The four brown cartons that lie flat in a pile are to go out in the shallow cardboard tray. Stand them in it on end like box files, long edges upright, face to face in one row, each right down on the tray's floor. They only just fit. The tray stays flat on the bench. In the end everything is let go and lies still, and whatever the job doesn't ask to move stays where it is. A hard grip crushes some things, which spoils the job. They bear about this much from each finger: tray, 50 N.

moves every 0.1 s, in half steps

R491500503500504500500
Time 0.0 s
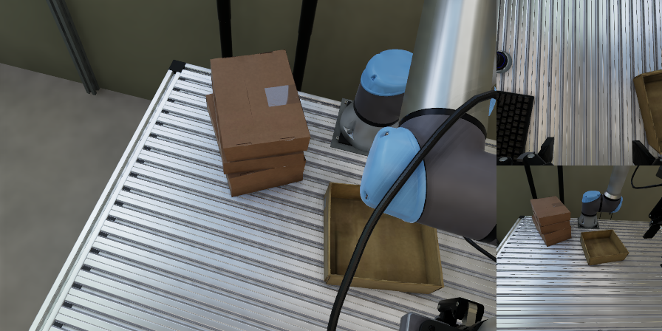C560 R557649263495600504532498595088

R463498516500516500500
R423496534498534501500
R385496559498552501500
R354494582497568499500
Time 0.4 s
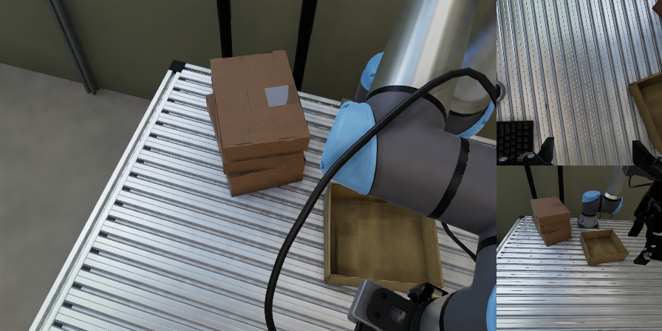C560 R542648270495600504552499585088

R333494608497580499500
R321494633496592499500
R319496659496602501500
R324496682496610501500
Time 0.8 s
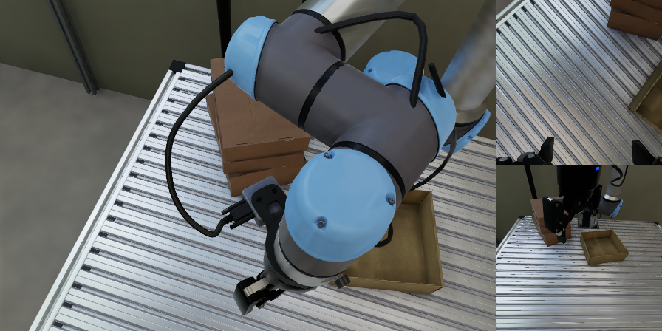C560 R510647294498600504591500542088

R337496701496616501500
R358498715496618501500
R382500722496620501500
R408504724498618501500
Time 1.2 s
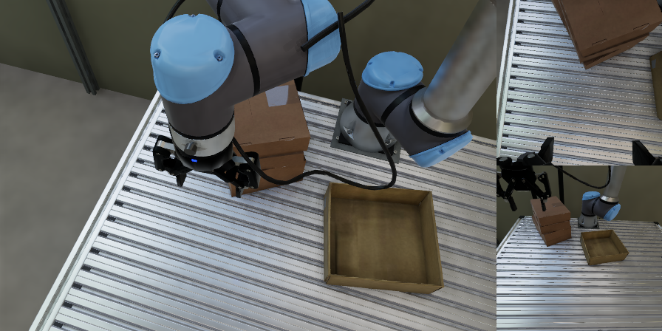C560 R484647332499600503595501470088

R433506718498616501500
R456508706498610501500
R476508689496602501500
R490508668498590501500
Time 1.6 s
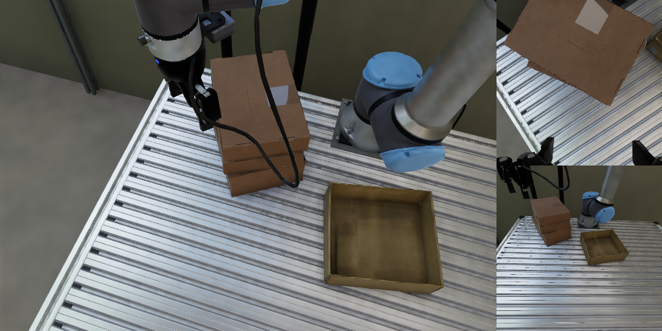C560 R476648365500600502561501420088

R501508643498578501500
R508508613498564501500
R511506583498548501500
R507504548500530500500
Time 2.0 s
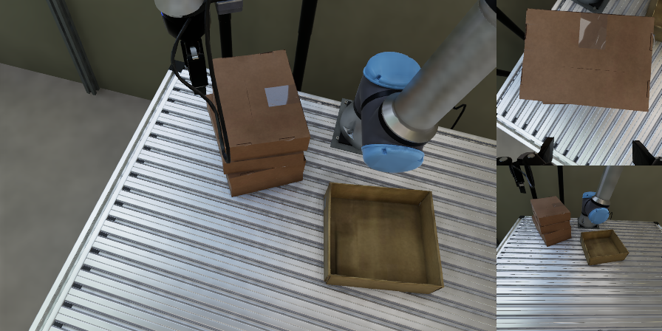C560 R477649388500600500520500402088

R505502522500514500500
R504502505
hold
hold
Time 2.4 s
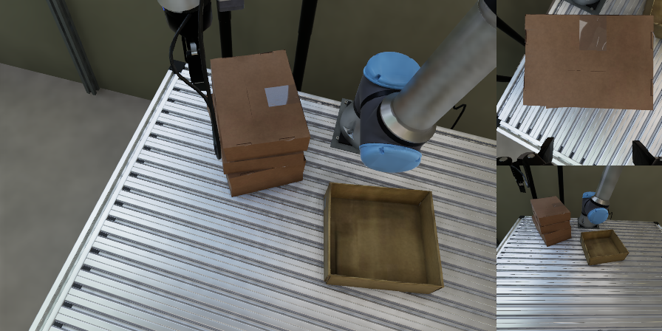C560 R477649390500600500516500401088

hold
R499530503
R501594508
R506650513500502500500
R512642511
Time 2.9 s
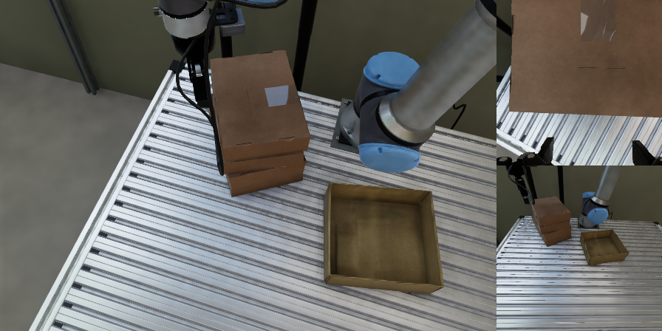C560 R478666392500600500516500401088

R510576505
R504522501
hold
hold
hold
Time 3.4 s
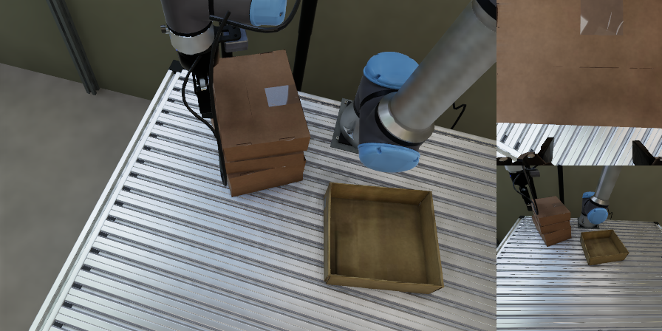C560 R479672392500600500515500401088

R500512500499502498486
R500524500499502498486
R501534502500502500487
R503534501
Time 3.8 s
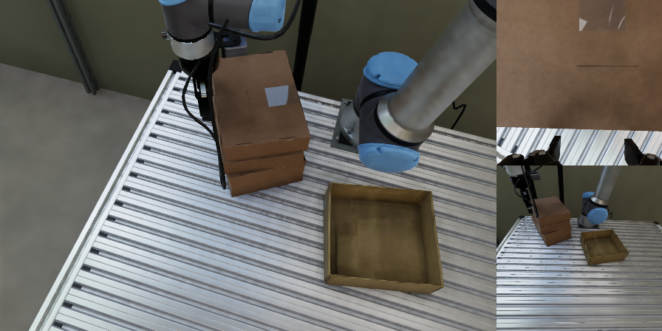C560 R479676392500600500514500401074

R503528501
R509520501
R513516502
R525508504
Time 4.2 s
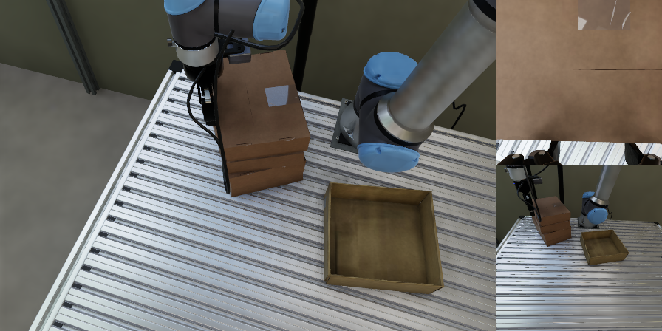C560 R481680392500600500514500401074

R529504505
R534498506
R534500506
R522500503
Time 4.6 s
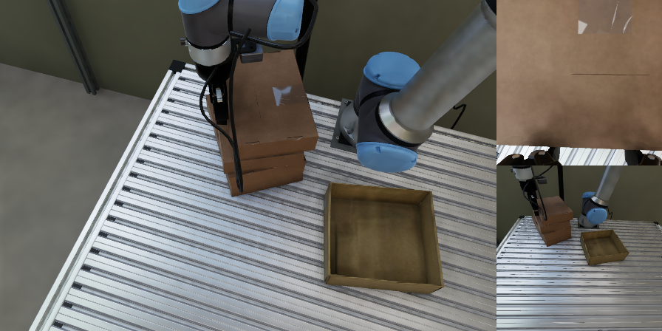C560 R486680393500600500514500401074

R522500503
R522500503
R529500505
R525500504
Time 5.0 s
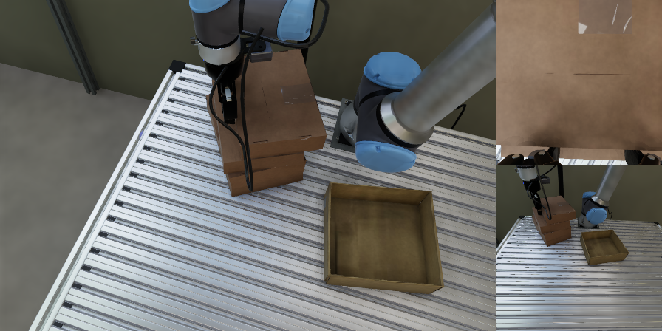C560 R491680394500600500514500401074

R523500505
R518500503
R509496501
R500494500
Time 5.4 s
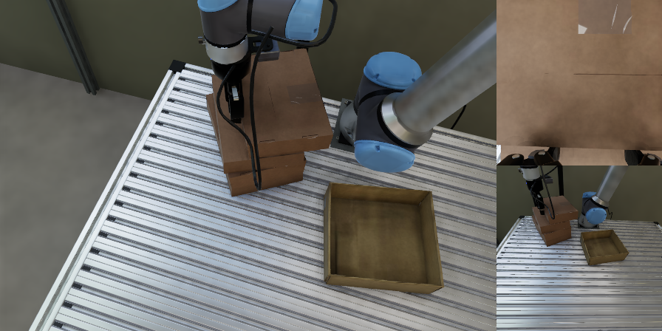C560 R493680394500600500514500401074

R496482501
R492470501
R492460501
R492460501
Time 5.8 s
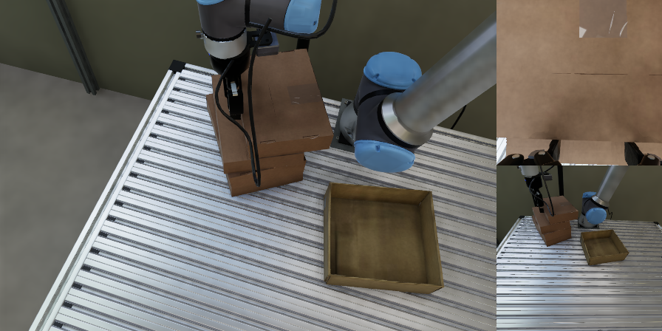C560 R493676394501600500514500401074

R492462501
R494476500
R494486500
R496494499
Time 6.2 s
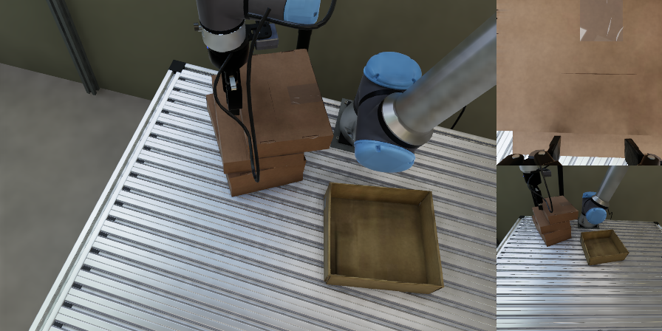C560 R492673394500600500514500401074

R496494499
R496494501
R496494501
R496496501
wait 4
R503498495501500496500
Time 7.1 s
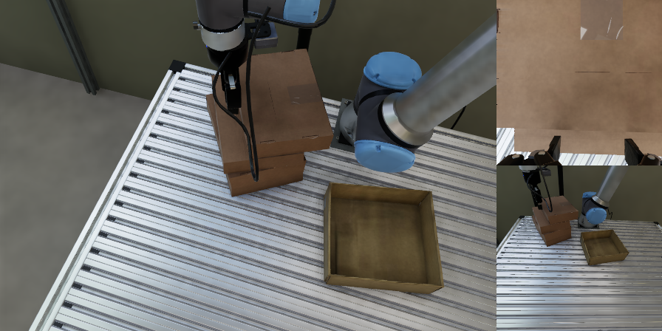C560 R492672394500600500514500401074

R508494479503502489500
R517486456508506479500
R525478435514508472500
R535468421522508465500
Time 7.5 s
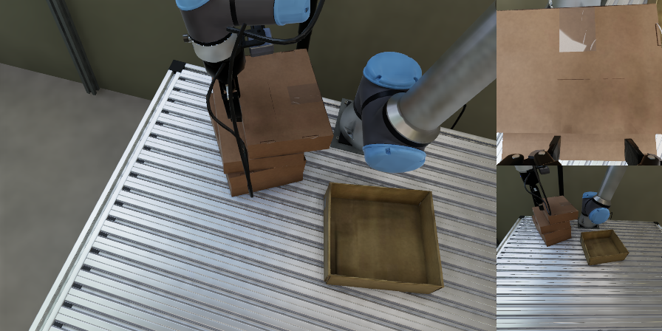C560 R495669386514599506511504401074

R541460415530506465500
R544454412537506467500
R546450415543502471500
R544452422545500477500
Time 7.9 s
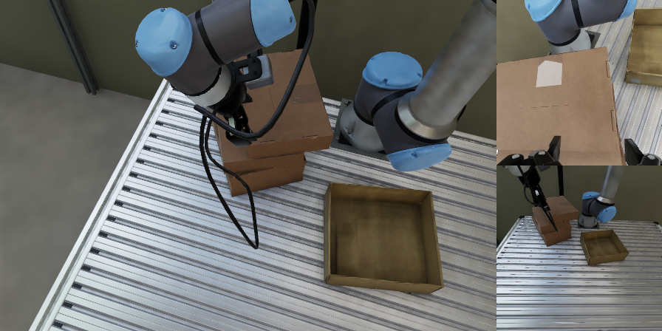C560 R503661370533590528511525404074

R541454432541496484500
R531464448533496491500
R520476466522496497500
R510490484512500498500
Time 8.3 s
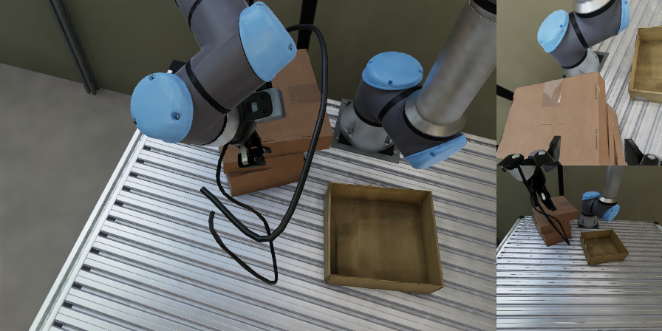C560 R508655362537581544515542410074

R503498495
hold
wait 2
R504504501502498499500
R517512501510498499500
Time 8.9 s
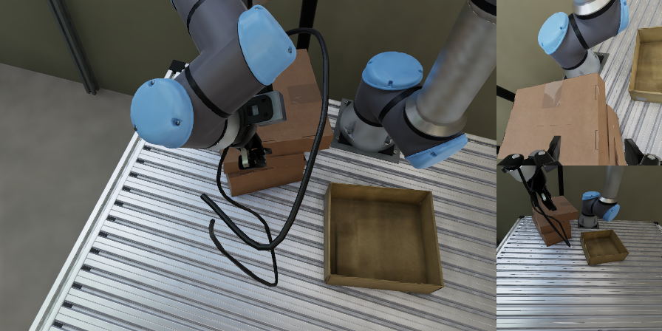C560 R508655361537580547515544412074

R534526501523494499500
R554540505535492499500
R568548509544486500500
R576550513552482504500
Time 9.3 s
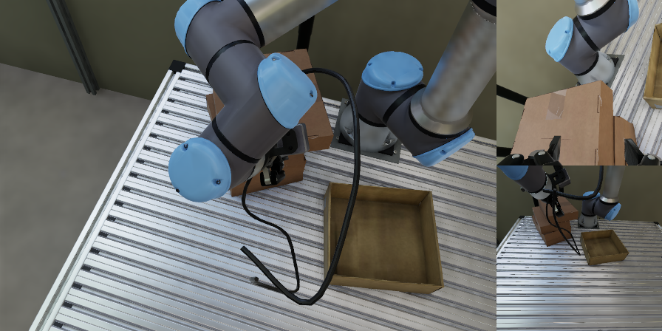C560 R517661362533568565519562424074

R579552516558474510500
R576548519561468518500
R571544523560460522500
R563538524557454527500
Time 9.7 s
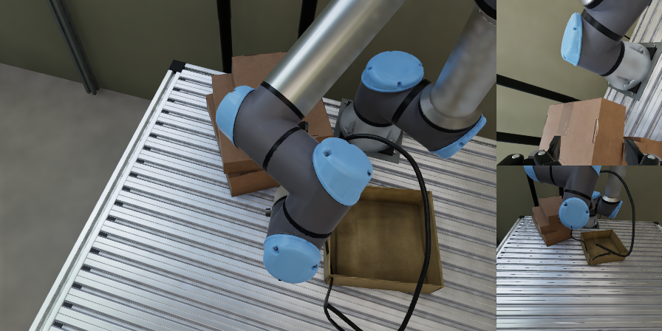C560 R530669365511542590523587457074

R554534522552448531500
R546528518545444534500
R539524515536444532500
R531522511529444530500
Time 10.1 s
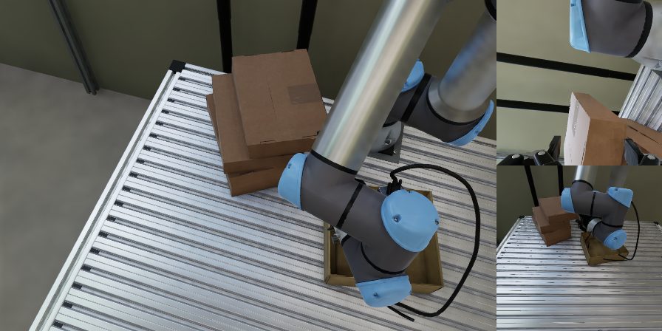C560 R538674368472515595512599488074

R523520507521450527500
R518516504516456522500
R513512502511466515500
R509508503507478508500
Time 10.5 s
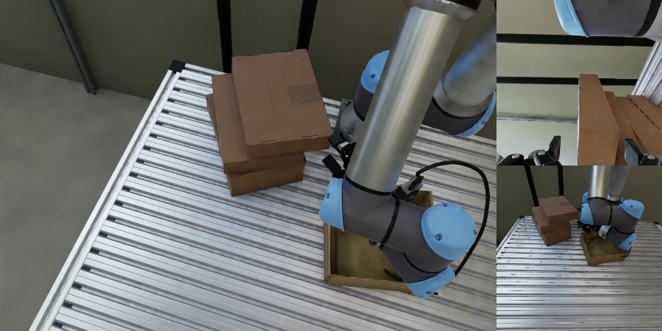C560 R541677368449502586501600498074

R505504503505490503500
R503502503
hold
hold
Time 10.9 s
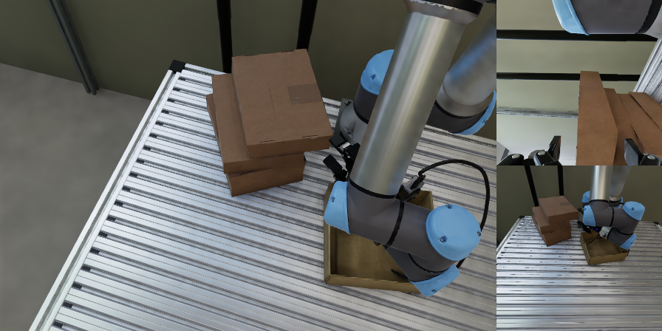C560 R541677368446500584500600500074

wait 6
R493500511
R488500521
R482500527
R485500524
R486500521
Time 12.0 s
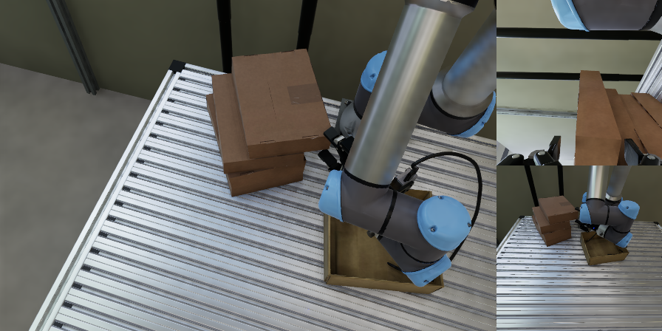C560 R539677372446499584500600501074

R487500519
R487500517
R489500516
R490500514
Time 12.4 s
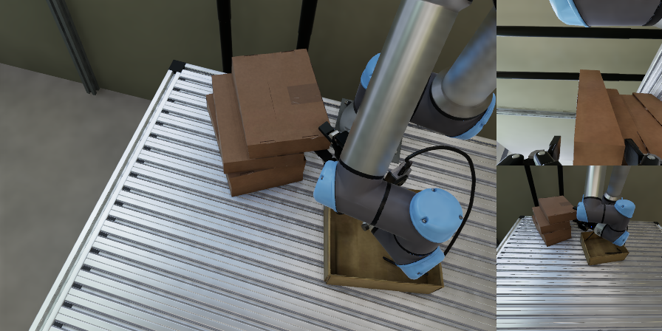C560 R537678375445499584500600501074

R492500513
R491500511
R493500511
R496498506498500501460
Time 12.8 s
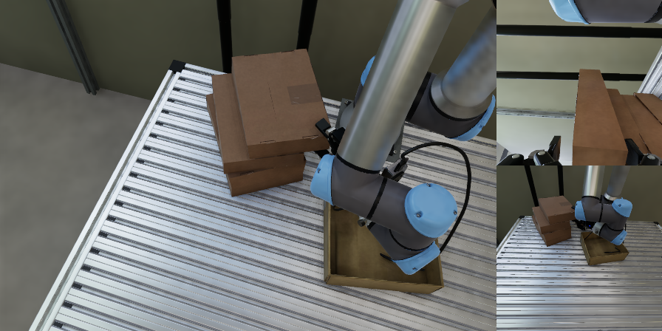C560 R535678377445499584500600501074

R499498503498500501460
R500498500498500501460
R500500500500500500460
R500500500500500500460
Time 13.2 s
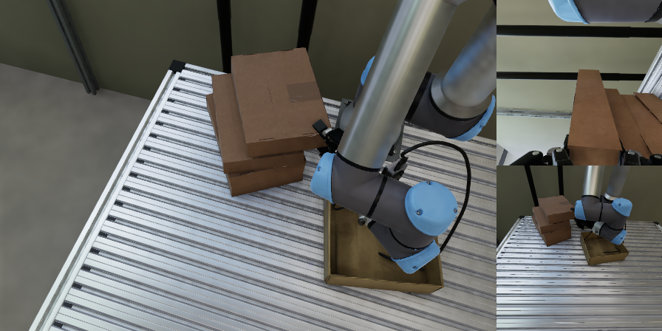C560 R535678378445500584500600500048

R500500500500500500460
R500500500500500500460
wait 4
R500488500
R500476500
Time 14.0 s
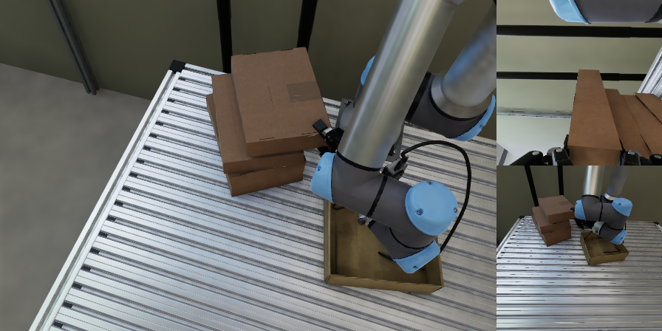C560 R535677378445500584500600500048

R500466500
R497478497
R497490497
R496498495
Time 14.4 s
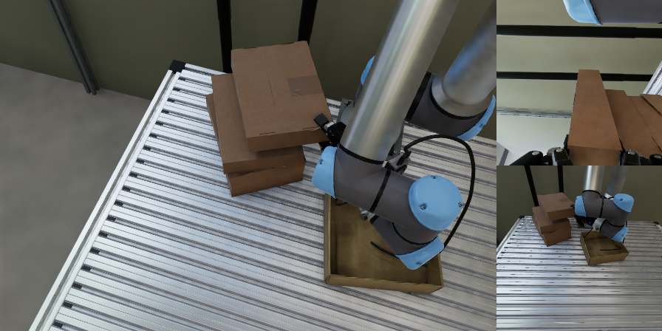C560 R536673378445500584500600501048

R499498496
R499498496
hold
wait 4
R501494491496502506490
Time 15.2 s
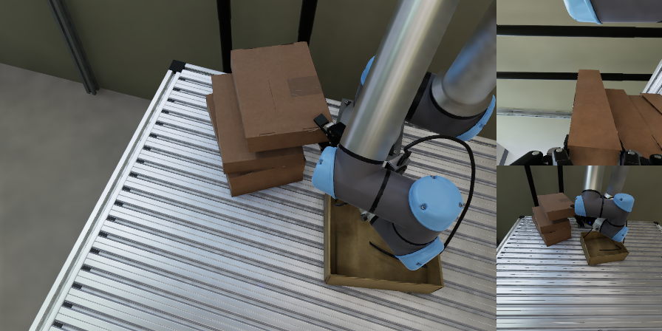C560 R535673378446500584500600500048

R503476470481508519490
R510450440461516536490
R518424414445526552490
R532404401436534561490
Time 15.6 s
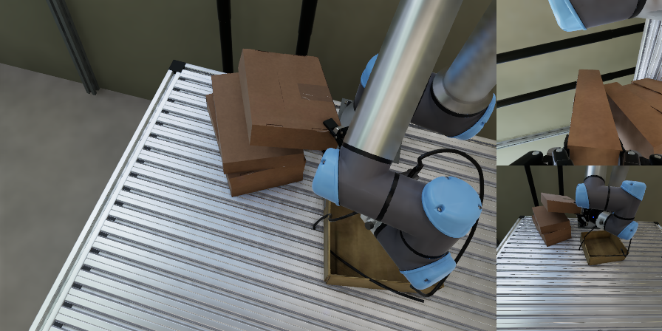C560 R537663366455509589475594477048

R542392398433540564490
R551386405432542562490
R553392419440540554490
R549410439452534541490
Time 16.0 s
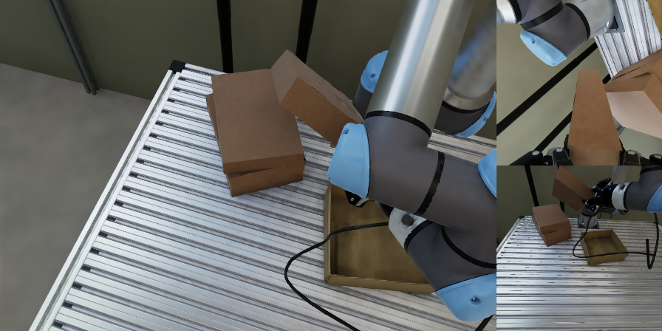C560 R546644350470532590436563456048

R534440463470522525490
R516472484487510511490
R503492497
hold
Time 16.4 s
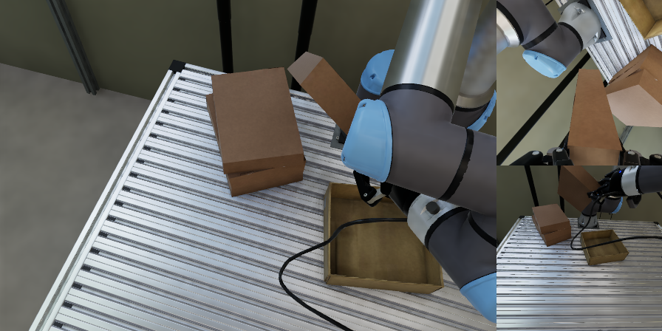C560 R549638347474538589429554456048

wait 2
R506504498495502504490
R520512489485512511490
R542524475470524523490
R564534458456538532490
R581536439445546537490
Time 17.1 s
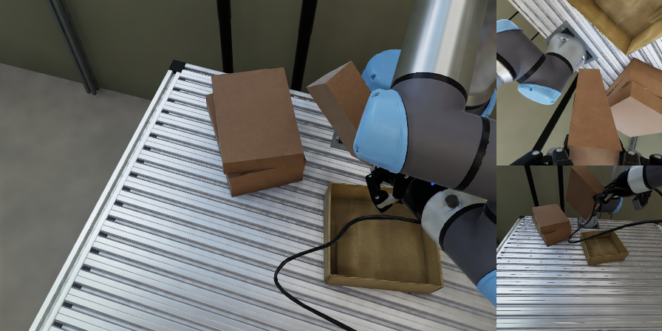C560 R557642342481552583415534459048

R590536422440556537490
R595530412439560533490
R594522403441562526490
R591508405445558518490
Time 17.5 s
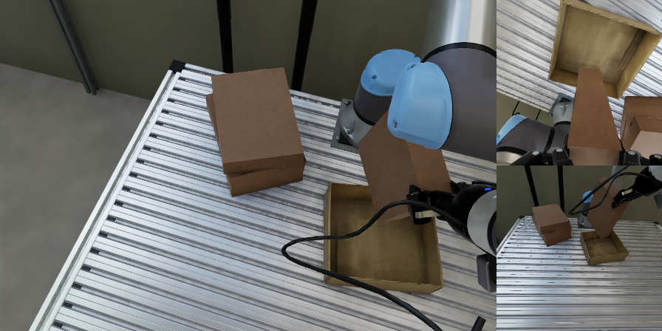C560 R574648326496578563401505487048

R581500412453552511490
R563492431464540506490
R540494455477524501490
R518496479489510499490
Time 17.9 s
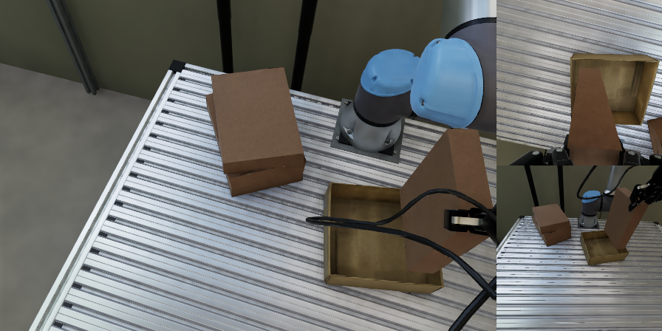C560 R585647314505589545400501510048

R505500496
hold
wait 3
R506512500
R510524499
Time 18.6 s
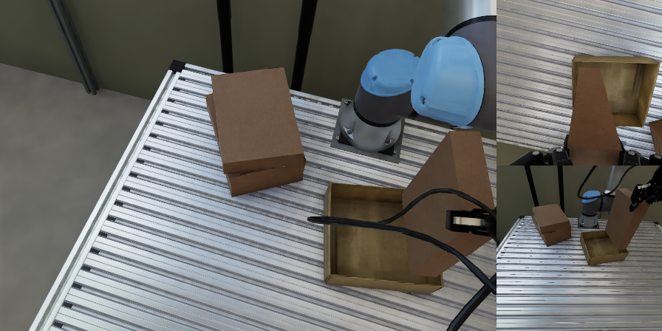C560 R585647314506590544401501510048

R512528498498498501490
R506530500
R503532501
R501534502
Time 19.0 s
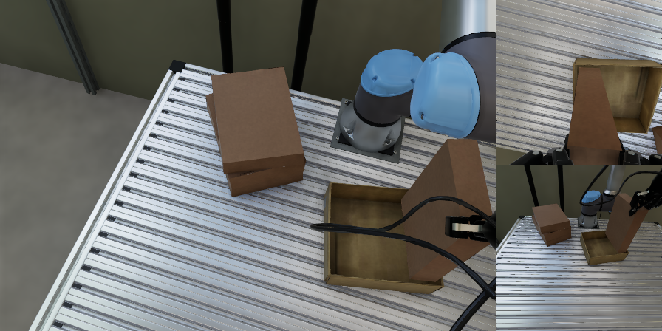C560 R586653314505590543400501509048

R501536502
R501536502
R501536502
R500530500502500499490
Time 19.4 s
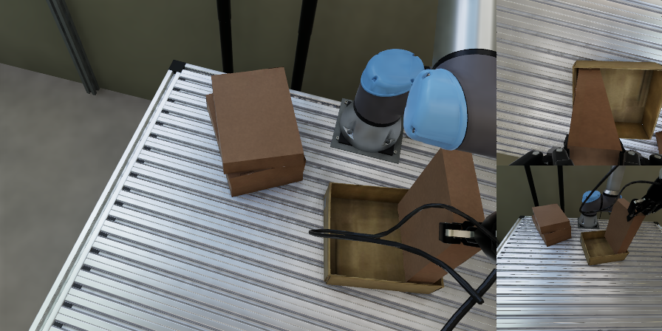C560 R587658314505590543400501509048

R502530499
R504532501
R506536500
R506536500
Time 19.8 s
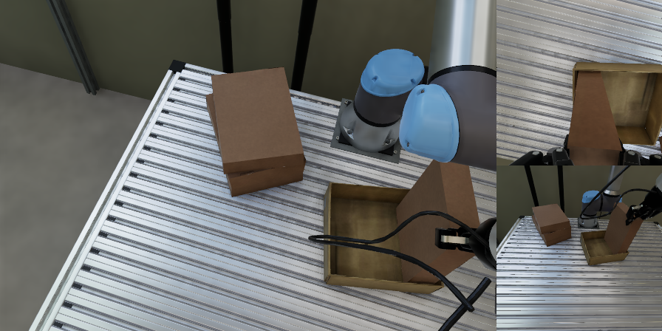C560 R587664314505590543400501509048

R504530501
R507526502504500499490
R507522502
R506516500504500501514
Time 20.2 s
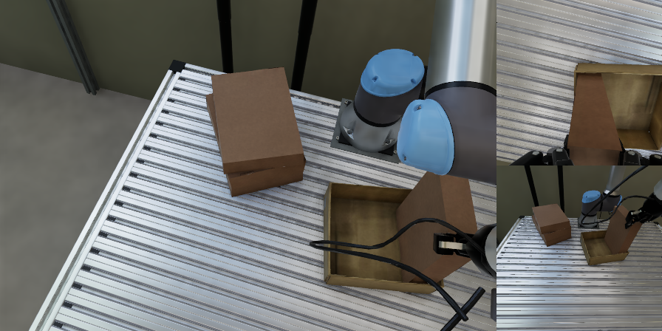C560 R588668314506589544400501509048

R503508501501500502512
R501504502500500500512
R500502500500500500507
hold
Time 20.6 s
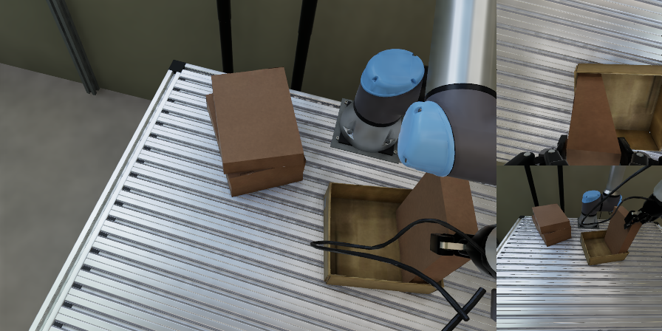C560 R588668314505589544400501509060

hold
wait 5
R499488496
R499476496
R498466494
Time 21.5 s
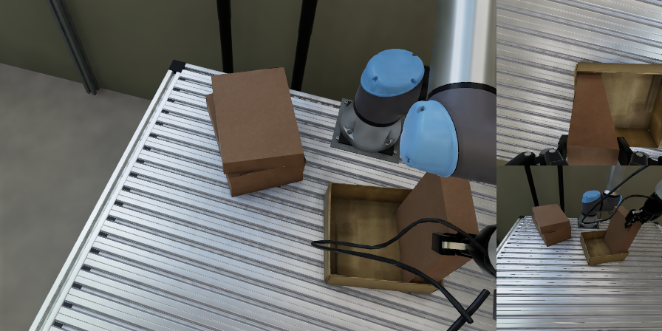C560 R589666313505589545400501509059

R499466496
R498464494
R499464496
R501464496
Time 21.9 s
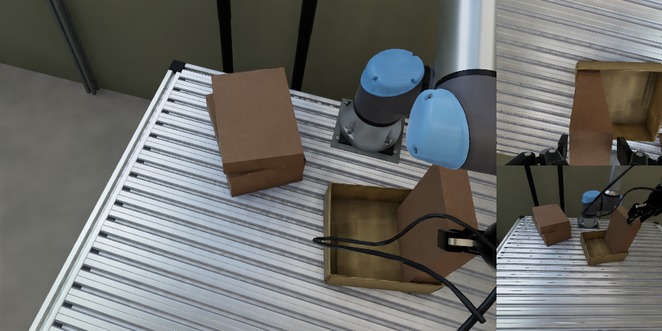C560 R588660313505589545400501509059

R501472496
R499482498
R500494500
hold
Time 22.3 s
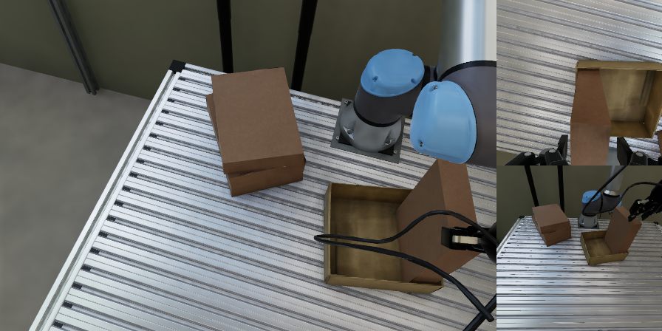C560 R588658312505589545400501509059

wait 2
R489496506497500497500
R465494522486498490500
R439496543475496483500
R427500560468494479500
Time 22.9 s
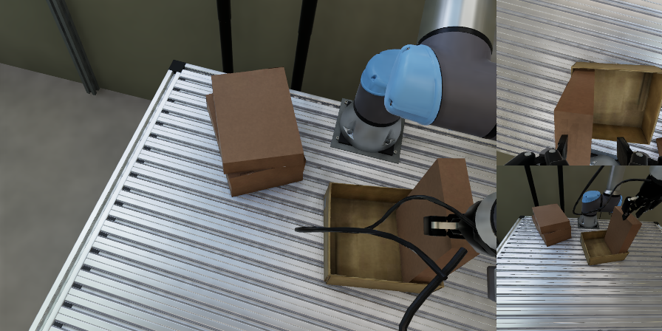C560 R581657317511593536401508507059

R435504557469494483500
R455506542476494491500
R480506521489496497500
R496504508
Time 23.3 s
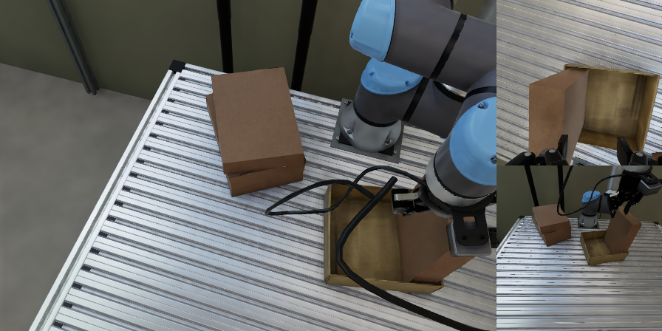C560 R573657323515596524401514502059

R501504502
R501504502
R503504501
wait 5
R492502501
R473510501497500499500
R442522504493498498500
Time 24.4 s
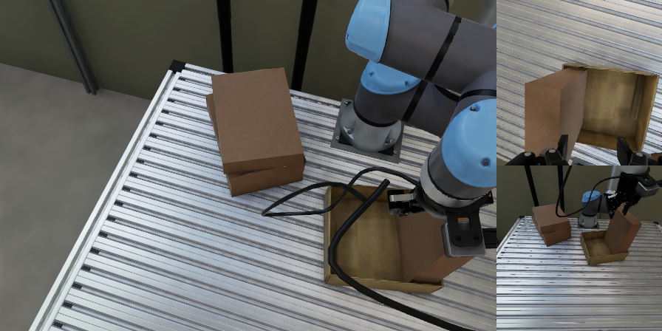C560 R571658323515596523401515502059

R413534510487498498500
R390542517483496499500
R373548529482496502500
R361552544482494504500
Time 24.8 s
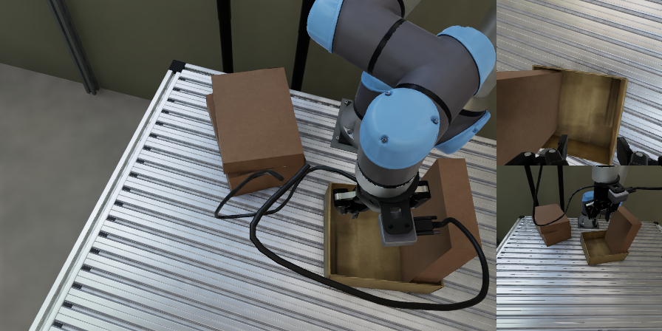C560 R551666327515598514401516498059

R356554560481494506500
R358556574482492510500
R368556586485492511500
R379552593487492513500
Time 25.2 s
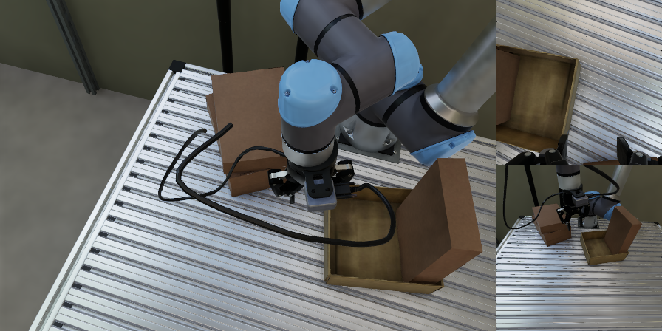C560 R527677340509599505401510492059

R395546596491494511500
R412540592492494513500
R434534581496496512500
R454524564497496509500
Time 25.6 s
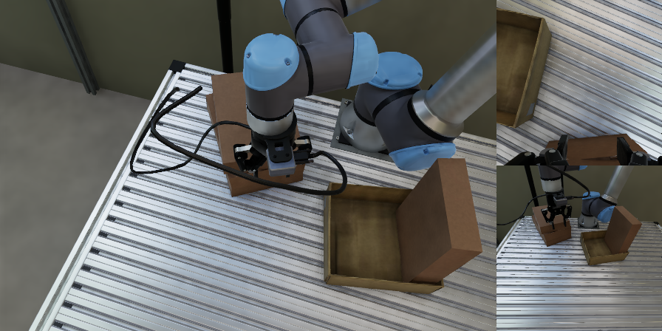C560 R512684356502600500401502489059

R471514541
R487506519
R496502506
hold
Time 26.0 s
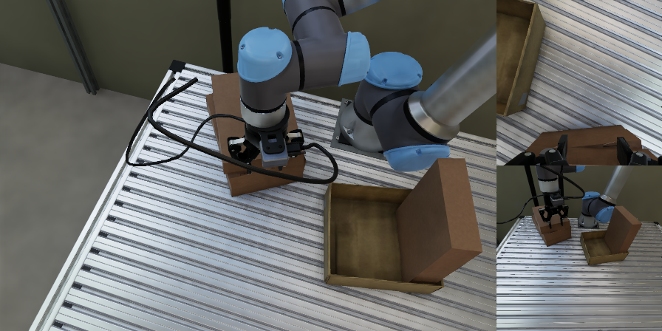C560 R509685360501600500401501488059

hold
hold
R498510501501500502515
R499522503501500502515
R501532502500500500515
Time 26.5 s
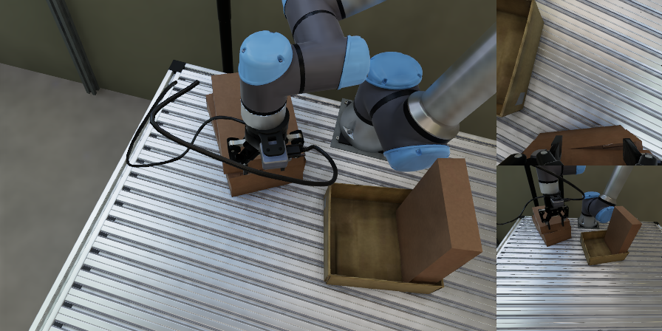C560 R509688360500600500401500488072

R501534502
R501528502
R499520509
R497514516
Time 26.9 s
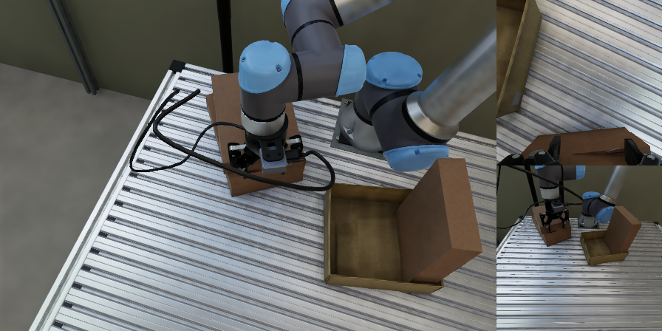C560 R509692361501600500401501488074

R496508525
R495504529
R496500533
R496500533
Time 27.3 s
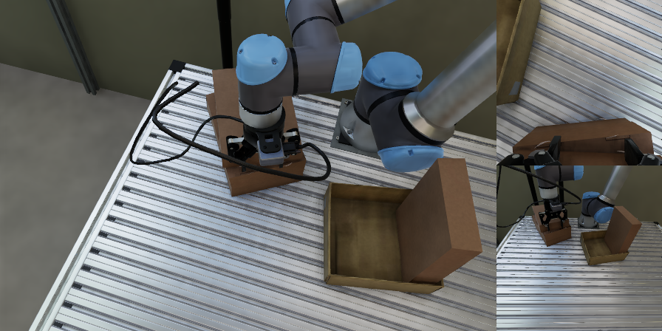C560 R508693366501600500401501488074

R497498524
R497498524
R497498524
R497500528
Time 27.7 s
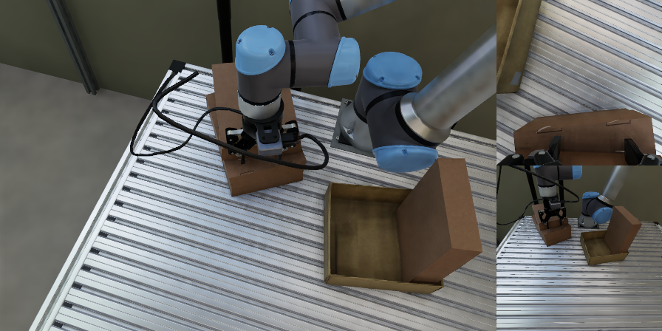C560 R508693370501600500401501488074

R496500527
R497500524
R497498518
R499496509
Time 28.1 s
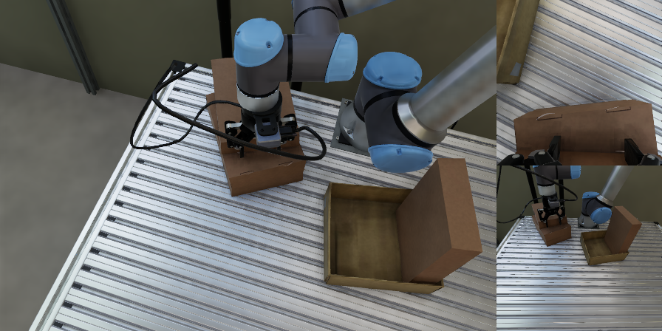C560 R507693374501600500401501488074

R501494502
R499482498
R499470496
R496460495
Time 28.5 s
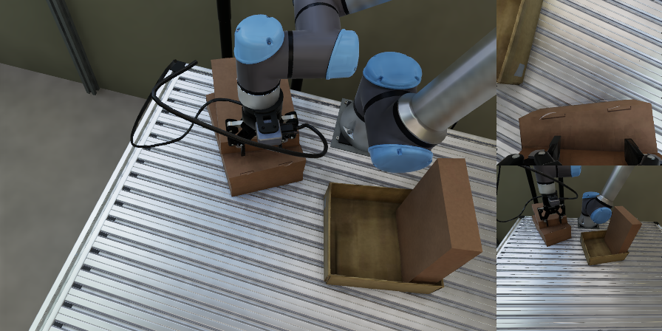C560 R508692374501600500401501488074

R496460495
R494462496
R495474497
R496486499
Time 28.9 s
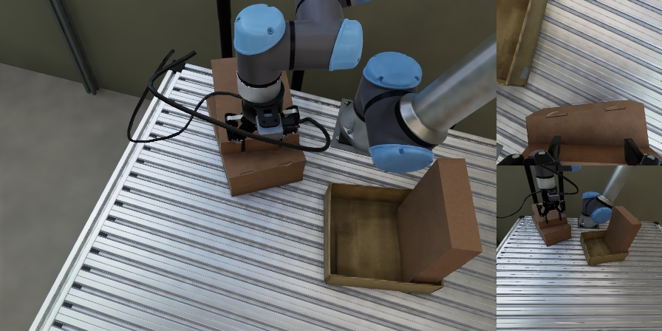C560 R508686373501600500401501488074

R496494499
R496494499
R496494499
R496494501
R498496501
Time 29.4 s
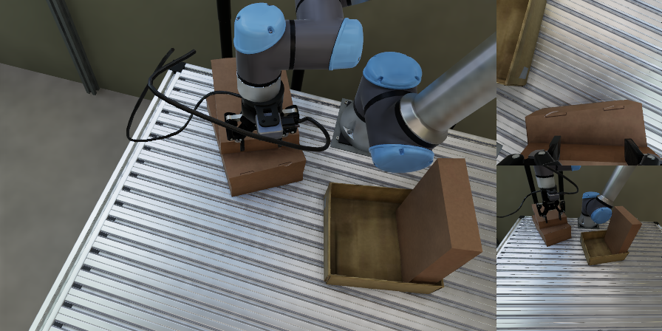C560 R508685373501600500401501488074

hold
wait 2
R491496505501502497500
R471486520502506487500
R445472544502512474500
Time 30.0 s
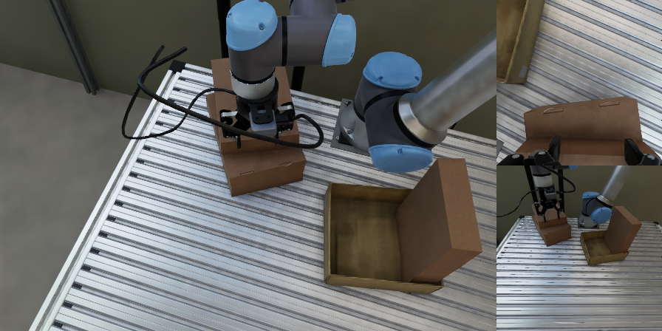C560 R505684375505600501401505490074

R419464567502516461500
R406462586499520454500
R398468599498522448500
R404474605496522449500
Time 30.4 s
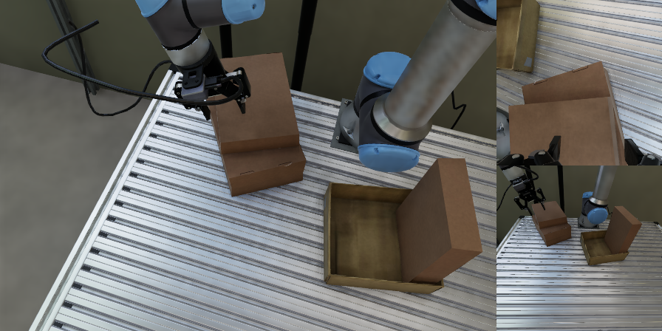C560 R488677391533594498406533502074

R416484602496518455500
R436492586494514464500
R460498557496510476500
R482502527498504488500
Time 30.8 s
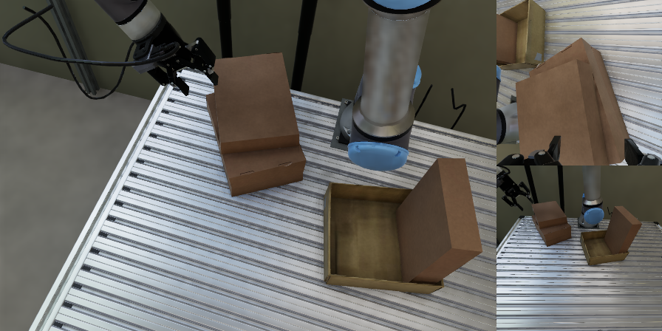C560 R477675404551586492415551508074

R496502508
hold
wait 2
R499504504499502496500
R501512515496508482500
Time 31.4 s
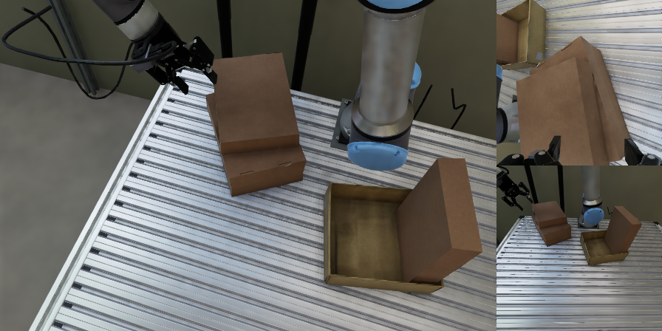C560 R477675405552585492416553508074

R502524531492514465500
R503534547487522447500
R504538562484526438500
R504540570481528428500
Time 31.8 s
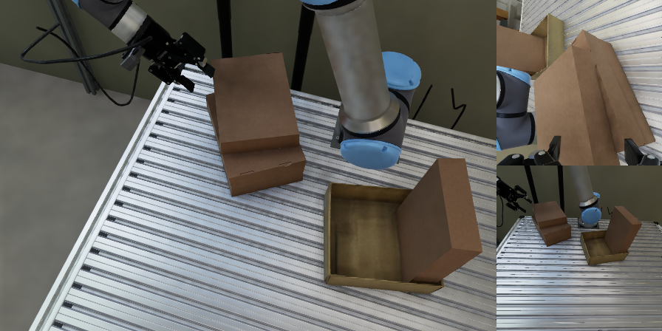C560 R477680413572566479435575513074

R502538575479526425500
R500536576477526425500
R499532572477524432500
R499528566478520440500
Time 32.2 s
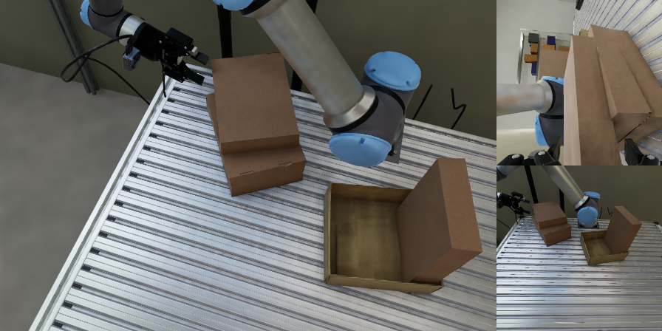C560 R478687427589519458482598506074

R496522552482514451500
R497514535488508470500
R499508515494504487500
R501502504
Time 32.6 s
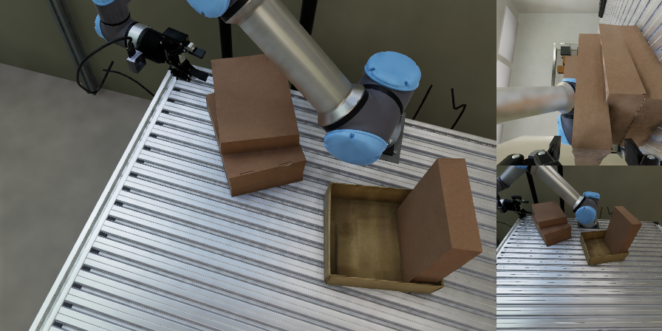C560 R477690433588500453500600500074

hold
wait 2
R511500494
R522500489
R528500484
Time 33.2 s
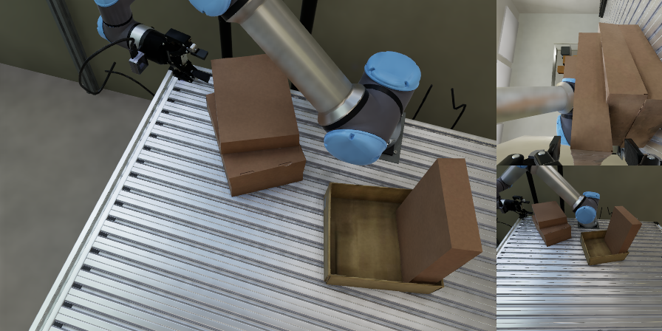C560 R479690433588500452500600500074

R527498485
R525498487
R523498488
R522498489
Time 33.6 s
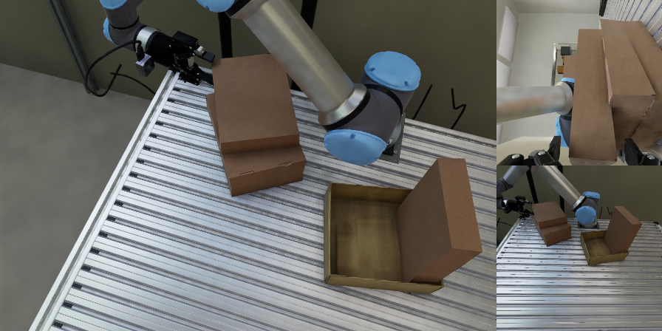C560 R483690430588500452500600500074

R520498489
R518498490
R516498492
R515498493
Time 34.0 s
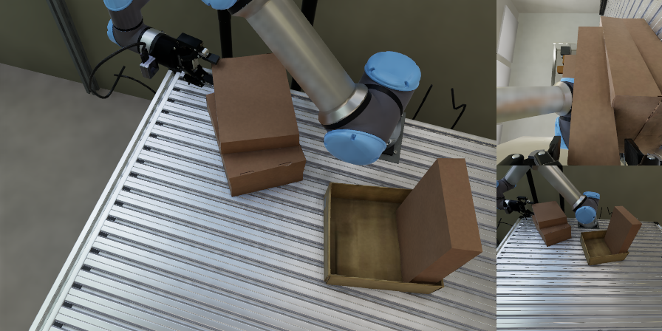C560 R486690429588500452500600500074

R515498493
R511500494
R508500497500498500460
R502498499500498500460
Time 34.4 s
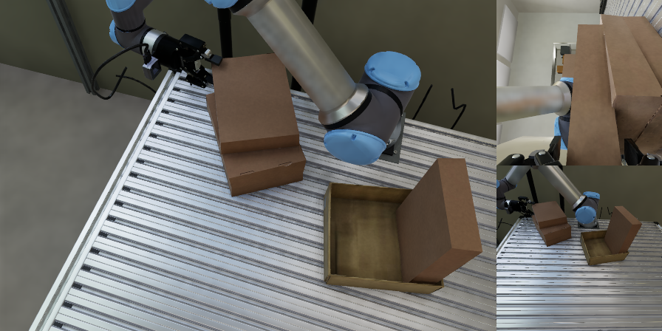C560 R487690428588500453500600500066

R502498499500500500460
R501498497499500498460
R501498497500500500460
R501498497500500500460
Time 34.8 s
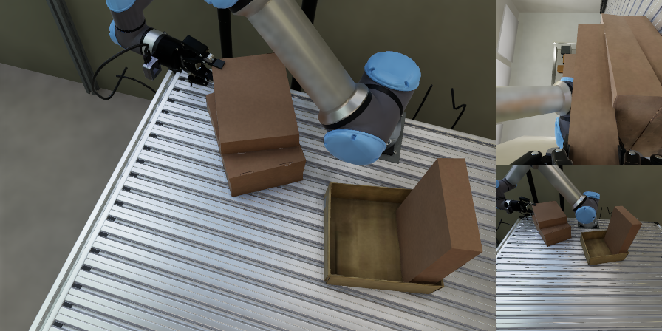C560 R487690428588500453500600500049

R502500499500500500460
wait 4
R500488500
R500476500
R500466500
R498478501
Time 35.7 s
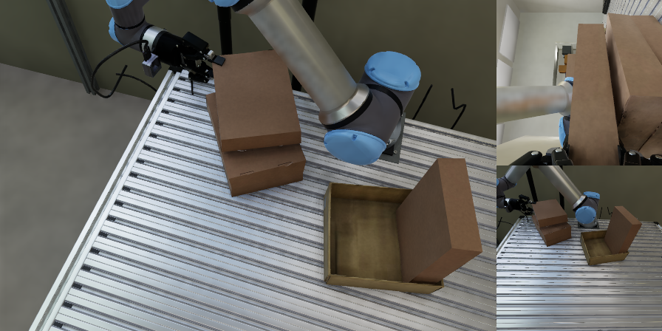C560 R488686427588499453501600499049

R496490501
R497498503
R497498503
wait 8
R494492487504496499490
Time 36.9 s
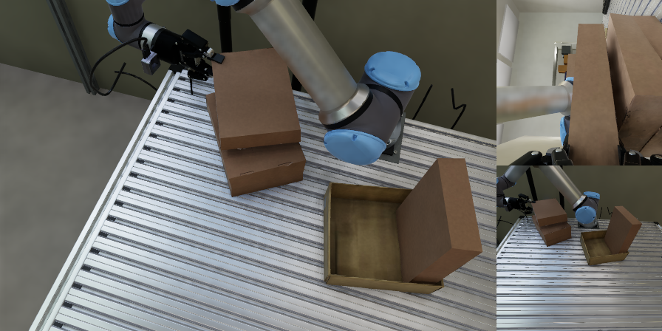C560 R488685428588500453500600500049

R475470458515484499490
R456438411527468499490
R445408366539454502490
R454390334544446505490
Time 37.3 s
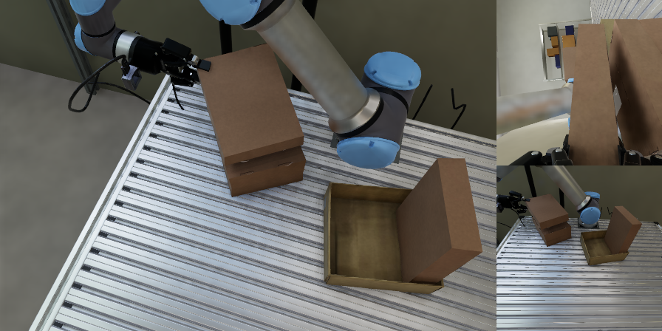C560 R480673411596507472498599517049

R472382320545446508490
R495386325542450511490
R510404353533460512490
R514436403522474510490
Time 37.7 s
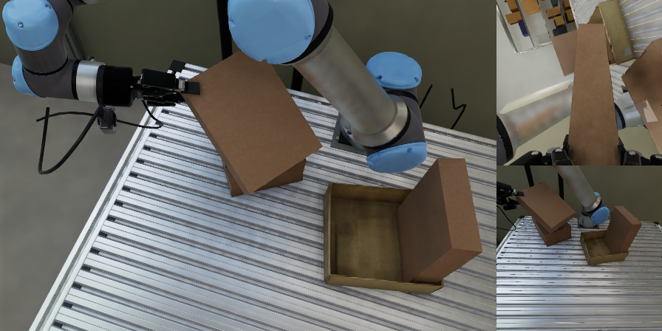C560 R479654382599516504484591538049

R508472455509488503490
R502494487
hold
hold
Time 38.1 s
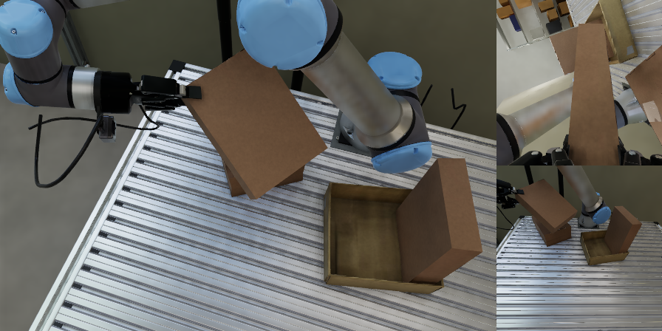C560 R479652379598517507482590540049

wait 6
R504500492503498501490
R512498473508492504490
R529496442513484508490
R548492410521474514490
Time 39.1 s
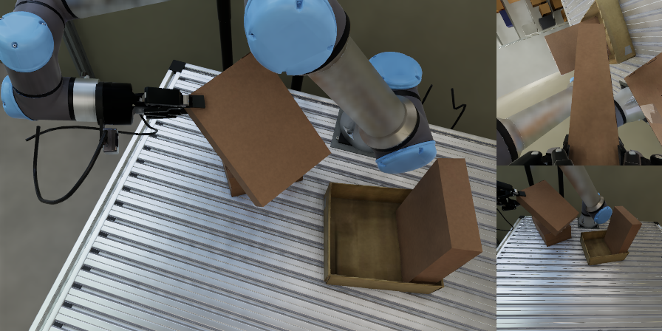C560 R482652372597519515476587543049

R570492386527466518490
R588490372531460523490
R611490364531456530490
R629488362531454536490
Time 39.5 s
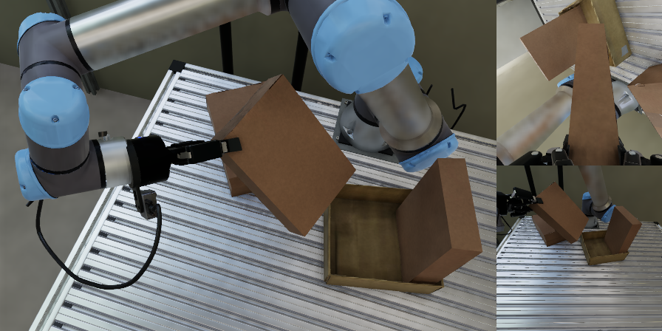C560 R498650349586529542451572549049

R648488369530452541490
R662488379527454544490
R674488394522454547490
R675490413516456547490
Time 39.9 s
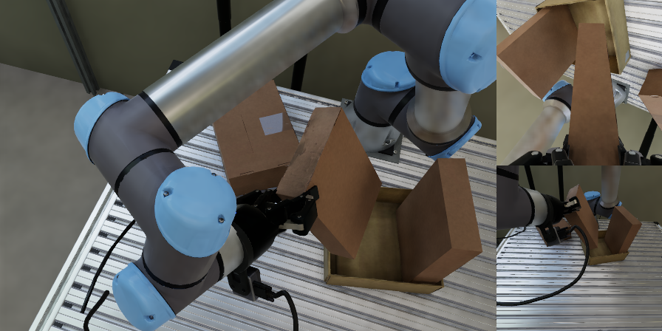C560 R527648327559541569421547540049

R675490431509458547490
R667492451504462545490
R654490468501468542490
R635492483499472536490
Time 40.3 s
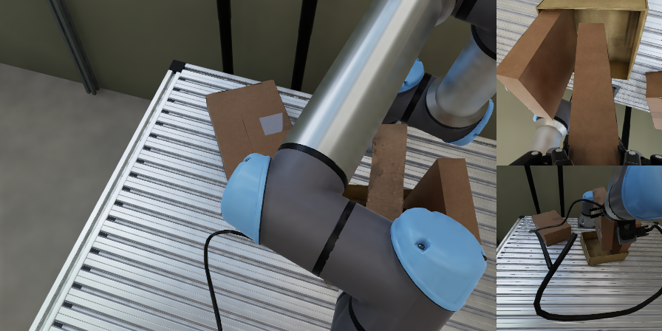C560 R553647318532550580406524522049

R611494493497478528490
R584496500497482522490
R551498502498490513490
R522498503500496506490
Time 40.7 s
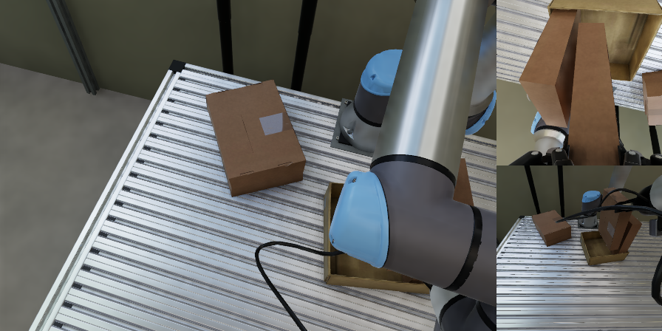C560 R570646316514555582401510510049

R506500504
R501500504
R501500504
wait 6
R504510501496500501490
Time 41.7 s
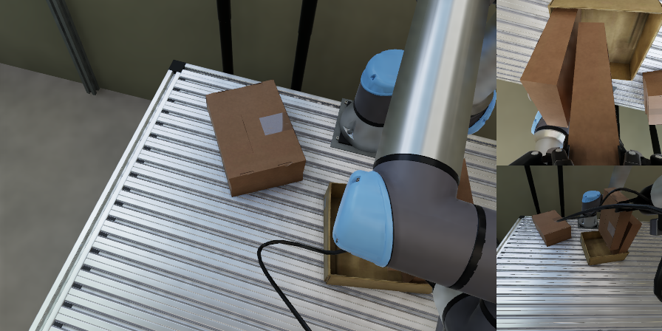C560 R570646317514555582401509510049

R510522499
R508532499
R504532499
R500534500
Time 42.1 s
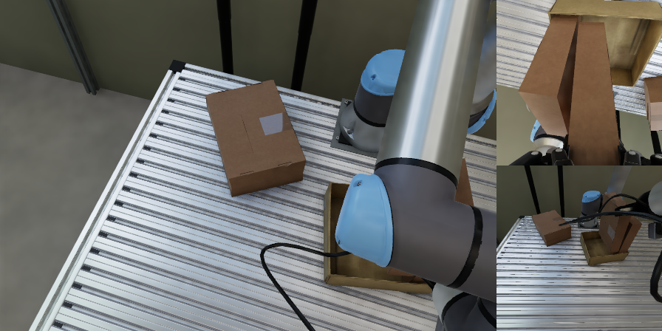C560 R572650317513557581401509510049

R499536498
R499536498
R499536498
R500528500
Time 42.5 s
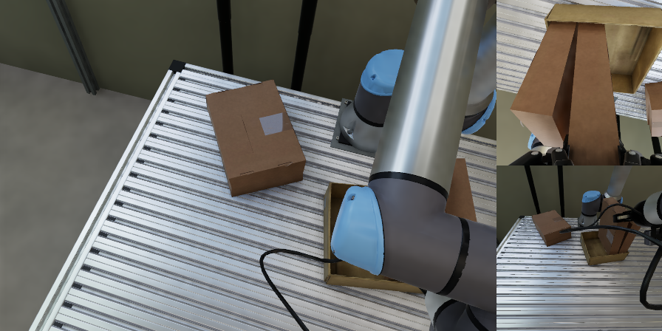C560 R571657317513557581401509510049

R502530499
R504530499
R506536498
R508534499
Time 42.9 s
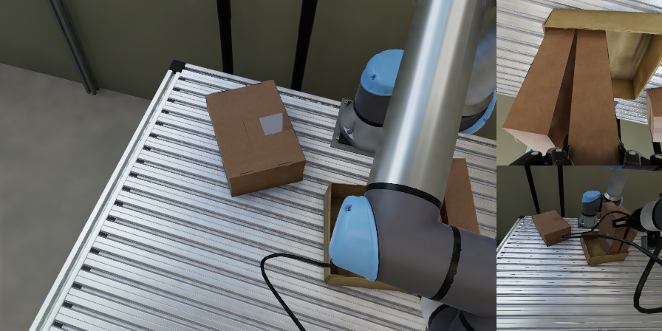C560 R572661317513557581401509510049

R506528500
R508522497
R508520497
R508516497502500499514
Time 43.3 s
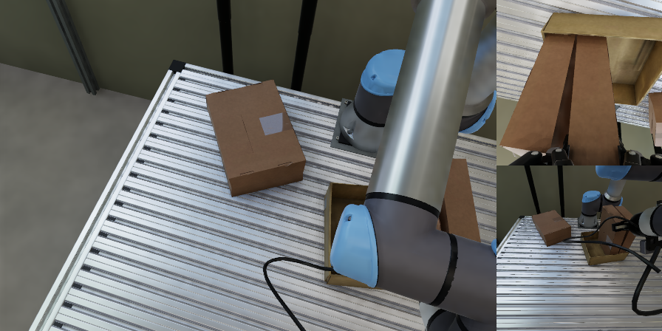C560 R573666317513557581401509510049

R504508501502500499510
R502502499502500499510
R499502498500500500506
R499502498
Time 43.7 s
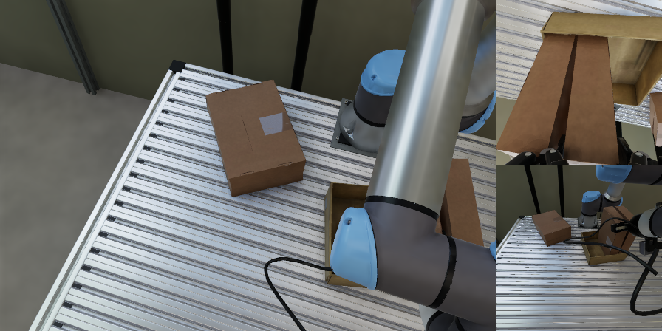C560 R573666317514556582401509511058

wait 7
R501488496
R500476494
R499466490
R499466490
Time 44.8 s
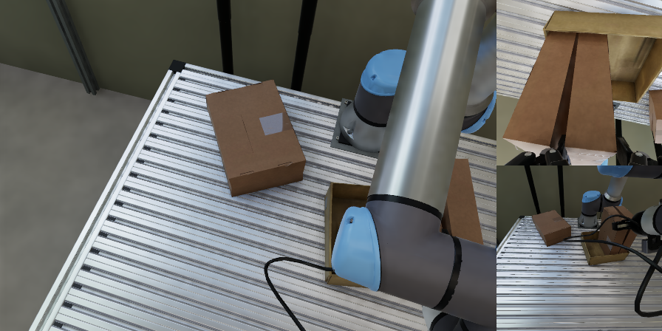C560 R573664316514556582401509511058

R499466490
R499466490
R497468491
R499472492
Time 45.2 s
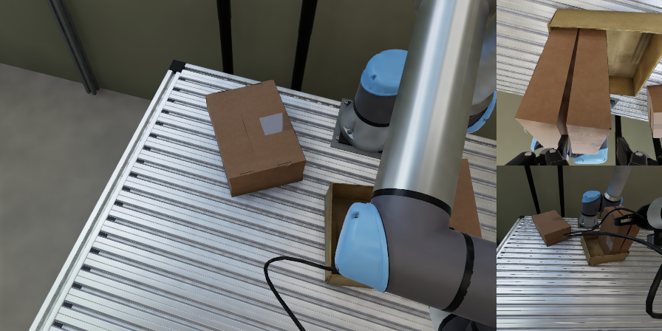C560 R573657314514556582401509511058

R498484494
R499492498
hold
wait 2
R492498503494502496500
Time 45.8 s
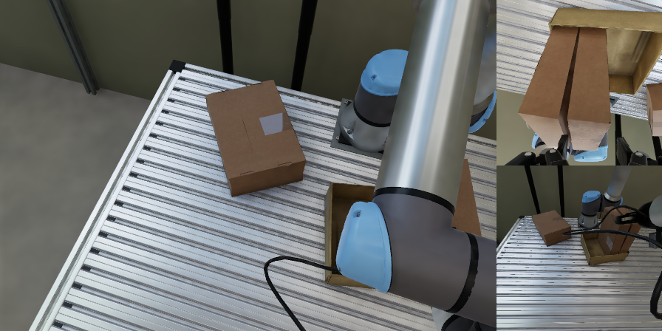C560 R573656314514556582401509511058

R476496510480506485500
R456496519460508475500
R444498529448508471500
R446498526448506477500
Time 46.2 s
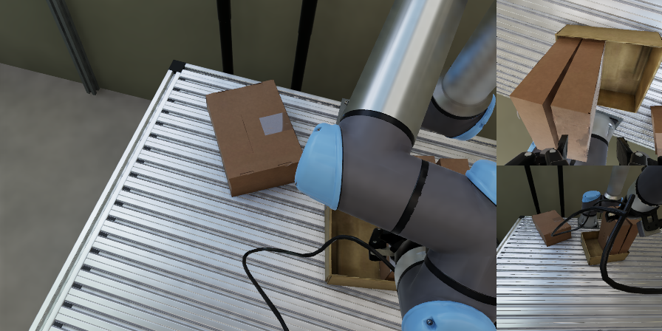C560 R565655317526571565404525511058

R461500521463504485500
R482500510483500493500
R496502506
hold
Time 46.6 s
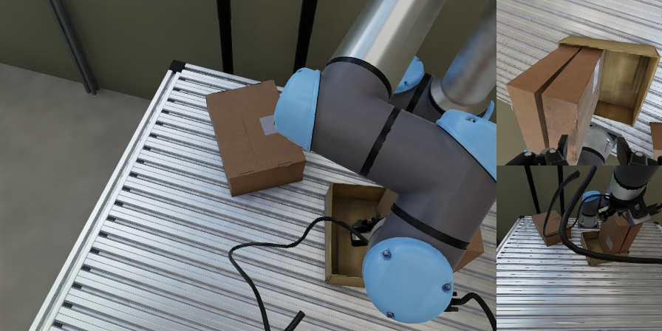C560 R561655318530577556405531508058

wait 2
R494506502497500499500
R477518508491500497500
R453536518482500496500
R429554528471500495500
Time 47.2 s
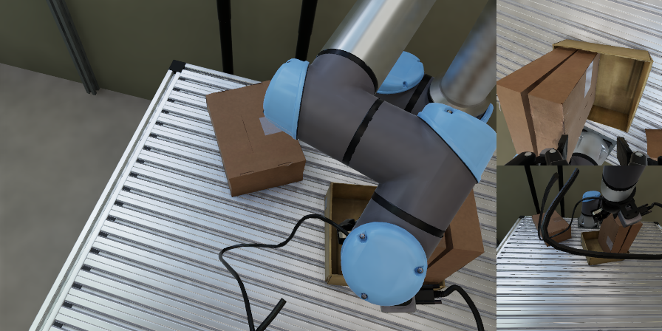C560 R556659320531581550406533505058

R410568540465500497500
R397578553458498499500
R391584566457494504500
R393586578455492511500
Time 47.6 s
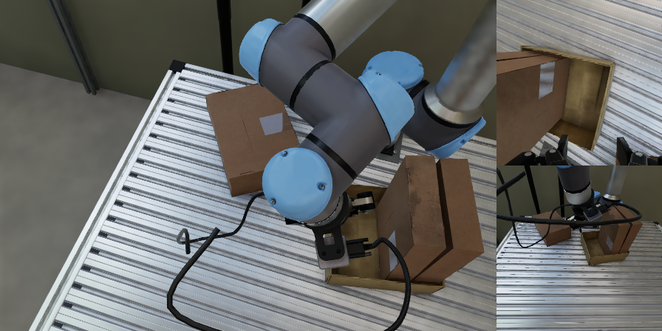C560 R537673330530591529406533494058

R398586586459490516500
R407584596461490521500
R418578597468488523500
R433570596473488528500
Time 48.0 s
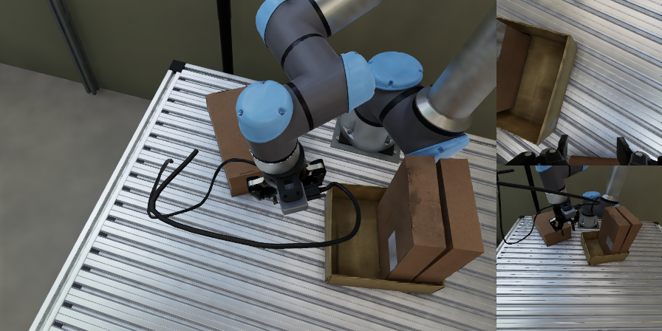C560 R520688346516598508403517482058

R449560587481488525500
R464550575487490523500
R475538557491492518500
R487524536496496512500
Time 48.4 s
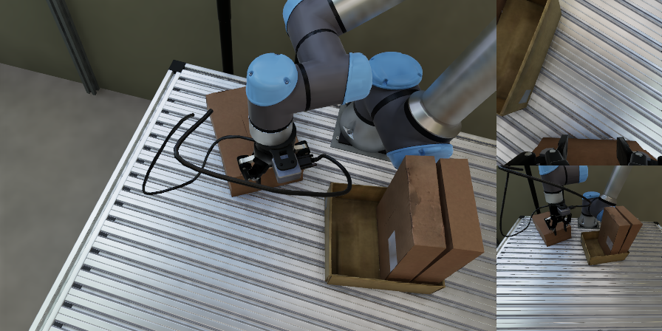C560 R513696359502600501403502475058

R496512514
R501504504
hold
hold
hold
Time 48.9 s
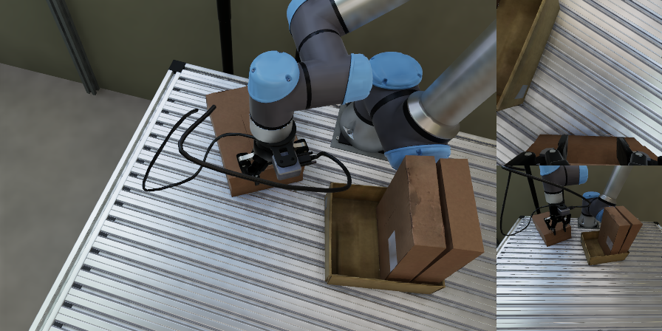C560 R513697360500600500403500475058

R503514501500500500516
R501524502500500500516
R501534502500500500515
R501534502
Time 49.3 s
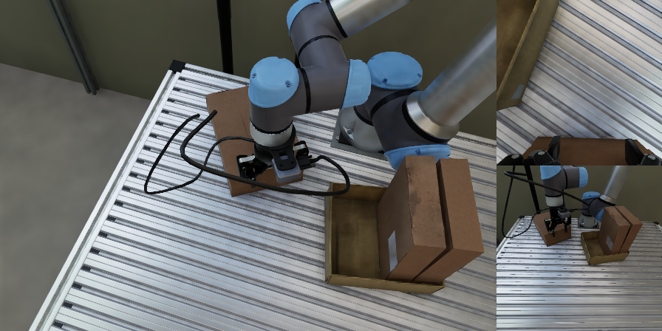C560 R513700360500600500403500475075

R501528502
R499520509
R496516514
R494510525
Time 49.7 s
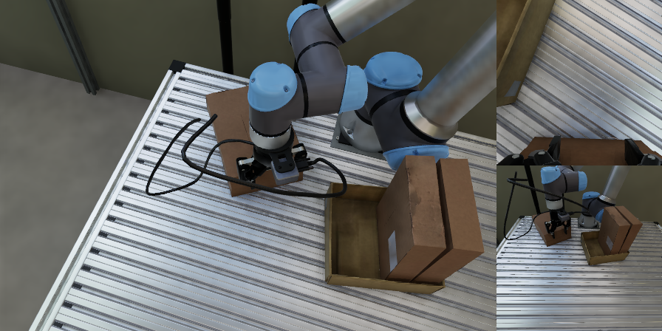C560 R513705362500600500403500475074

R493506530
R492500534
R494502532
R493500530
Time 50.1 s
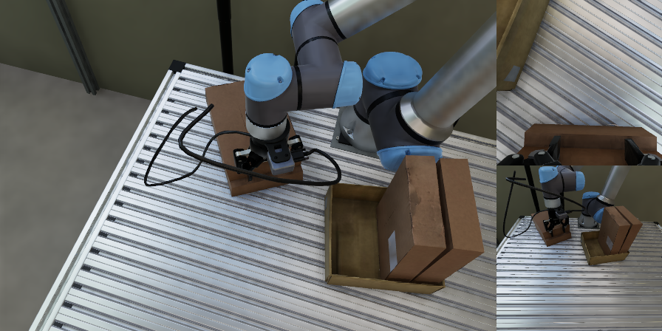C560 R511705368500600500403500475074

R493502530
R493500530
R494500532
R494500527
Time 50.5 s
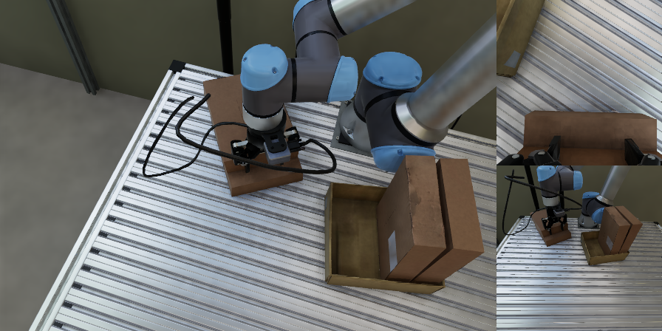C560 R510705373500600500403500475074

R496500525
R496502520
R499500515
R500498506
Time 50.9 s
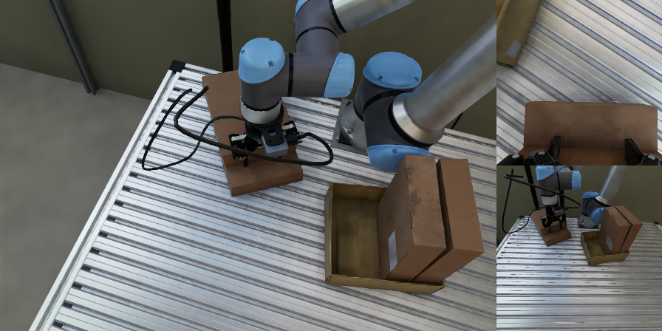C560 R509705376500600500403500475074

R502494499
R501484497
R499472496
R496462495
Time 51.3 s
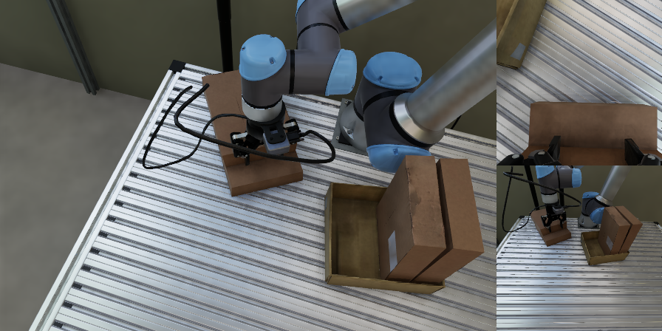C560 R510702376501600500403501475074

R496462495
R496464495
R495476497
R495488497
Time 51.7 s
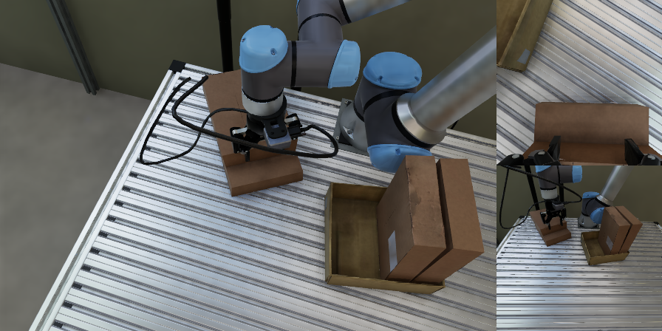C560 R510698375501600500403501475074

R496496499
R496496499
R496496499
R496496499
R497496499
hold
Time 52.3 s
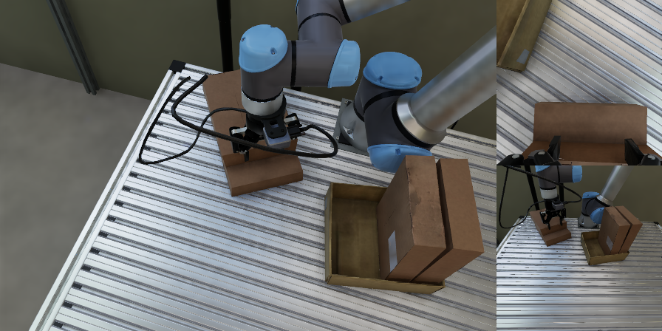C560 R509697375500600500403500475074

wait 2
R495496504499502498500
R483490512499504492500
R461480523500510481500
R442472536501514472500
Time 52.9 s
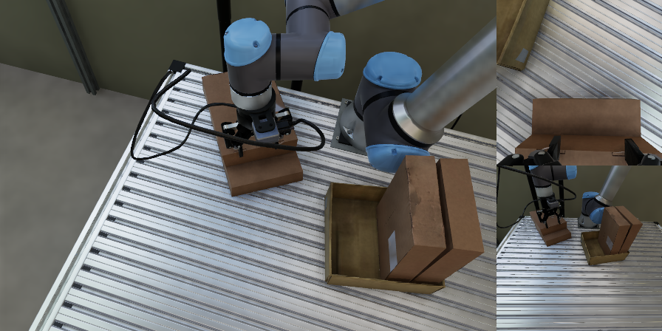C560 R507695377505600500403505477074

R425468552501520464500
R414468564499522458500
R407470575498524454500
R406472584497524453500
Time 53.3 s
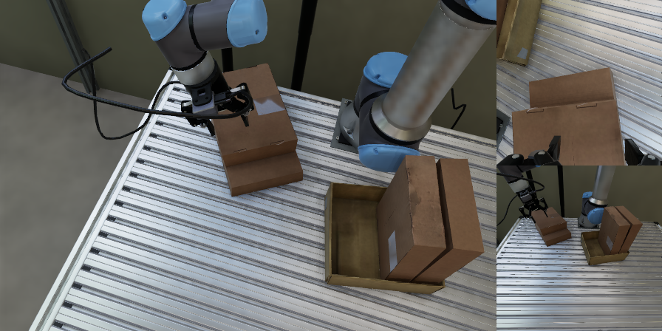C560 R492689387529596497405529490074

R408480591496524451500
R414486596494524451500
R423494593493522454500
R437500588493520460500
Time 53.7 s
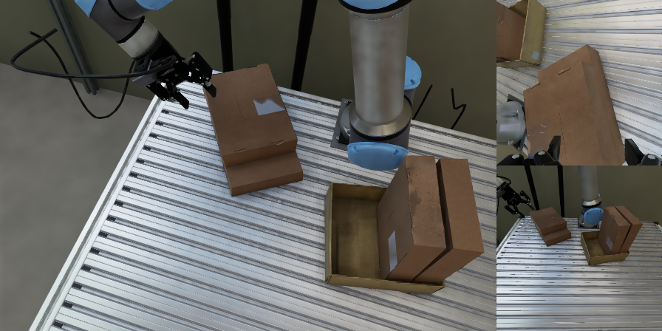C560 R474686406558581487419558503074

R447506576495516466500
R463506561496512474500
R478506537497508484500
R491504518497504492500
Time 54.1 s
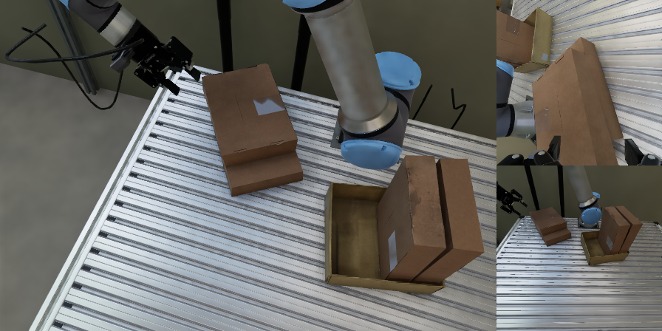C560 R468687415568571481429570506074

R497502505
hold
hold
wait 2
R502506506498504494500
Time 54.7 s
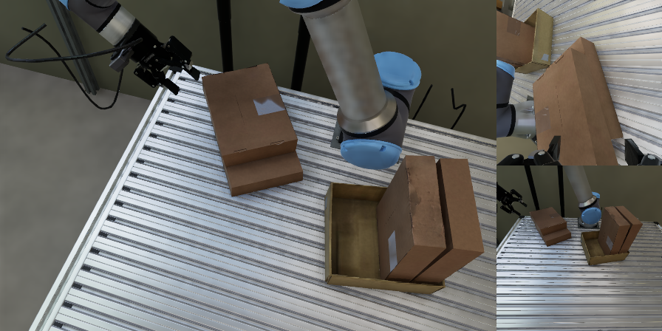C560 R468687416568570480429570506074

R508518516495510478500
R511536532489520455500
R515546546485528435500
R514552556481532424500
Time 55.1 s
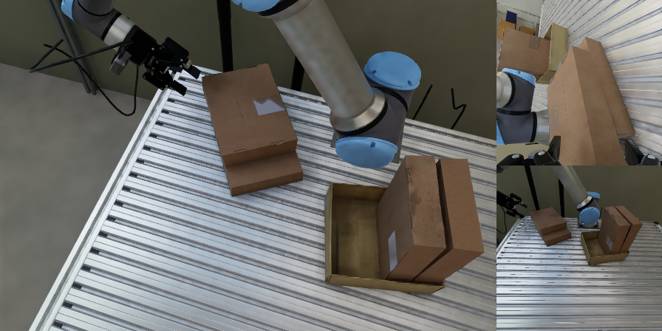C560 R470692420580552469448585508074

R513548559481532422500
R511544558480528427500
R506534549482522441500
R504524532487514460500
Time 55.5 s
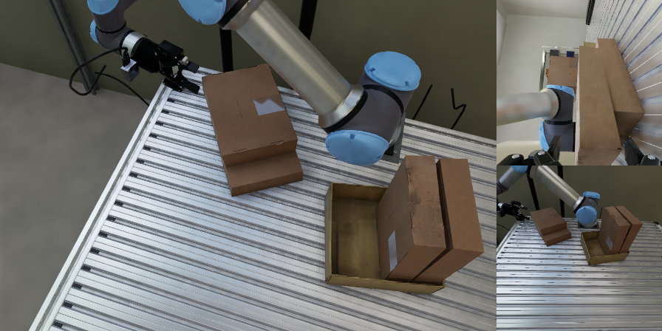C560 R472700431586505449495600501074

R501512515494506481500
R501504504
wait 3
R511500494
R521502487
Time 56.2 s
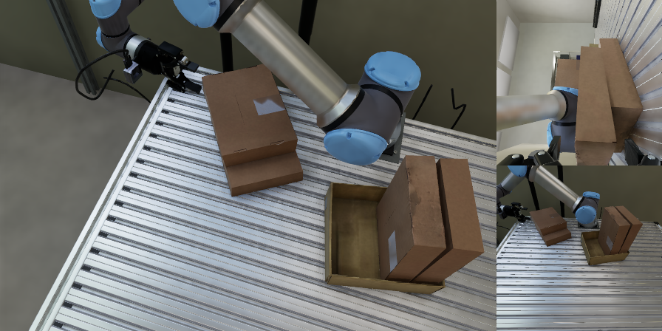C560 R473701432585499448500600500074

R528502482
R526500483
R525498486
R523498486
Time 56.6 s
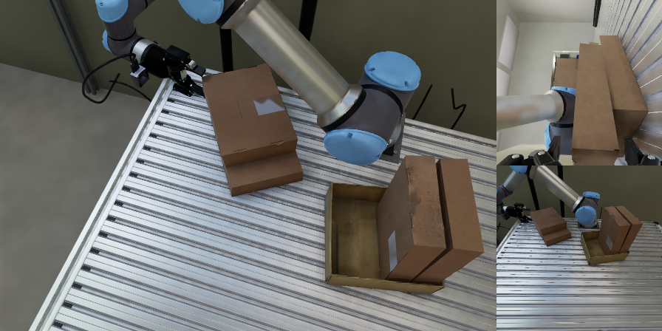C560 R477701430585499448501600500074

R521498487
R519498487
R517498488
R516500491
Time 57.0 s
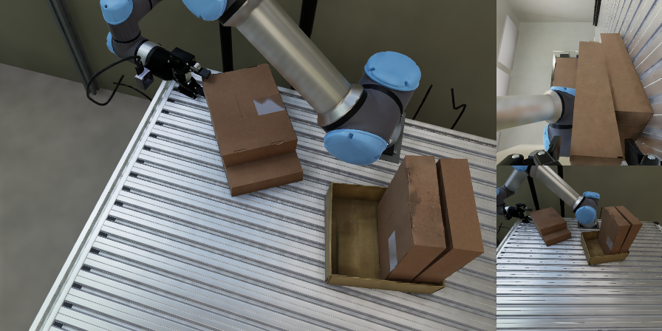C560 R480701428585499448501600500074

R514500491
R512498492
R509498495
R505498496500498500460
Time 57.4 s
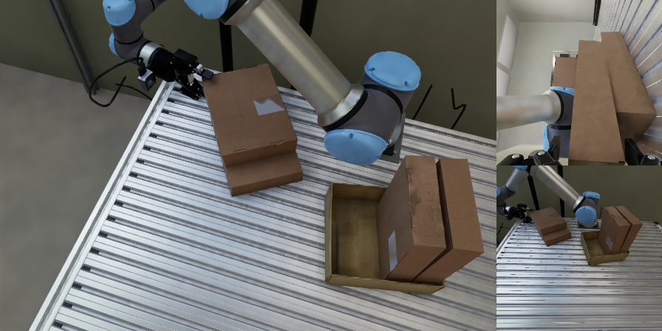C560 R481702427585499448501600500074

R503498497500498500460
R503498497500498500460
R503498497500500500460
R503498497500500500460
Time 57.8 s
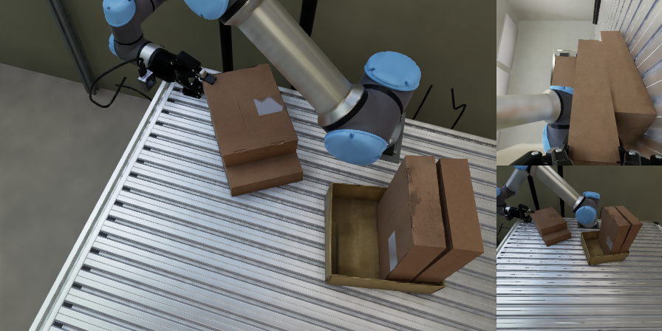C560 R482702427586499449500600500049

R502498499500500500460
R500498500500500500460
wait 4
R500488500
R500476500
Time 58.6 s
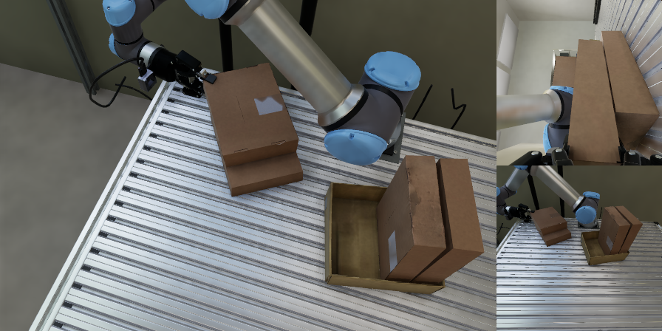C560 R482700427586499449500600500049

R500466500
R500478500
R500492500
hold
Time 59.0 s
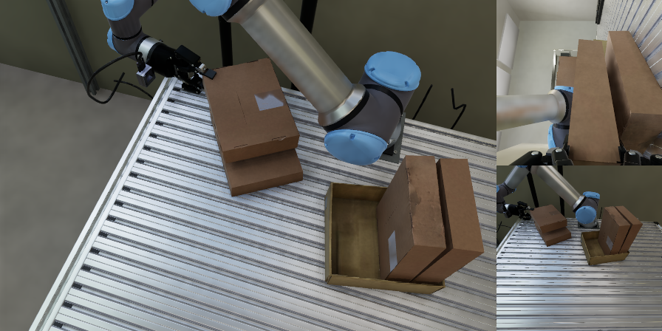C560 R482697426586500449500600500049

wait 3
R499496492503498501490
R497484472509490501490
R494464439518478503490
R498444406528466503490
R505428376535456505490
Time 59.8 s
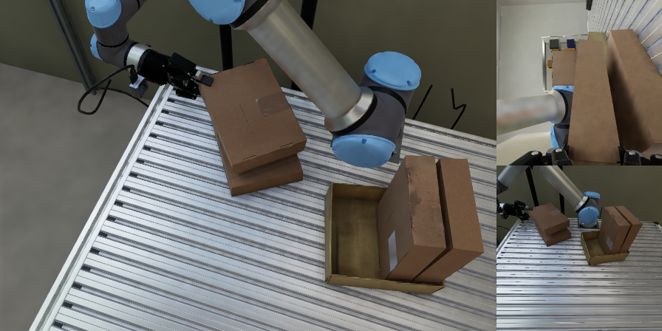C560 R481690415592507462498599512049

R519418353541450510490
R535410337545444517490
R555402330549442522490
R578400329549442528490
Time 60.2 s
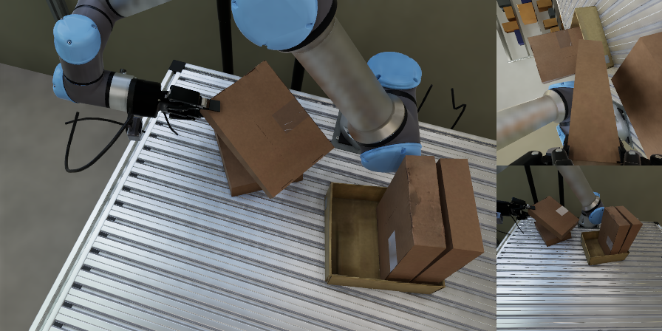C560 R488674385597522500479591536049

R600400336547444535490
R617404350543446541490
R627410369537448542490
R631418392531454542490
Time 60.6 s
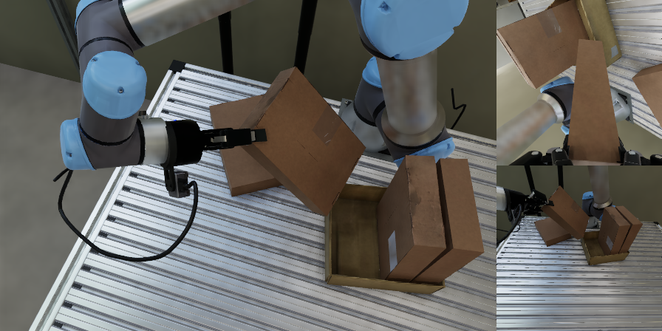C560 R509657359583540539445570545049

R628428416525458542490
R618438438520466540490
R602452458513472534490
R578464474508480525490
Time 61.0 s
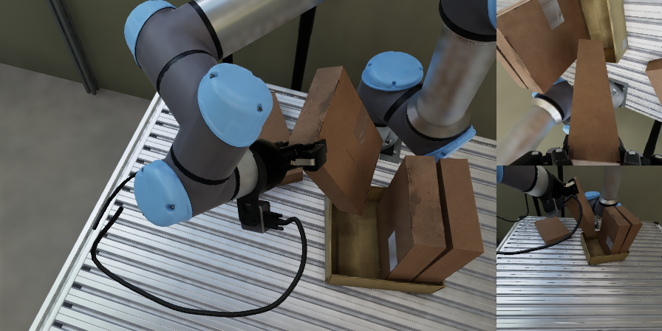C560 R529646348561551560422549538049

R546478487503486516490
R519490494502494506490
R506498498
hold
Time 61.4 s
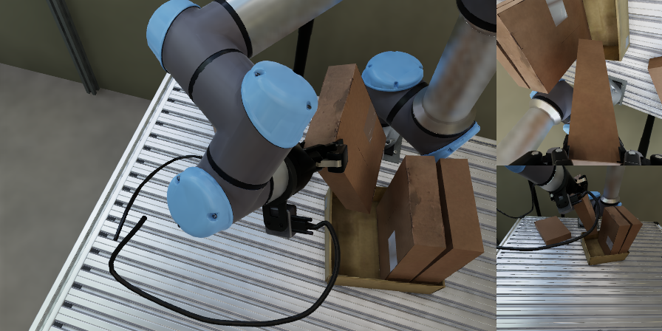C560 R533644347557553563418545535049

hold
hold
R506502487500496506490
R522506453501488516490
R548508410502476533490
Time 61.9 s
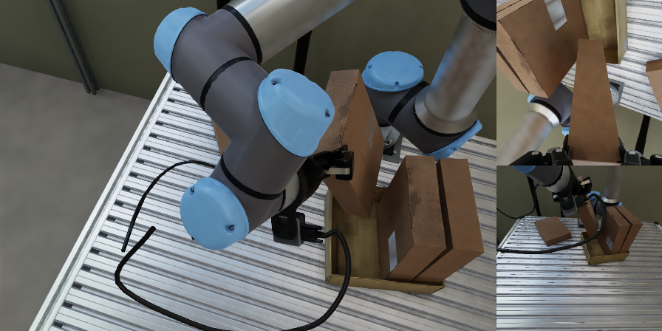C560 R535644344553555564416542533049

R574506379502470544490
R595504372497468547490
R595504386492472540490
R573500421492480528490
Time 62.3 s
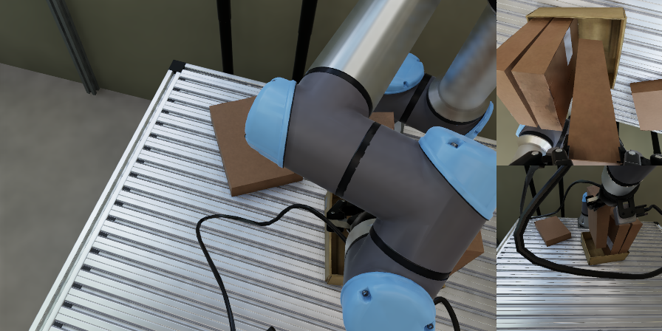C560 R552646321521567571402516514049

R534500463496492512490
R507498489
hold
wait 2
R505510496496500501490
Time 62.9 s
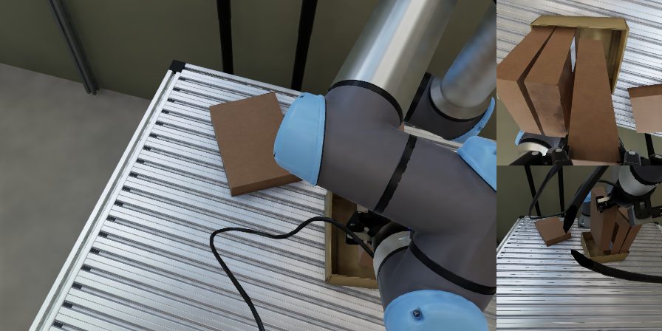C560 R555646318518568571402513512049

R511520496494498502490
R512520498
R509522501
R504526501
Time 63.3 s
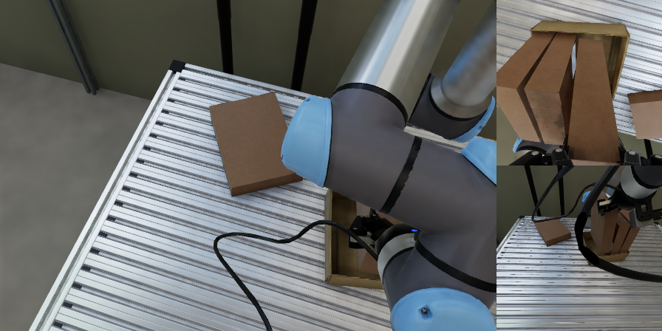C560 R556649317517570569401512511049

R505534503
R503536503
R503536503
R504536501
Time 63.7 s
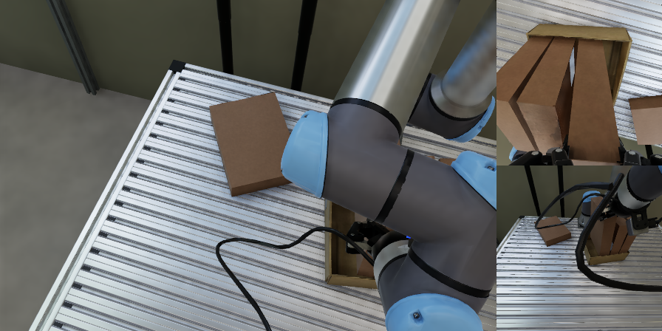C560 R556655318517571569401512511049

R504530501
R507530502
R507532502
R509536501
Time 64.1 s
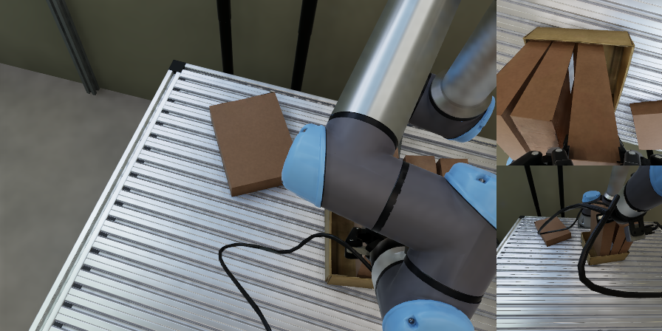C560 R557660317517571569401512511049

R509536501
R509528503
R509524503
R511520501504500499490
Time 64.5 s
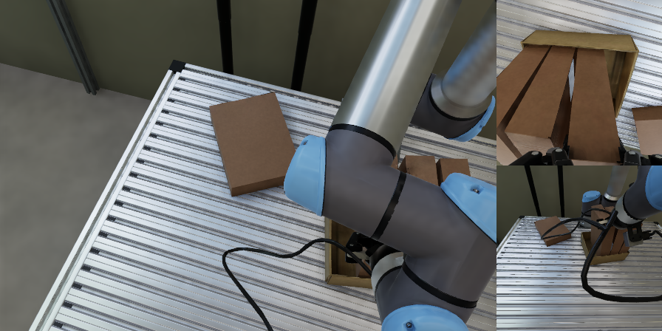C560 R558664317517570569401512511049

R509516501504500499514
R505508503502500499511
R503502503500500500511
R503502501500500500507
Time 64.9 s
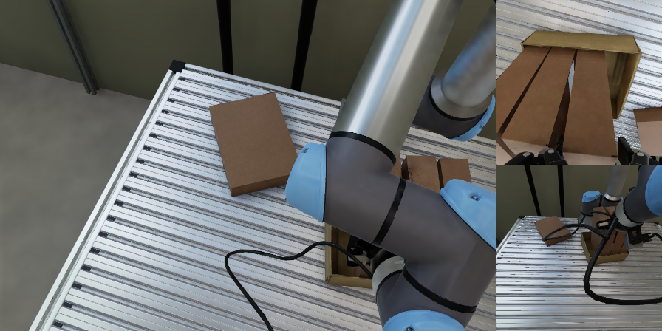C560 R559666317517570570401513511060

hold
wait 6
R499490498
R499478496
R497466492
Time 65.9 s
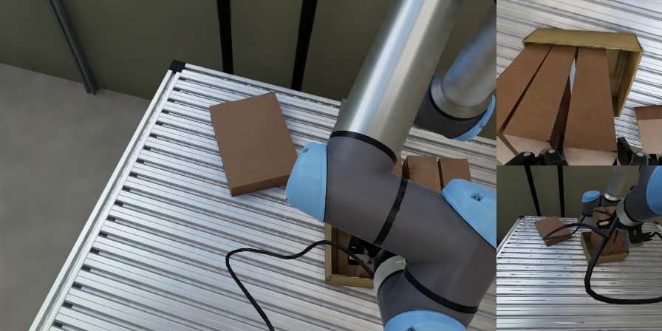C560 R559664317517569570401513511060

R496462489
R496462489
R496464489
R497466491
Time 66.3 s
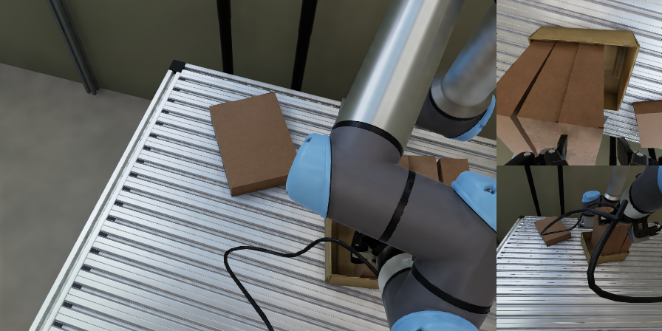C560 R559658316517569570401513511060

R497470491
R497470491500500500528
R496468489500500500528
R497476492498500501528
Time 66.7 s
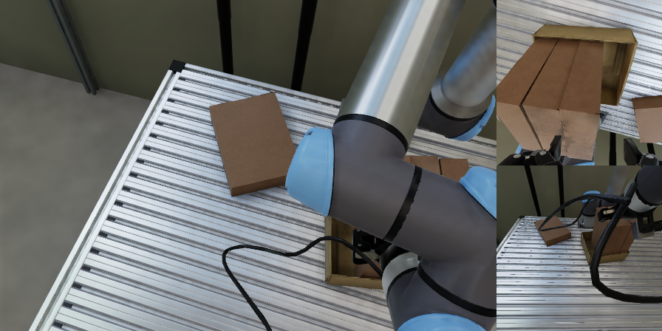C560 R558653315517569571401513511079

R498486494498500501515
R499496498
hold
R497498497
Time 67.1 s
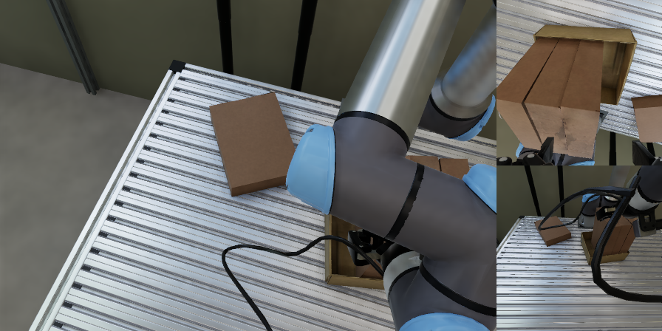C560 R558652315517569570401513511088

R497496499
R497496499
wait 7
R489508504495500497500
R457524516482502489500
R423544534468502481500
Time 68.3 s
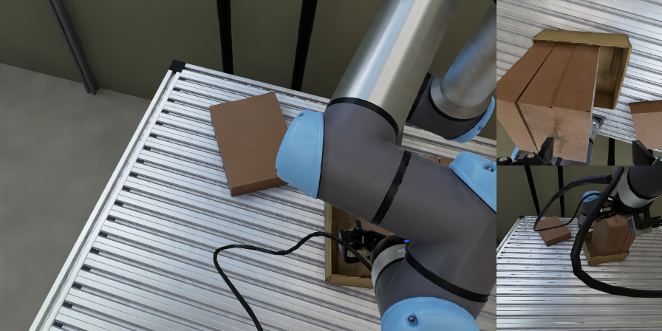C560 R553654316520574565402517510088

R402556549460502480500
R408554552459500484500
R433542541470498491500
R471522522485498494500
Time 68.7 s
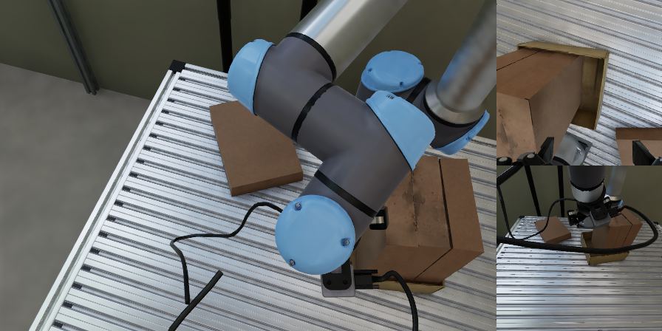C560 R538662323526584547404527505088

R496510508
R505504503
R503504503
R503504503
R503504503
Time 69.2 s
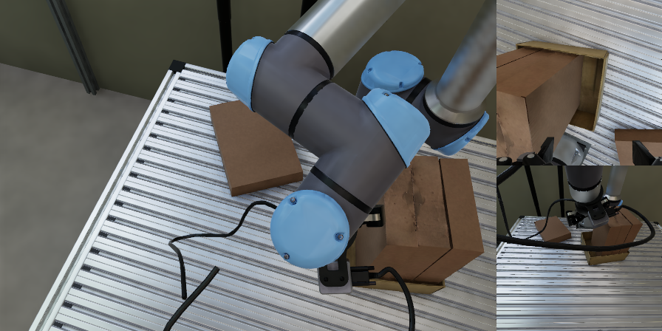C560 R538662324527584547404528505088

R503504501
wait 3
R496506501
R484520509494500500500
R468540519485498499500
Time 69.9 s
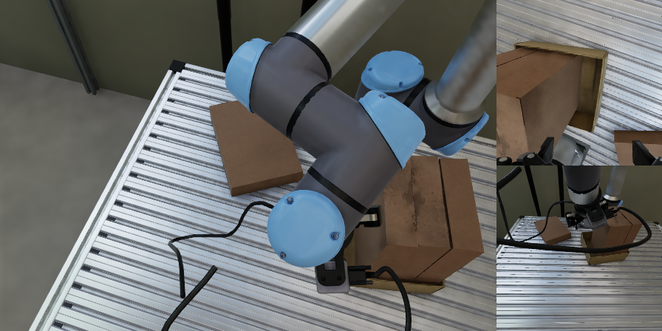C560 R537665325527585545404528504088

R452562533477498499500
R442576542472496499500
R436588555469494502500
R435594564466492505500
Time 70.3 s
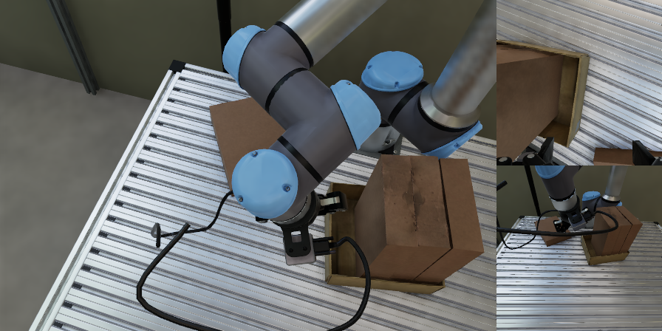C560 R526679333526592530404528496088

R438596573464490512500
R444594580465490514500
R456590582468488517500
R463584580473488520500
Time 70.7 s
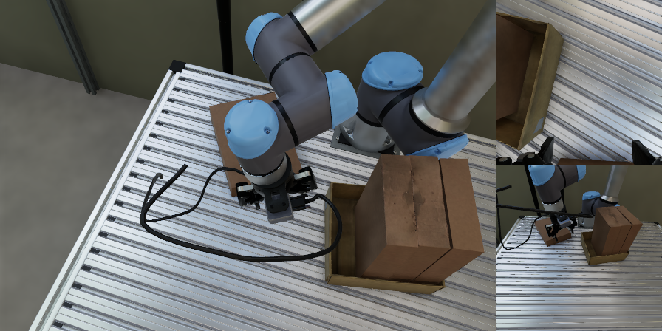C560 R517696347516598511403518485088

R475574576480488521500
R482564567484488520500
R489550556487490519500
R495536542490492516500
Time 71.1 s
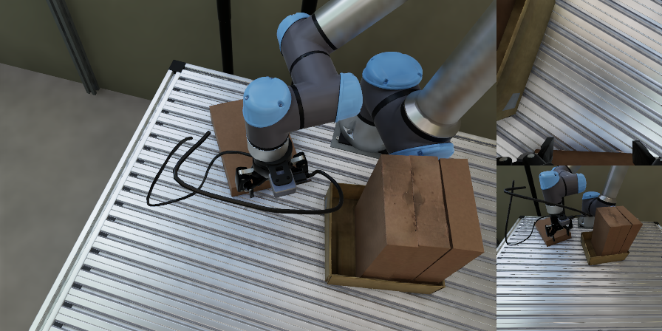C560 R514708359503600501403504477088

R498520526495496510500
R499510511
hold
hold
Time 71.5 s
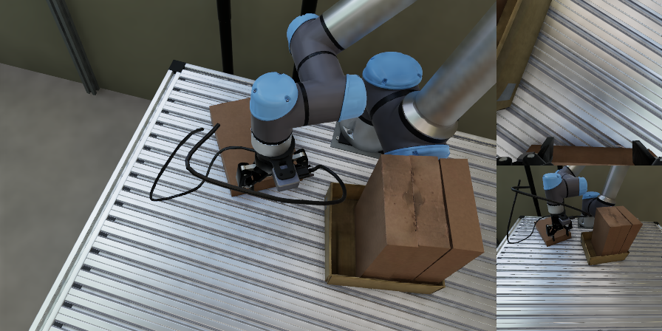C560 R514709361500600500403500475088

hold
hold
R501512502
R499524503
R499532503
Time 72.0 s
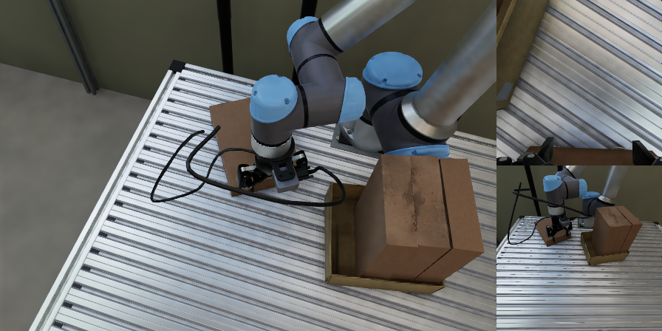C560 R514712361500600500403500475088

R499532503
R501528502
R499522509
R496514514
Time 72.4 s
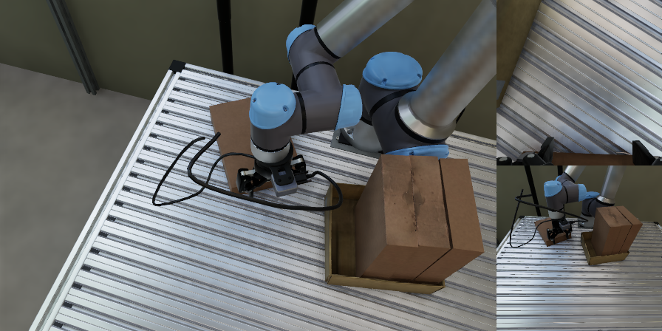C560 R513717362500600500403500475088

R494508525
R492504528
R492500532
R492500532
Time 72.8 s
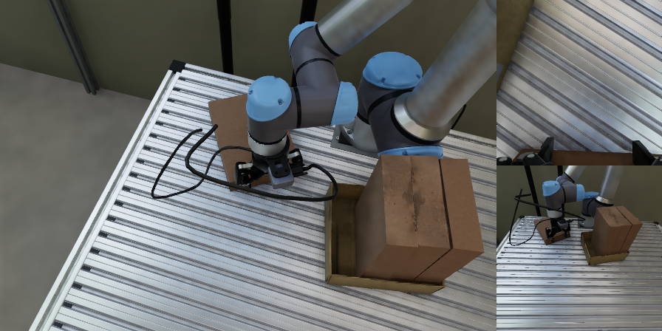C560 R512718367500600500403500475088

R492498534
R494500525
R494498525
R494500525
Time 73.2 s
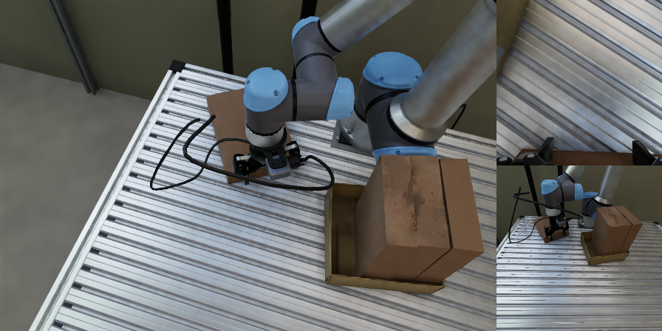C560 R511717372500600500403500475088

R492500532
R493500530
R494500527
R495498523
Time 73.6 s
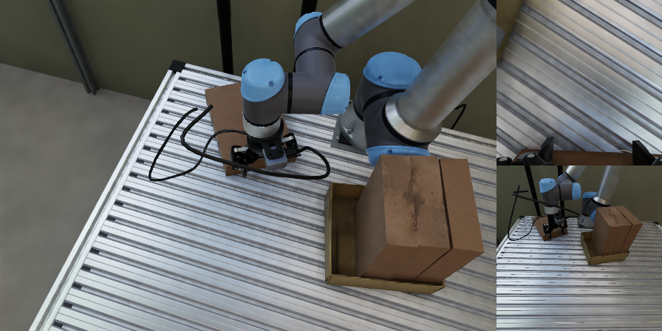C560 R510718377500600500403500475088

R496500518
R497496509
R499494503
R499482498
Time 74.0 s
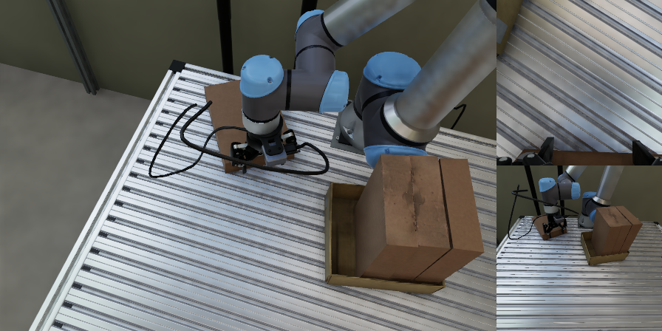C560 R510717378501600500403501475088

R497470497
R494462496
R494462496
R494464496
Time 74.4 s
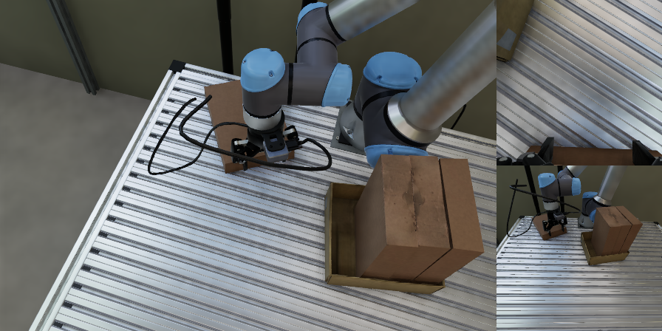C560 R510712378501600500403501475088

R495474497
R493486498
R494494500
R494496500
R494496500
R494496500
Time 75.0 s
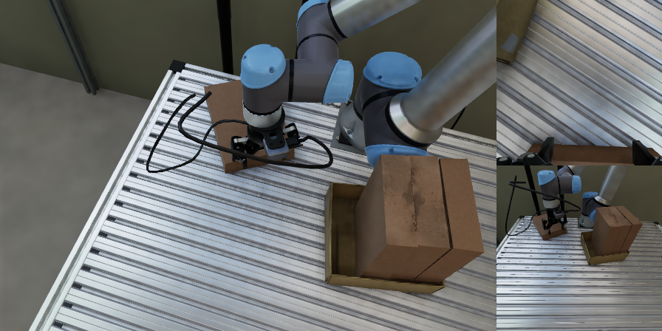C560 R510710377501600500403501475088

R496496501
hold
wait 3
R499490523500518500500
R501472573500554500500
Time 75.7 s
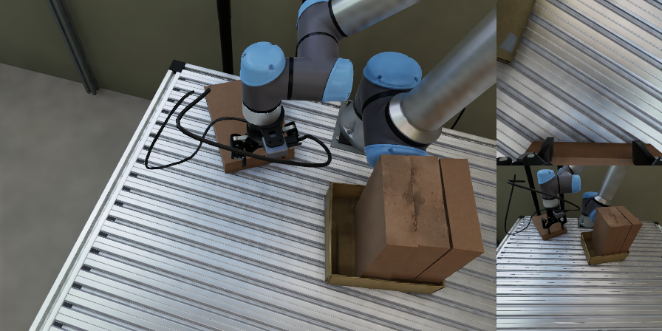C560 R510709378500600500403500477088

R509458615500588500500
R516464604500582500500
R518486553500546500500
R510500511499512498500
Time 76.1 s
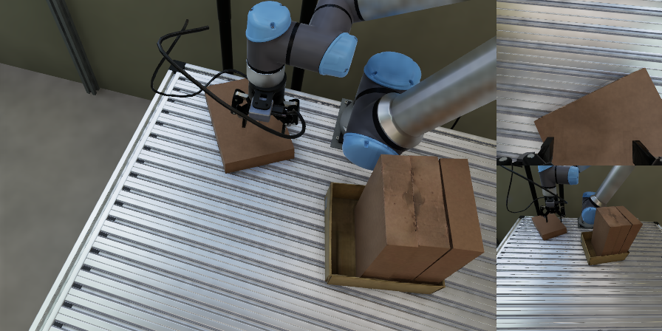C560 R511702395499600500402499522088

R508506497
R506504498
hold
hold
R503502508500508500500
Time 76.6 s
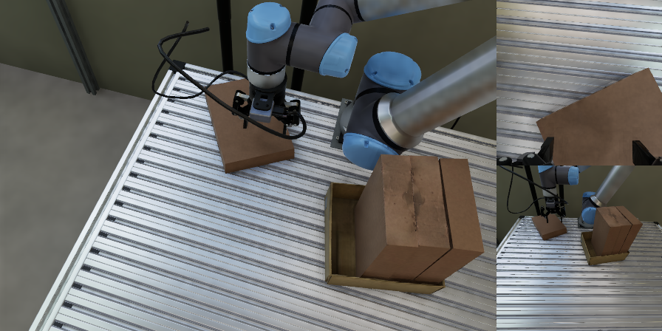C560 R511703395500600500402500522088

R509506528500526500500
R519510557500554500500
R533514580500578500500
R543518591500594500500
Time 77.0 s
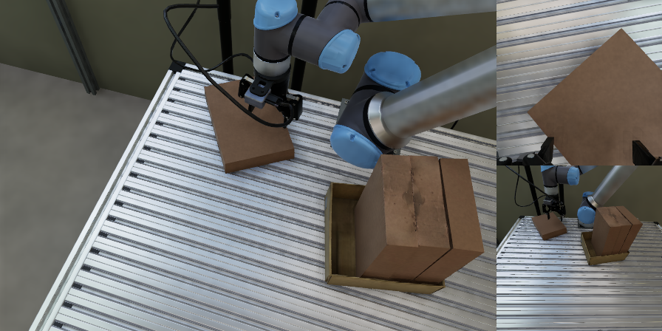C560 R514704404500600500412500548088

R550522593500600500500
R554526586499600498500
R550526570500590500500
R542522551498574501500
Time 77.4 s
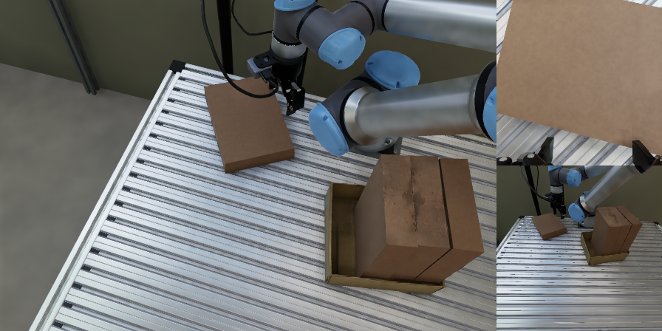C560 R523708421500600501461499592088

R527516531498548501500
R513508513497522499500
R504506501
R503504497
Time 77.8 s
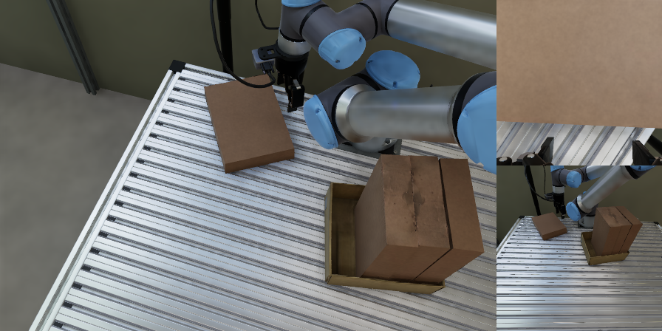C560 R526709424500600500476500597088

R501502497
R501502497
R501504497
hold
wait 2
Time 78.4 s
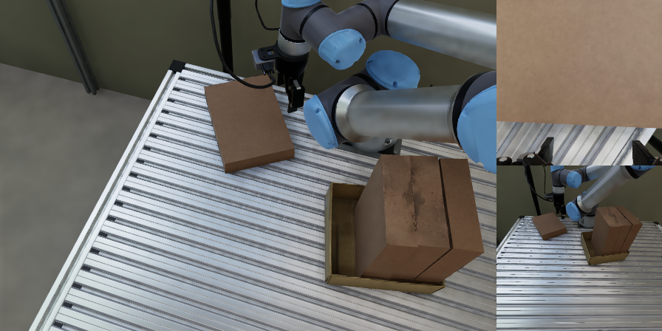C560 R526709424500600500476500597088

hold
R499512498
R499524498
R497532497
R491524497
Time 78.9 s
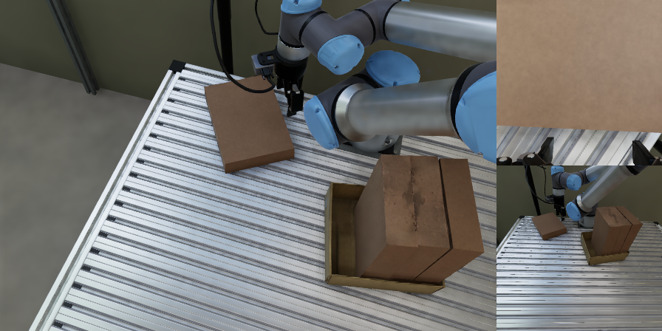C560 R526713423500600500476500597088

R485518494
R477510495
R473510494
R467506496500498500500
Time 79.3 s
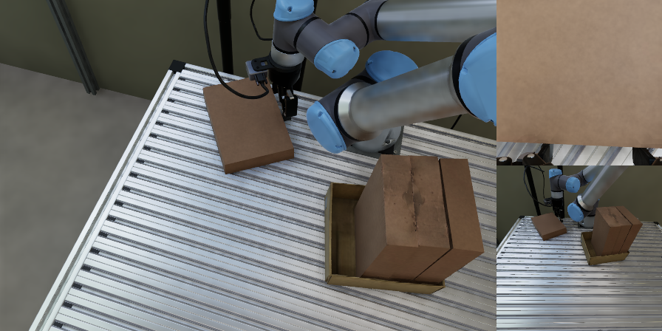C560 R522716422501600499475501597088

R464502499
R462502500501496502500
R464502499
R464502499501496502500
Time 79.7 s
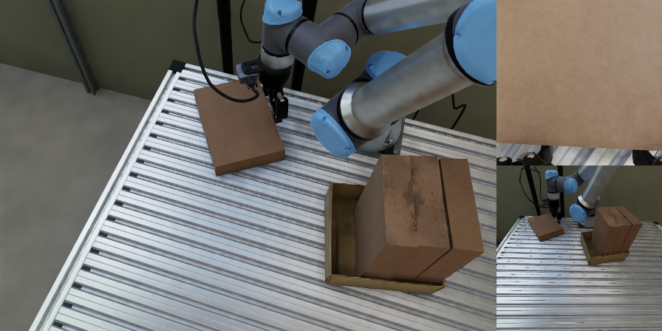C560 R516717421500600499474501596088

R466500499
R466500499503496501500
R464496499
R461496498503496501500
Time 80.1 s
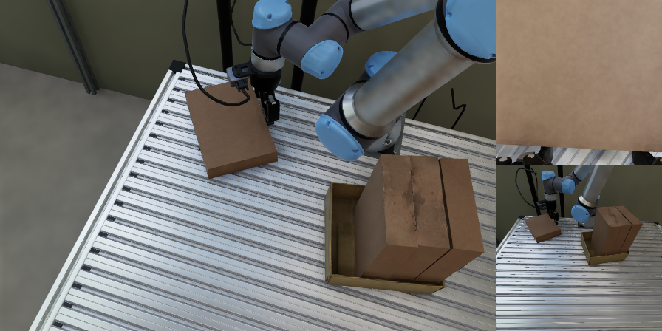C560 R511718420500600500472500596088

R461494498501496502500
R463496497
R461494498501496502500
R461496496500496500500
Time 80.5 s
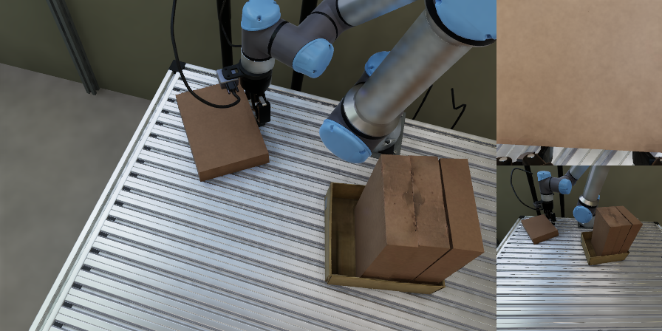C560 R506718419500600500470500595088

R466496499
R468496498501496502500
R465496497
R461494496501496502500
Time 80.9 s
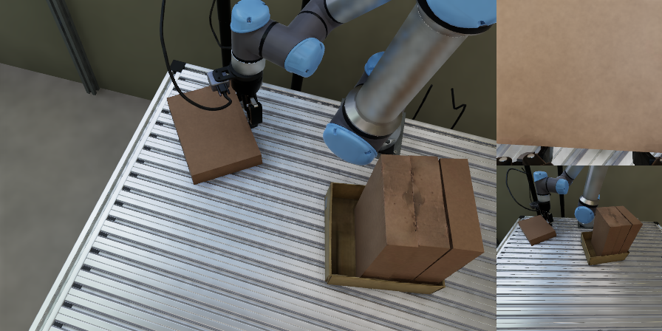C560 R500718417500600499467501594088

R461496496
R463494495500496500500
R462496494501496502500
R460494494501494502500
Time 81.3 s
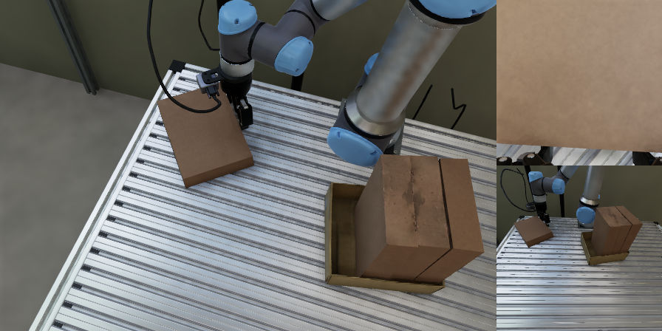C560 R494718416501600499465501594088

R467496496
R467496496
R466496494501498502500
R460496494501496502500
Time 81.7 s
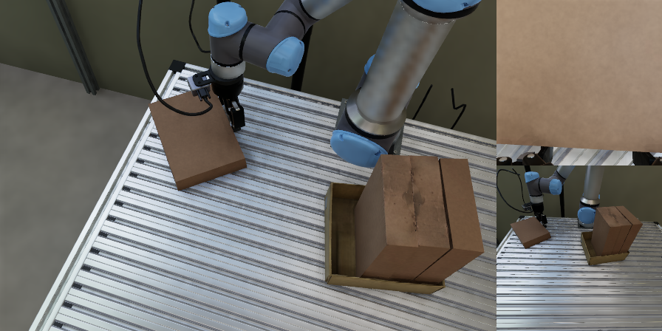C560 R489718415500600499463501593088

R460496494
R462496494501496502500
R461496492
R461496492501496502500
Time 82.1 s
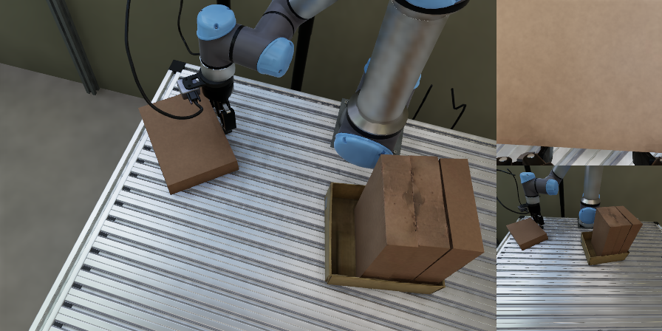C560 R483718413500600499461501592088

R465496495
R466494494500496500500
R466494492500496500500
R463496491
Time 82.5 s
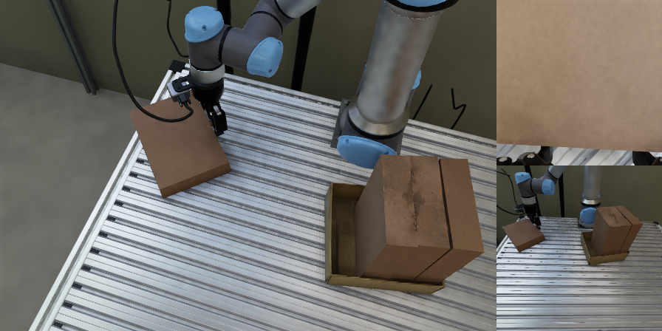C560 R478718411501600499459501591088

R463496491501496502500
R461496492
R461496492501494502500
R461496492
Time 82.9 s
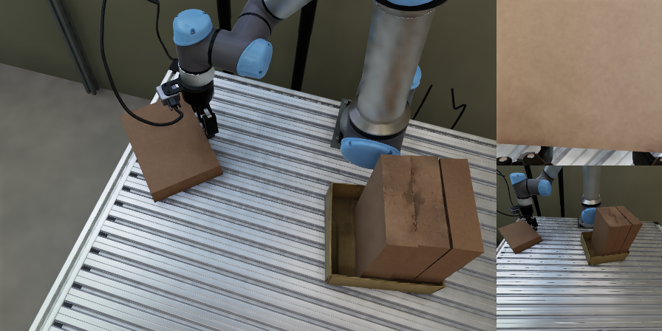C560 R472718409501600499457501590088

R468496494
R466496492501498502500
R468496492501496502500
R463496489
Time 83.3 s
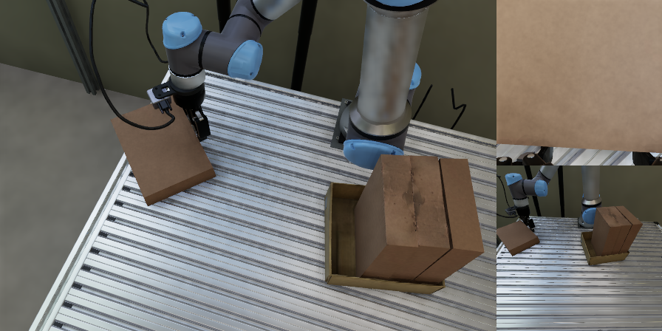C560 R468718407500600499455501589088

R463496489500496500500
R463496489
R463496489501496502500
R463496489501496502500
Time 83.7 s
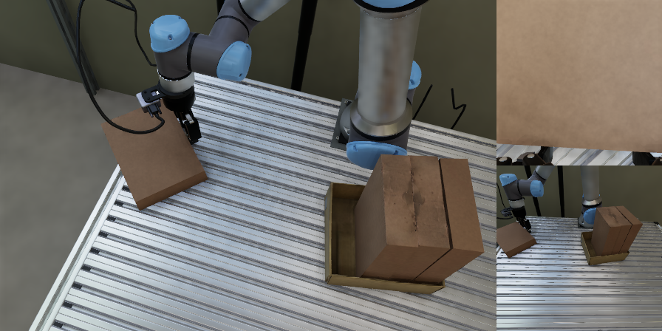C560 R462718405501600499453501588088

R468496492
R468496492500496500500
R467496490
R462496487501496502500
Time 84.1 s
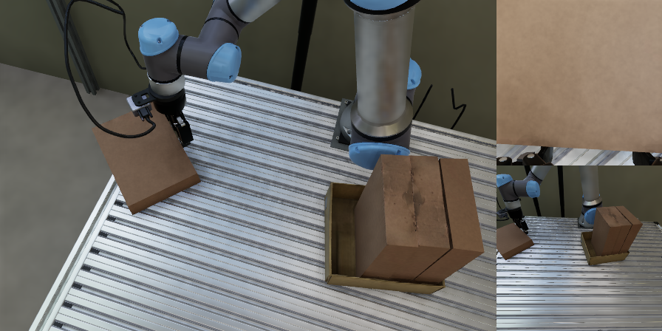C560 R457718403501600499451501587088

R464496487
R465496489501496502500
R465496490
R470496491500496500500
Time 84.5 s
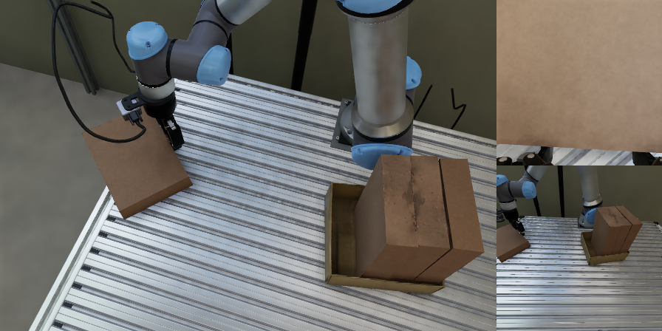C560 R452718401501600500449501586088

R472496490
R474494492501496502500
R484492497
R492490501
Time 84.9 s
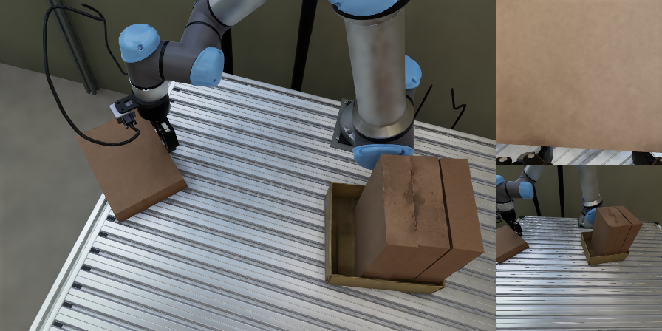C560 R449718399500600500448501585088

R497478503500500500487
R497468505500500500486
R496460506501500502487
R496460506
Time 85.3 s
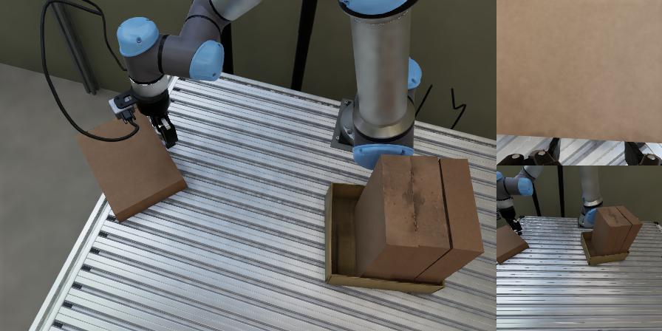C560 R450714400501600500448501585074

R497462505
R496472506
R495484504
R492492503
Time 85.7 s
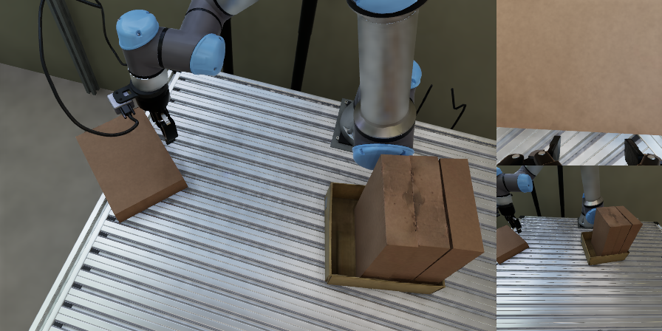C560 R450710400501600500448501585074

R492494503
R492494503
R492494503
R494496502
R499498503
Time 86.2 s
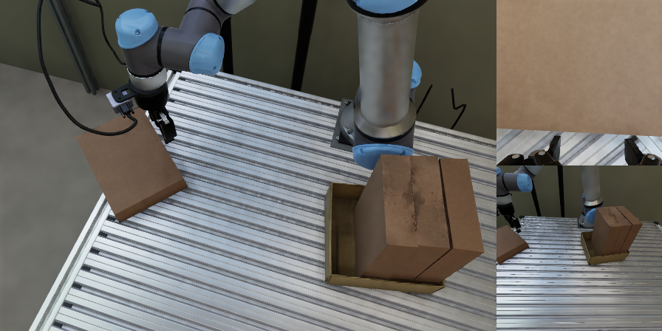C560 R449710400500600500448500585074

R499498503
hold
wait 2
R500500500499502498500
R497500503496510495500
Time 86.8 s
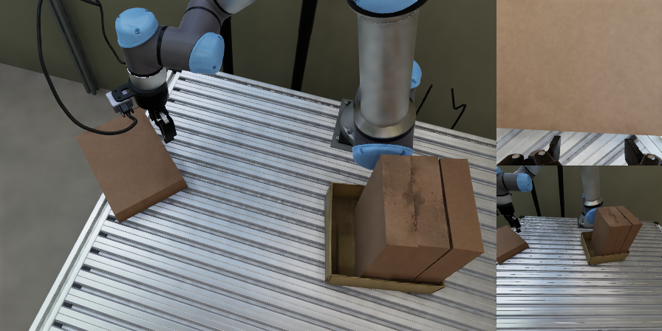C560 R449709400501600500449501586074

R490502508494520489500
R485504513491530484500
R481504519488538477500
R480500523484548472500
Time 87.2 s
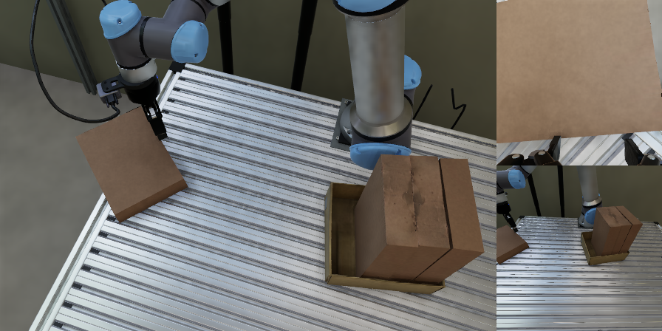C560 R447709403511599493467511594074

R479496526485556467500
R480492528486562463500
R478488530486564458500
R480484534487568454500
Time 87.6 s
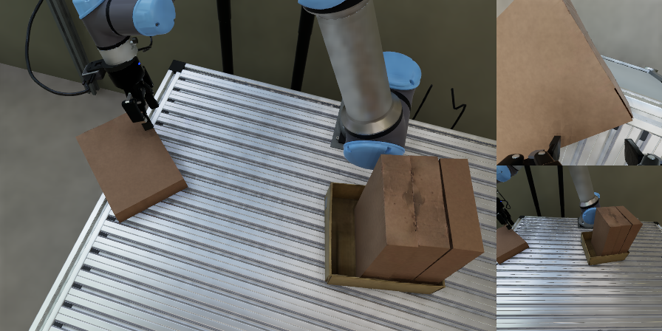C560 R443707408528593476508522597074

R482478535488570451500
R482472535491572446500
R483466537492570444500
R485462537494568443500
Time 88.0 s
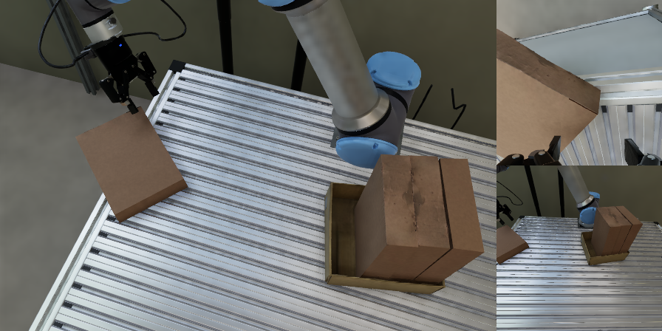C560 R440702415542579455556517581074

R487460536494564443500
R488458533496560444500
R488458533497552446500
R489462531496546451500
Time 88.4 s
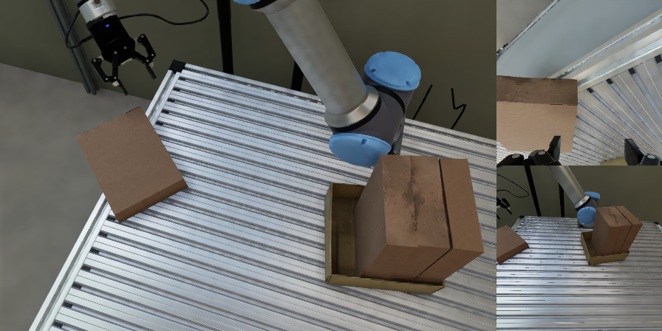C560 R438694420546564439581497558074

R490466527496538457500
R492472521498532463500
R495478516499522473500
R496488512499514484500
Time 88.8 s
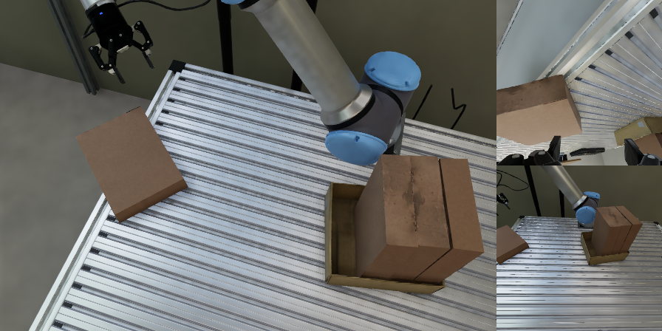C560 R437688424547552428588477540074

R497496505499506492500
hold
hold
hold
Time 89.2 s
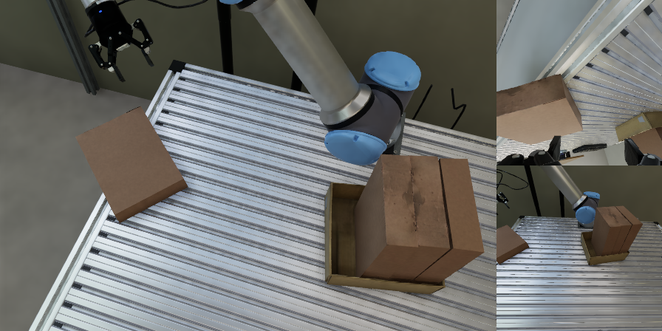C560 R436688425546550427589473538074

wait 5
R499502498499502498500
R496508493499508490500
R489518487499518477500
R483526480498528463500
R477534476499534452500
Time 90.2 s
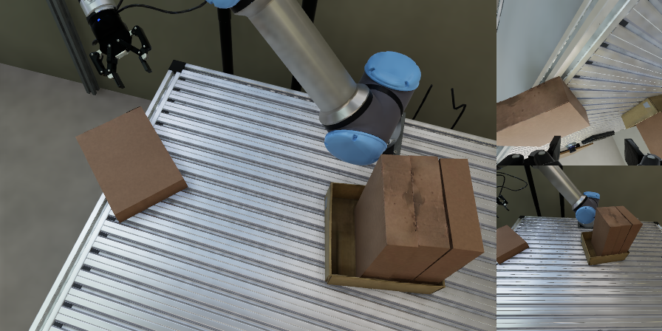C560 R434691422545542421587460528074

R475540475500538441500
R470544474499540433500
R468548473499542427500
R464550474498540423500
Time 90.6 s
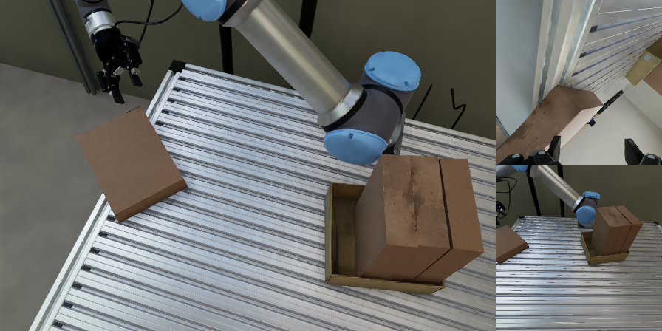C560 R429699417538524411567426508074

R465552476499538420500
R463552478497534421500
R467550482498530425500
R470546485497524434500
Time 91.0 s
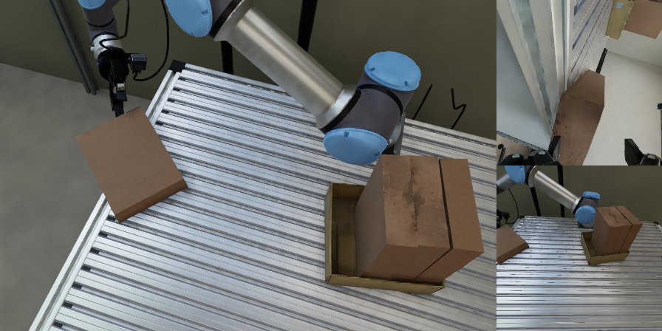C560 R422708413526507404525403500074

R475540489498518444500
R481532494498514456500
R489520497499510473500
R496508499498504488500
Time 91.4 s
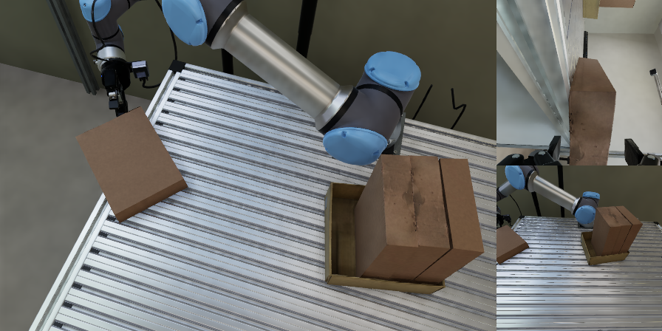C560 R419714411519501402501400499074

hold
hold
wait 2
R503500489
R505500477
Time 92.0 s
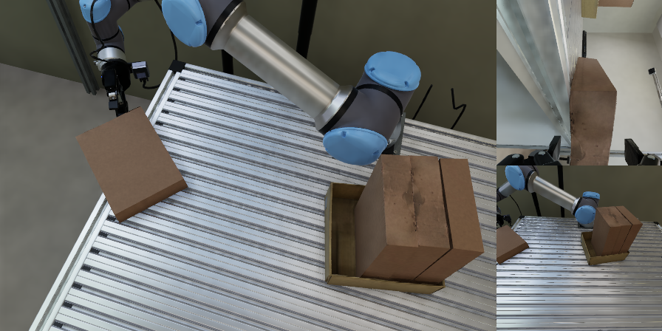C560 R419714411519500402500400500074

R506500468
R506498473
R504498475
R506498479
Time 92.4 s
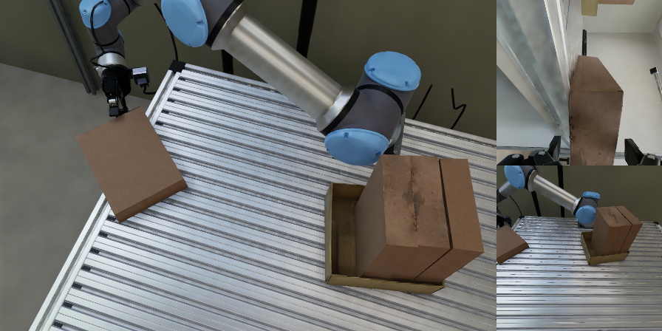C560 R420714406519500402500400500074

R504498480
R504498482
R503498482
R505498484
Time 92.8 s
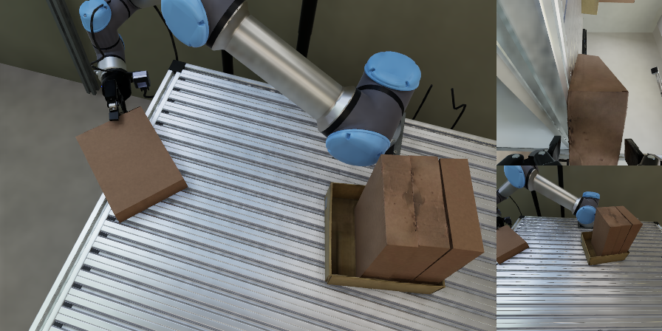C560 R421714403519500402500400500074

R504498486
R503498491
R503498495500502500460
R501498497500502500460
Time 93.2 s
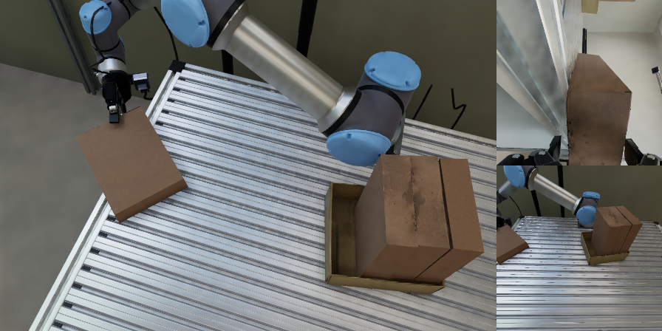C560 R421714401518500402500400500066

R501498497500500500460
R500498500500500500460
R501498502500500500460
R500500500500500500460
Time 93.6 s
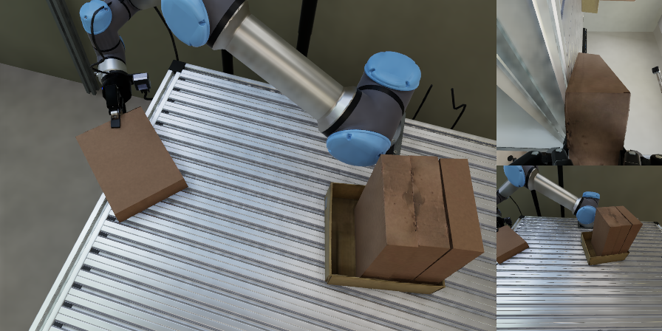C560 R421714401518500402500400500049

R500500500500500500460
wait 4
R500488500
R500476500
R500464500
R502476499
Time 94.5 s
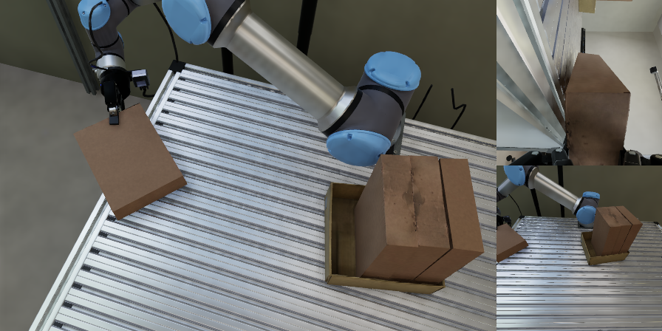C560 R421711401518500402500400500049

R502490499
hold
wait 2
R503494497501498502490
R508482487499492511490
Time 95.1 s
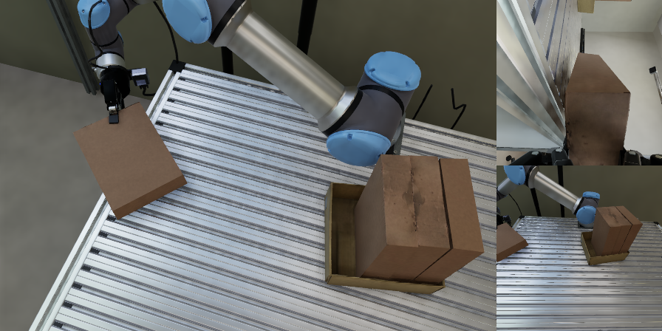C560 R421709401519500402501400500049

R520462472499484523490
R534440455499476536490
R545422445499468547490
R558410434495460556490
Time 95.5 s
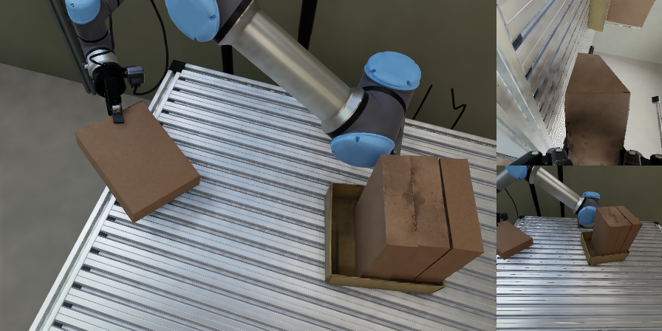C560 R428698393534506406524403503049

R569402429492452564490
R581396425488446567490
R589392426485440568490
R599390429481436570490
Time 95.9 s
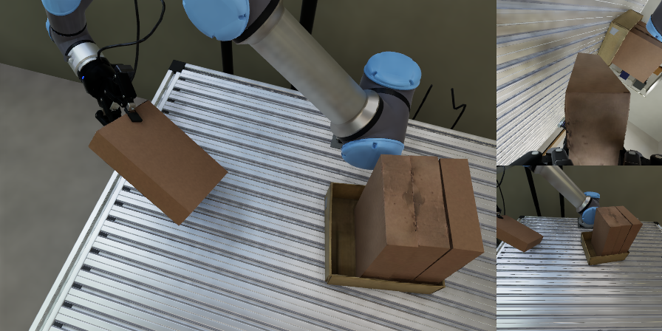C560 R440682381556517419554418520049

R604392438478432568490
R608396443476430567490
R608402452474428561490
R607410460472428556490
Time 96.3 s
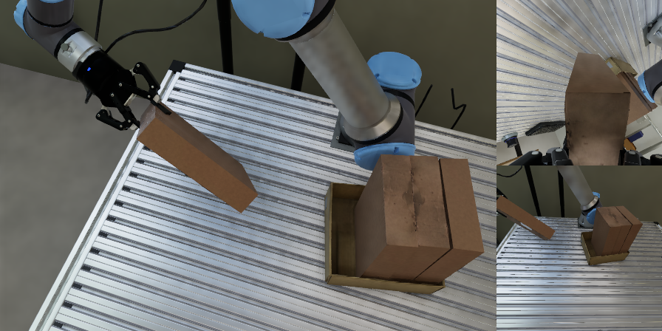C560 R462661370577536447564454562049

R602418471474428549490
R594426477474432542490
R584434485478438535490
R571444491480446530490
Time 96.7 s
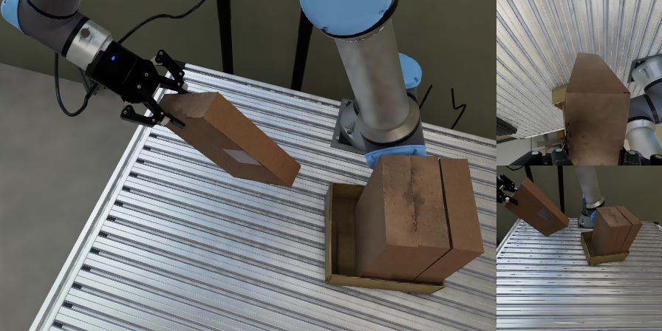C560 R478648366582551474541480589049

R558456496485454524490
R543470496489466516490
R527482498492478509490
R512492498497490503490
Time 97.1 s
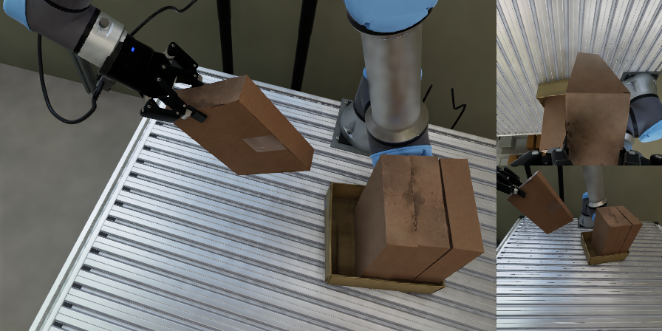C560 R485643366580558487524490597049

R504498501
hold
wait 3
R508500491497494503490
R527502468493478511490
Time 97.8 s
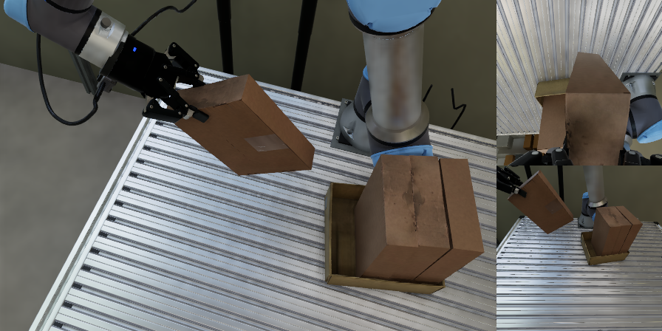C560 R486643365580559488521491597049

R558504439484454520490
R591506413478428528490
R617508400468408532490
R637508398465392535490
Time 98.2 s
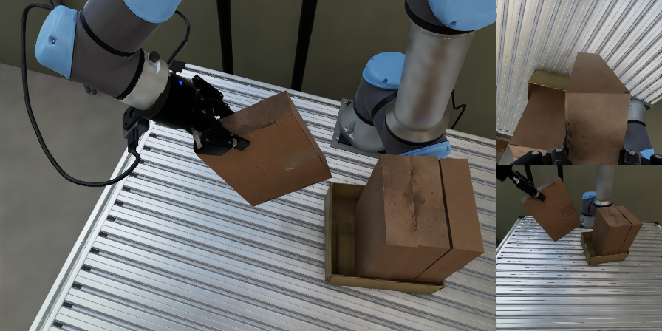C560 R503644350568572513476506597049

R649510404463384533490
R655510419464380531490
R651512433466382526490
R638510452471390522490
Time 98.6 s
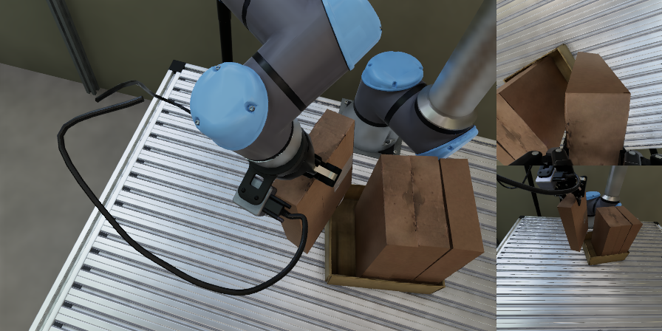C560 R530646336534588534416513552049

R617508466477406518490
R589506481484428514490
R555504488490454508490
R526502496495478504490
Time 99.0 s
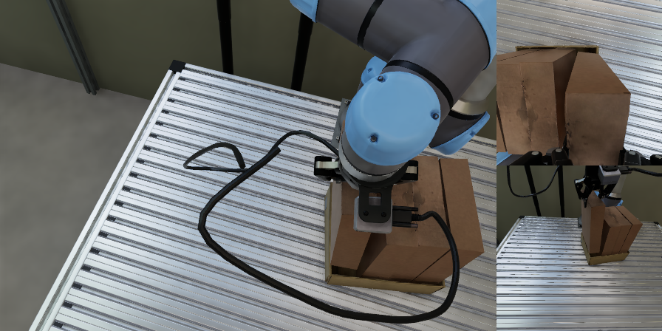C560 R545647332513593535401509511049

R506500498498494501490
hold
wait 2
R505510496
R513520494502502499490
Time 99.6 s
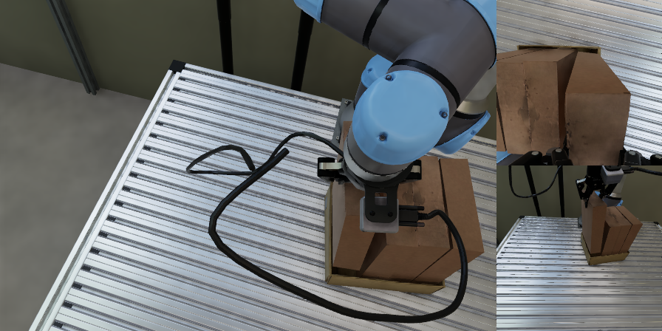C560 R546648332512593535401509510049

R513522494
R508524497
R502526499
R502534499
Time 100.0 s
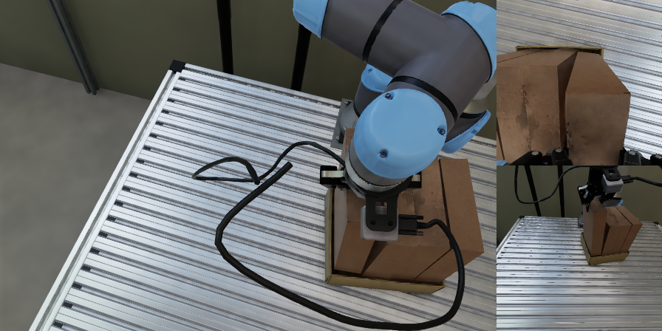C560 R547651332512593535401509511049

R501534497
R502534499
R502534499
R502528499
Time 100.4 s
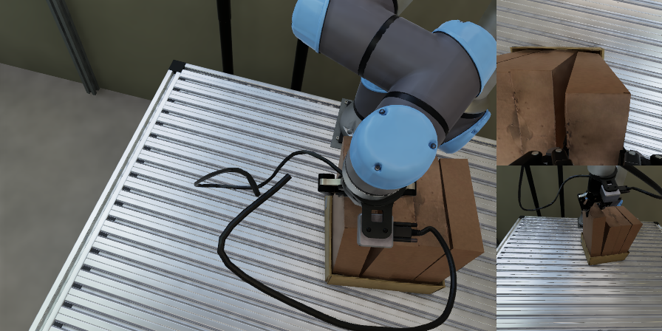C560 R547657332512593535401509511049

R504528499
R506528498
R508534497
R506534498
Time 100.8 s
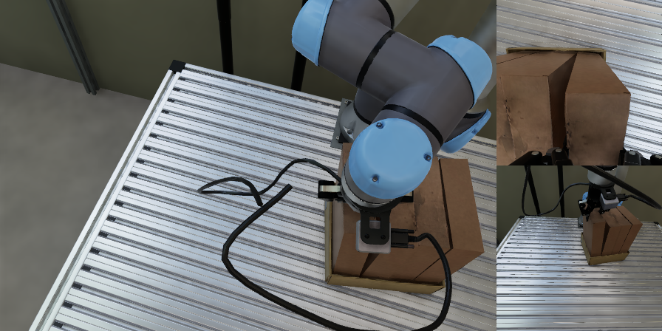C560 R548663331512593535401509511049

R506526498
R506520500
R508518497
R506514500500500500514
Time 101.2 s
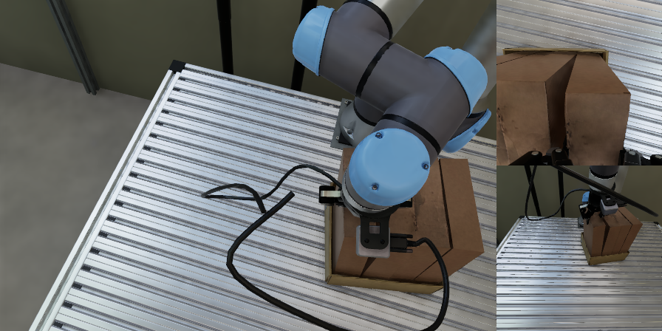C560 R549667331512593535401509511049

R504508499500500500510
R502502499500500500510
R502500499500500500505
hold
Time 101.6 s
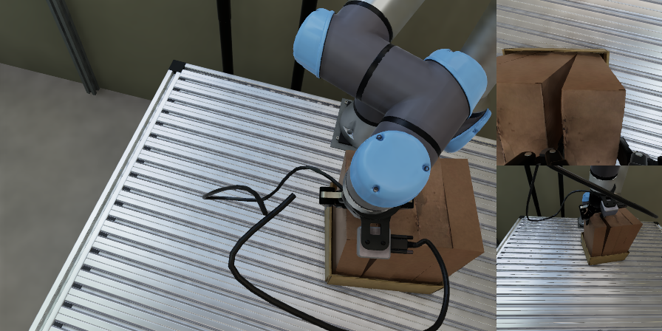C560 R549667331512593535401509511058

hold
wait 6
R499488498
R499476496
R498466494
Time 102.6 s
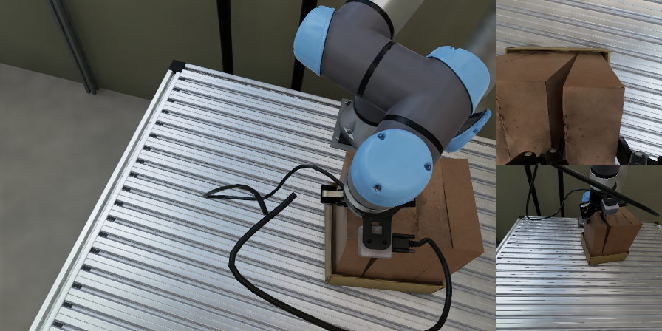C560 R549665331513593536401509511058

R496462493
R496462495
R496462493
R496464495
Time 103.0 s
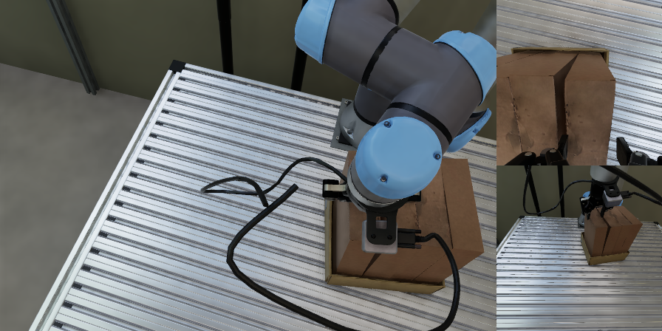C560 R549660331513593536401509511058

R496470495
R496472495500500500530
R496468495500500500530
R496464493500500500529
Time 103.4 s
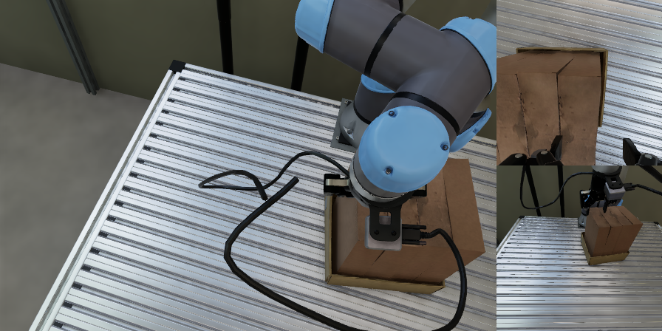C560 R549654330513592536401509511077

R498464494498500501517
R497464492498500501505
R498462494
R496466493
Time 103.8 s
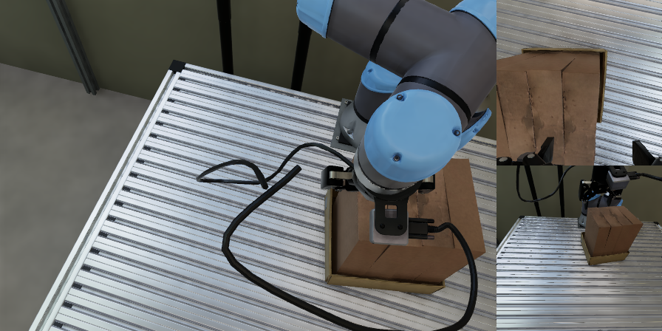C560 R549648329513593535401509511088

R497480497
R497492497
R497496499
R497496499
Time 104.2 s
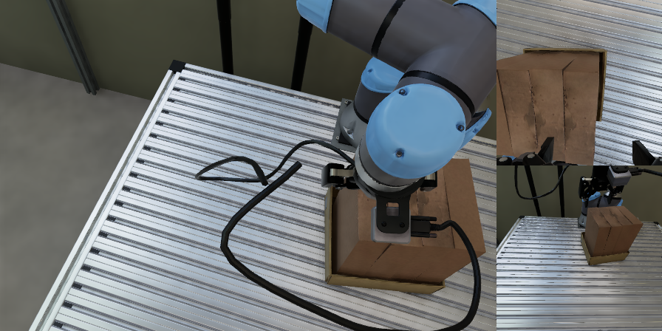C560 R549647329513593535401509511088

R497496499
hold
hold
hold
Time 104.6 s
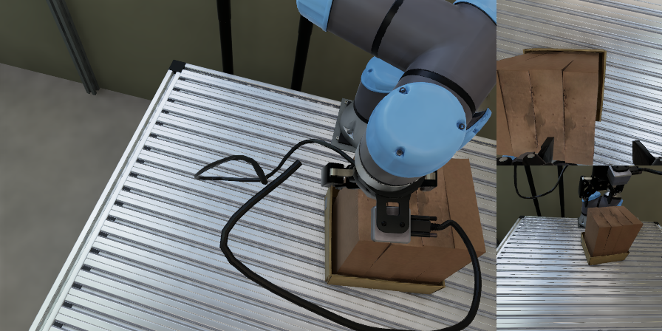C560 R548647329513593535401509511088

hold
hold
hold
hold
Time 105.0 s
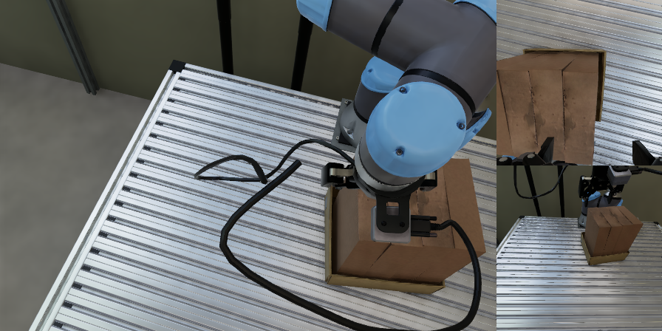C560 R548646329513593535401509511088

hold
hold
hold
hold
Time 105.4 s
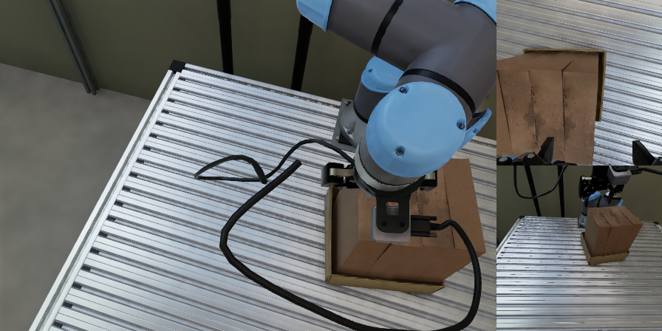C560 R548646329513593535401509511088

done
